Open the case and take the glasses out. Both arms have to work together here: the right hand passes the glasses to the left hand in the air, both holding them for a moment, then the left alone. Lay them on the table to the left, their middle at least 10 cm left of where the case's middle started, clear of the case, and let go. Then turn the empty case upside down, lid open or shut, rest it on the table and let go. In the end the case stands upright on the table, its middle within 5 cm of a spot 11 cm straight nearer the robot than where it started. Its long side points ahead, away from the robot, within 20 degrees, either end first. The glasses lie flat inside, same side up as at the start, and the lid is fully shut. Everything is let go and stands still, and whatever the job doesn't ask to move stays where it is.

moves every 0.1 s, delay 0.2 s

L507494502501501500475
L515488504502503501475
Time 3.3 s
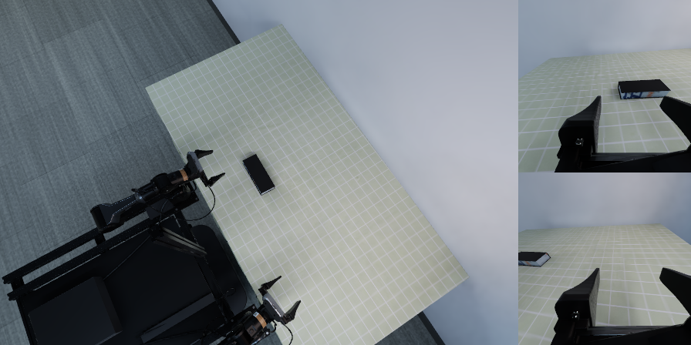C571 R529801242572531562563509423100 L460801359581535547547507412100

L527483496497508497462
L535478486492512493473
L539482479487513491462
L539487478484511492473
L535498479483508495462
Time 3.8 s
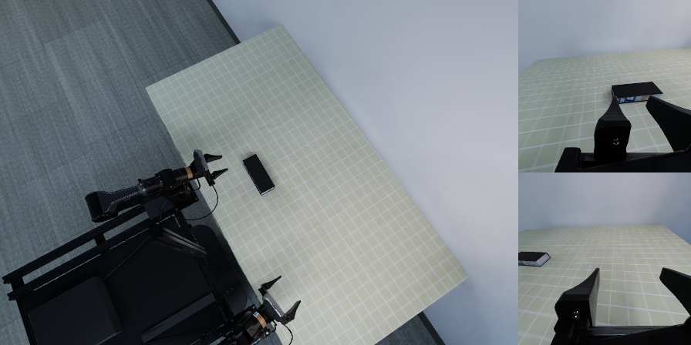C571 R529801242572531562563509423100 L467798357585537537539503408045

L531506479483506498473
L526515481486503502489
L523520482488501504500
L518525486493498507500
L513528490496495509500
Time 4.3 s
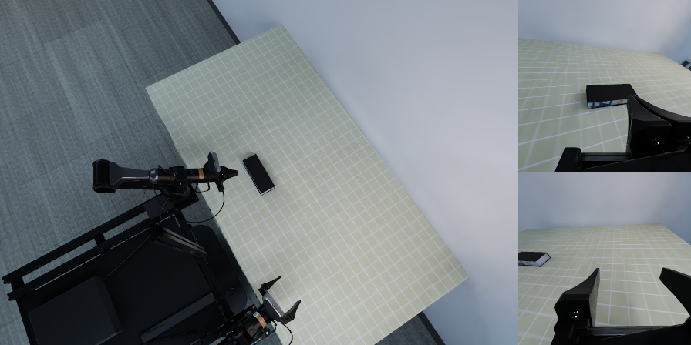C571 R529801242572531562563509423100 L479802347588544516527482405000

L506532495502493511500
L502533497506493512500
L496531502512493512500
L491530505517493512500
L494518505513495507500
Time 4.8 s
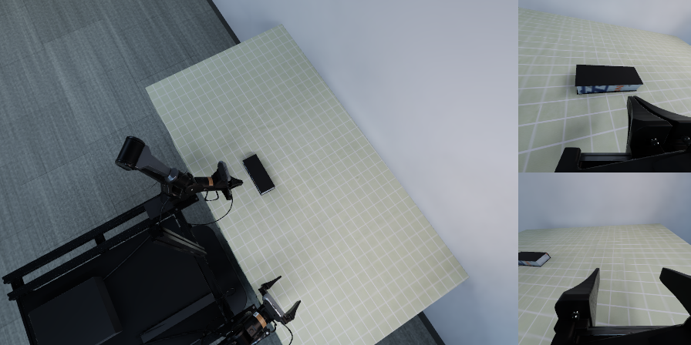C571 R529801242572531562563509423100 L482816342579558519534485407000

L498506505507497503500
L501499502503499500500
L502499500
L502499500
L502499501
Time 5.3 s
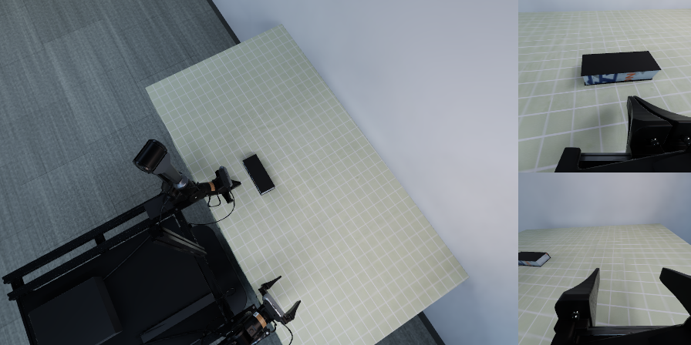C571 R529801242572531562563509423100 L480823343572563530538500408000

L502499500
hold
hold
hold
hold
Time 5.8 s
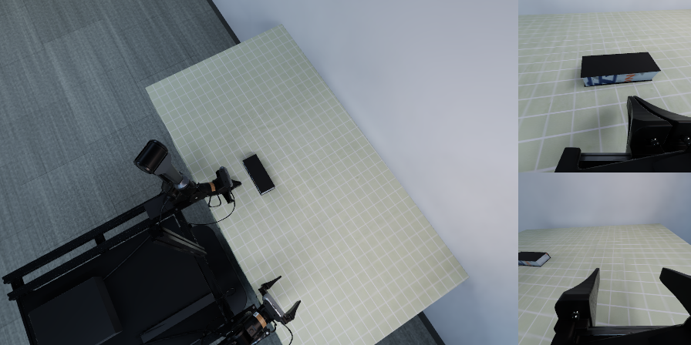C571 R529801242572531562563509423100 L481822343572562531538501408000

L509503505500503500500
L518506509500506500500
L524508509499509500500
L525509505498512501500
L521508504498510501500
L517506504499507501500
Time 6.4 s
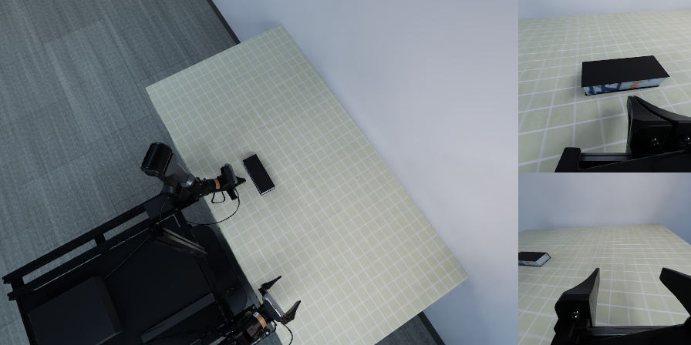C571 R529801242572531562563509423100 L486824348574561528535502406000

L513504505499503501500
L511503506
L506498504
L503494501
L501488501
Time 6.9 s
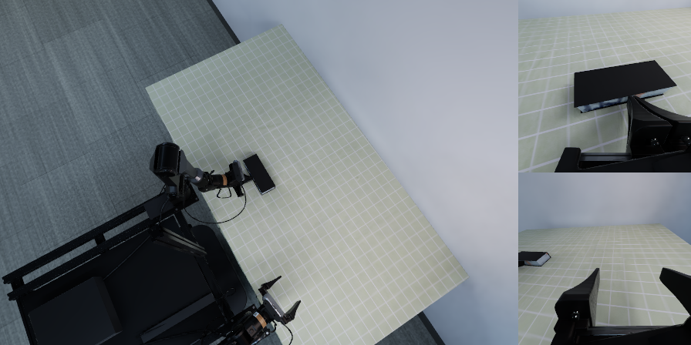C571 R529801242572531562563509423100 L493825350576561523528501404000

L501482502
L503479504
L505478506
L509479508
L511481509
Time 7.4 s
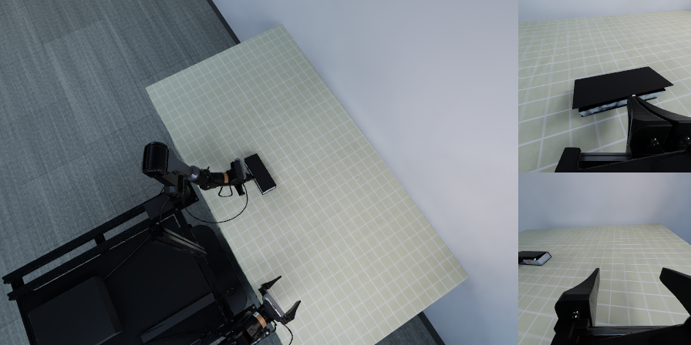C571 R529801242572531562563509423100 L494821350575562521527500404000

L514484510
L515486511
R499499519490492510494 L515488516500499499500
R497497537479483520494 L514490520501498498500
R496490557475476521488 L517494519500499498500
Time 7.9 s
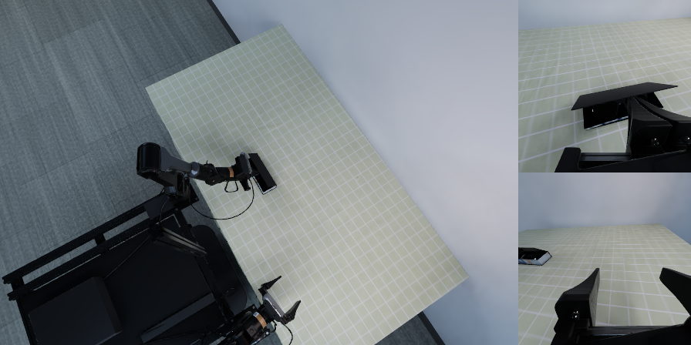C571 R528802242571534562563509423098 L501813353575562522528500404000

R496487568475473518491 L520495516500500498500
R494492574477472514486 L522499514
R492496576479472510489 L522502514500502500500
R489498577482472506484 L521507514499503501500
R487500578485473504489 L520510514498503501500
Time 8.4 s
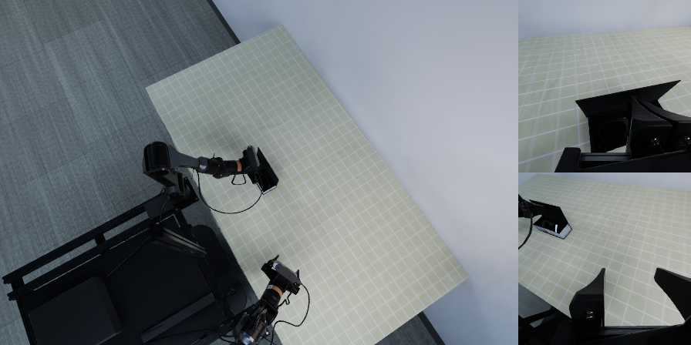C571 R526799266534571562583508445079 L509811360577560523529499404000

R485502578488474502483 L518516512497504502500
R484503577490475500488 L515519511497504503500
R482505577492476499482 L495494514499504498540
R481507576492476498486 L476468516501503494540
R479511575493476497489 L456458526502498493540
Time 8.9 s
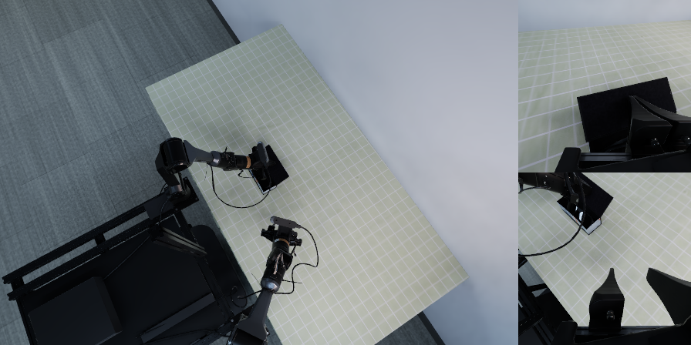C571 R522801296510584554597505475055 L516817364576563518525497403000

R478513574494476497494 L445461533503493494535
R476517572495475496500 L438474541504487498521
R474519570496474495500 L436483545504484500508
R471522568497472494500 L435491547503481503500
R470525566498471493500 L435496548501479504500
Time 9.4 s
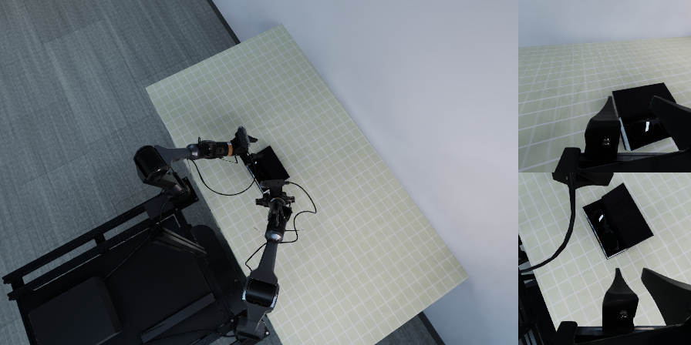C571 R514807331494588546599502510037 L498803379579556526533499406065

R473528553498474493500 L457499531501486504500
R476529540499477493500 L477500514500493502500
R485518521499485495500 L492499502
R493507508500492497500 L495499501
R498498502500496498500 L495499501
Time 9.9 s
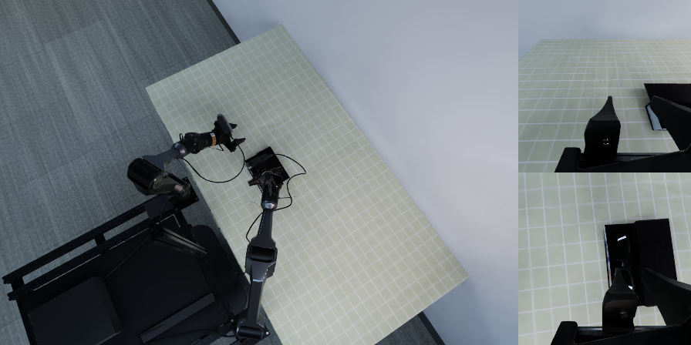C571 R504819354485590541591497542037 L481802393570558542550501414065

R499495502 L495499501
R499496501 L496499500
R499498500 L498500500
hold
hold
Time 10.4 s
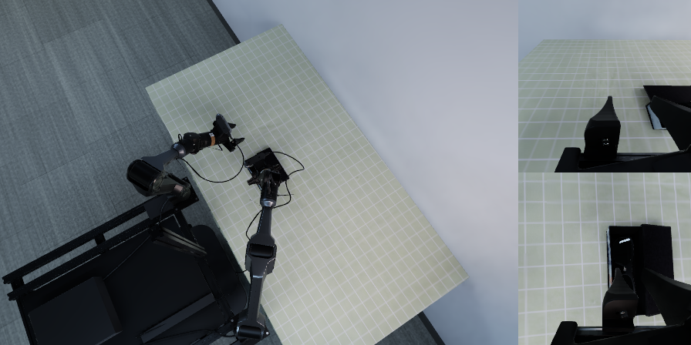C571 R503821356484591539588495548037 L480801393570557543551502414065

hold
hold
hold
hold
hold
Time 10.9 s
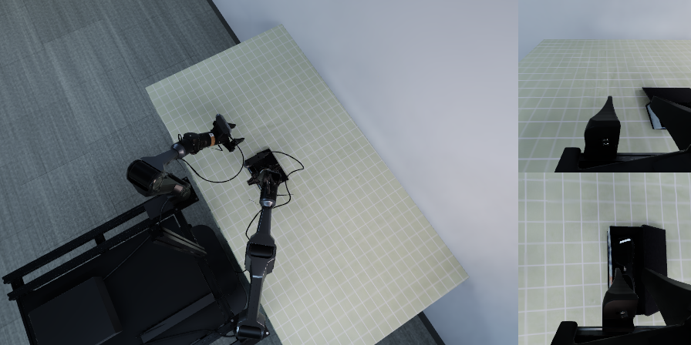C571 R502821356484591539587494549037 L480801393570557543551501414065

hold
hold
hold
hold
hold
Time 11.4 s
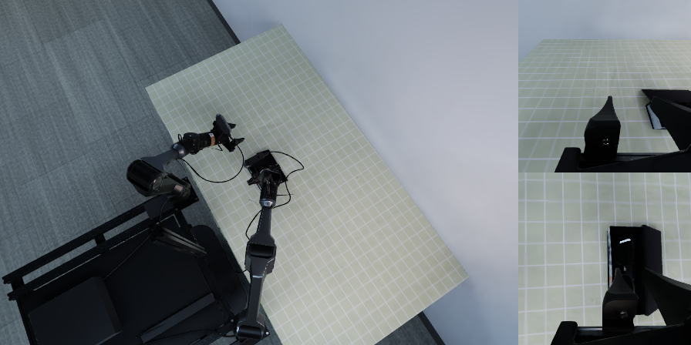C571 R502821356484591539587494549037 L480801393570557543551501414065

hold
hold
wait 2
R501502503
R502504506501501501500
R502503505
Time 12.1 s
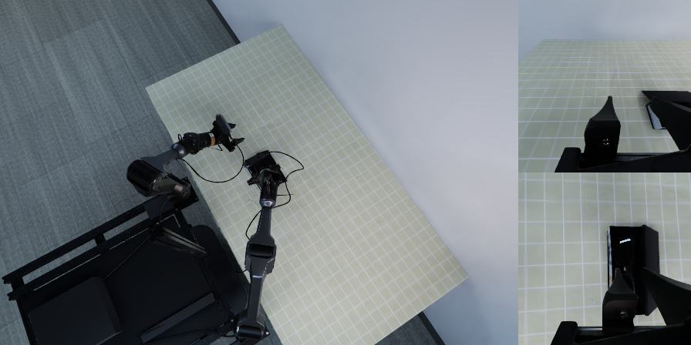C571 R502821356484591539587494549037 L480801393570557543551502414065

R501502503
R500507501499501500500
R499514500497501499500
R498520500497501499500
R497522499
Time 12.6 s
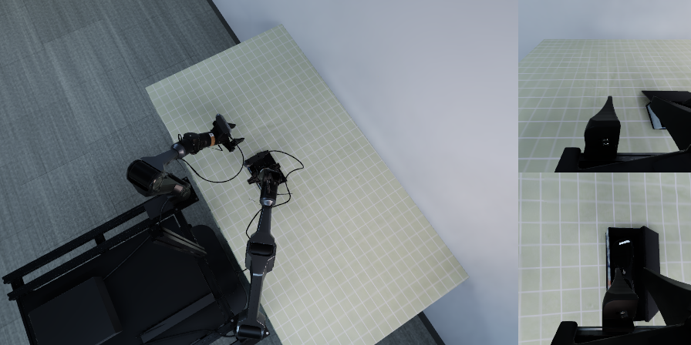C571 R502823358484591540587494549037 L480801393570557543551502414065

R498516500499502498500
R500511501500502496500
R501508500499502489495
R501508499497503484495
R501507499497503482500
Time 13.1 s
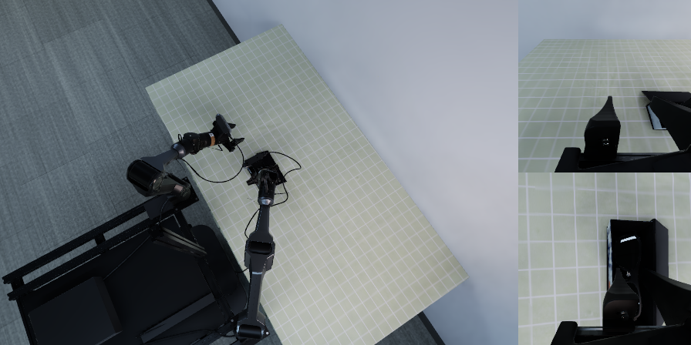C571 R502828358488592538587491549035 L480801393570557543551502414065

R503508498497504481500
R503509497497503488495
R502509497497503494495
R503510497497502498492
R503510496497502500495
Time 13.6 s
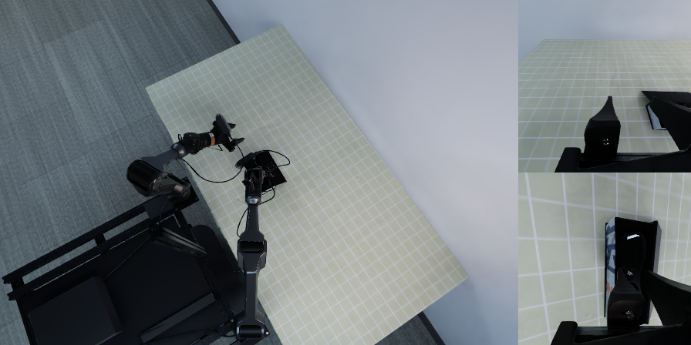C571 R502828358510592537583472548029 L480801393570557543551502414065

R502510496498502500495
R502511496498502500492
R502510496498501500495
R501510496497501500495
R501510496497501500506
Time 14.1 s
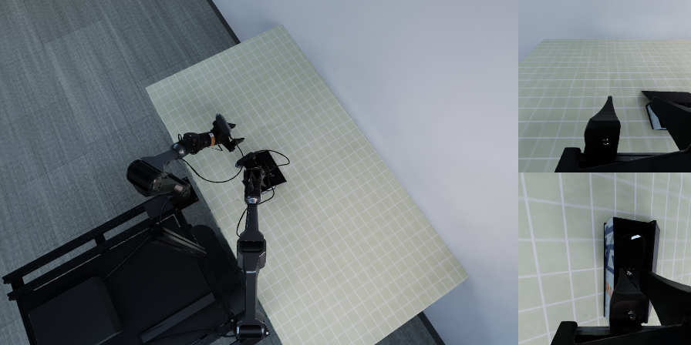C571 R503828359511592537584471547026 L480801393570557543551502414065

R501509496
R501509497
R501509497
R501508497
R500503499499500500514
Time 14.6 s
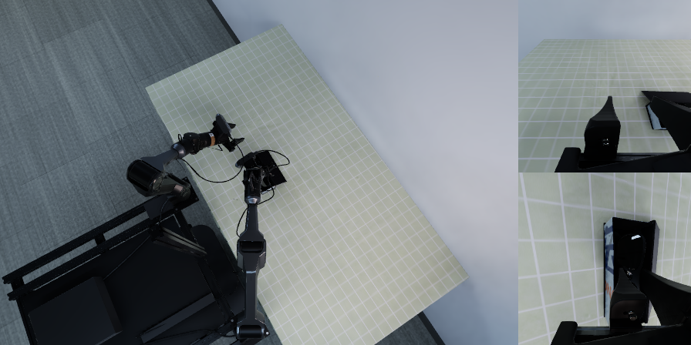C571 R503828359512592537584471546026 L480801393570557543551502414065

R500499500500500500505
R500495500
R500489500
R499484500501499508500
R499481500503498516500
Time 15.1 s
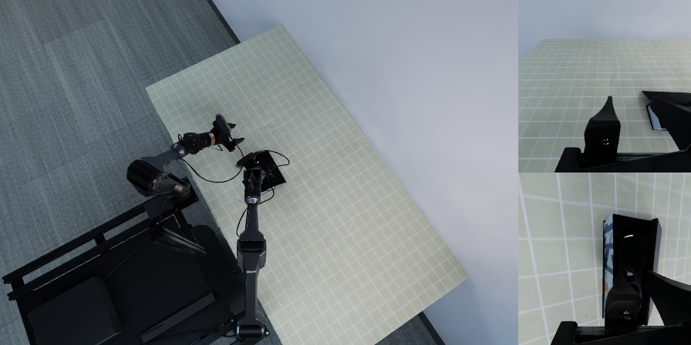C571 R503829358512592536584471546033 L480801393570557543551502414065

R498477500505497522504
R497474500506497524500
R497475503506498516500
R498480505506498508500
R499481506506499503500
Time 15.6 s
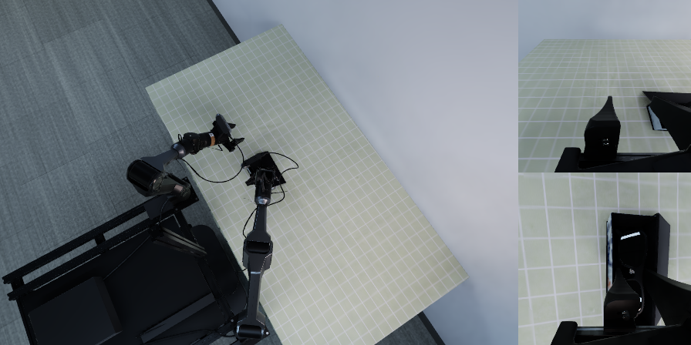C571 R502829356493594534588489547035 L480801393570557543551502414065

R499481506506498501500
R498481506505499501500
R498481506505499500500
R498481506505499500500
R498481506505499500500
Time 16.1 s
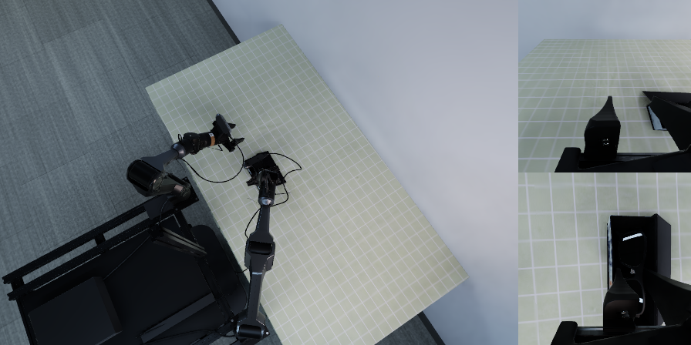C571 R502828356487593535588495547035 L480801393570557543551502414065

R499482506505499500500
R499484505505499500500
R500488505504499500500
R500493503
R500498501
hold
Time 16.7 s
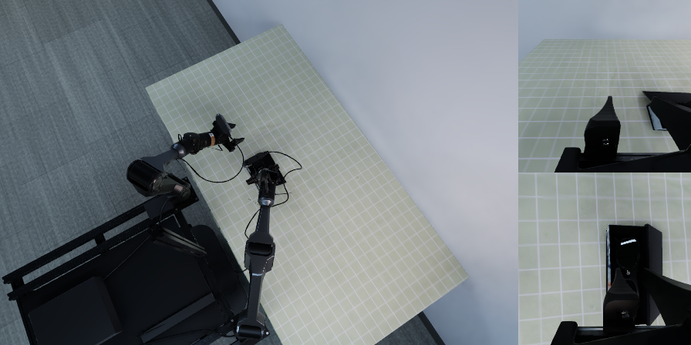C571 R502824357486591539588493548035 L480801393570557543551502414065

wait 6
R501507499498503499500
R502514499497505499500
R502518499496504498500
R502523499496503498500
R500521499496501498500
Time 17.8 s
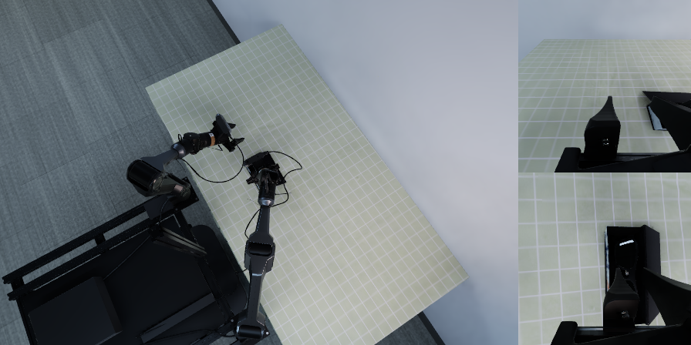C571 R502824357487591539589493545036 L480801393570557543551502414065

R499516499
R500510500
R499509500
R499509500
R499509500
R499509500
R499509500
R499508500
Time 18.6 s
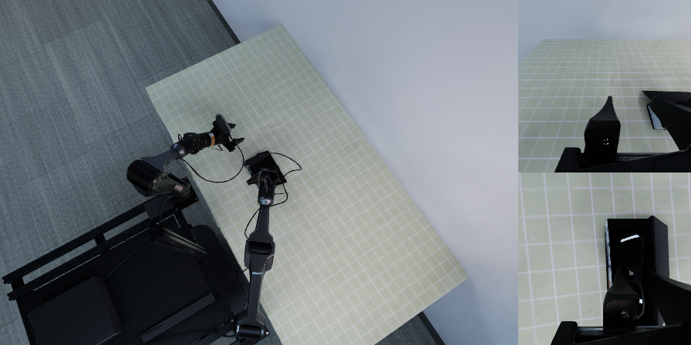C571 R503828357489592537589493544035 L480801393570557543551502414065

R499508499
R499508498
R499508498
R499508498
R499507497
R500507497497500500500
R500507497
R500508497
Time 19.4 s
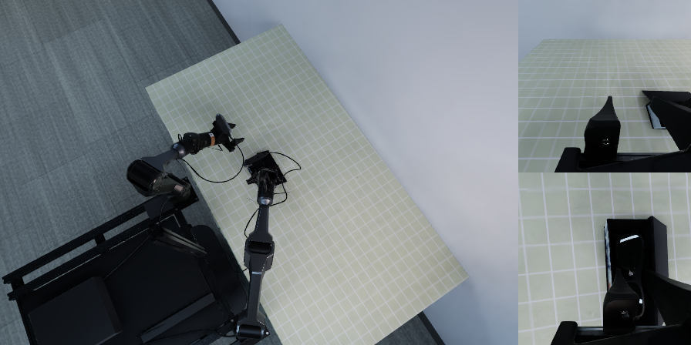C571 R503828358490592537589492544035 L480801393570557543551502414065

R500507496497500500496
R500507497
R500506497
R501503497
R501502497
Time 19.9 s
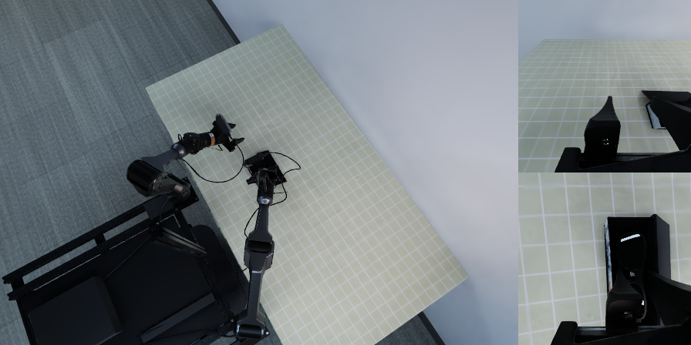C571 R503829358490592537589492544032 L480801393570557543551502414065

R501502497
R501501498
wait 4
R501500499499501495500
R502499499499501490500
R503499499499501487500
R503499500499501485500
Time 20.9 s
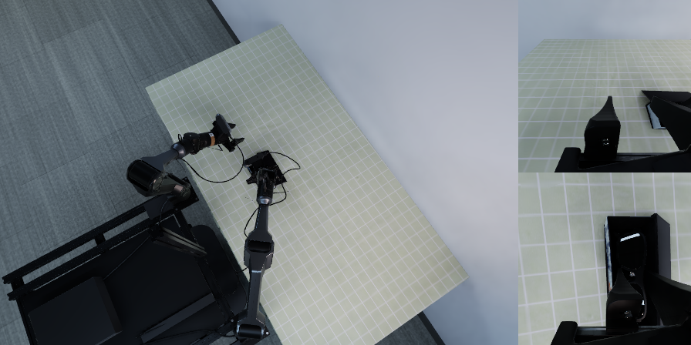C571 R503830358492593536590491544031 L480801393570557543551502414065

R502498500500501486500
R502498501500501486500
R501499501500500491500
R500499501500500495500
hold
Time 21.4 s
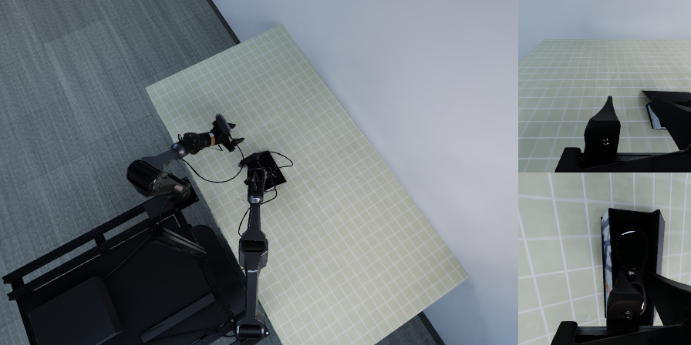C571 R504830357511593534586474543030 L480801393570557543551502414065

hold
R500500502501501500495
R500501502501501500495
R500500502501500500492
R499500501501500501495
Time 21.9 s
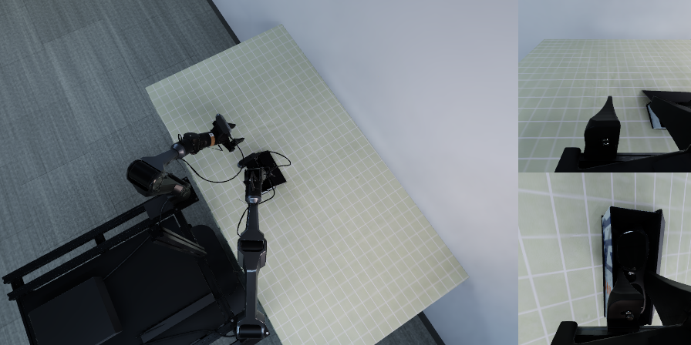C571 R505830357514593534586472543030 L480801393570557543551502414065

R499500500500500501495
R499500500500500501506
R500499500
R500498500500500500500
R500498500
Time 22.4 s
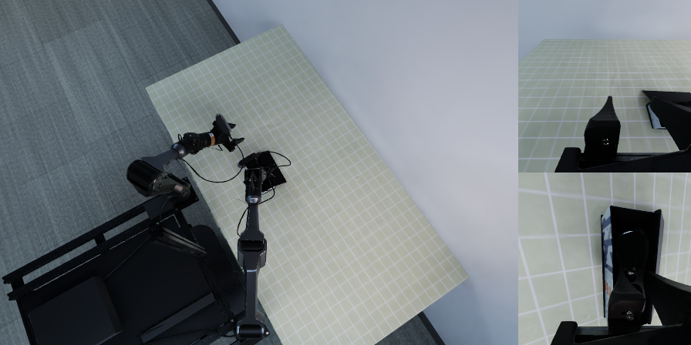C571 R505830357514593534586472543029 L480801393570557543551502414065

R500497500
R500495500
R500494501
R499482501503499501500
R499471502505499502500
R499461502506498503500
R498451503508497503500
R502448499510515508500
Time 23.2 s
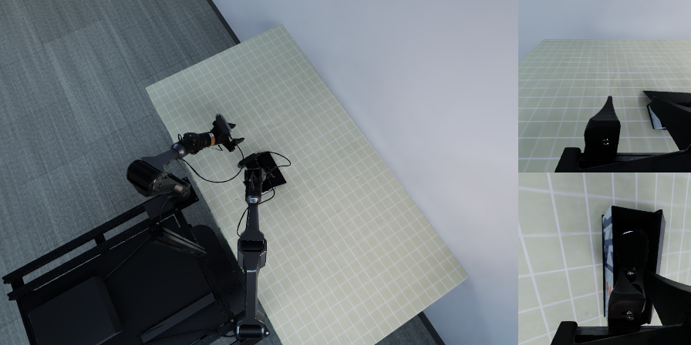C571 R504830356513594532586473543029 L480801393570557543551502414065

R500500500500500500500
R500500500500500500500
R500498501500495498500
R501484503503499499500
R501479506505499499500
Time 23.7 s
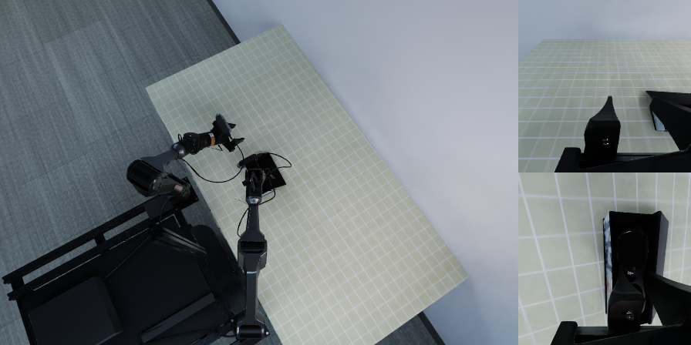C571 R503829354510595530588477541029 L480801393570557543551502414065

R501478506505500500500
R502478506505499500500
R502478506505499499500
R501479506505499500500
R500482505504500500500
R500488504503500500500
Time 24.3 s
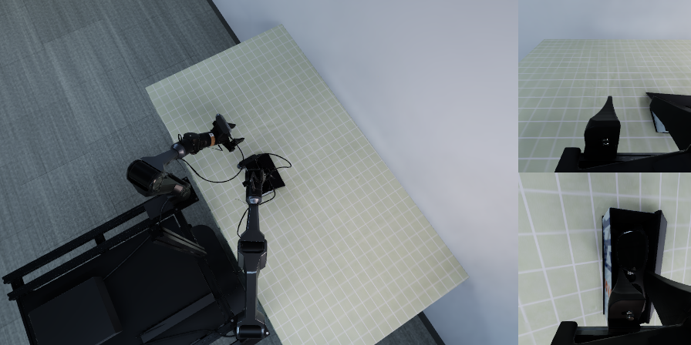C571 R503829354510595530588477542029 L480801393570557543551502414065

R500495502
hold
hold
hold
R500499500
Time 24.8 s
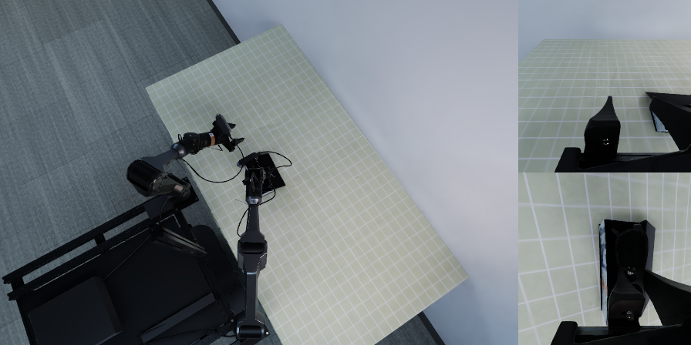C571 R503825355510594533588476541029 L480801393570557543551502414065

R500498500
R500495500502499500500
R500492500503499501500
R500489500503499501500
R500488500504499502500
R502484498504500502500
R503480497505500503500
R505481494505516508500
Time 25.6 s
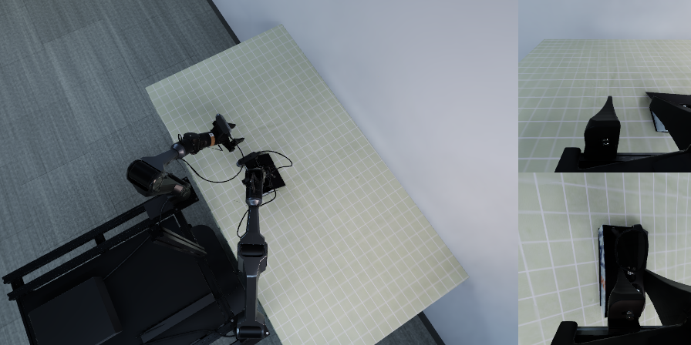C571 R503820355509592537588475541029 L480801393570557543551502414065

R507484491505531513500
R509489488505544518500
R511493486504548519500
R514496484504550519500
R516497481504551518500
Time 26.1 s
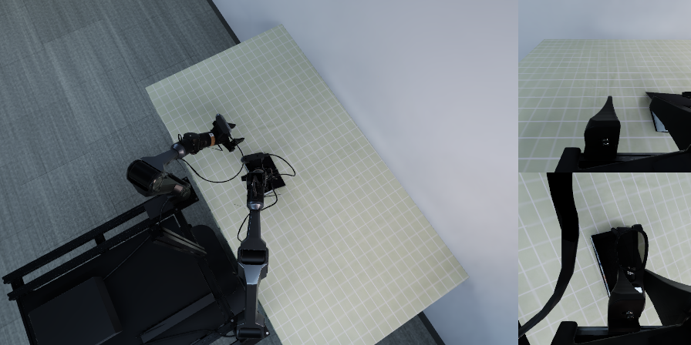C571 R504812352509591540599487508029 L480801393570557543551502414065

R517500478504552518500
R518501477504552517500
R520503475504552516500
R521505473503552516500
R522507470503552515500 L509498473502508499500
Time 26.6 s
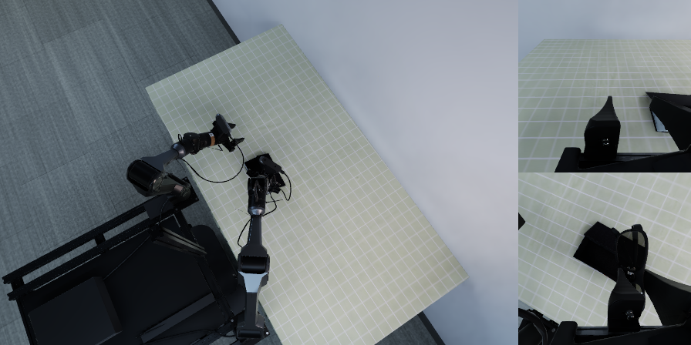C571 R509809344515592536579511439029 L480801393570557543551502414065

R523509468503552514500 L518496446505515498500
R524511466503551512500 L525496427506523497500
R524512466503550510500 L527496422505526497500
R522512469502543508500 L527497421504527498500
R519511473502536506500 L526499421503528499500
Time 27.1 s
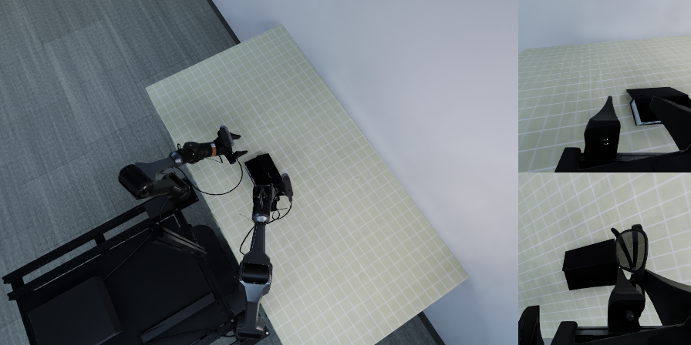C571 R517811332520594527514524404029 L485800376578554532535504407065

R514509480501524503500 L525502421502529501500
R511508486500517502500 L524504421501529503500
R507506492500509500500 L525506421501528504500
R505505495499504499500 L527507422501528505500
R504504496 L518504449501518504500
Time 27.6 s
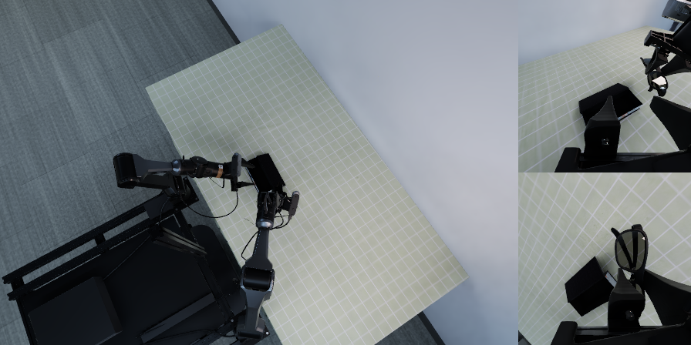C571 R522813324524595520472527408029 L496801343584554498493507400065

R503504497 L510502475500508502500
R503504497 L503501492
R503504497 L502501496
R502504497 L502500497
R502503498 L502500497
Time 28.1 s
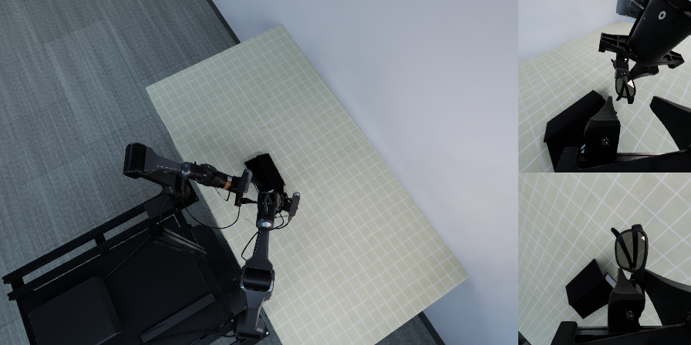C571 R523813323525595520470527408029 L501803328580558483475507403065

R501503499 L502500498
hold
hold
hold
hold
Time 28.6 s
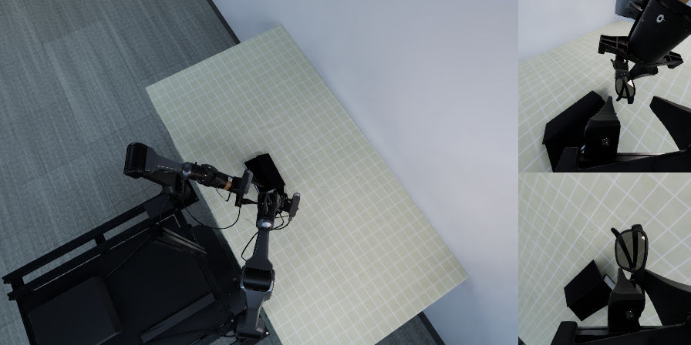C571 R523813323525595519471526408029 L501803327580558483474507404065

L507504498
L514509496
L519511495
L521510494
L522509494499500497500
L522509494499500497500
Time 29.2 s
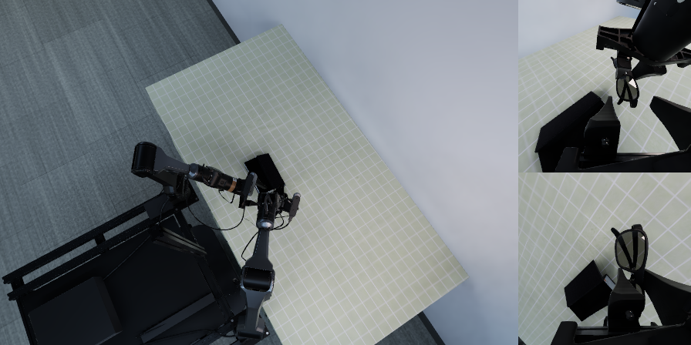C571 R524813323525595519471526408029 L505807326579560483474507404065

L516505496499500497500
L510500497
L505498498
L503497498
L502497498
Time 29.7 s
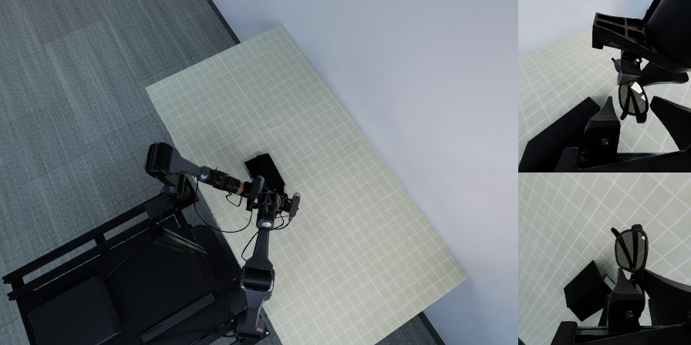C571 R524814323525595519471526408029 L511811324579559483474507404065

L502497499
L502497499500500498495
L502498499500500499495
L501499499500500499490
L501500500500500500490
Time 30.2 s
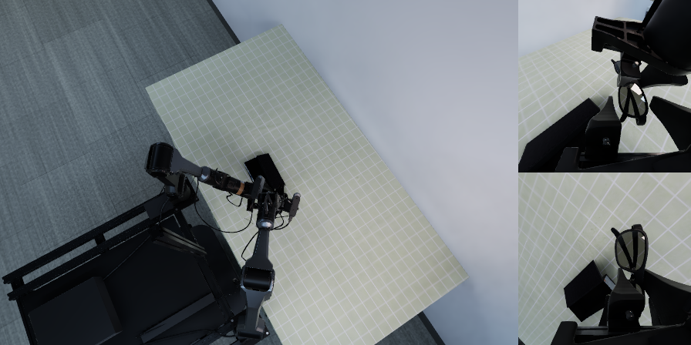C571 R524814323525595519471526408029 L512810324580558483474507404063

L500500500500500500490
L500500500500500500490
L500500500500500500490
L500500500500500500490
L500500500500500500490
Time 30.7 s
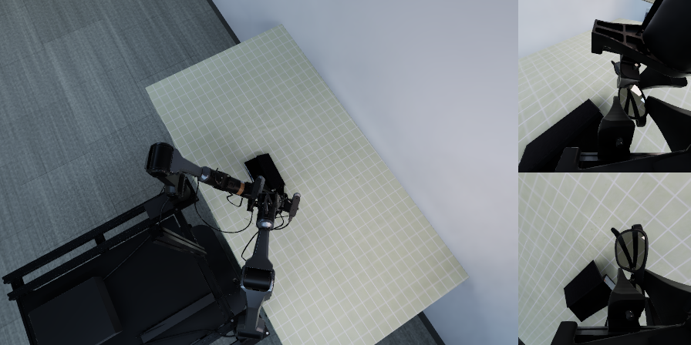C571 R524814323525595519471526408029 L512810324580557483475507404045

L500500500500500500495
R500499500500500500514 L500500500500500500495
R500499500500500500510 L500500500500500500495
R497488498 L500500500500500500505
R495478495
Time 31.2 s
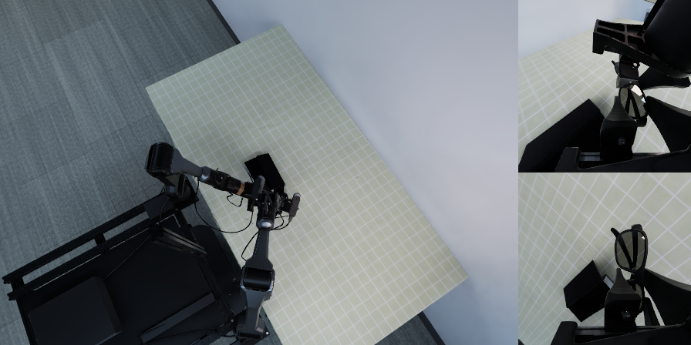C571 R524814322525595519471526408036 L512810324580558483475507403044

R493473494
R492470494
R493478497 L499500504500499500500
R494486499 L497499509499497499500
R494491500500494501500 L494498522498493498500
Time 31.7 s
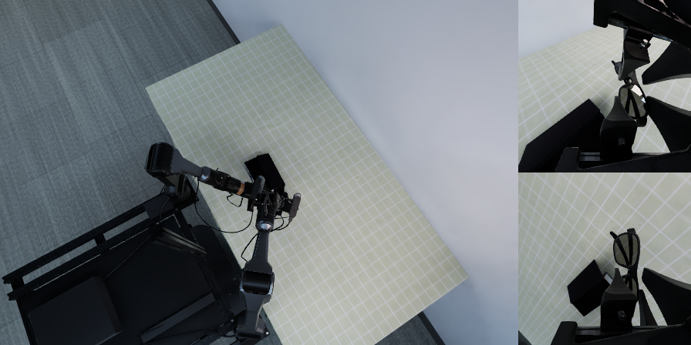C571 R523808321526595519470526408039 L512810324580558483475507403044

R494491500499490500500 L491497534497489497500
R492490503497476500500 L486495550496483496500
R490490506496466499500 L481494559495479495500
R484491513495451498495 L476495566494476494500
R480493518495443496495 L474496569494474494500
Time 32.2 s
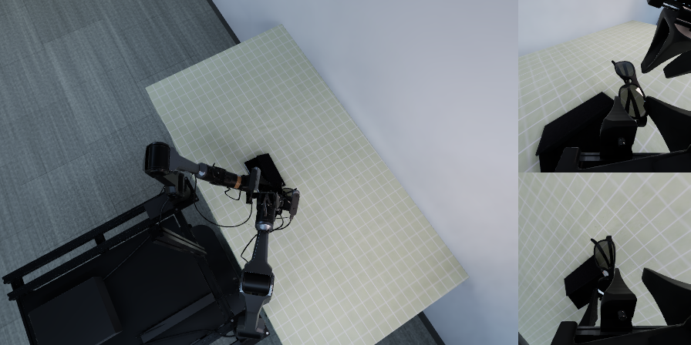C571 R522807321524595519479524405039 L510810333582556490485505401044

R474499525496437495494 L471498569494473494500
R470506529497435494500 L470500568495473494500
R465510533499434494500 L468503567494473494500
R462512536501434493500 L467506567494473495500
R460513539504434492500 L466516564491473496500
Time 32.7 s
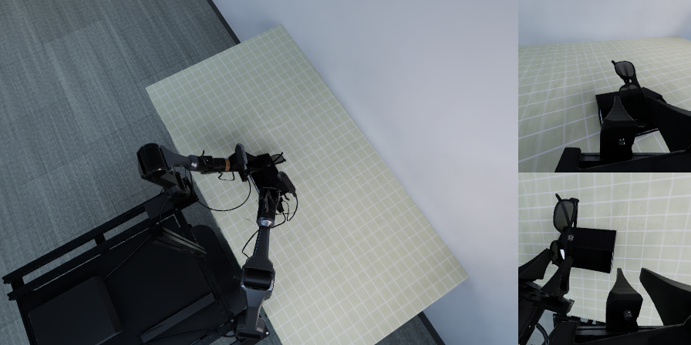C571 R514807330508596527560517422031 L499810364584550522527496404044

R459514540507435492500 L465524560489474497500
R463514537509440492500 L470532545487479497500
R467513534510446492500 L477537531486484497500
R473509529510456493500 L486533515491491498500
R477506525510464494500 L493525505495496499500
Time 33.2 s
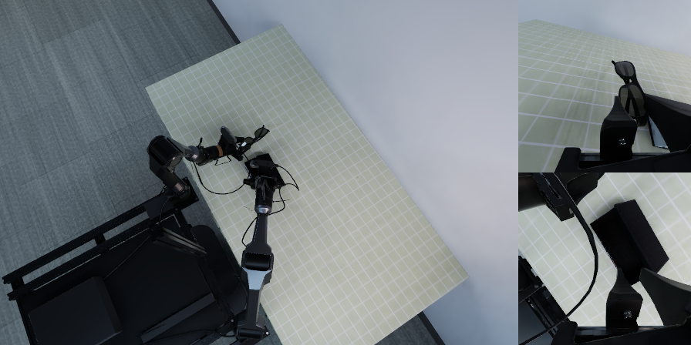C571 R501815344491594532599510499031 L487818389574551544559482422044

R482502517507474497500 L496514500
R486499512506482498500 L496506501
R489496507504490500500 L495502502
R491495504502495501500 L495502501
R492494503502497501500 L495502501
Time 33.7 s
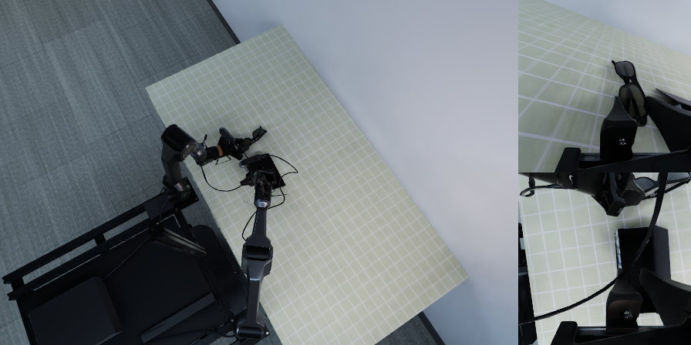C571 R496820352483592535593502538031 L486826391573552544562476425044

R492494502 L495502501
R492495501 L496502501
R492495501 L498501500
R493495501
R495495501
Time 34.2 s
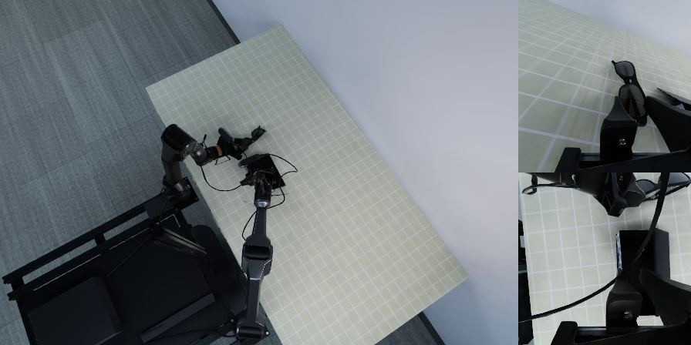C571 R495820352482592535591502541031 L485826391572552545563476426044

R498496501
R499497500
hold
hold
L500500500500500500519
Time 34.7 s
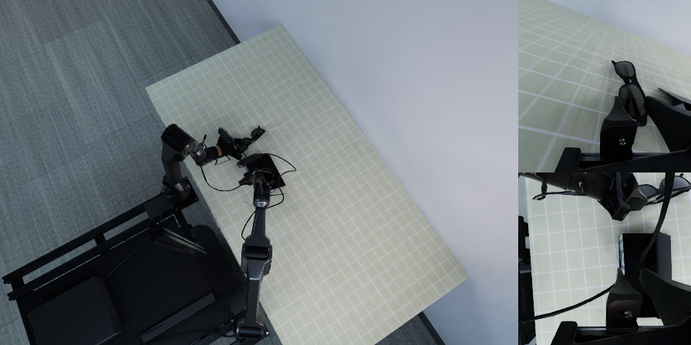C571 R494819353481592536591502542031 L484826391572553545563476426044

L500500500500500500519
R499501501 L492486495500500500511
R498504502 L485472490
R495511505 L481466494493493492508
R493518508 L481468499486487485508
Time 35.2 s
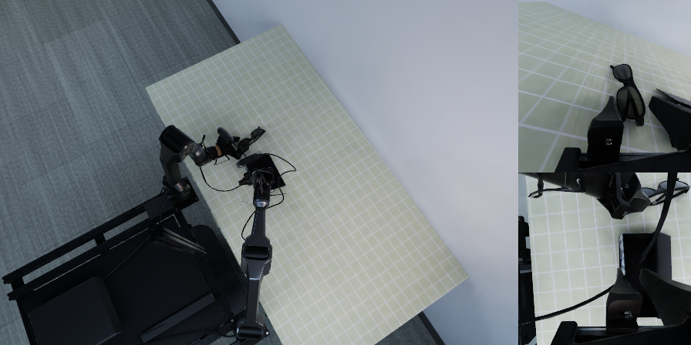C571 R494819353481592536591502542031 L483823391572551546564476426061

R493525511 L482467505479481475514
R495529512 L483464507475478468511
R498524510 L485461505473479463514
R500518508 L487456503474481460510
R501512506 L489451497474485457505
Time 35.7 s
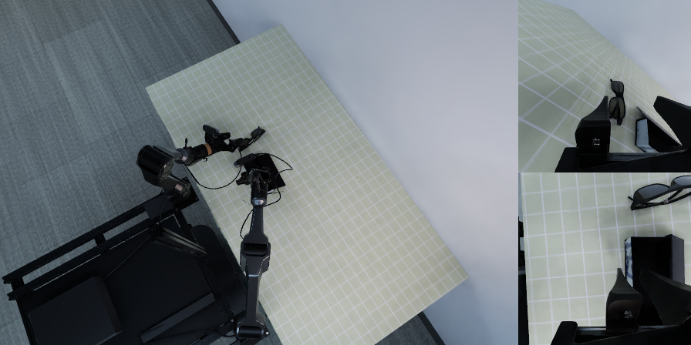C571 R491824355481592535590502544031 L477810392574543552567448447078

R502508505 L490449493475488456500
R502506504 L492446485475493454500
R502506504 L492444480476497453500
R502506504500502500494 L495462485484500469500
R501506503500502500494 L499482491492501485500
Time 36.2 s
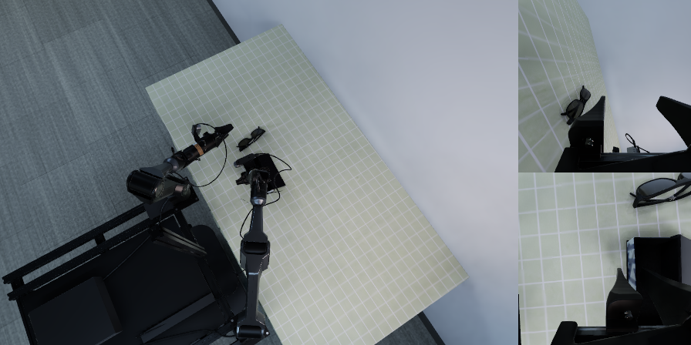C571 R490828356481592535590502544031 L471787390579512560522403491087

R501504501500501500488 L500495497498501496500
R501502501500500499488 L500498499
R501502500500500499488
R501502499500500499491
R501502499500500500493
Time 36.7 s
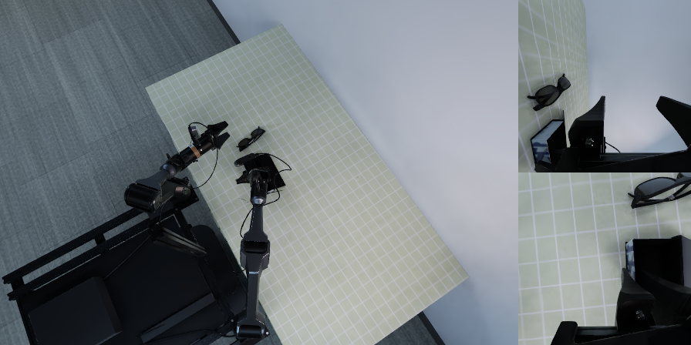C571 R490829357481591536591503542014 L470780388580502560501400502087

R500502499499500500495
R500501498
R500501498
R500501498
R500501498
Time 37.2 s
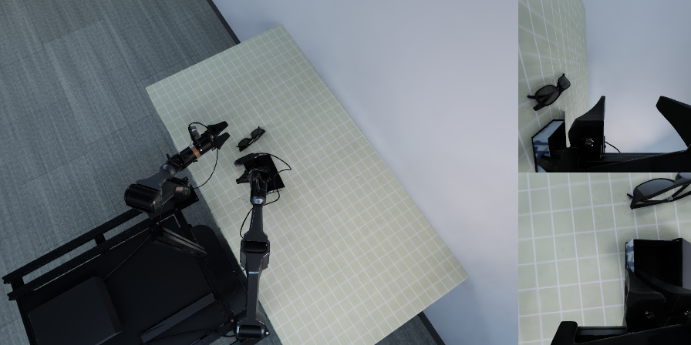C571 R491829358481591537591502542003 L470780388580502559501400501087

R500501499499500500504
hold
R500496500501500500500
R500491499
R502484499503501500500
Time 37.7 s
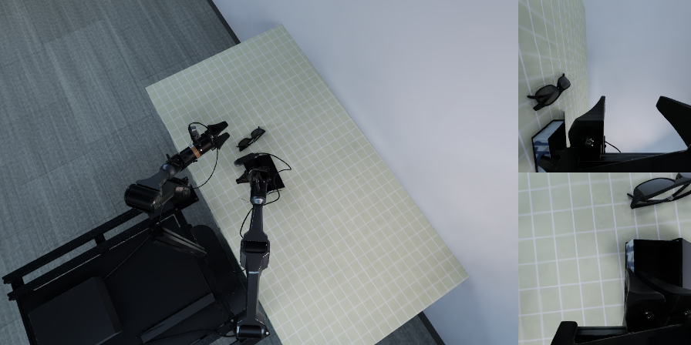C571 R491829357481591536591502542003 L470780388580502559501400501087

R504477499505501499500
R513468501509507499500
R521461505513512499500
R532457506517521500500
R541455504518528501500
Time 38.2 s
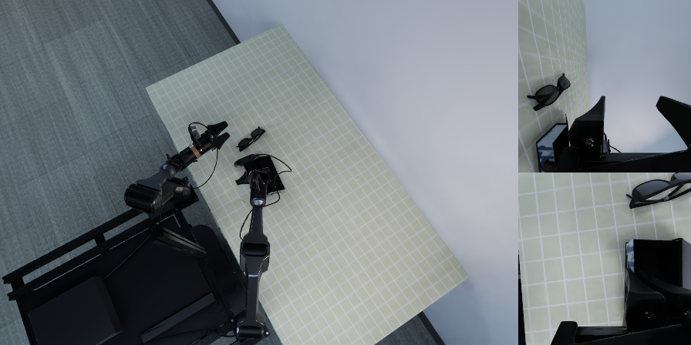C571 R491826355482591536591502541003 L470780388580502559501400501087

R549453500521534504500
R552450495524537507500
R551447488528538511500
R549445482530538514500
R541444475533535519500 L512491481504508499500
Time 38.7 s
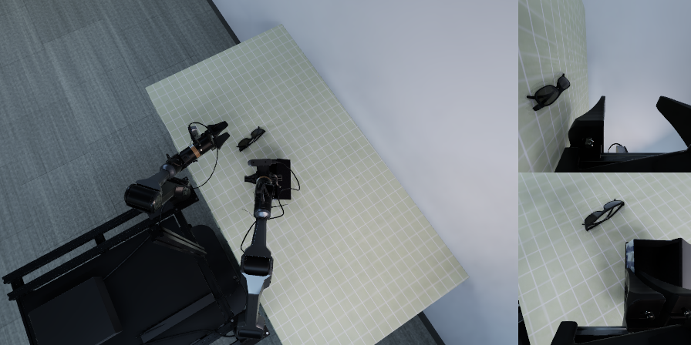C571 R504812354498582557600500503003 L470780388580502559501400501087

R535444469536532522500 L523480462509516497500
R523446462537526526500 L529477446510522496500
R514447457538522529500 L529478440509525495500
R501451452537515533500 L526484437507526496500
R492454449536510535500 L524488435505527497500
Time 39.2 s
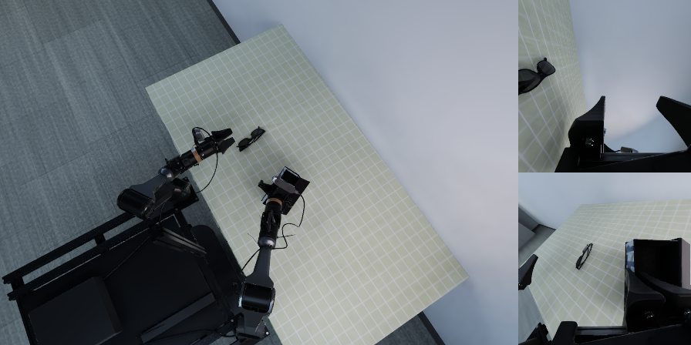C571 R520795342516557581585533459003 L475774378588494548497400493087

R481460448533503536500 L520494432502529498500
R475465447531500536500 L517499432501529500500
R470471449527496536500 L513504431499529501500
R468475450524494534500 L510508429498530503500
R470478456520492530500 L504512432497529505500
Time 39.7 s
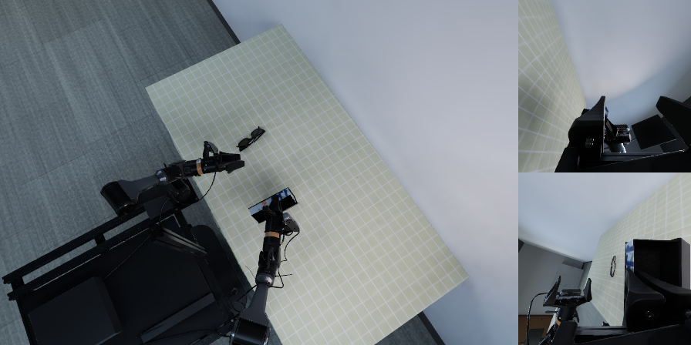C571 R517781321513526596547583471003 L485769351599488508488401490087

R472481461517492526500 L501516434497528507500
R479484472513493519500 L496520434497528509500
R484486479510495513500 L492522434498528510500
R491488488507497507500 L485523436499527510500
R496489493505498503500 L481523437500527510500
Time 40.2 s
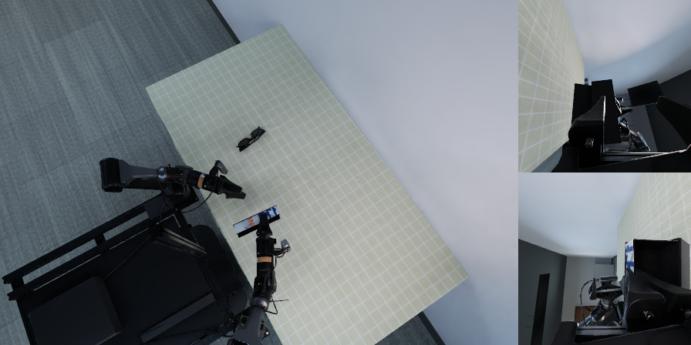C571 R506776304500507600508599493003 L486772322593492464490401497087

R498490496505499500500 L487517460500517507500
R498491497505499499500 L494511482501508504500
R499490497505499499500 L500506496
R499491497504500499500 L501504499
R499493498503500499500 L500504498
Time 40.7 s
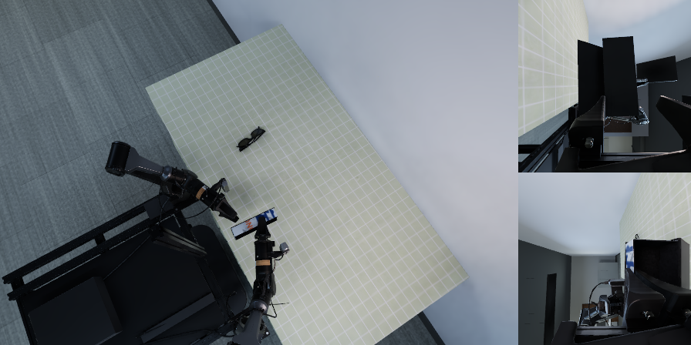C571 R504775302498504600502600496003 L480778301578500437499400499087

R499496498 L500503498
R500498499 L500502499
hold
hold
hold
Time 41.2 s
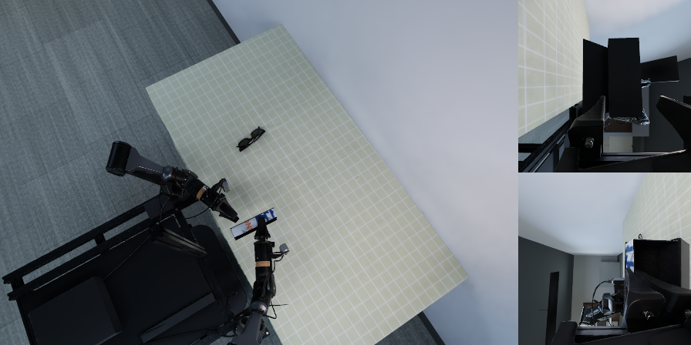C571 R503773301497501600503600499003 L480779301577501437500400499087

hold
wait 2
L509501495500500501506
L518501489500501501506
L523500486
L523498486
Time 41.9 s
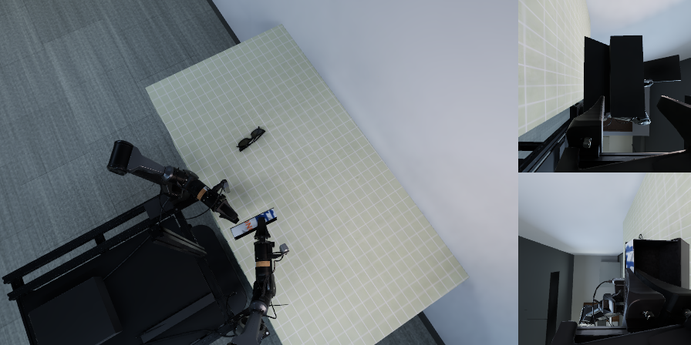C571 R503773301497500600503600500003 L481780300577502436502400498091

L521496486
L520495486
L513495490
L508495495
L503495498
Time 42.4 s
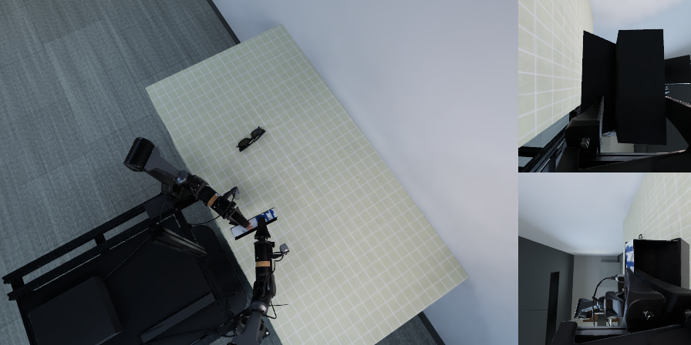C571 R503773301497500600503600500003 L491782293576505436504400497092

L501495499
L501495499498500498467
L501496499498500498467
L501495499498500498480
R500498501 L500500501500500500494
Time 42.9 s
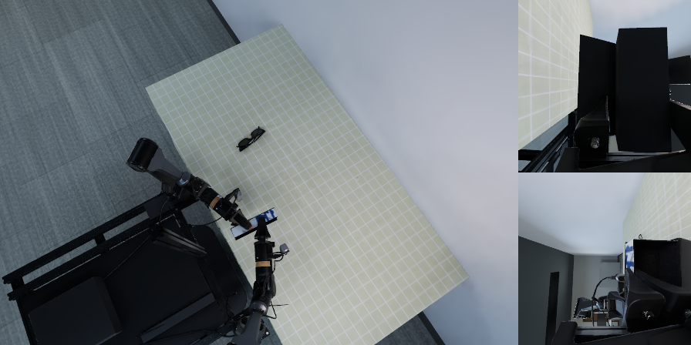C571 R503773301497501600503600499003 L492781292576504436503400498072

R499498501 L499500501500500500494
R499498501 L500500501500500500494
R499498501 L499500500500500500504
R500498501
R500498501
R500498501
R500498501
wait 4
R500499500500500500528
R501499500500500500528
R506501480498505491537
R510506461495511482523 L501498500
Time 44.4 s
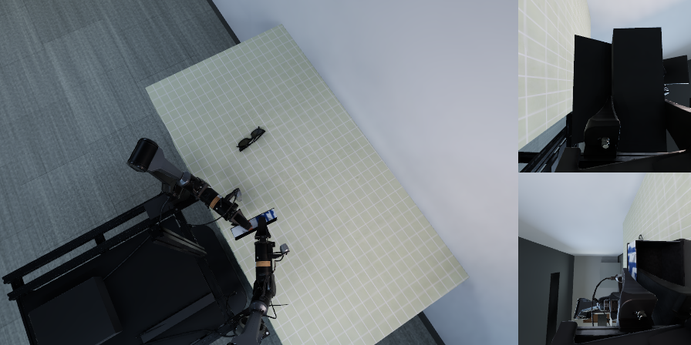C571 R504772301498500600502600500021 L492781292577503436502400498066

R517513454489516472525 L501498500
R524520456483518466516 L501498500
R531524460477519465524 L510509509514496504500
R535526462473520466517 L518520517529492507500
R538530463468519469515 L531532521540492513500
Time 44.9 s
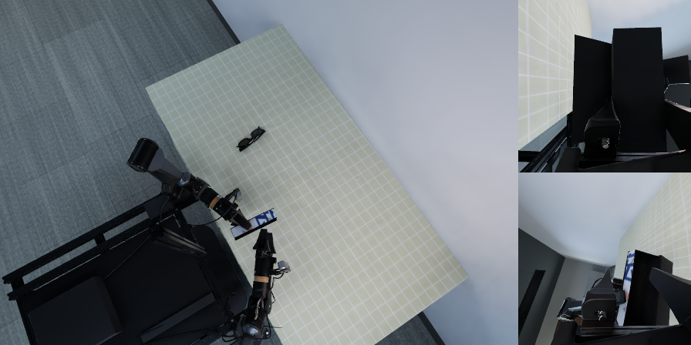C571 R509769287514502599531595493070 L492781292577505436503400497066

R542530463465518472508 L538538520545493517500
R543529465461516477500 L544541517545495521500
R543531466458514481500 L546545514545497524500
R542534467454511488500 L544548511543498526500
R541538468452508493500 L541549508543500527500
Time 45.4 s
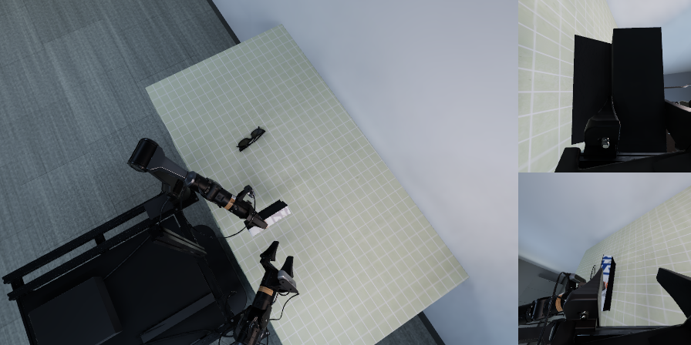C571 R524776273543529586556566450089 L507793298576550458525418449066

R535543471451504502500 L535551506542501528500
R531545472452502507500 L529552505541501529500
R527546472453499513500 L518550505537502526500
R525546472454498517500 L509546506534502524500
R515534479468498513500 L503537506522501516500
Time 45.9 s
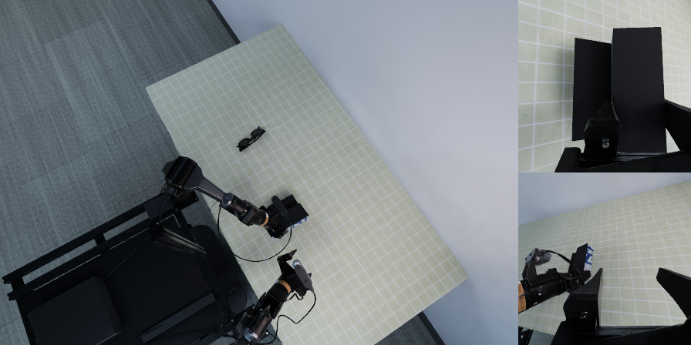C571 R540788263551569551552522418089 L524813298549587498547472416066

R505522485482499508500 L500528507513501508500
R500512489491500504500 L500516506506500503500
R500508490494500502500 L501507505504500500500
R500508491495500502500 L501502504
R499509491495500502500 L501501503
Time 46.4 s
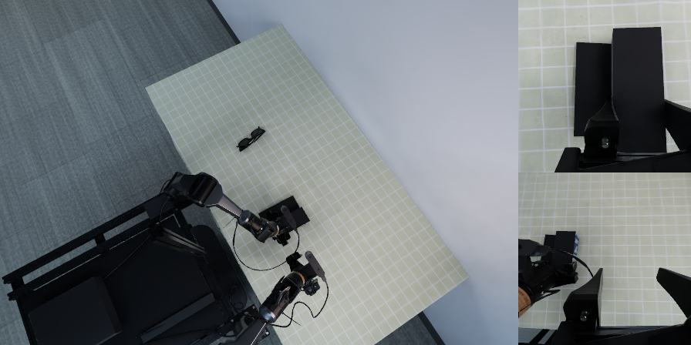C571 R544797259540587528552504415089 L525826299533593518547501412066

R499508493496500502500 L500502503
R499506494497500501500 L500502503
R499504496 L499502502
R499503497 L499502502
R499502498 L499502502
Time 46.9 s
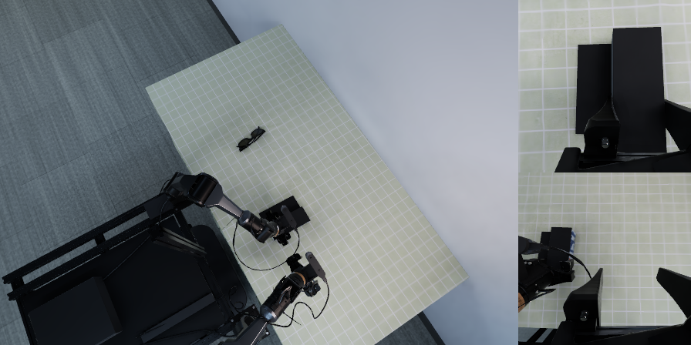C571 R545798258539589525552502415089 L526826299534592519547501412066

L499501501
hold
hold
hold
L500500500500500500523
L500499500500500500523
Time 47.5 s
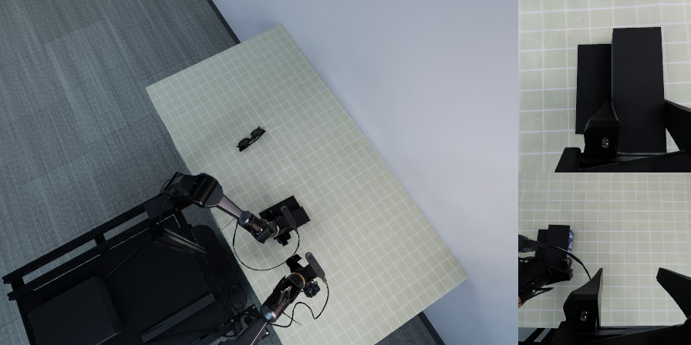C571 R544799257539589524552501415089 L526826299534592520547502412066

L493483497499500500513
L486467493
L482458499491500493487
L482457505483499486487
L483461515474497480476
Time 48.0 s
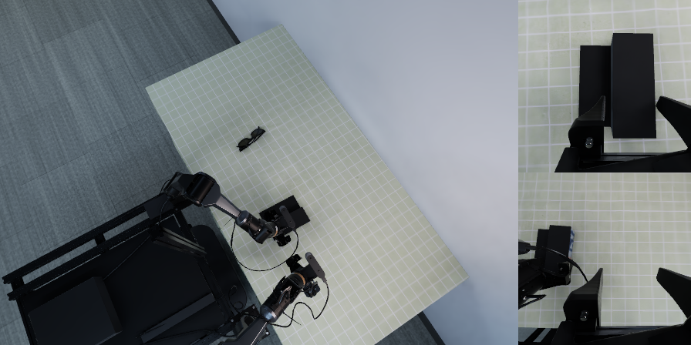C571 R544799257539589524552501415089 L523821299535592520547501412084

L486463520468495475482
R485502522500495502500 L487463527465492473475
R469504543501491503500 L488462529465491472482
R460507559501491504500 L487461532466490471481
R459508564500494504500 L486461535466489471488
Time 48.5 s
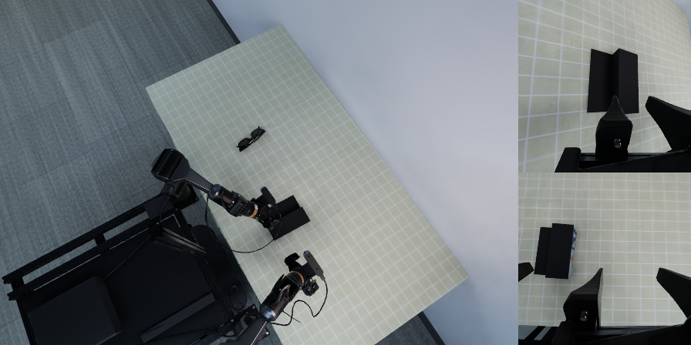C571 R541800260537589525555501417089 L514806307559580491546457422046

R461513565499500503500 L484461539467487471494
R463518565499504502500 L482461542468485471500
R470528562499513499500 L481461548470484470500
R476536559499520497500 L479461552471482470500
R487526538500516497500 L477461556472480470500
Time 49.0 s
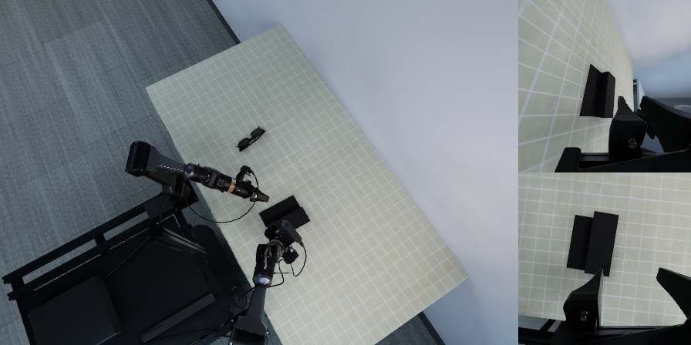C571 R525807286532592524559501420089 L507794325587544477533414461031

R495511519501510498500 L476462558474480470500
R500500506500503499500 L483471539483487478500
R501497503 L491481519492494487500
R501498503 L498491506498498495500
R501498502 L500497503
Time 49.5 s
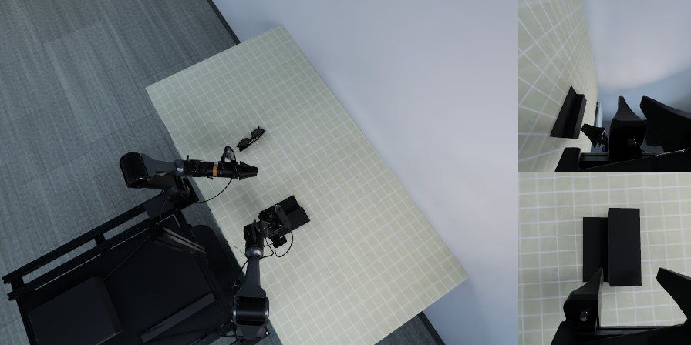C571 R520815298537591519546499411089 L498782345600505493505400499031

R501498502 L500498503
L500498504
L500498504
L500499502
L500499502
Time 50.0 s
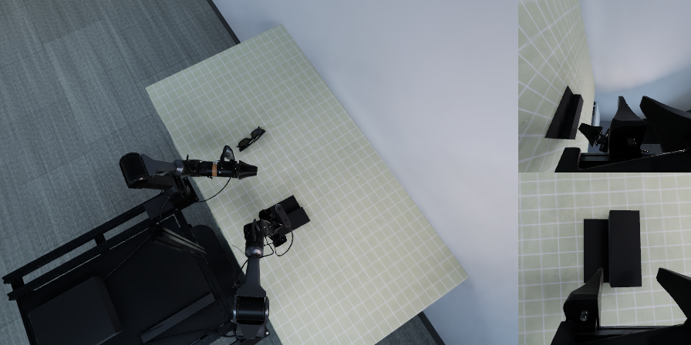C571 R520814299538591519546499411089 L498781345600503493503400500031

hold
hold
hold
R505511501
R510521503
R512528505
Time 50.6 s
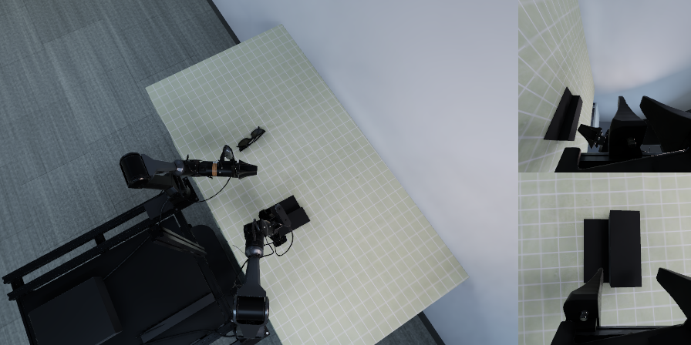C571 R520815299538591518546499411089 L498781346600502494502400500031

R513530505
R512529504
R512528504
R508520502
R505512501
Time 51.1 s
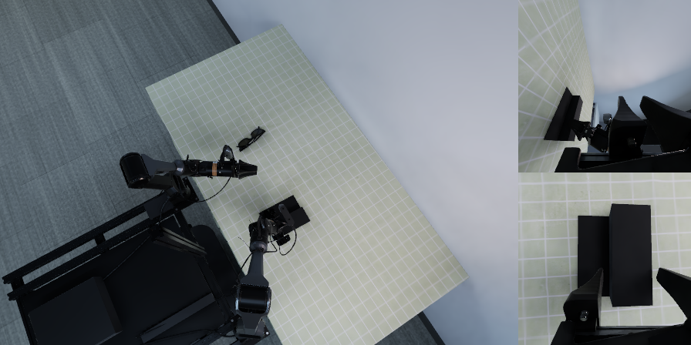C571 R525825300538591517547497412089 L498781346600502494502400500031

R502506499
R502504499
R501503498
R501503498
R501503498501501501470
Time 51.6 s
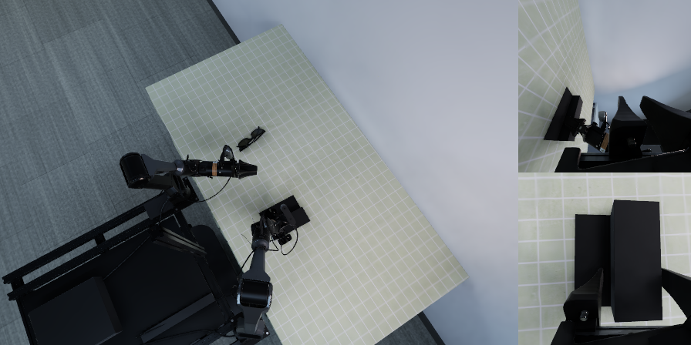C571 R526828301538591518547498412089 L498781346600502494502400500031

R501503498501501501470
R501503498500501500484
R501502499500501500492
R501502498500501500492
R500502499500500500493
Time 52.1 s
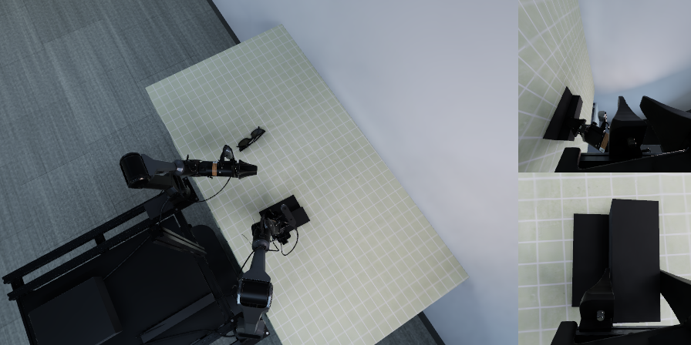C571 R526829301538591518546498411067 L498781346600502494502400500031

R500502499
R500502498
R500502498
R500502498
R500502499
R500486498502500501490
R500471498504501502490
R499454497518503505490 L498500486500505500500
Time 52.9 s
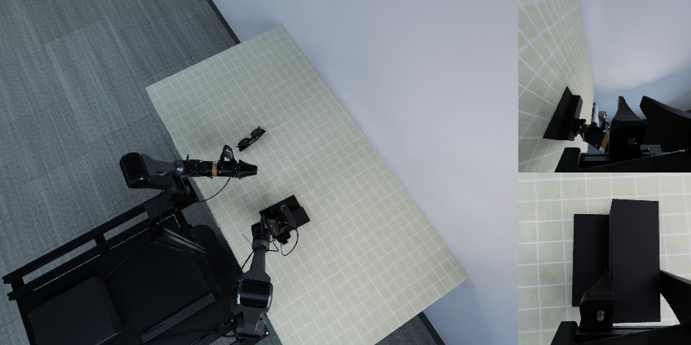C571 R526829301538591519546499411067 L498781346600502494502400500031

R498442499532505508490 L496500472500510500500
R494439499542506510490 L494500461500514499500
R489438502547505512490 L493498456500517499500
R481438502548503514490 L492496455500517499500
R476437502548501514490 L492496454500517499500
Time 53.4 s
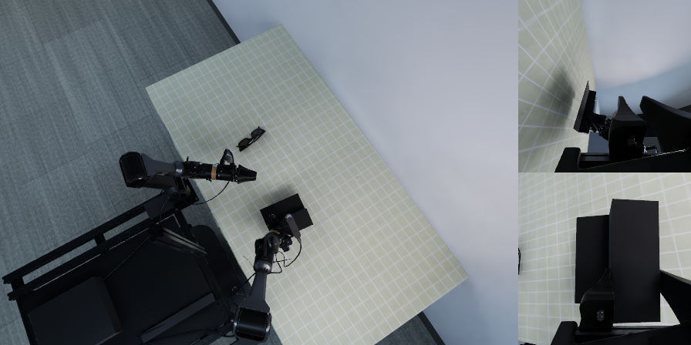C571 R526812298532583545539531413067 L497782339599503485503400501031

R468438502547499516490 L492497454500517499500
R463438500547496517490 L492498456501516499500
R454440499545491520490 L492498457501515499500
R446442497543487522490 L493499458501515500500
R436446496539482524490 L494499460500514500500
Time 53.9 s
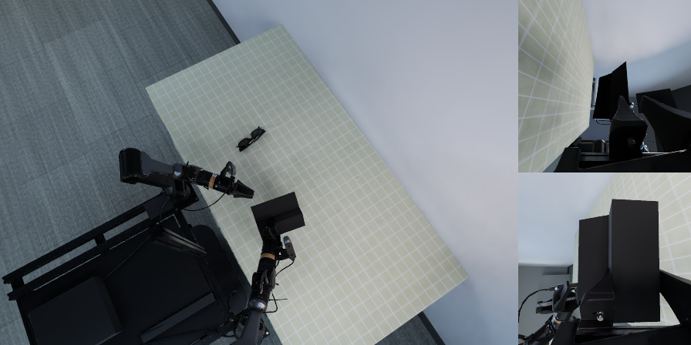C571 R514792297518547586524583450067 L494781321593502462502400500031

R430450494536478525490 L495500460500514501500
R452461496525484518490 L498499474501509500500
R477472499515492509490 L500499487501504500500
R493484501507498503490 L501499496
R498491502504500501490 L502499498
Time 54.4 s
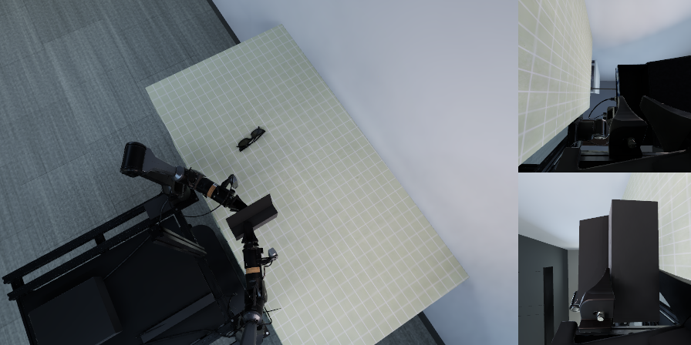C571 R491776295489507599502600493067 L491781307584502446502400500031

R499491502503500501490 L502499499
R499491502503500500490 L502499499
R499492502503499500490
R499492502503500499490
R500493502
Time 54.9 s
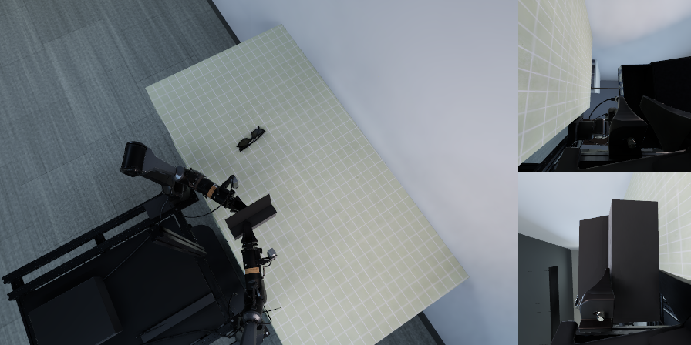C571 R491775295489504599499600495067 L491781306584502445502400499031

R500496501
R501497501
hold
hold
hold
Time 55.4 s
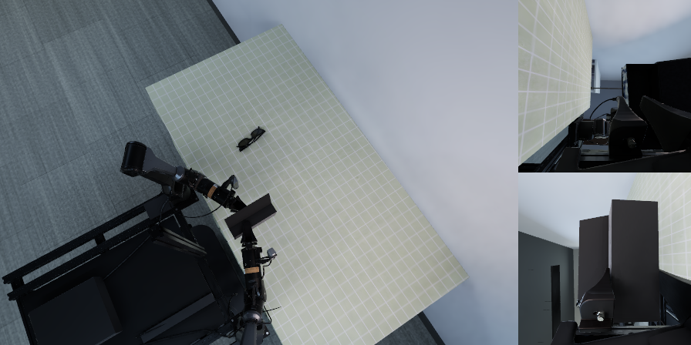C571 R491773296489502599500600498067 L492781306584502445502400499031

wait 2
L509499494
L518499487500501500500
L525499484
L527499484500500500500
L519499489
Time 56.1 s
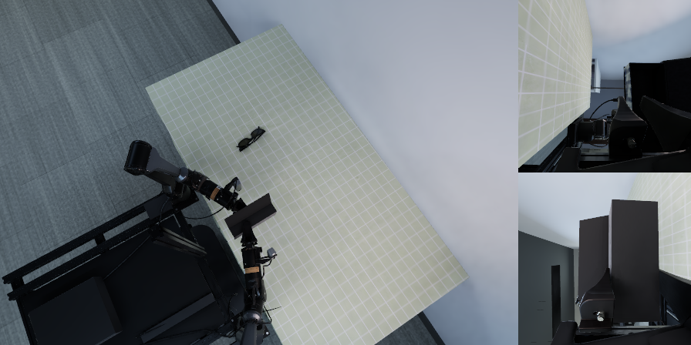C571 R491773296489502599500600498067 L495781303583503444503400499031

L510499494
L504500498
hold
L501500500501500500494
L500500499501501500494
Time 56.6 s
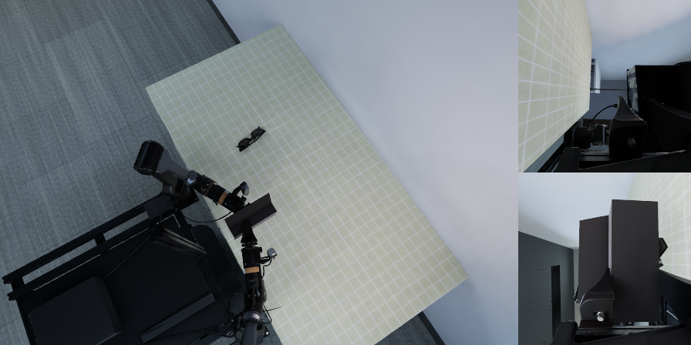C571 R491773296489502599500600498067 L501781300583503445503400499031

L500500499500501500488
L500499499500501500488
L500499500500500500488
L500499499500500500491
L500500500500500500493
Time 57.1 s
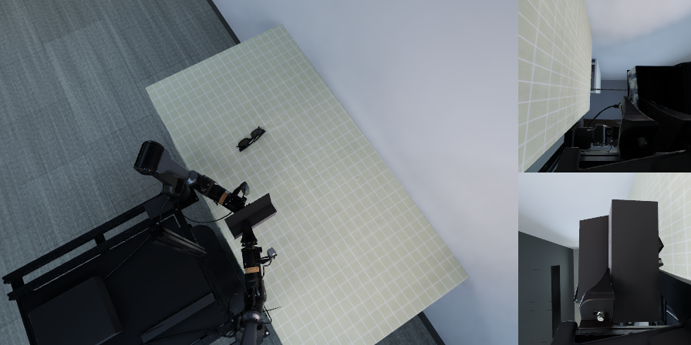C571 R491773296489502599500600498067 L502781299583503445503400499014

L499500500500500500495
hold
hold
R499499499501499500534
R499499499500499500534 L499500500501500500504
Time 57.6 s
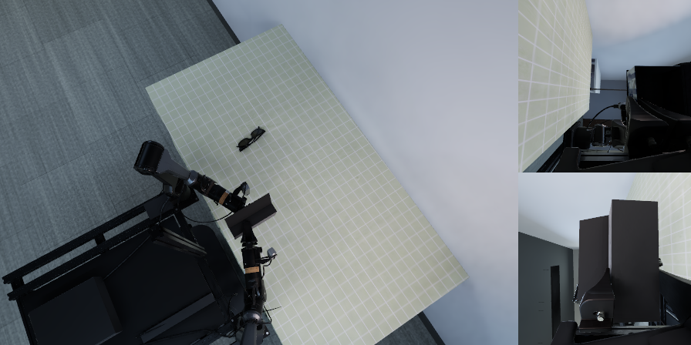C571 R491774296489503599500600497067 L502781299583503445503400499004

R500500499500500501522
R501502500
R502503500 L496500505511497503500
R501503500 L493502512522494506500
R501503500 L492504516531493511500
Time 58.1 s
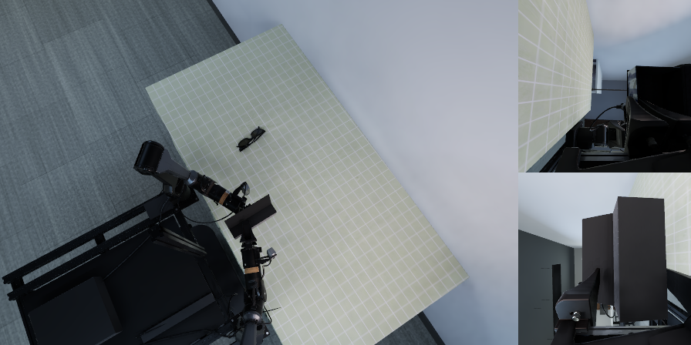C571 R490772296488501599500600499099 L502782300583506445504400496004

R501503500 L493504519533493514500
R501503500 L493505519533494518500
R500502500 L492507518533496521500
L492506517531498524500
L491502514529500526500
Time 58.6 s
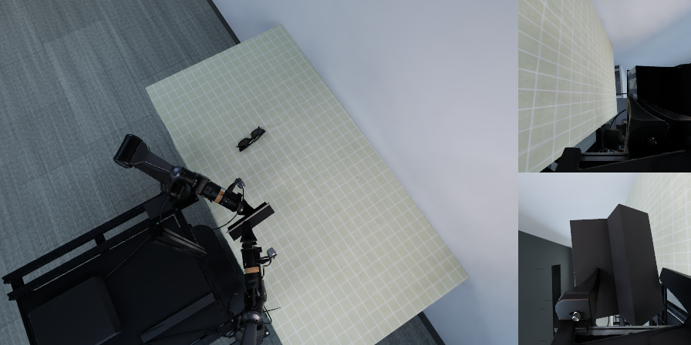C571 R490773296488502599499600498099 L498782304583539460521412457004

R500502500 L491499510526501528500
R500502500 L492501507524501530500
R511503485497505484466 L490522515522503524500
R523505471493511468466 L487542522519504517500
R532509464487514458460 L484550533516503511500
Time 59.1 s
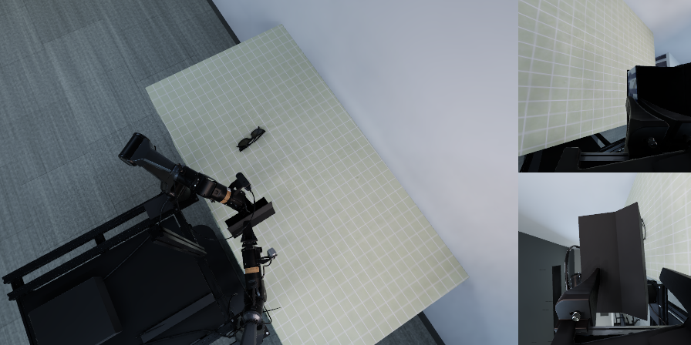C571 R491773295489502599500600498092 L496781309561577483545449427004

R536515465482515455460 L484548542515500508500
R538519472475512457460 L485539550513498504500
R538519478470510458464 L486530554512497501500
R538517486465506462479 L486525556511495501500
R538519490461503466500 L486525556511494502500
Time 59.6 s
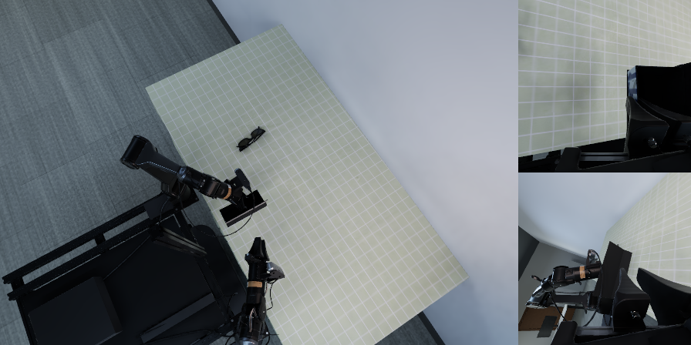C571 R503777283511523597550583474012 L488800324547588501549474417004

R533521497457498473500 L487529554511495505500
R529525502454495478500 L487533551512497507500
R528527507452493483500 L493537535510503510500
R529528509452492486500 L497542520509508513500
R520519505467494491500 L501535509505507509500
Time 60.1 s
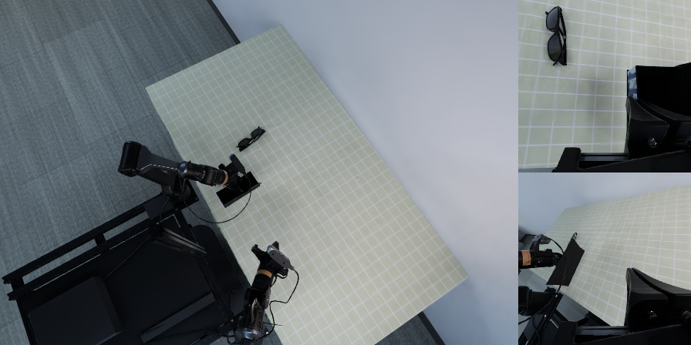C571 R516784280529559575575535444000 L482811344542590516555489418004

R510510500483497496500 L501527504502503504500
R504502498495500499500 L501516503
R503499500 L501508502
R503499500 L500504502
R503499500 L499503502
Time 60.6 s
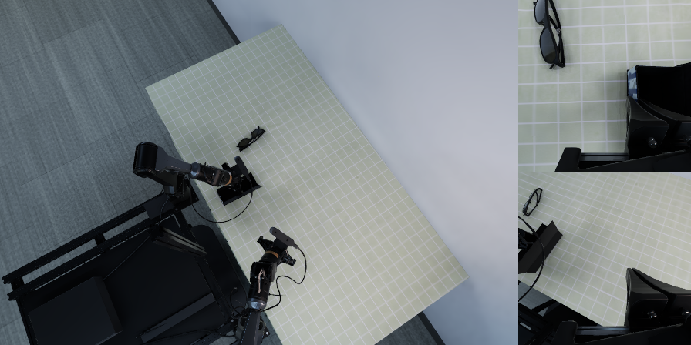C571 R522793282532582547582501443000 L482824348533592520548501413004

R502499500 L499503502
L499503502
L499502502
L499502502
L500501501
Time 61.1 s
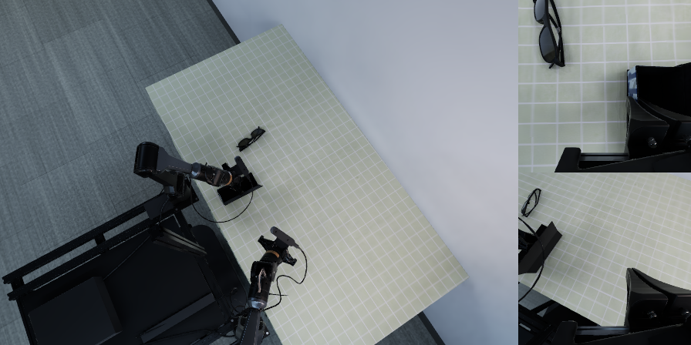C571 R523792282532583546582500443000 L482825349533592520550501413004

hold
hold
hold
L500499500500500500521
L500499500500501500521
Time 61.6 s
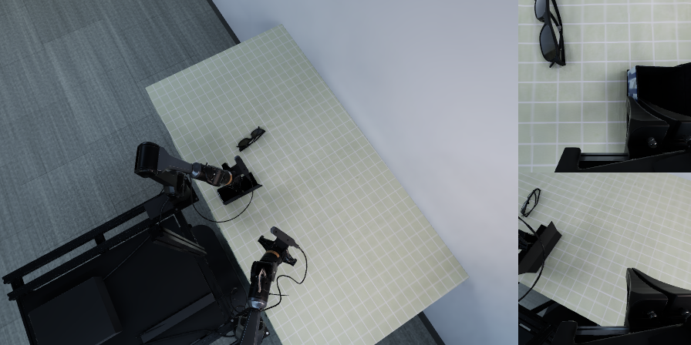C571 R523792282532583546582500442000 L482825349533592520550501414004

L493483499500500500513
L486468497
L486459515499494501510
L487459533498488502510
L497467550496484505514
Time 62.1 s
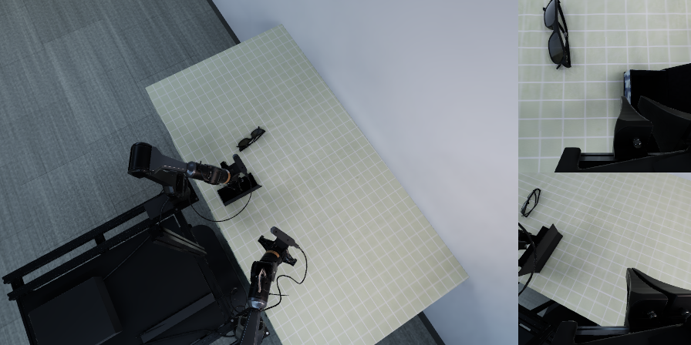C571 R523792282532583546582500442000 L480819350534592521551501414026

L505474558494483508510
L512485562490486509510
L515494563487489510506
L519503561484495507500
L521509560482499505500
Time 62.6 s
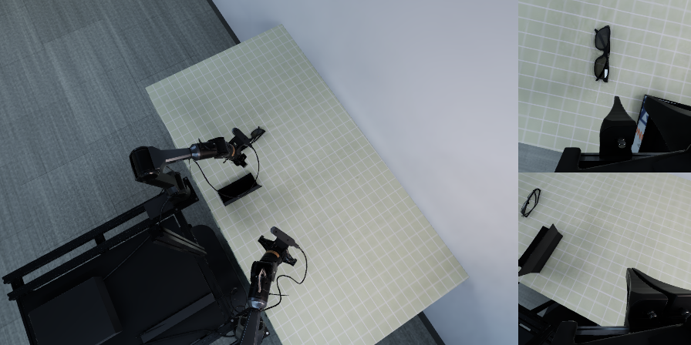C571 R523792282532583546582500442000 L482807373521595521570500428045

L521522551477507502500
L520532544472513499500
L513525522479511498500
L507511505488507497500
L504500495494504498500
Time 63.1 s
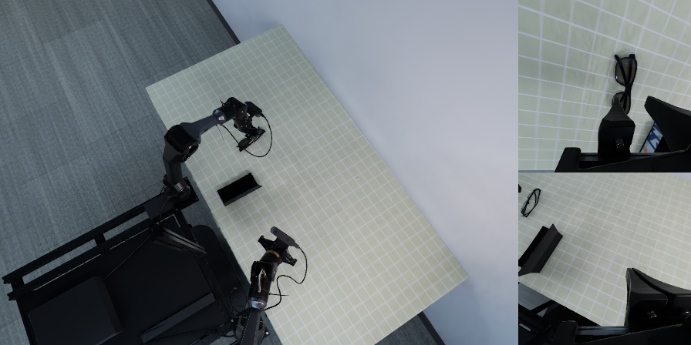C571 R523792282532583546582500442000 L491815399516599494569485429047

L504496495497502498500
L503496495498502499500
L502497495
L502497496
L502498498
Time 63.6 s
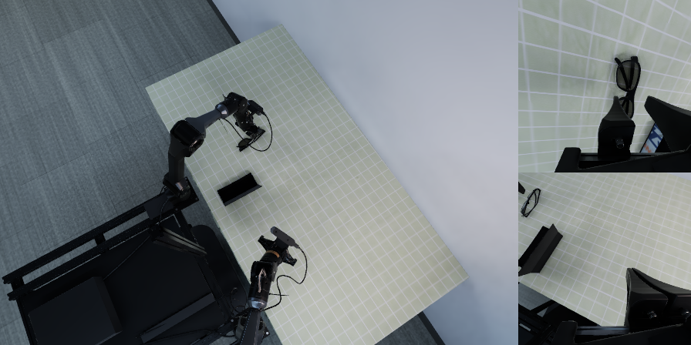C571 R523792282532583546582500442000 L492817400517598487566479428047

L502498499
L501499499
hold
hold
L500506498500502500500
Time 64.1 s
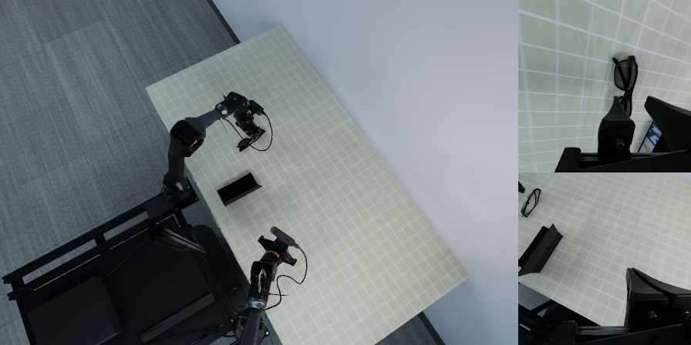C571 R523792282532583546582500442000 L492817400517597486565478427047

L501512495500503500500
L501519496
L501524497
L501525499
L501525500
L502517499
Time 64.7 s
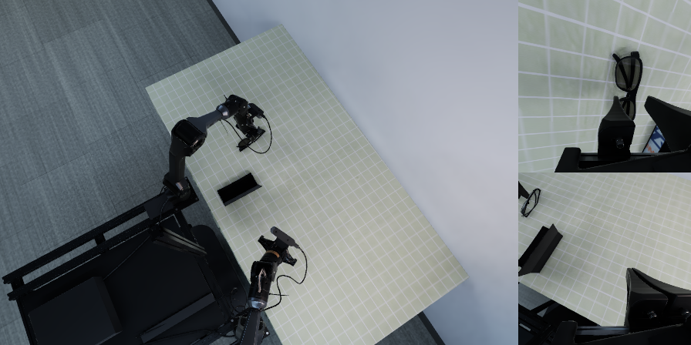C571 R523792282532583546582500442000 L492822398516597484563477426047

L503511498
L503506497
L503505497
L502505498
L501505499
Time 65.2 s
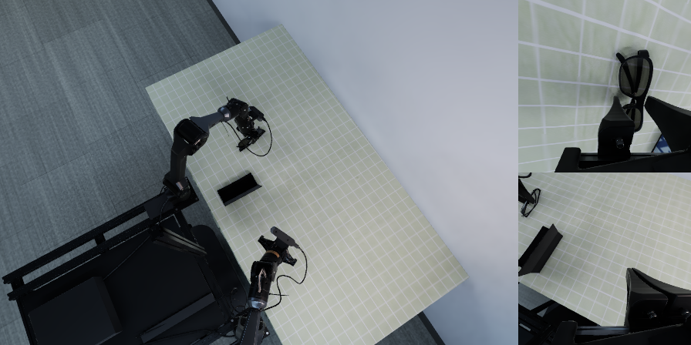C571 R523792282532583546582500442000 L492826398516597484563477426047

L500505499500500500495
L500505499500500500495
L500505499500500500492
L500504499500500500492
L500502500500500500492
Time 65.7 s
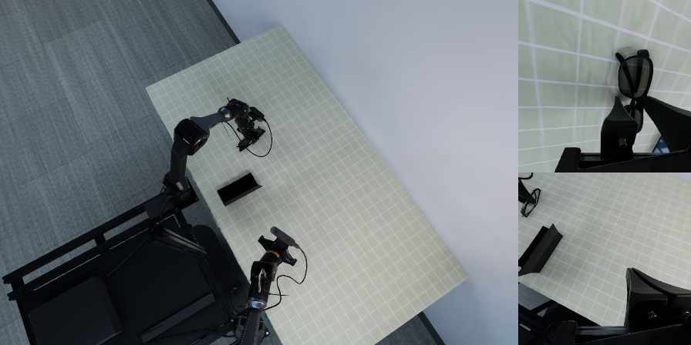C571 R523792282532583546582500442000 L492827397516597484563477426041

L501501500500500500492
L500500500500500500492
L500500500500500500492
L500500500500500500492
L500499500500500500492
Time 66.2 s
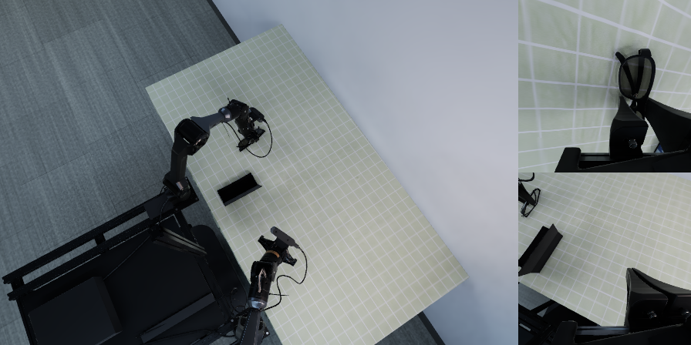C571 R523792282532583546582500442000 L492828397516597484563477426029

L500500500500500500495
L500499500500500500495
L500498500500500500506
L500498500
L500497500
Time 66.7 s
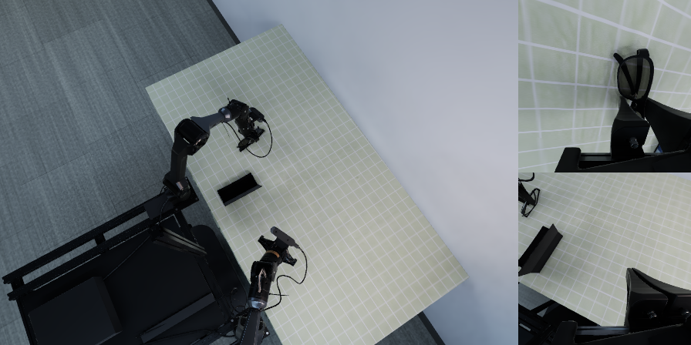C571 R523792282532583546582500442000 L492828397516597484563477426028

L500495500
L500494500
L500479497502499499500
L499464495503497498500
L493455476505496497500
L486454458506495497500
L481464443505497497500
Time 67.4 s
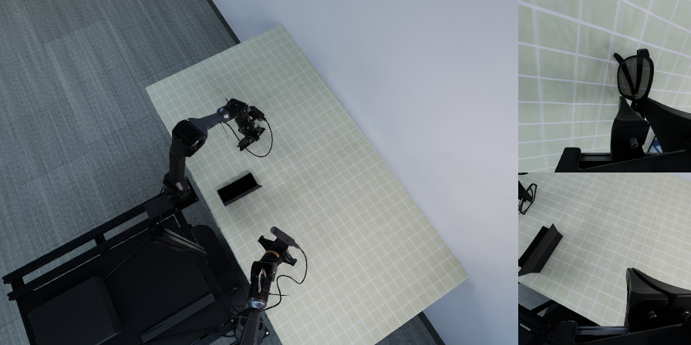C571 R523792282532583546582500442000 L493822396519597486564477426028

L480473437504499497500
L480482436504503497500
L480487436504505496500
L482493436503508496500
L484497436502511496500
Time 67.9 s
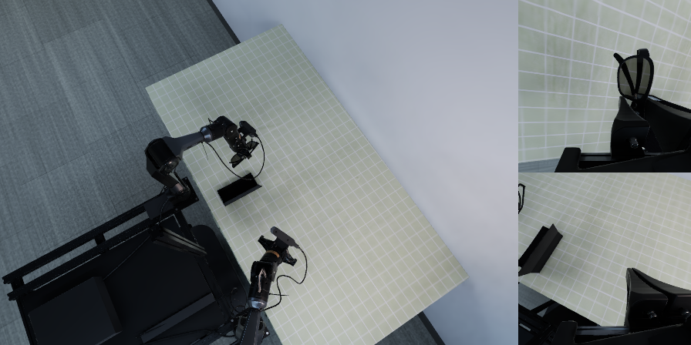C571 R523792282532583546582500442000 L485809370522597490563478425028

L489507436501512499500
L494515437500513502500
L498511461500508502500
L500504485501503500500
hold
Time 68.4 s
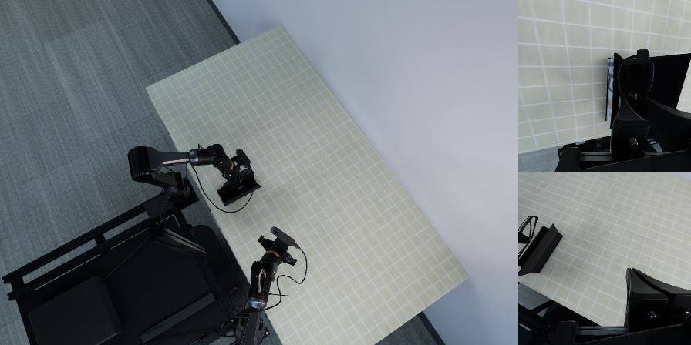C571 R523792282532583546582500442000 L479811343521597486549477416028

L501499503
L501499503
L501499502
L501499502
hold
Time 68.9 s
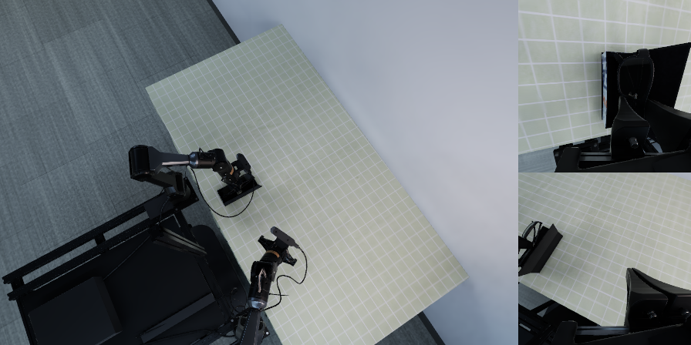C571 R523792282532583546582500442000 L479812339520597486547477415028

hold
hold
hold
L501507500502504496500
L501514500504508493500
L500521500504507493500
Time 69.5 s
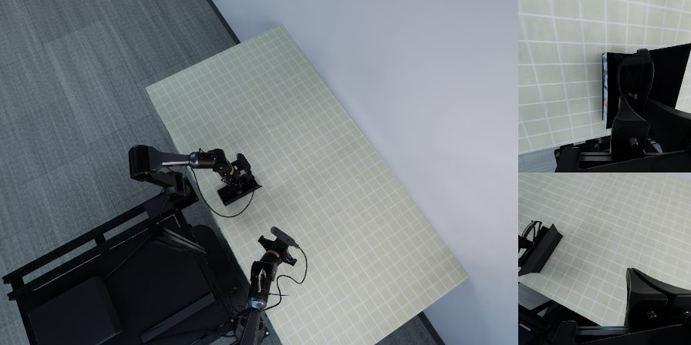C571 R523792282532583546582500442000 L479813340521597487547478415028

L501523499503504495500
L497519496501501497500
L493516493
L493515494498500502500
L497514496497500504500
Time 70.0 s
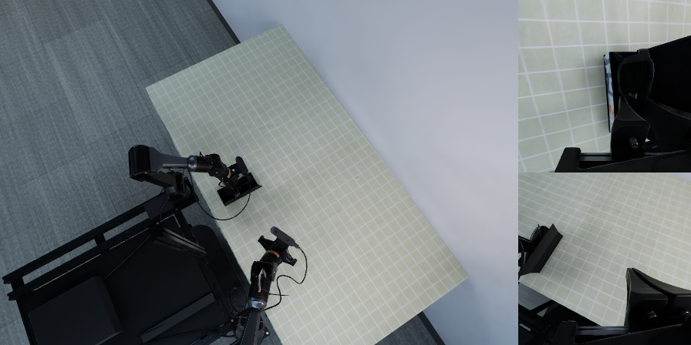C571 R523792282532583546582500442000 L478820340527596491540480411028

L500514498494500509500
L501515499492500513500
L501511500493500512500
L501507499494500510500
L499505499496500506500
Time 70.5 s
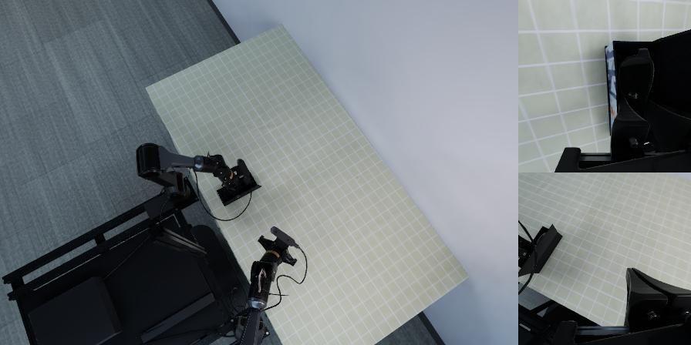C571 R523792282532583546582500442000 L478825339519597486541479411028

L498503499497499504500
L498502499497499503500
L498502499498499503500
L499502499498499502500
L499501499
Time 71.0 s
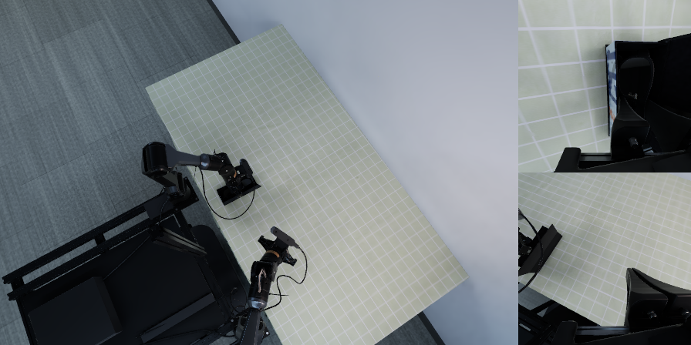C571 R523792282532583546582500442000 L479826339514598483542479412028

hold
hold
hold
hold
hold
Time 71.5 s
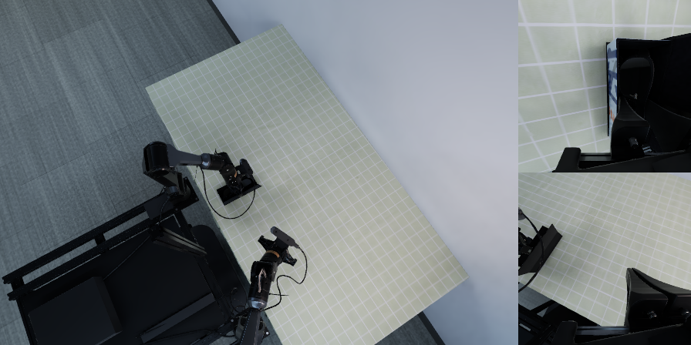C571 R523792282532583546582500442000 L479827339513597482543478413028

L500502500
L500504500
L500503500500500500514
L499502500500500500505
L497491502
L495481504
L493465508
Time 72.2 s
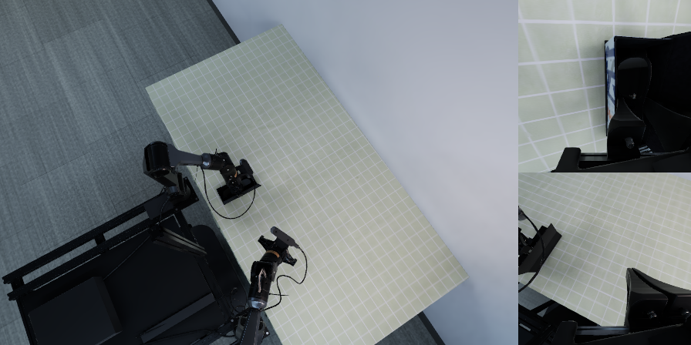C571 R523792282532583546582500442000 L478827339513597481544477413033

L491454511502500499500
L484451529510494493518
L477452545517488487518
R486506517497497501500 L473458560521481486518
R473513533495493503500 L472463567522476489510
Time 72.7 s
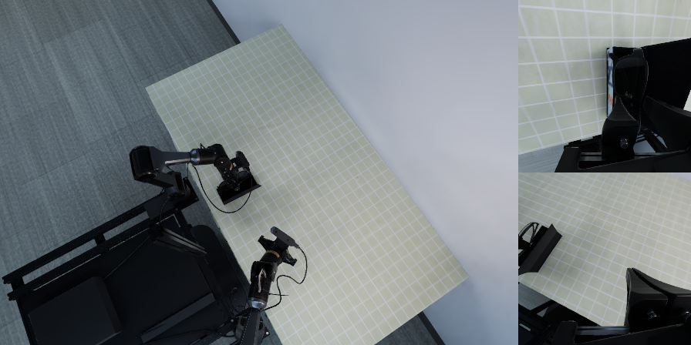C571 R523792282532583546582500442000 L476814342515597482544477413041

R463517544494492503500 L471470570519473494505
R461519547494492503500 L472472572517472498500
R460518547495494502500 L473473575515473501500
R460518547495495501500 L474473576513474502500
R460518547497496501500 L482484551508483502500
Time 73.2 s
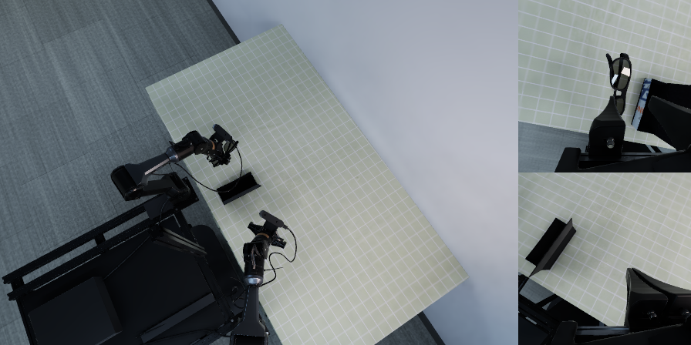C571 R511799297525587542586500450000 L465798372528594519572493431059

R460518547498497501500 L490493525504491502500
R461518547 L497498508502497501500
R461517546 L499498504
R474511529 L499499503
R487505513 L499499503
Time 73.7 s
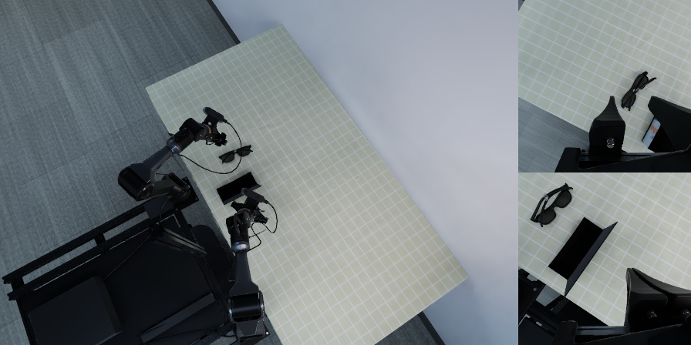C571 R495807318521589540589499454000 L460793387521593531583499445059

R496500502 L500499502
R499498500 L500499502
R498498500
R498498499
R498498499
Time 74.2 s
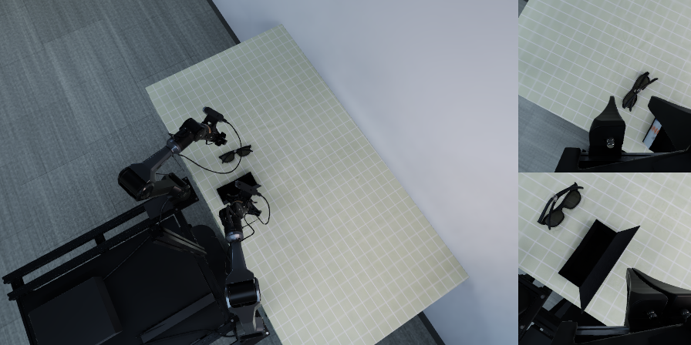C571 R491810323522589540588499453000 L460793387520593532584500446059

hold
hold
hold
hold
hold
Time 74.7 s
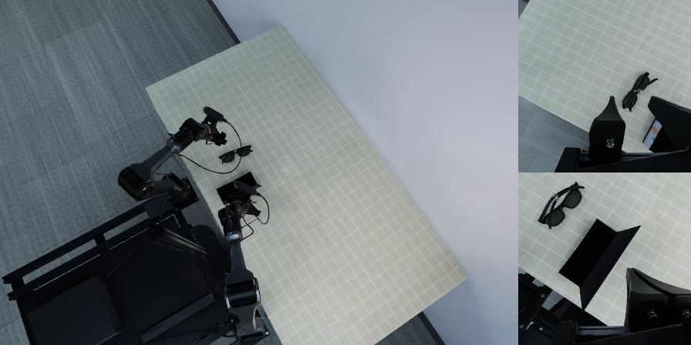C571 R490810323522589539589498454000 L460793387521592532584500446059

R506497500501501500500
R513494499501503500500
R527492497504507502500
R539490494506511503500
R548487497512516507500 L503502499499503501495
R551485501519519510500 L506505498498505502495
R553477505528521514514 L512512496497512505477
R555471507534522517511 L518518494495518507479
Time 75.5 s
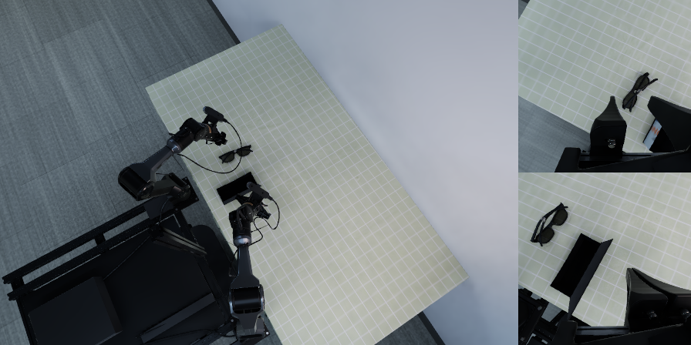C571 R503806322525586544582506443000 L460793387520593532583501445056

R555460505541522519517 L525526491493527510461
R555452502545522520511 L530532489492532511470
R551442493549520521517 L529535488491534510485
R548435485552517520512 L526535489491533509500
R541429474552513518516 L520531490492528507500
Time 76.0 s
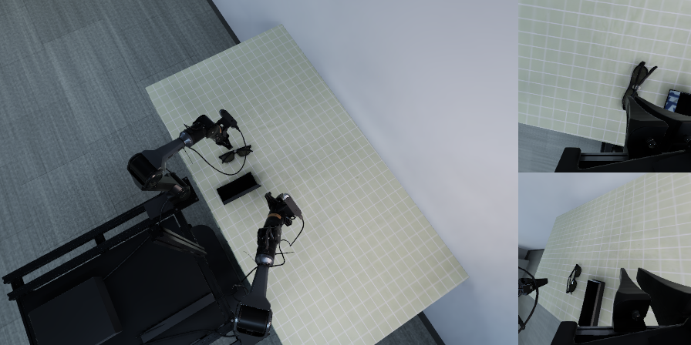C571 R524794324526566571557548434021 L467801386516597521565505424005

R535426466552510517512 L515526491493524506500
R524429459549506514517 L510518493494517503500
R517432454546503511512 L507512494496511502500
R509441454540501508516 L505506495497506500500
R504448455535500506512 L503502496
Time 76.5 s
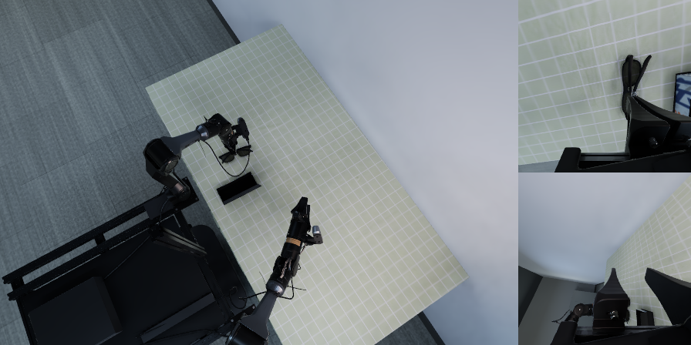C571 R542766314534513593527594477049 L473814384509599505531502405002

R500462464526499503506 L502500496
R500473472519499502500 L501500496
R501485483511500501500 L501500496
R501492490506501500500 L501500497
R501496494503501499500 L501500497
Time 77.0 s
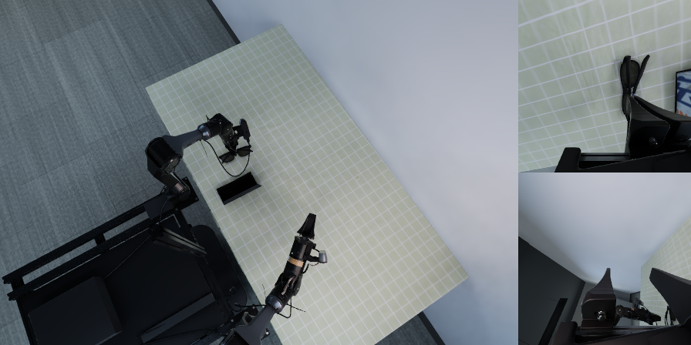C571 R544746298535474590518596521065 L474815384509600503526501403002

R502497494 L500500498
R502498495
R502498495
R501498496
R502498497
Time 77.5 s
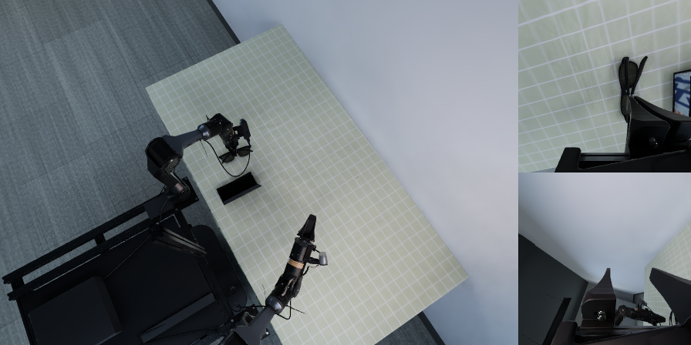C571 R544745297535471589518595523065 L475815383510599502526499404002

R501499498
hold
hold
hold
hold
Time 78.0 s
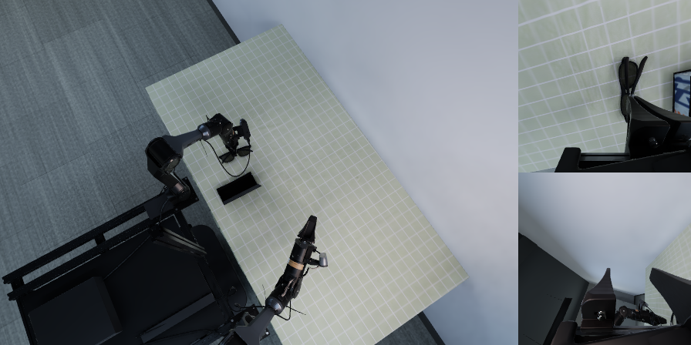C571 R544745296535470589519595524065 L475815383510599502526499404002

L502507497
L503513495
L503516495
L503515497
L503513499
L502511500
L502509500
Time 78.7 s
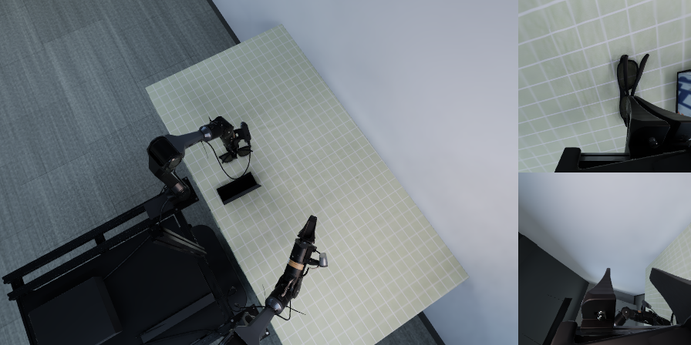C571 R544745296535470589519595524065 L475819382509600502525499403002

L501506500
L501497500
L501490499
L494489496500498499519
L488490493501496498519
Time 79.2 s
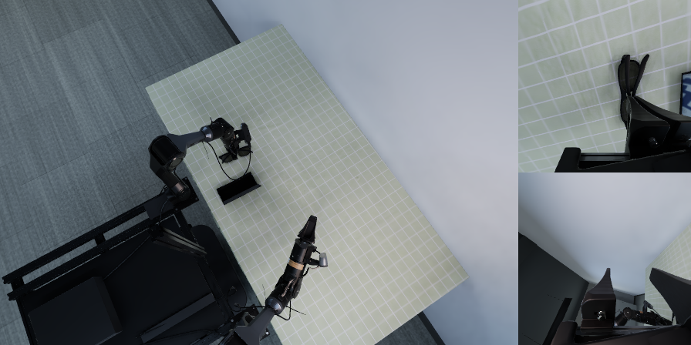C571 R544745296535470589519595524065 L475821382510600502526499403002

L483493490501494498530
L480495489501493498522
L479495490501492498531
L479495490501492498522
L486497494500494498510
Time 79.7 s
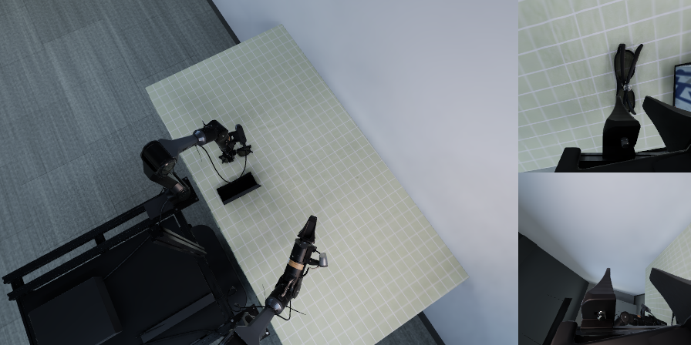C571 R544745296535470589519595524065 L471818379511599503529499404040

L493498497500496499500
L497499499
L498499500
L498499500
L498500500
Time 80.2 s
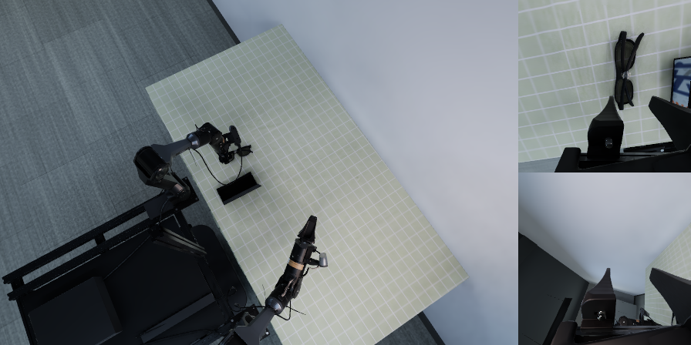C571 R544745296535470589519595524065 L466817376512599504534499406061

hold
hold
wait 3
L501508501
L502516501
L504522502
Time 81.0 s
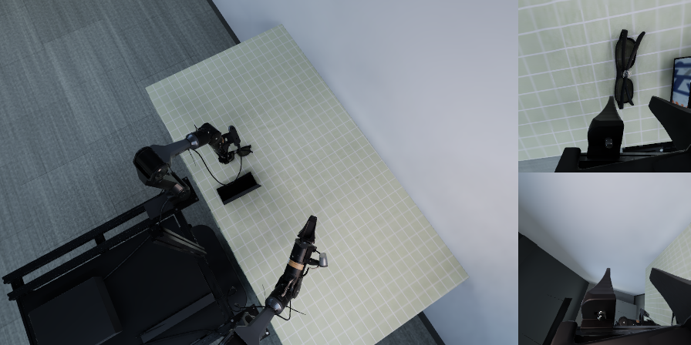C571 R544745296535470589519595524065 L466817376512599504536499407061

L505525503
L506525503
L506526502
L506519502
L505511501
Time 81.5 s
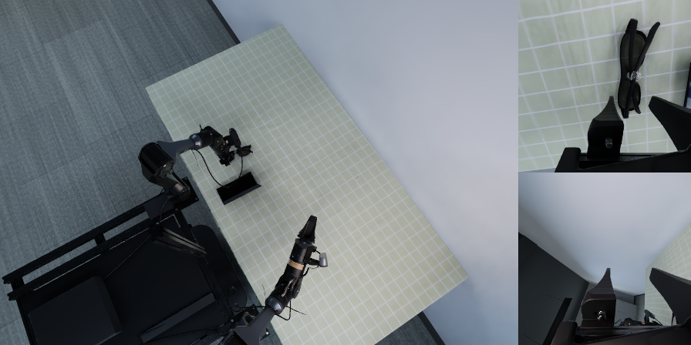C571 R544745296535470589519595524065 L466824376512599504537499407061

L504506500
L503504499
L503504498
L503504498
L503505499500501500495
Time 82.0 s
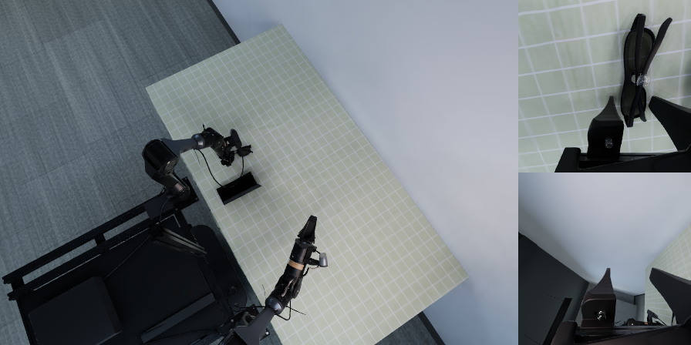C571 R544745296535470589519595524065 L467828377513599505538500407061

L502504499500501500495
L501502500500500500490
L501501499500501500490
L501501499500501500490
L501501500500500500490
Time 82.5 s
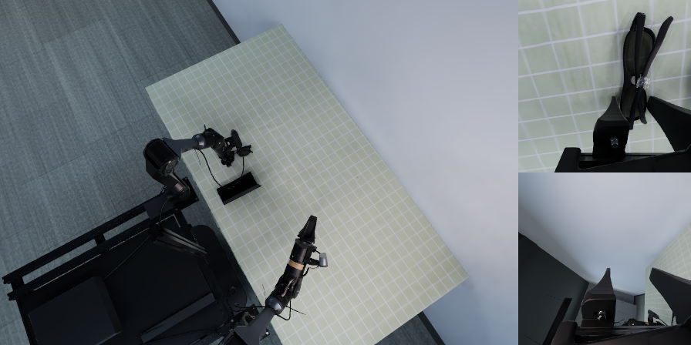C571 R544745296535470589519595524065 L467829377513599505537500407051

L500501500500500500490
L500500500500500500490
L500500500500500500495
L500499500500500500495
L501498501501500500495
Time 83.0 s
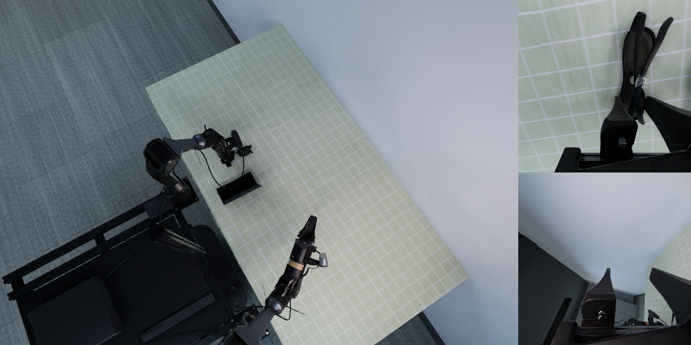C571 R544745296535470589519595524065 L467829377513599505537500407043

L502494502502500498505
L504491504503500497500
L509485503503499495500
L514479501503498492500
L524473494501497488500
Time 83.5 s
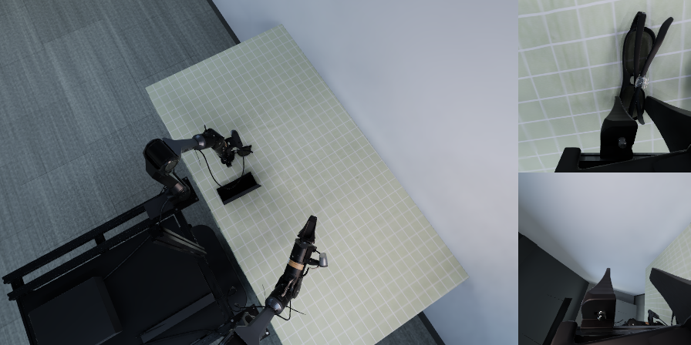C571 R544745296535470589519595524065 L468829377514599505536500407043

L532469488499496485500
L539464478496495482500
L542460471493495480500
L545454461489495478500
L546450453486496477500
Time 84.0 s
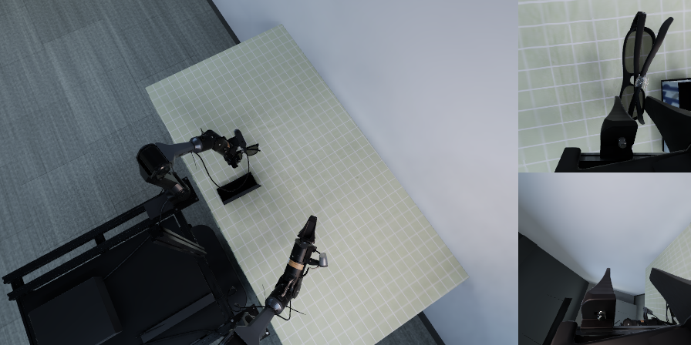C571 R544745296535470589519595524065 L478819372530595505539492408043

L545444445482497476500
L542439439480499476500
L536433433476501476500
L531430430474502476500
R496500503500499500500 L522426429472504478500
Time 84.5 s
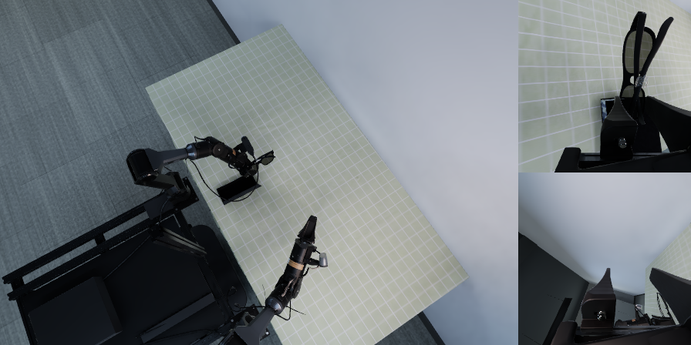C571 R544745296535470589519595524065 L494803354555583490537465414043

R491500505500497500500 L515424429471505479500
R481500510500494500500 L505423432471506481500
R472501515500491500500 L498424435471508483500
R462501518500488500500 L491428442473509485500
R457500519500487500500 L487432448474509487500
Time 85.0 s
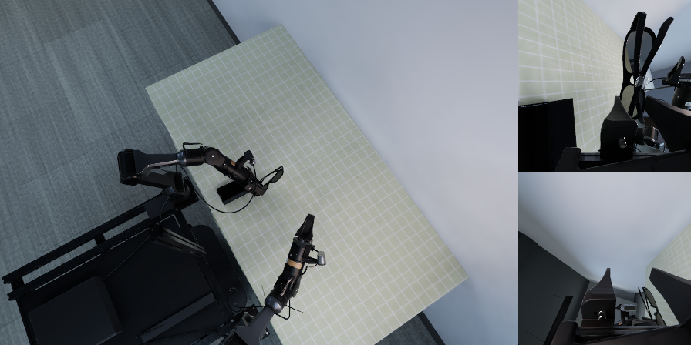C571 R541745298532470590518595525065 L504774324575551458516424437043

R454500518500486500500 L484440458477509489500
R453500516500486500500 L483446465480508491500
R456500513500487500500 L485457475485507493500
R459500511499488500500 L487466481489505494500
R469500507499491500500 L490477489494504495500
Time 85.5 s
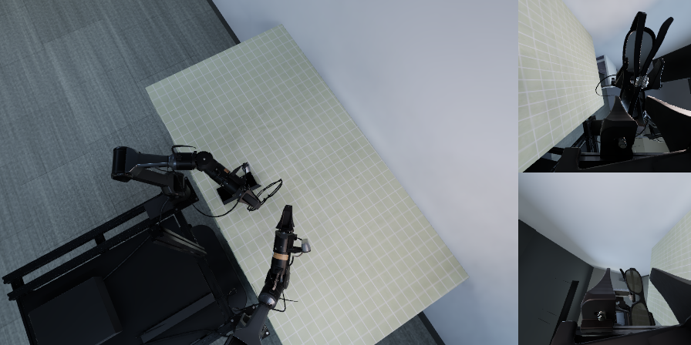C571 R525745305516470594514595528065 L500754307576526440501408462043

R477501505499493500500 L493483494497503496500
R487501503499496500500 L495487497499502497500
R493501502 L495488497500502497500
R496501502 L495488497500502497500
R497501502 L495489497500502497500
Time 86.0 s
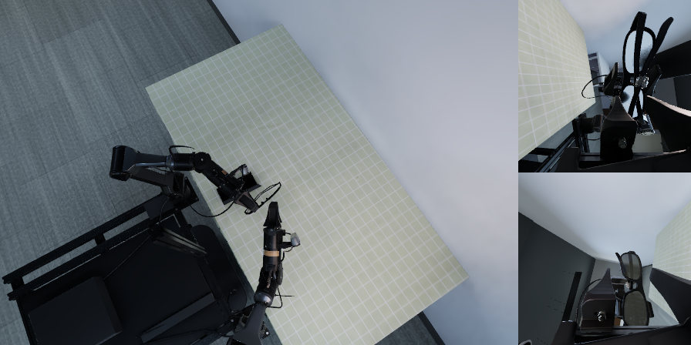C571 R513744308504470595510595530065 L498749303575518436498404470043

R497501502 L495492498500501497500
R497501501 L496495499
R498500501 L498498499
hold
hold
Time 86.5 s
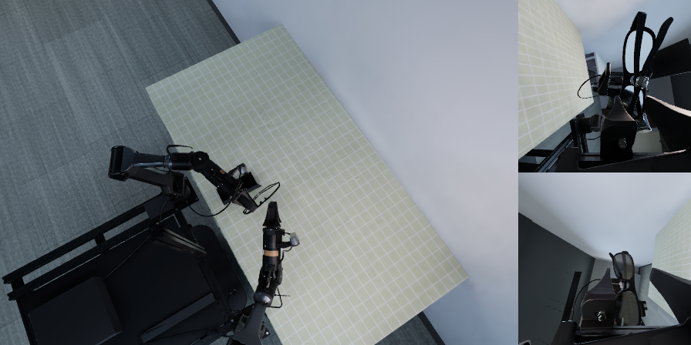C571 R512745308504470595510595529065 L497746303574516435495404471043

hold
hold
hold
hold
hold
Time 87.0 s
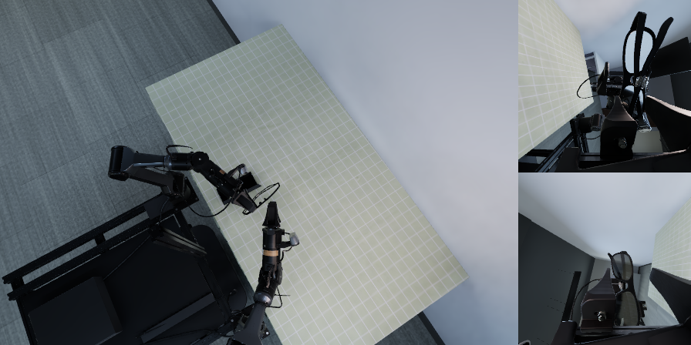C571 R512745308503471596509595529065 L497746303574516435494405471043

R502495502501500499500
R504490503502500499500
R504490511
R504492518
R504496523
R504498525
R504500518
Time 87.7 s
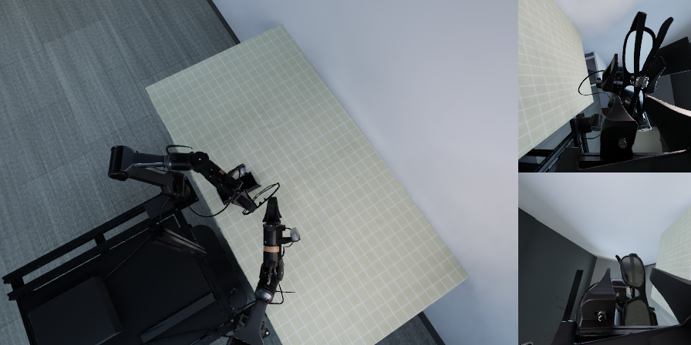C571 R512740312502468595511594532065 L497746302574516435494405471043

R504502511
R504504505
R503504504
R503504503
R503504503
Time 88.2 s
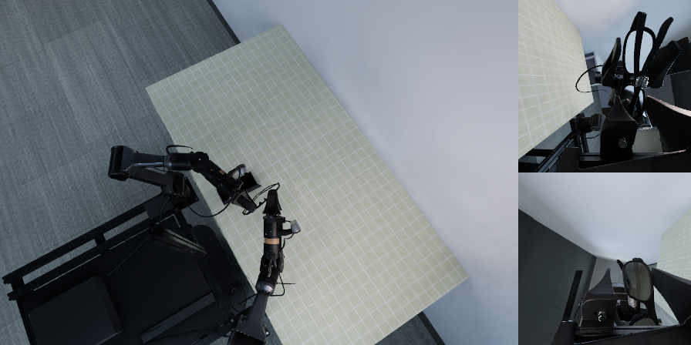C571 R512739316502468595510594531065 L497746302574516435495405471043

R503503503499501500495
R502501502500501500495
R501500501500501500490
R500500500500500500490
R500500500500500500490
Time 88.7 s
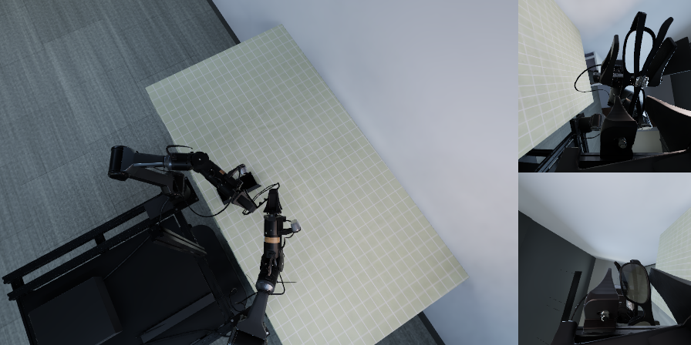C571 R513740317503469595511595530060 L497746302574516435495405471043

R500500500500500500490
R500500500500500500490
R500500500500500500490
R500499500500500500490
R500499500500500500495
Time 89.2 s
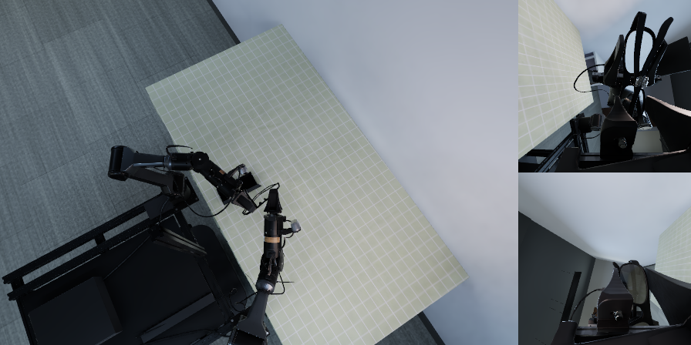C571 R513740318503470595511595530044 L497746302574516435494405471043

R499499500500500500495 L500500501500500500523
R500499500500500500495 L500500501500500500523
R500499500500500500505 L496499504500500500513
L493498507
L487498511
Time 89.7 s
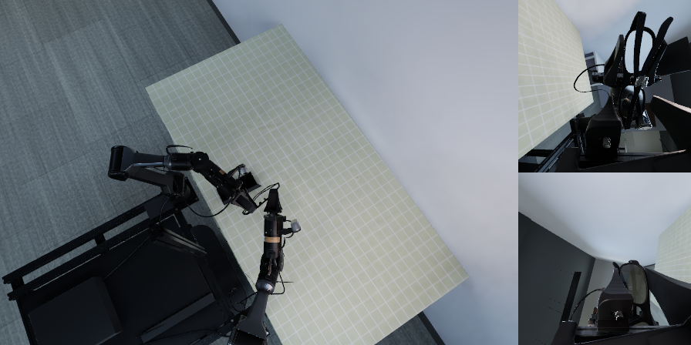C571 R513740318503470595511595530043 L497746303574516435494405471064

L482499514
L479499515
L477500515
R499504501498500499500 L480500511
R499508502496500498500 L484502508
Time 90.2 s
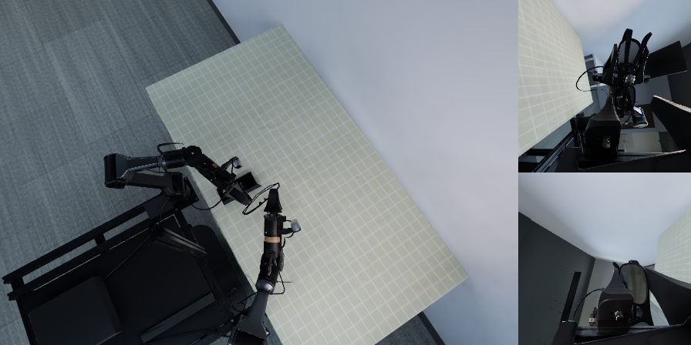C571 R513740318503470595511595530043 L491744309575514436493404472065

R500520508490501495500 L490503504
R501530512486501493500 L495503502
R503545517479502489500 L497503500
R506558519474503487500 L499503500
R511570518469504484500 L499503500
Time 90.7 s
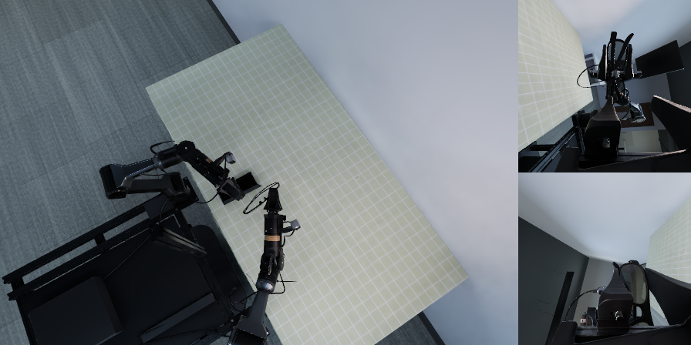C571 R513746320503480598515597519043 L487743311575514435493404472065

R515576516466504482500 L499503500
R519581510464503480500 L499503500
R523584504462503478500
R527583496461503476500
R530581490460503474500
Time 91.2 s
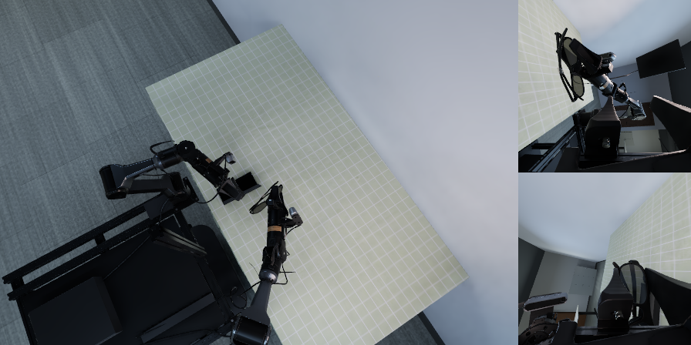C571 R518775326508523597536590475043 L486743311574515435494404471065

R533574485460502473500
R534568481461501472500
R535558478463500473500
R535550476465500473500
R533539477468499474500
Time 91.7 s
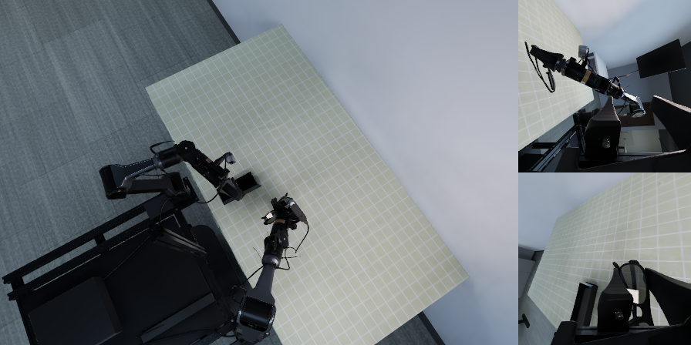C571 R529804322524563574557553437043 L486744311574515435494404471065

R532532479470499474500
R528524483474499477500
R524519486477499479500
R517514491482499484500
R512512495486498487500
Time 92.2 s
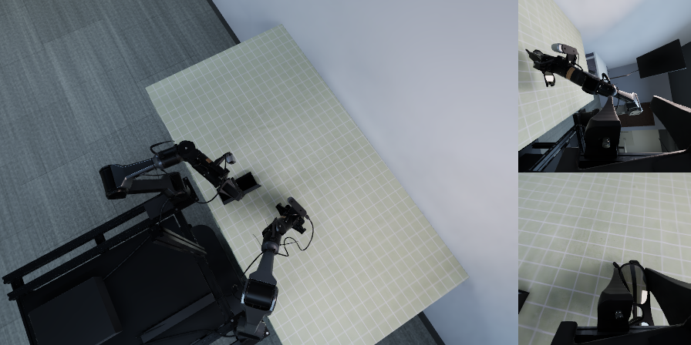C571 R542821314549576542568496427043 L486744311574515435494404471065

R505511500491498492500
R501511502494498496500
R500512501496499498500
R501513499497500498500
R502511498
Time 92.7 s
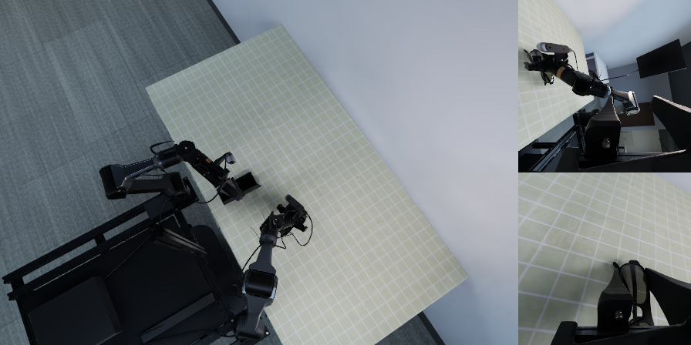C571 R545826313557575533569478431043 L486744311574515435494404471065

R502509497
R502506497
R502504497
R501503496
R501503496
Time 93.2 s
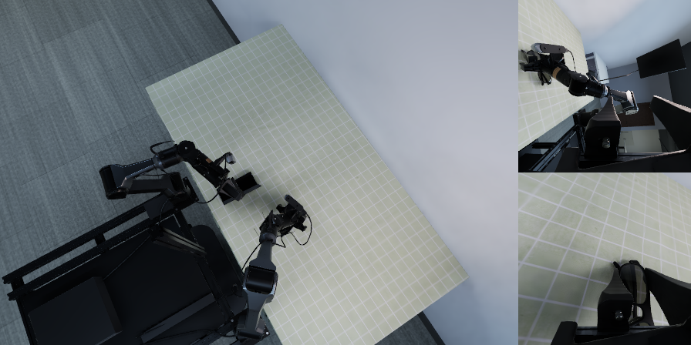C571 R545829314558575532569477431043 L486744311574515435494404471065

R501503496
R501503496
R501503496
R501503496
R501503497
R500502497
R500501498
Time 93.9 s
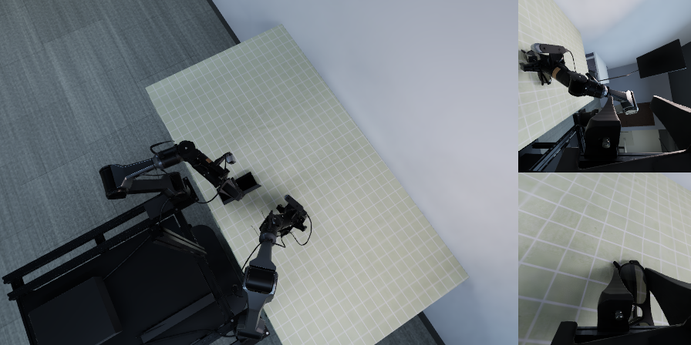C571 R545829314558575532568476431043 L486744311574515435494404471065

hold
hold
hold
R500499500500500500517
R500498500500500500517
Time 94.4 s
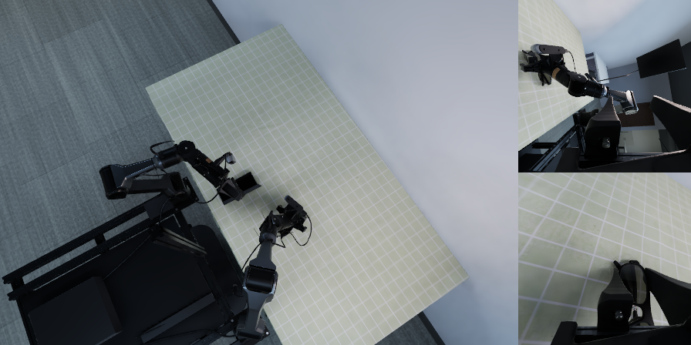C571 R545829313558575531568475431043 L486744311574515435494404471065

R500498500500500500510
R500497500
R498489500 L500498501501500501500
R497481499 L500497501502500501500
R495468494503499500500 L500494500505501503496
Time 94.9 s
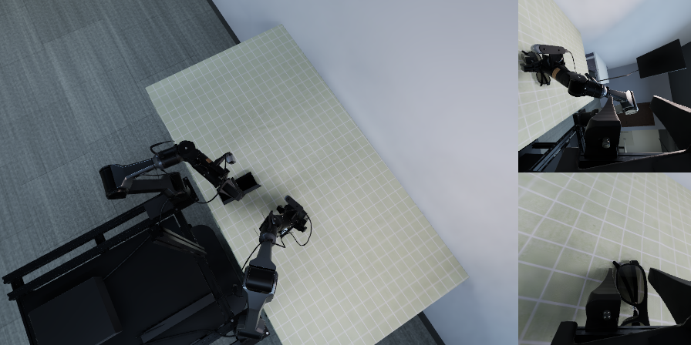C571 R546829313559575531568475431059 L486744311574515435494404471065

R494458490505499501500 L501492499506501504500
R507457467502502503500 L507495499507502508495
R521461445497506506500 L512500499508503512500
R529466424494509509500 L523508501509502517500
R529470413494510512500 L529514503509501520500
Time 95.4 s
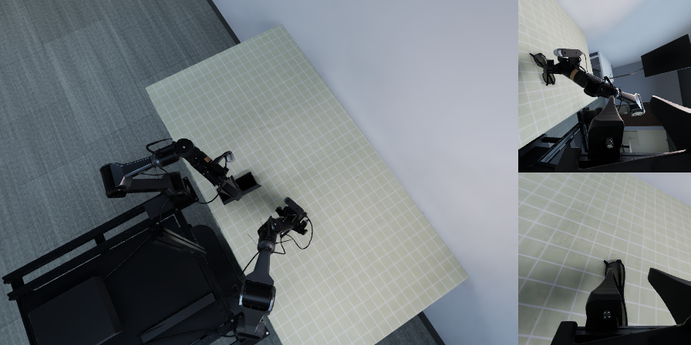C571 R545816307557575532569478431059 L487741311573524436499407464060

R518473415498507513495 L538521504510499522495
R508474421501504514495 L544526505511498522495
R498475435506500511490 L550534503513496522494
R493475446509498509490 L555539502514495522500
R490477461511496504490 L558545499515493520495
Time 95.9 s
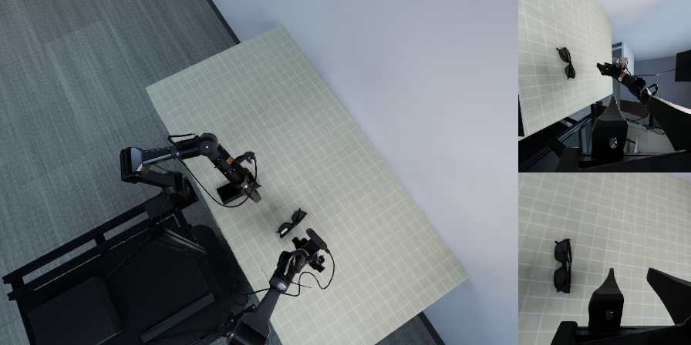C571 R554803272547586522562485423053 L501749312559553440525416451054

R490478472512495501490 L559551496516492519500
R493482483510496499490 L556558491517492517500
R496485490508497498490 L555561488517492515500
R499490496505499498490 L548565485517493513500
R501494499503500498490 L543568483516494511500
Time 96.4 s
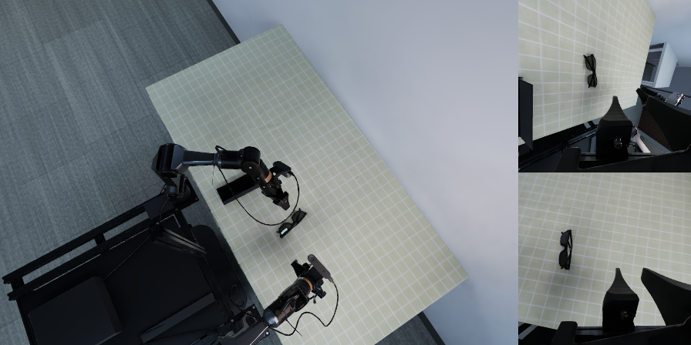C571 R550794257540585535566499425034 L524770310543581459552441438049

R502496501502500499490 L531571484515495511500
R502497501502501499490 L524572485514496510500
R503497501502501499490 L514567489511498510500
R503496501502501499491 L508562493509499510500
R503497501502501499493 L504546495506500507500
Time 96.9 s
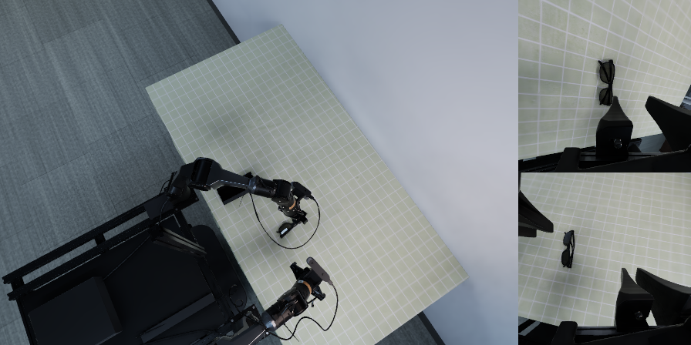C571 R549793256540584537567501426015 L537801304525595481566469432049

R502497501502500498495 L503532496503500504500
R502497501501500498495 L504515496
R502498501 L504505496
L504502496
L504501496
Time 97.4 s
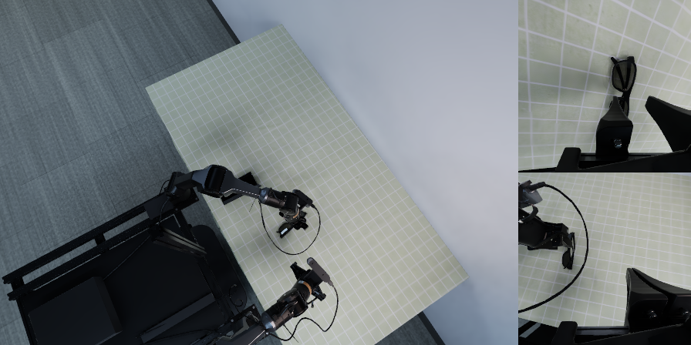C571 R549792256541583538567501426000 L537817303515598487570481431049

L504501496
R500500500500500500505 L504501497
L503501497
L502501498
hold
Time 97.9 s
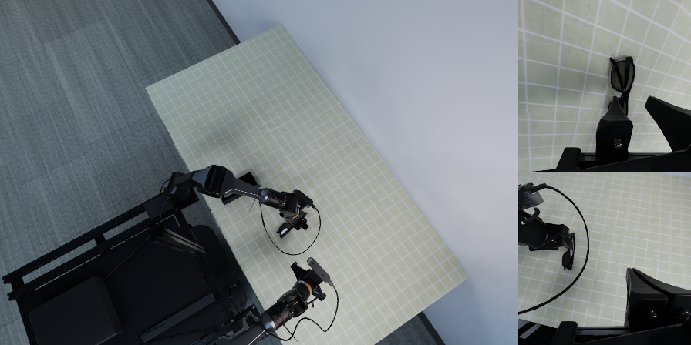C571 R549792256541583538567501426000 L537817303516598487570480431049

hold
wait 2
L496504501500504500500
L492509502499507499500
L492508502499506499500
L496502502499503499500
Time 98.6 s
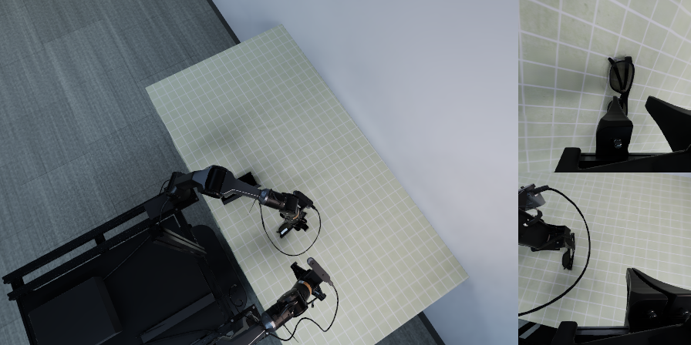C571 R549792256541583538567501426000 L538818302517598487569479431049

L499503501
L500509501
L499514501
L499517501
L500514500
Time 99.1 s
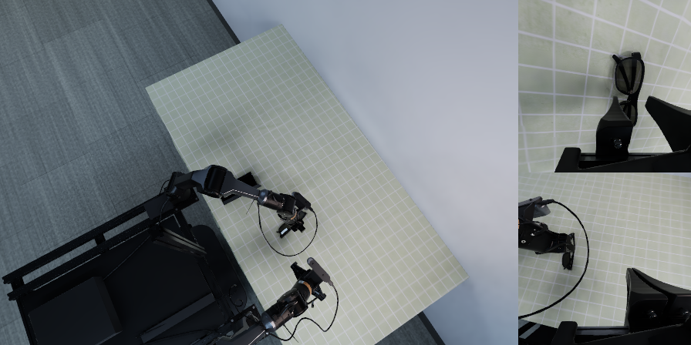C571 R549792256541583538567501426000 L536823303517598487565479427049

L500510500
L500505499
L500503499
L500502500
hold
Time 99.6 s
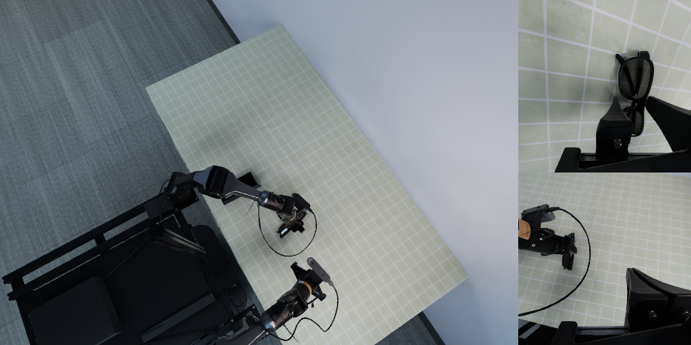C571 R549792256541583538567501426000 L536827303517598487565479427049

L500501500498500500495
L501501499498500500495
L500501500498500500492
L499501500499500501492
L499501501500500501492
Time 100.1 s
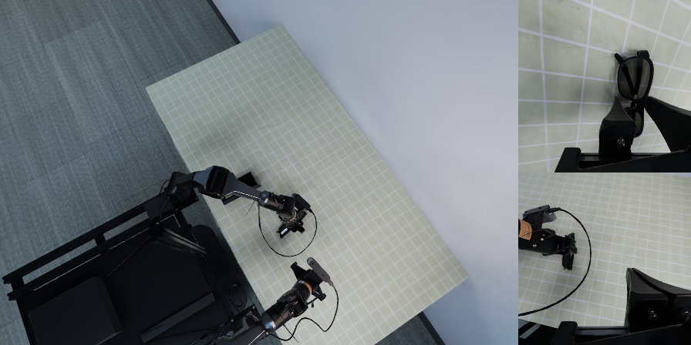C571 R549792256541583538567501426000 L536828302517598486564478427044

L499501502500499501492
L499501502500499501492
L499500501500500501492
L499500501500500500492
L499500500500500500492
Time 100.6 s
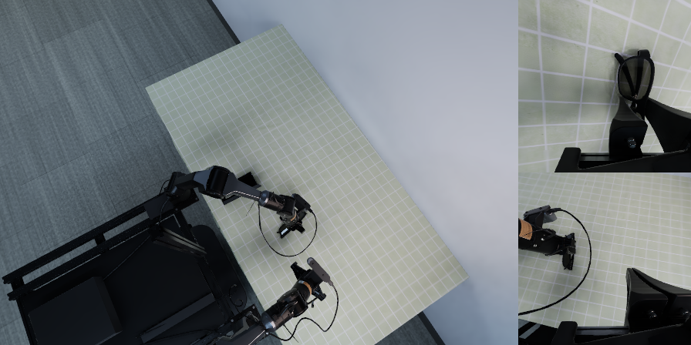C571 R549792256541583538567501426000 L536828302517597486564478427030

L499500500500500501495
L499499500500500500495
L500498500500500500506
L500498500
L500497500
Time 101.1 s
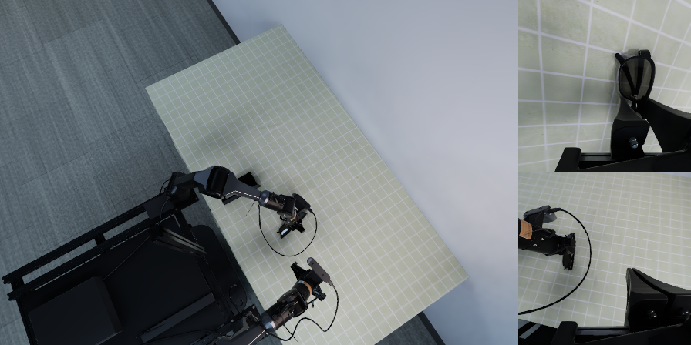C571 R549792256541583538567501426000 L536828302517597486564478427028

L500495500
L500494500
L501489500
L502484500
L501477500499500497500
L501471501499500495500
L496456505498500492500
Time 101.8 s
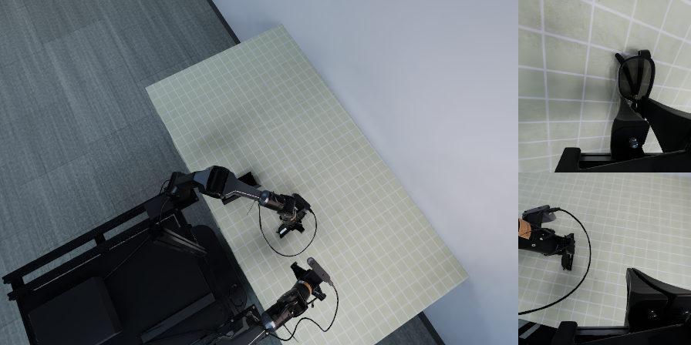C571 R549792256541583538567501426000 L535827302515598486565479427028

L489445510498501490500
L478440518499504489500
L471440524499507488500
L463447529500508488500
L460453532501508488500
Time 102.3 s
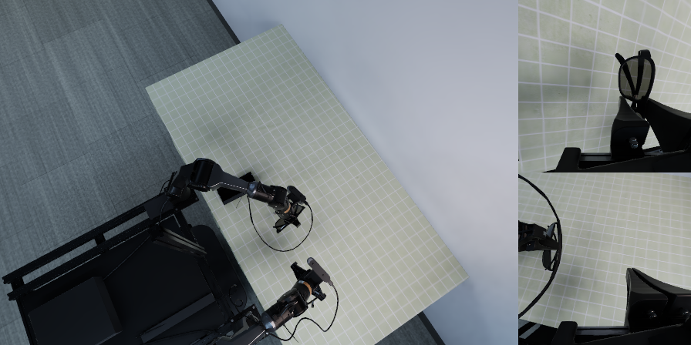C571 R549792256541583538567501426000 L530809306524596483561472426028

R498501502 L456462534502507489500
R496501505500499501500 L454468536503506489500
R492502510499498501500 L451477538503505489500
R489502515498496501500 L450484538504504489500
R485503520498495501500 L449496537505503491500
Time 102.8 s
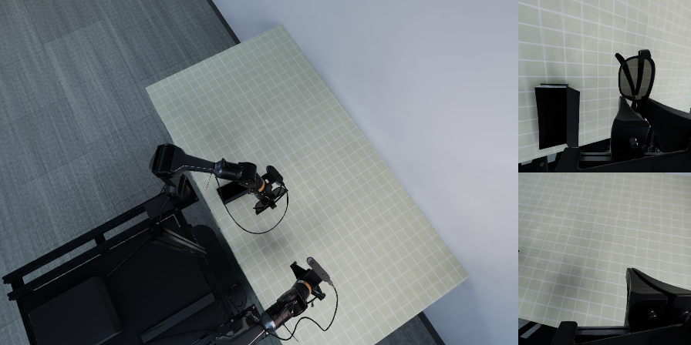C571 R549792257541583539567502426000 L510793321534592482549466420028

R482502524498495501500 L449505536506502493500
R479502527498494501500 L453519533506503497500
R477501528499494501500 L457529529506504500500
R475501528499494500500 L468535520504506504500
R474500529499494500500 L477538513503506507500
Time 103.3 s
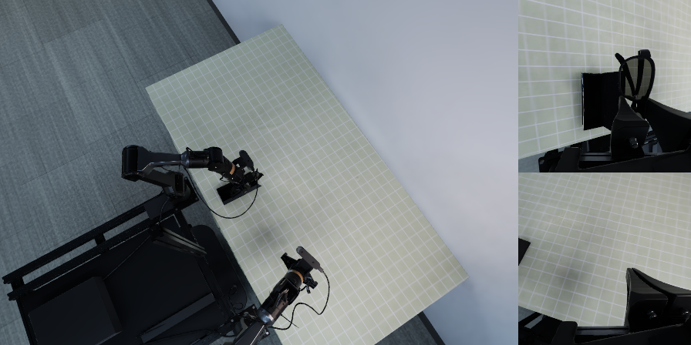C571 R541793265537584540572501431000 L489794335539591486545468416028

R474499528500495499500 L489533507500505509500
R474498526500495499500 L496531504498502510500
R476497522501496499500 L500522502498501508500
R478497520501496499500 L501516501499500506500
R484498514501497499500 L502508501
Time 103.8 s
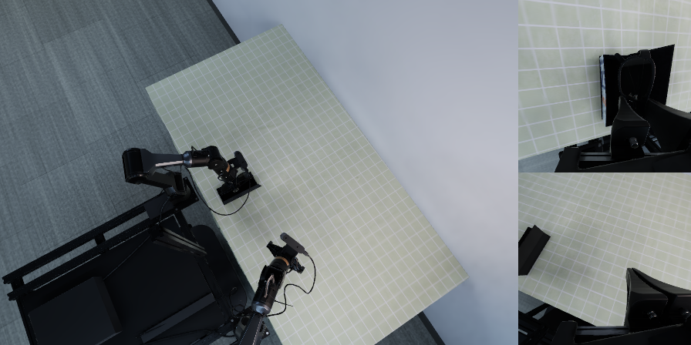C571 R530793276533584543579500438000 L478809340526595485542475413028

R489499511 L503503501
R495499506 L504501501
R499499504 L504500501
R501500502 L504500502
R501500502 L504500502
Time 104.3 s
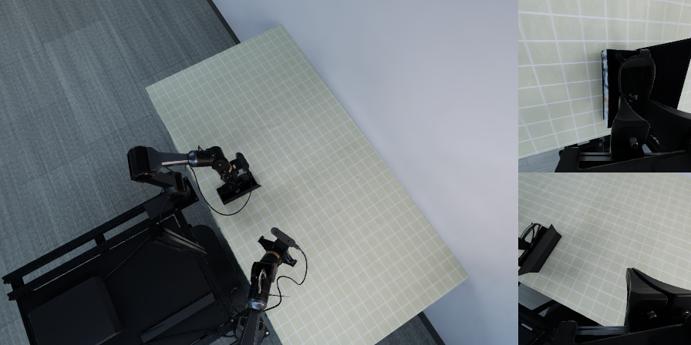C571 R523792282532583546581501442000 L477813340520597483544476413028

R501500502 L503499501
R501501502 L502499501
L502499501
hold
hold
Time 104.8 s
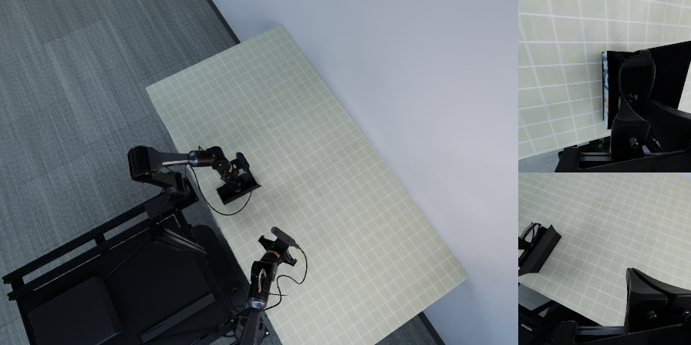C571 R523792282532583545581500441000 L478813341521597484544476413028

hold
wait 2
L501506499501501496500
L502512498503502493500
L501520498503502493500
L500522496502501494500
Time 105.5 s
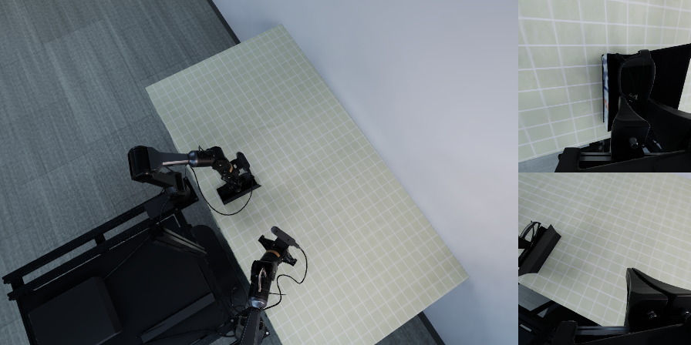C571 R523792282533583545581500441000 L479814341523596485543477413028

L496518494501500496500
L491515492
L492514493498500502500
L496514495497499504500
L499513497495499508500
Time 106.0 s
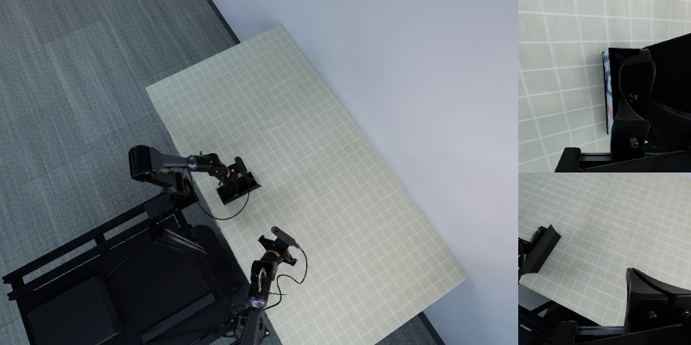C571 R523792282533583545581500441000 L478821340528595488540477411028

L499513499493499512500
L500509499493500511500
L499506499494500509500
L498503499496500506500
L497501499497499503500
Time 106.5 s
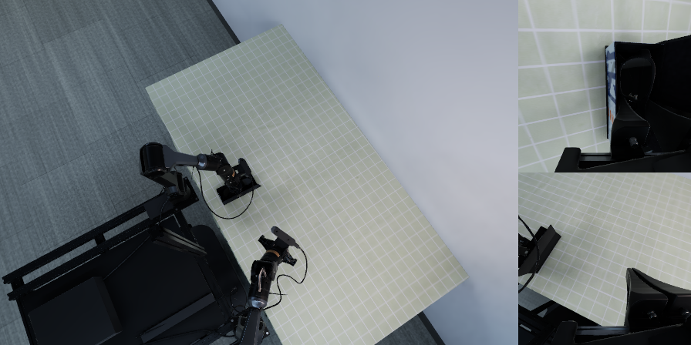C571 R523792282533583545581500441000 L479826340518597483543477412028

L497500499498499502500
L497500499
L497500498
L497500499
L498500499
hold
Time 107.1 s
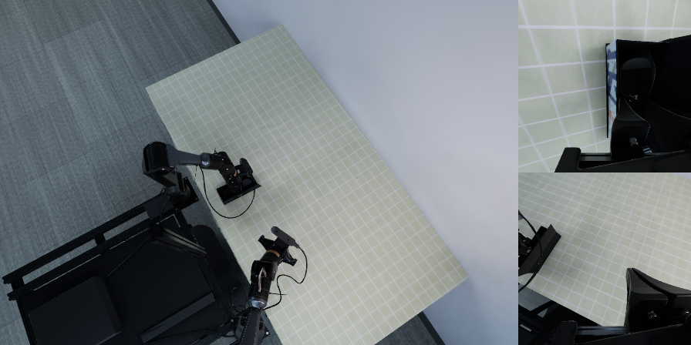C571 R523792282533583545581500441000 L479827340515597482543477413028

hold
hold
hold
hold
L500500500500500500514
L500500500500500500506
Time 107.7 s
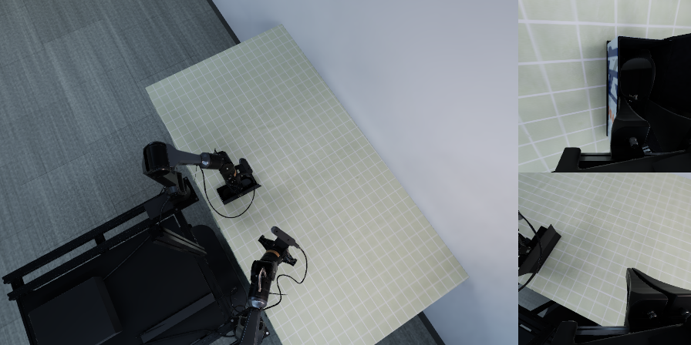C571 R523792282533583545581500441000 L478827339514597481544476413028

hold
L498501499
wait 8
L499499500
L499497501
L499495501
L499493502
L500494502
L501495502
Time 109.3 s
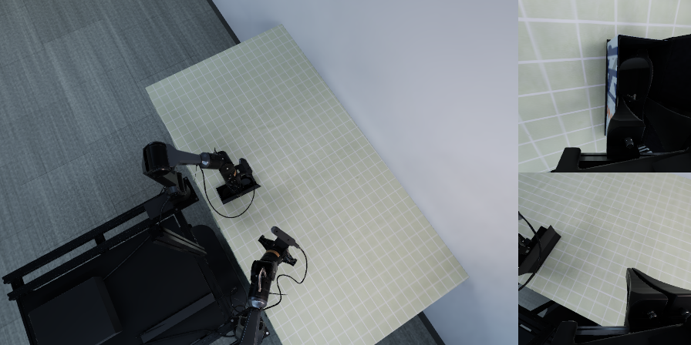C571 R523792282533583545581500441000 L478826339513597480544476414034

L502496503
L503496503
L502496503
L502496503
L503497503
L503497502
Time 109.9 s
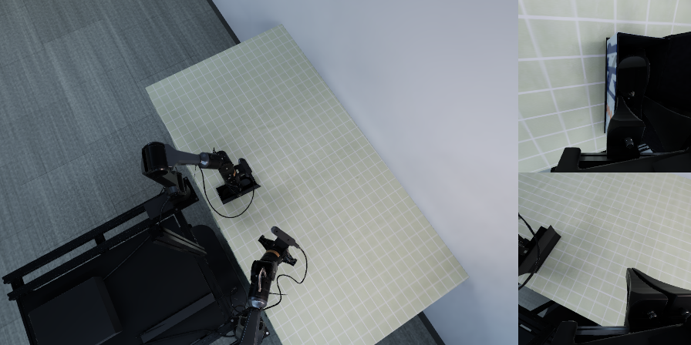C571 R523792282533583545581500441000 L477826339513597480544476414034

L503498501
L502498501
hold
hold
hold
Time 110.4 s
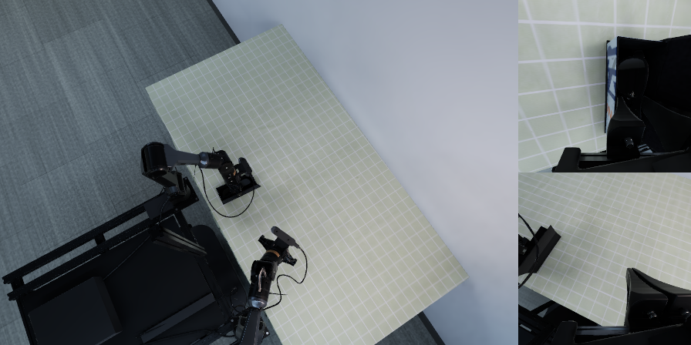C571 R523792282533583545581500441000 L478825339514597480544476414034

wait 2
L500498500
L499495501
L498491502
L497488502
L497484503499500500506
L496481504499500500506
L495479504
L494478503
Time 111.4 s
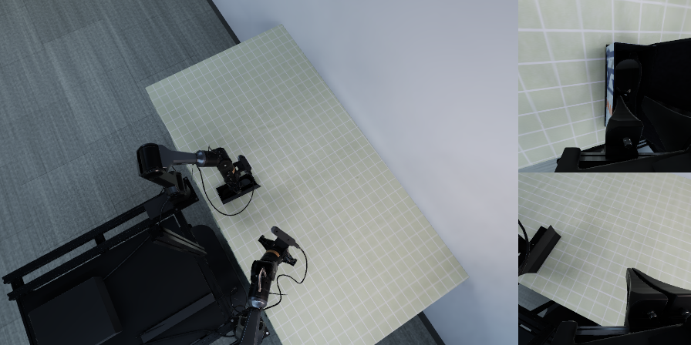C571 R523792282533583545581500441000 L477821340514597480544476413036

R499500503 L490472516506496496510
R498500506500499500500 L485465528512492491510
R494500514499498500500 L481465543517486489515
R492500520499498501500 L478468552519482489511
R488502528499498502500 L476474557517478493506
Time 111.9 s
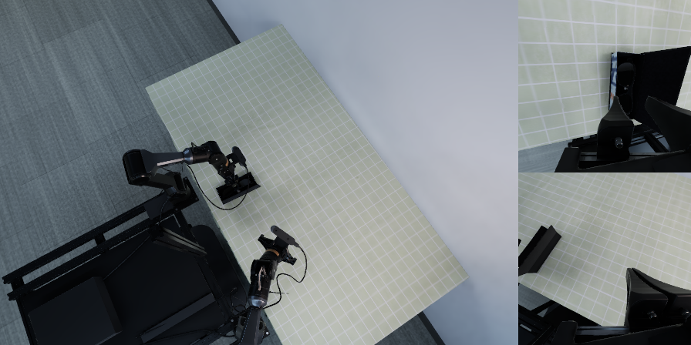C571 R523793283532583545581500442000 L475809345521597486546478414048

R485504532498498502500 L477477559516477495500
R480507536497497502500 L478480561513476499500
R477508538497497502500 L480481562512477500500
R472511539497497502500 L483484556509480501500
R469513540497498502500 L486489549506483502500
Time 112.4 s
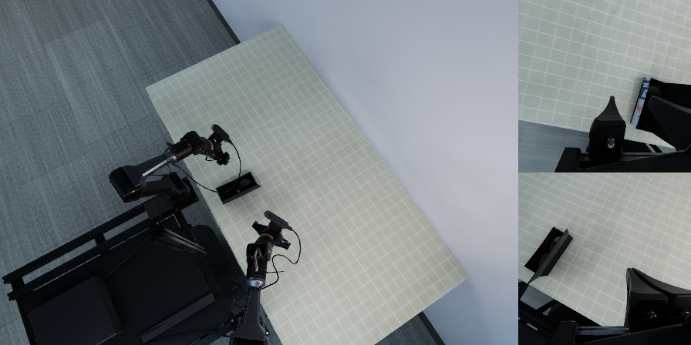C571 R516795296528585544584500446000 L464797371529594520571493430059

R467515538497498501500 L492494536504489502500
R466516536497498501500 L496497526503493502500
R466517532498498501500 L500499515502496501500
R467517529498498501500 L502501508
R470516524 L503502505
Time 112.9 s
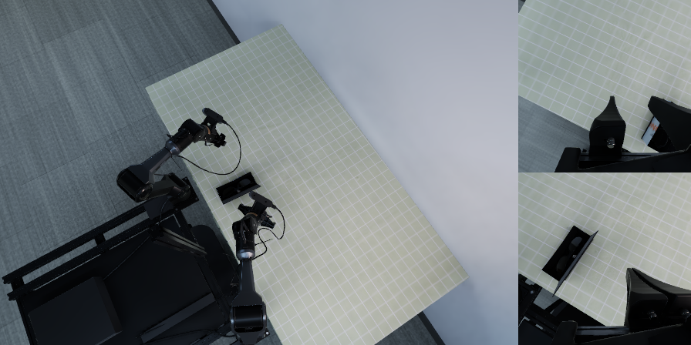C571 R502801313524588541586500450000 L459793386521593531583500445059

R473514519498499500500 L503502504
R481510513 L503502504
R487506508 L504502504
R494503504 L503501503
R498500501 L502500502
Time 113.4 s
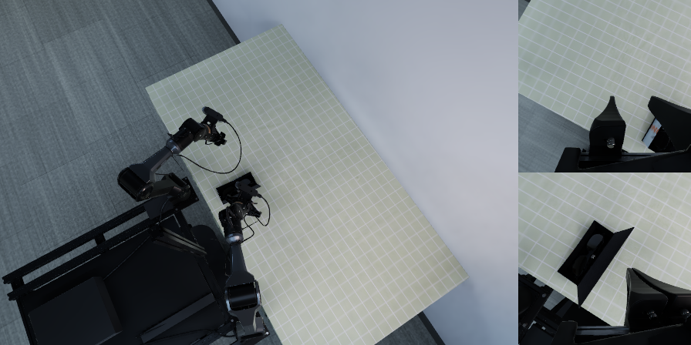C571 R491808322522589540588499452000 L459793387520593532584501446059

hold
R501498500
hold
hold
hold
hold
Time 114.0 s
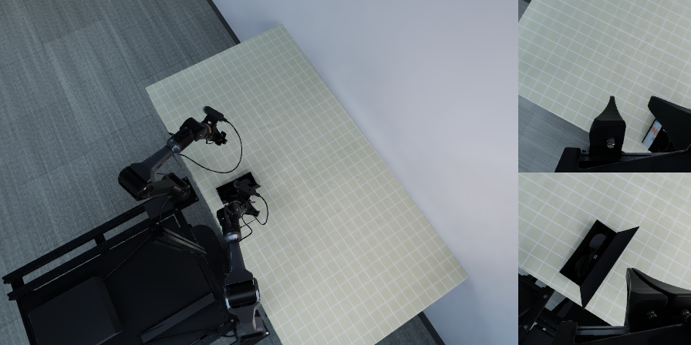C571 R490809323523589539588499452000 L460793388520592532584500446059

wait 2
R499502502
R498504504
R494510509
R492516514
R489514519
R487509524
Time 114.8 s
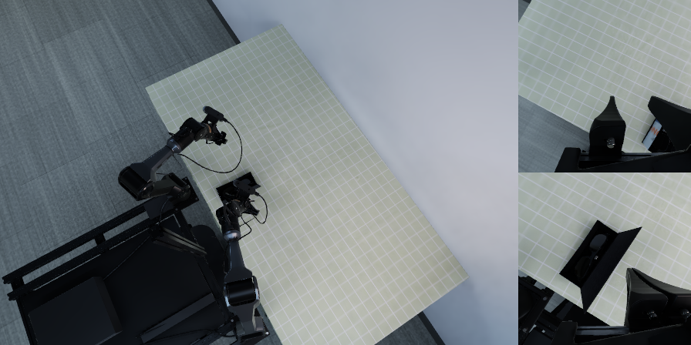C571 R489811325523589539587498451000 L460793388520592533584500446059

R486500527
R486495526
R486497525
R485501525
R485508524
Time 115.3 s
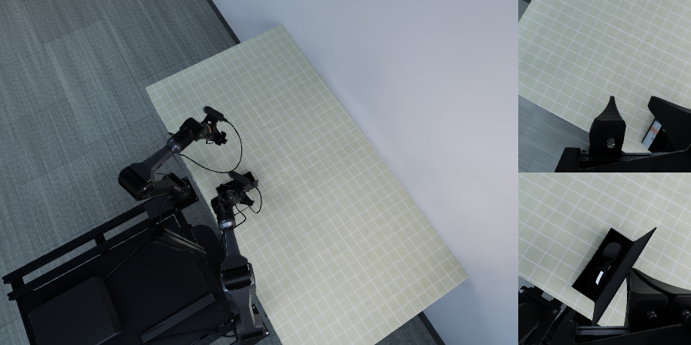C571 R484812335524588540587499451000 L460793388520592533584500446059

R485513523
R487519519
R488523517
R492523511
R494521507
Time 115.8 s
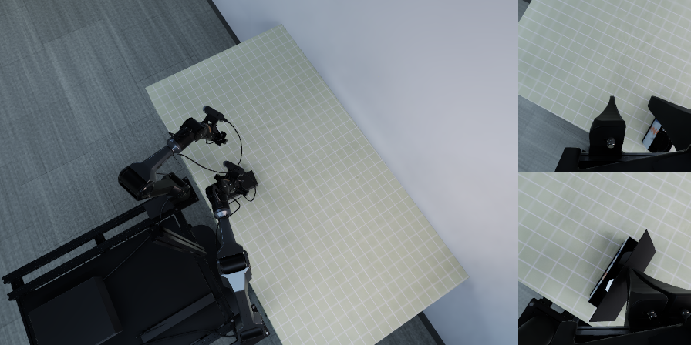C571 R479816346524589540587498451000 L460793388520592533584500446059

R496514504
R496508504
R497503504
R497503503
R498502502
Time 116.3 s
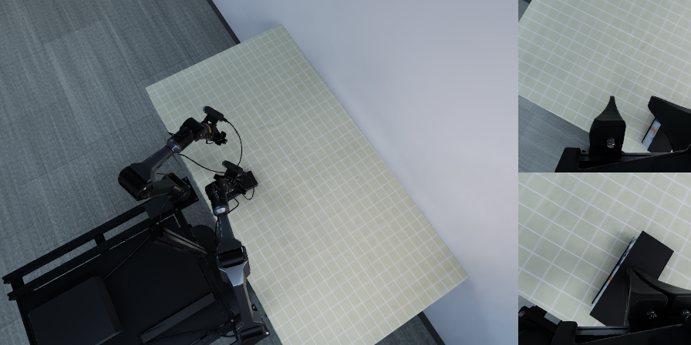C571 R478823347524589538587497451000 L460793388520592533584501446059

R498502502
R498503502
R498503502
R498503501
R499502501
R499502500
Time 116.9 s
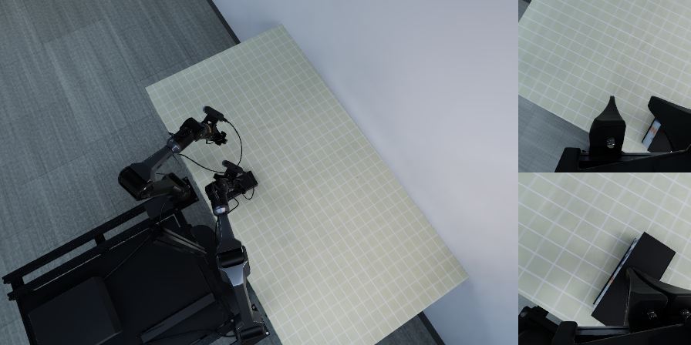C571 R477823348524589539587498451000 L460793388520592533584501446059

R499502499
R500502499
R500502499
R500502499
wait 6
R500498499
R500495498
R501485497
R502475496
R506463490502498500526
R511450486506496499526
R520447475508495498540
R529452467509494497536
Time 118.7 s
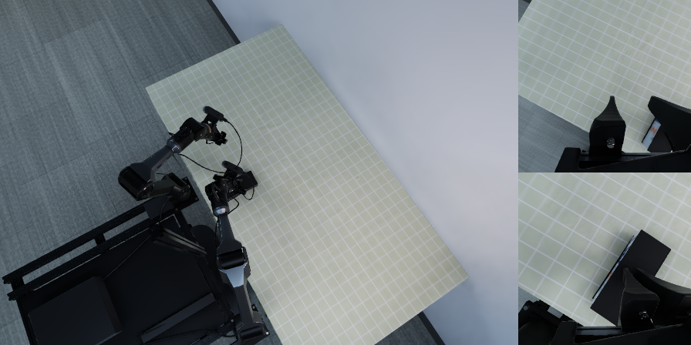C571 R477821346523590537588498452010 L460793388520592533584501446059

R537463459508495497521
R542470456507497497505
R540477458506499497500
R537481460505499497500
R531484468505500497500
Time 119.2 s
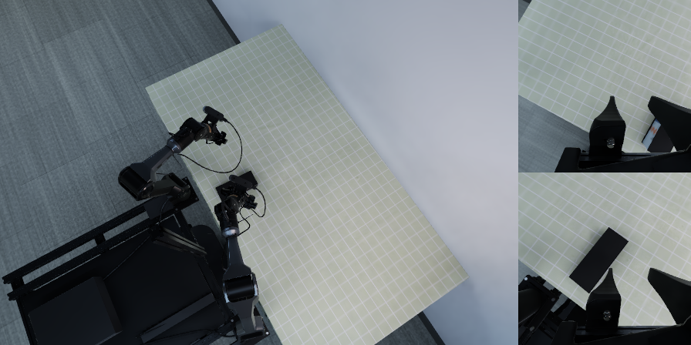C571 R488807328521587545591500457059 L460793388520592533584501446059

R527486473504500497500
R520487483504500497500
R515488489504500498500
R510488496504500498500
R507489500503500498500
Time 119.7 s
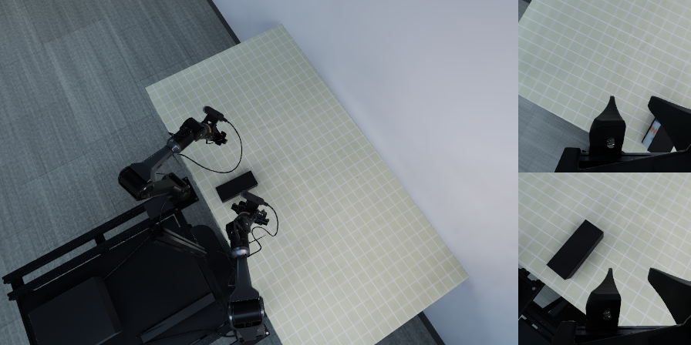C571 R498805315523586546590499457059 L460793388520592533584501446059

R505489502503500498500
R505489502503500499500
R505489502503500499500
R505489502503500499500
R504491502
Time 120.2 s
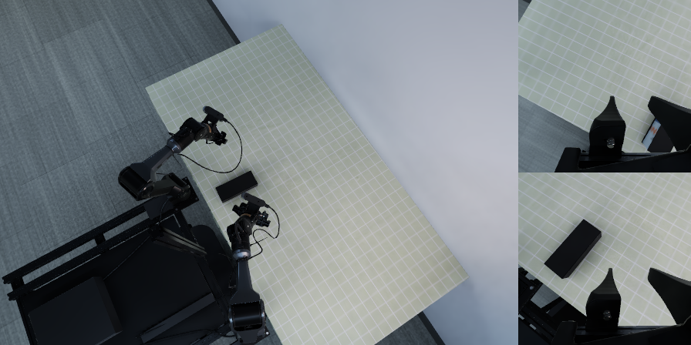C571 R499804314523585547590499457059 L460793388520592533584501446059

R502494502
R501496502
R501497502
R500497501
R500498501
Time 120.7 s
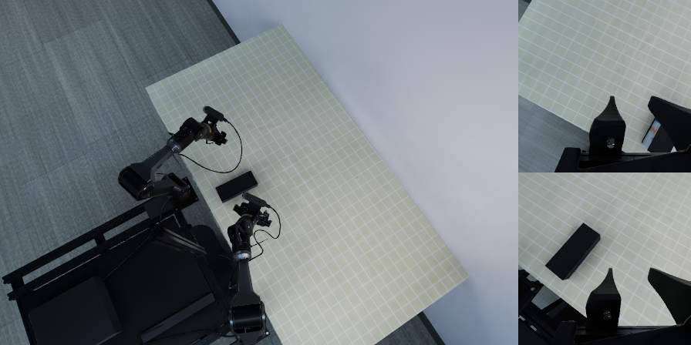C571 R500803314524584548590499457059 L460793388520592533584501446059

R500498501
hold
hold
hold
hold
hold
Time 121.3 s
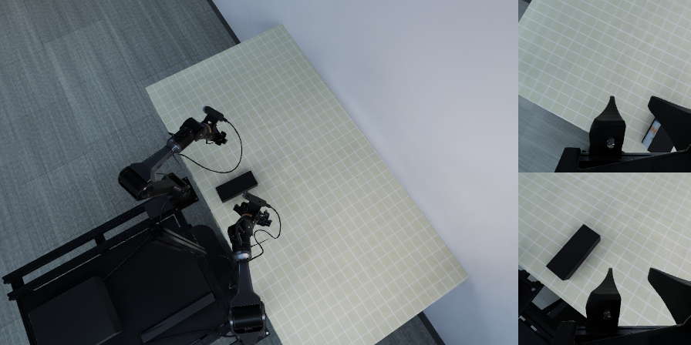C571 R500802314524584549590499457059 L460793388520592533584501446059

hold
hold
hold
hold
hold
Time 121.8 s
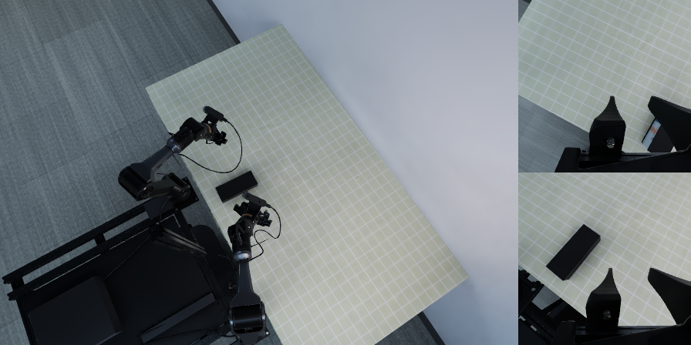C571 R500802314524584549590499457059 L460793388520592533584501446059

hold
hold
hold
hold
hold
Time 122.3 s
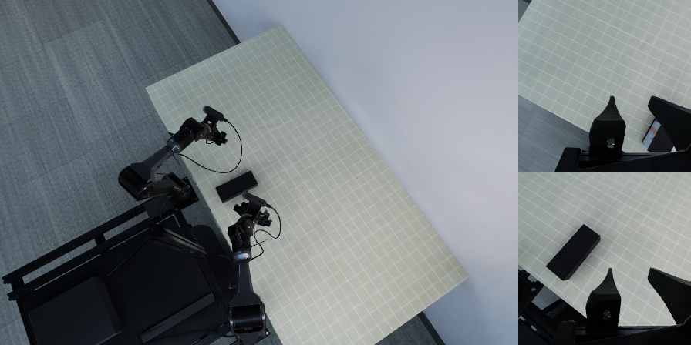C571 R500802314524584549590499457059 L460793388520592533584501446059

done
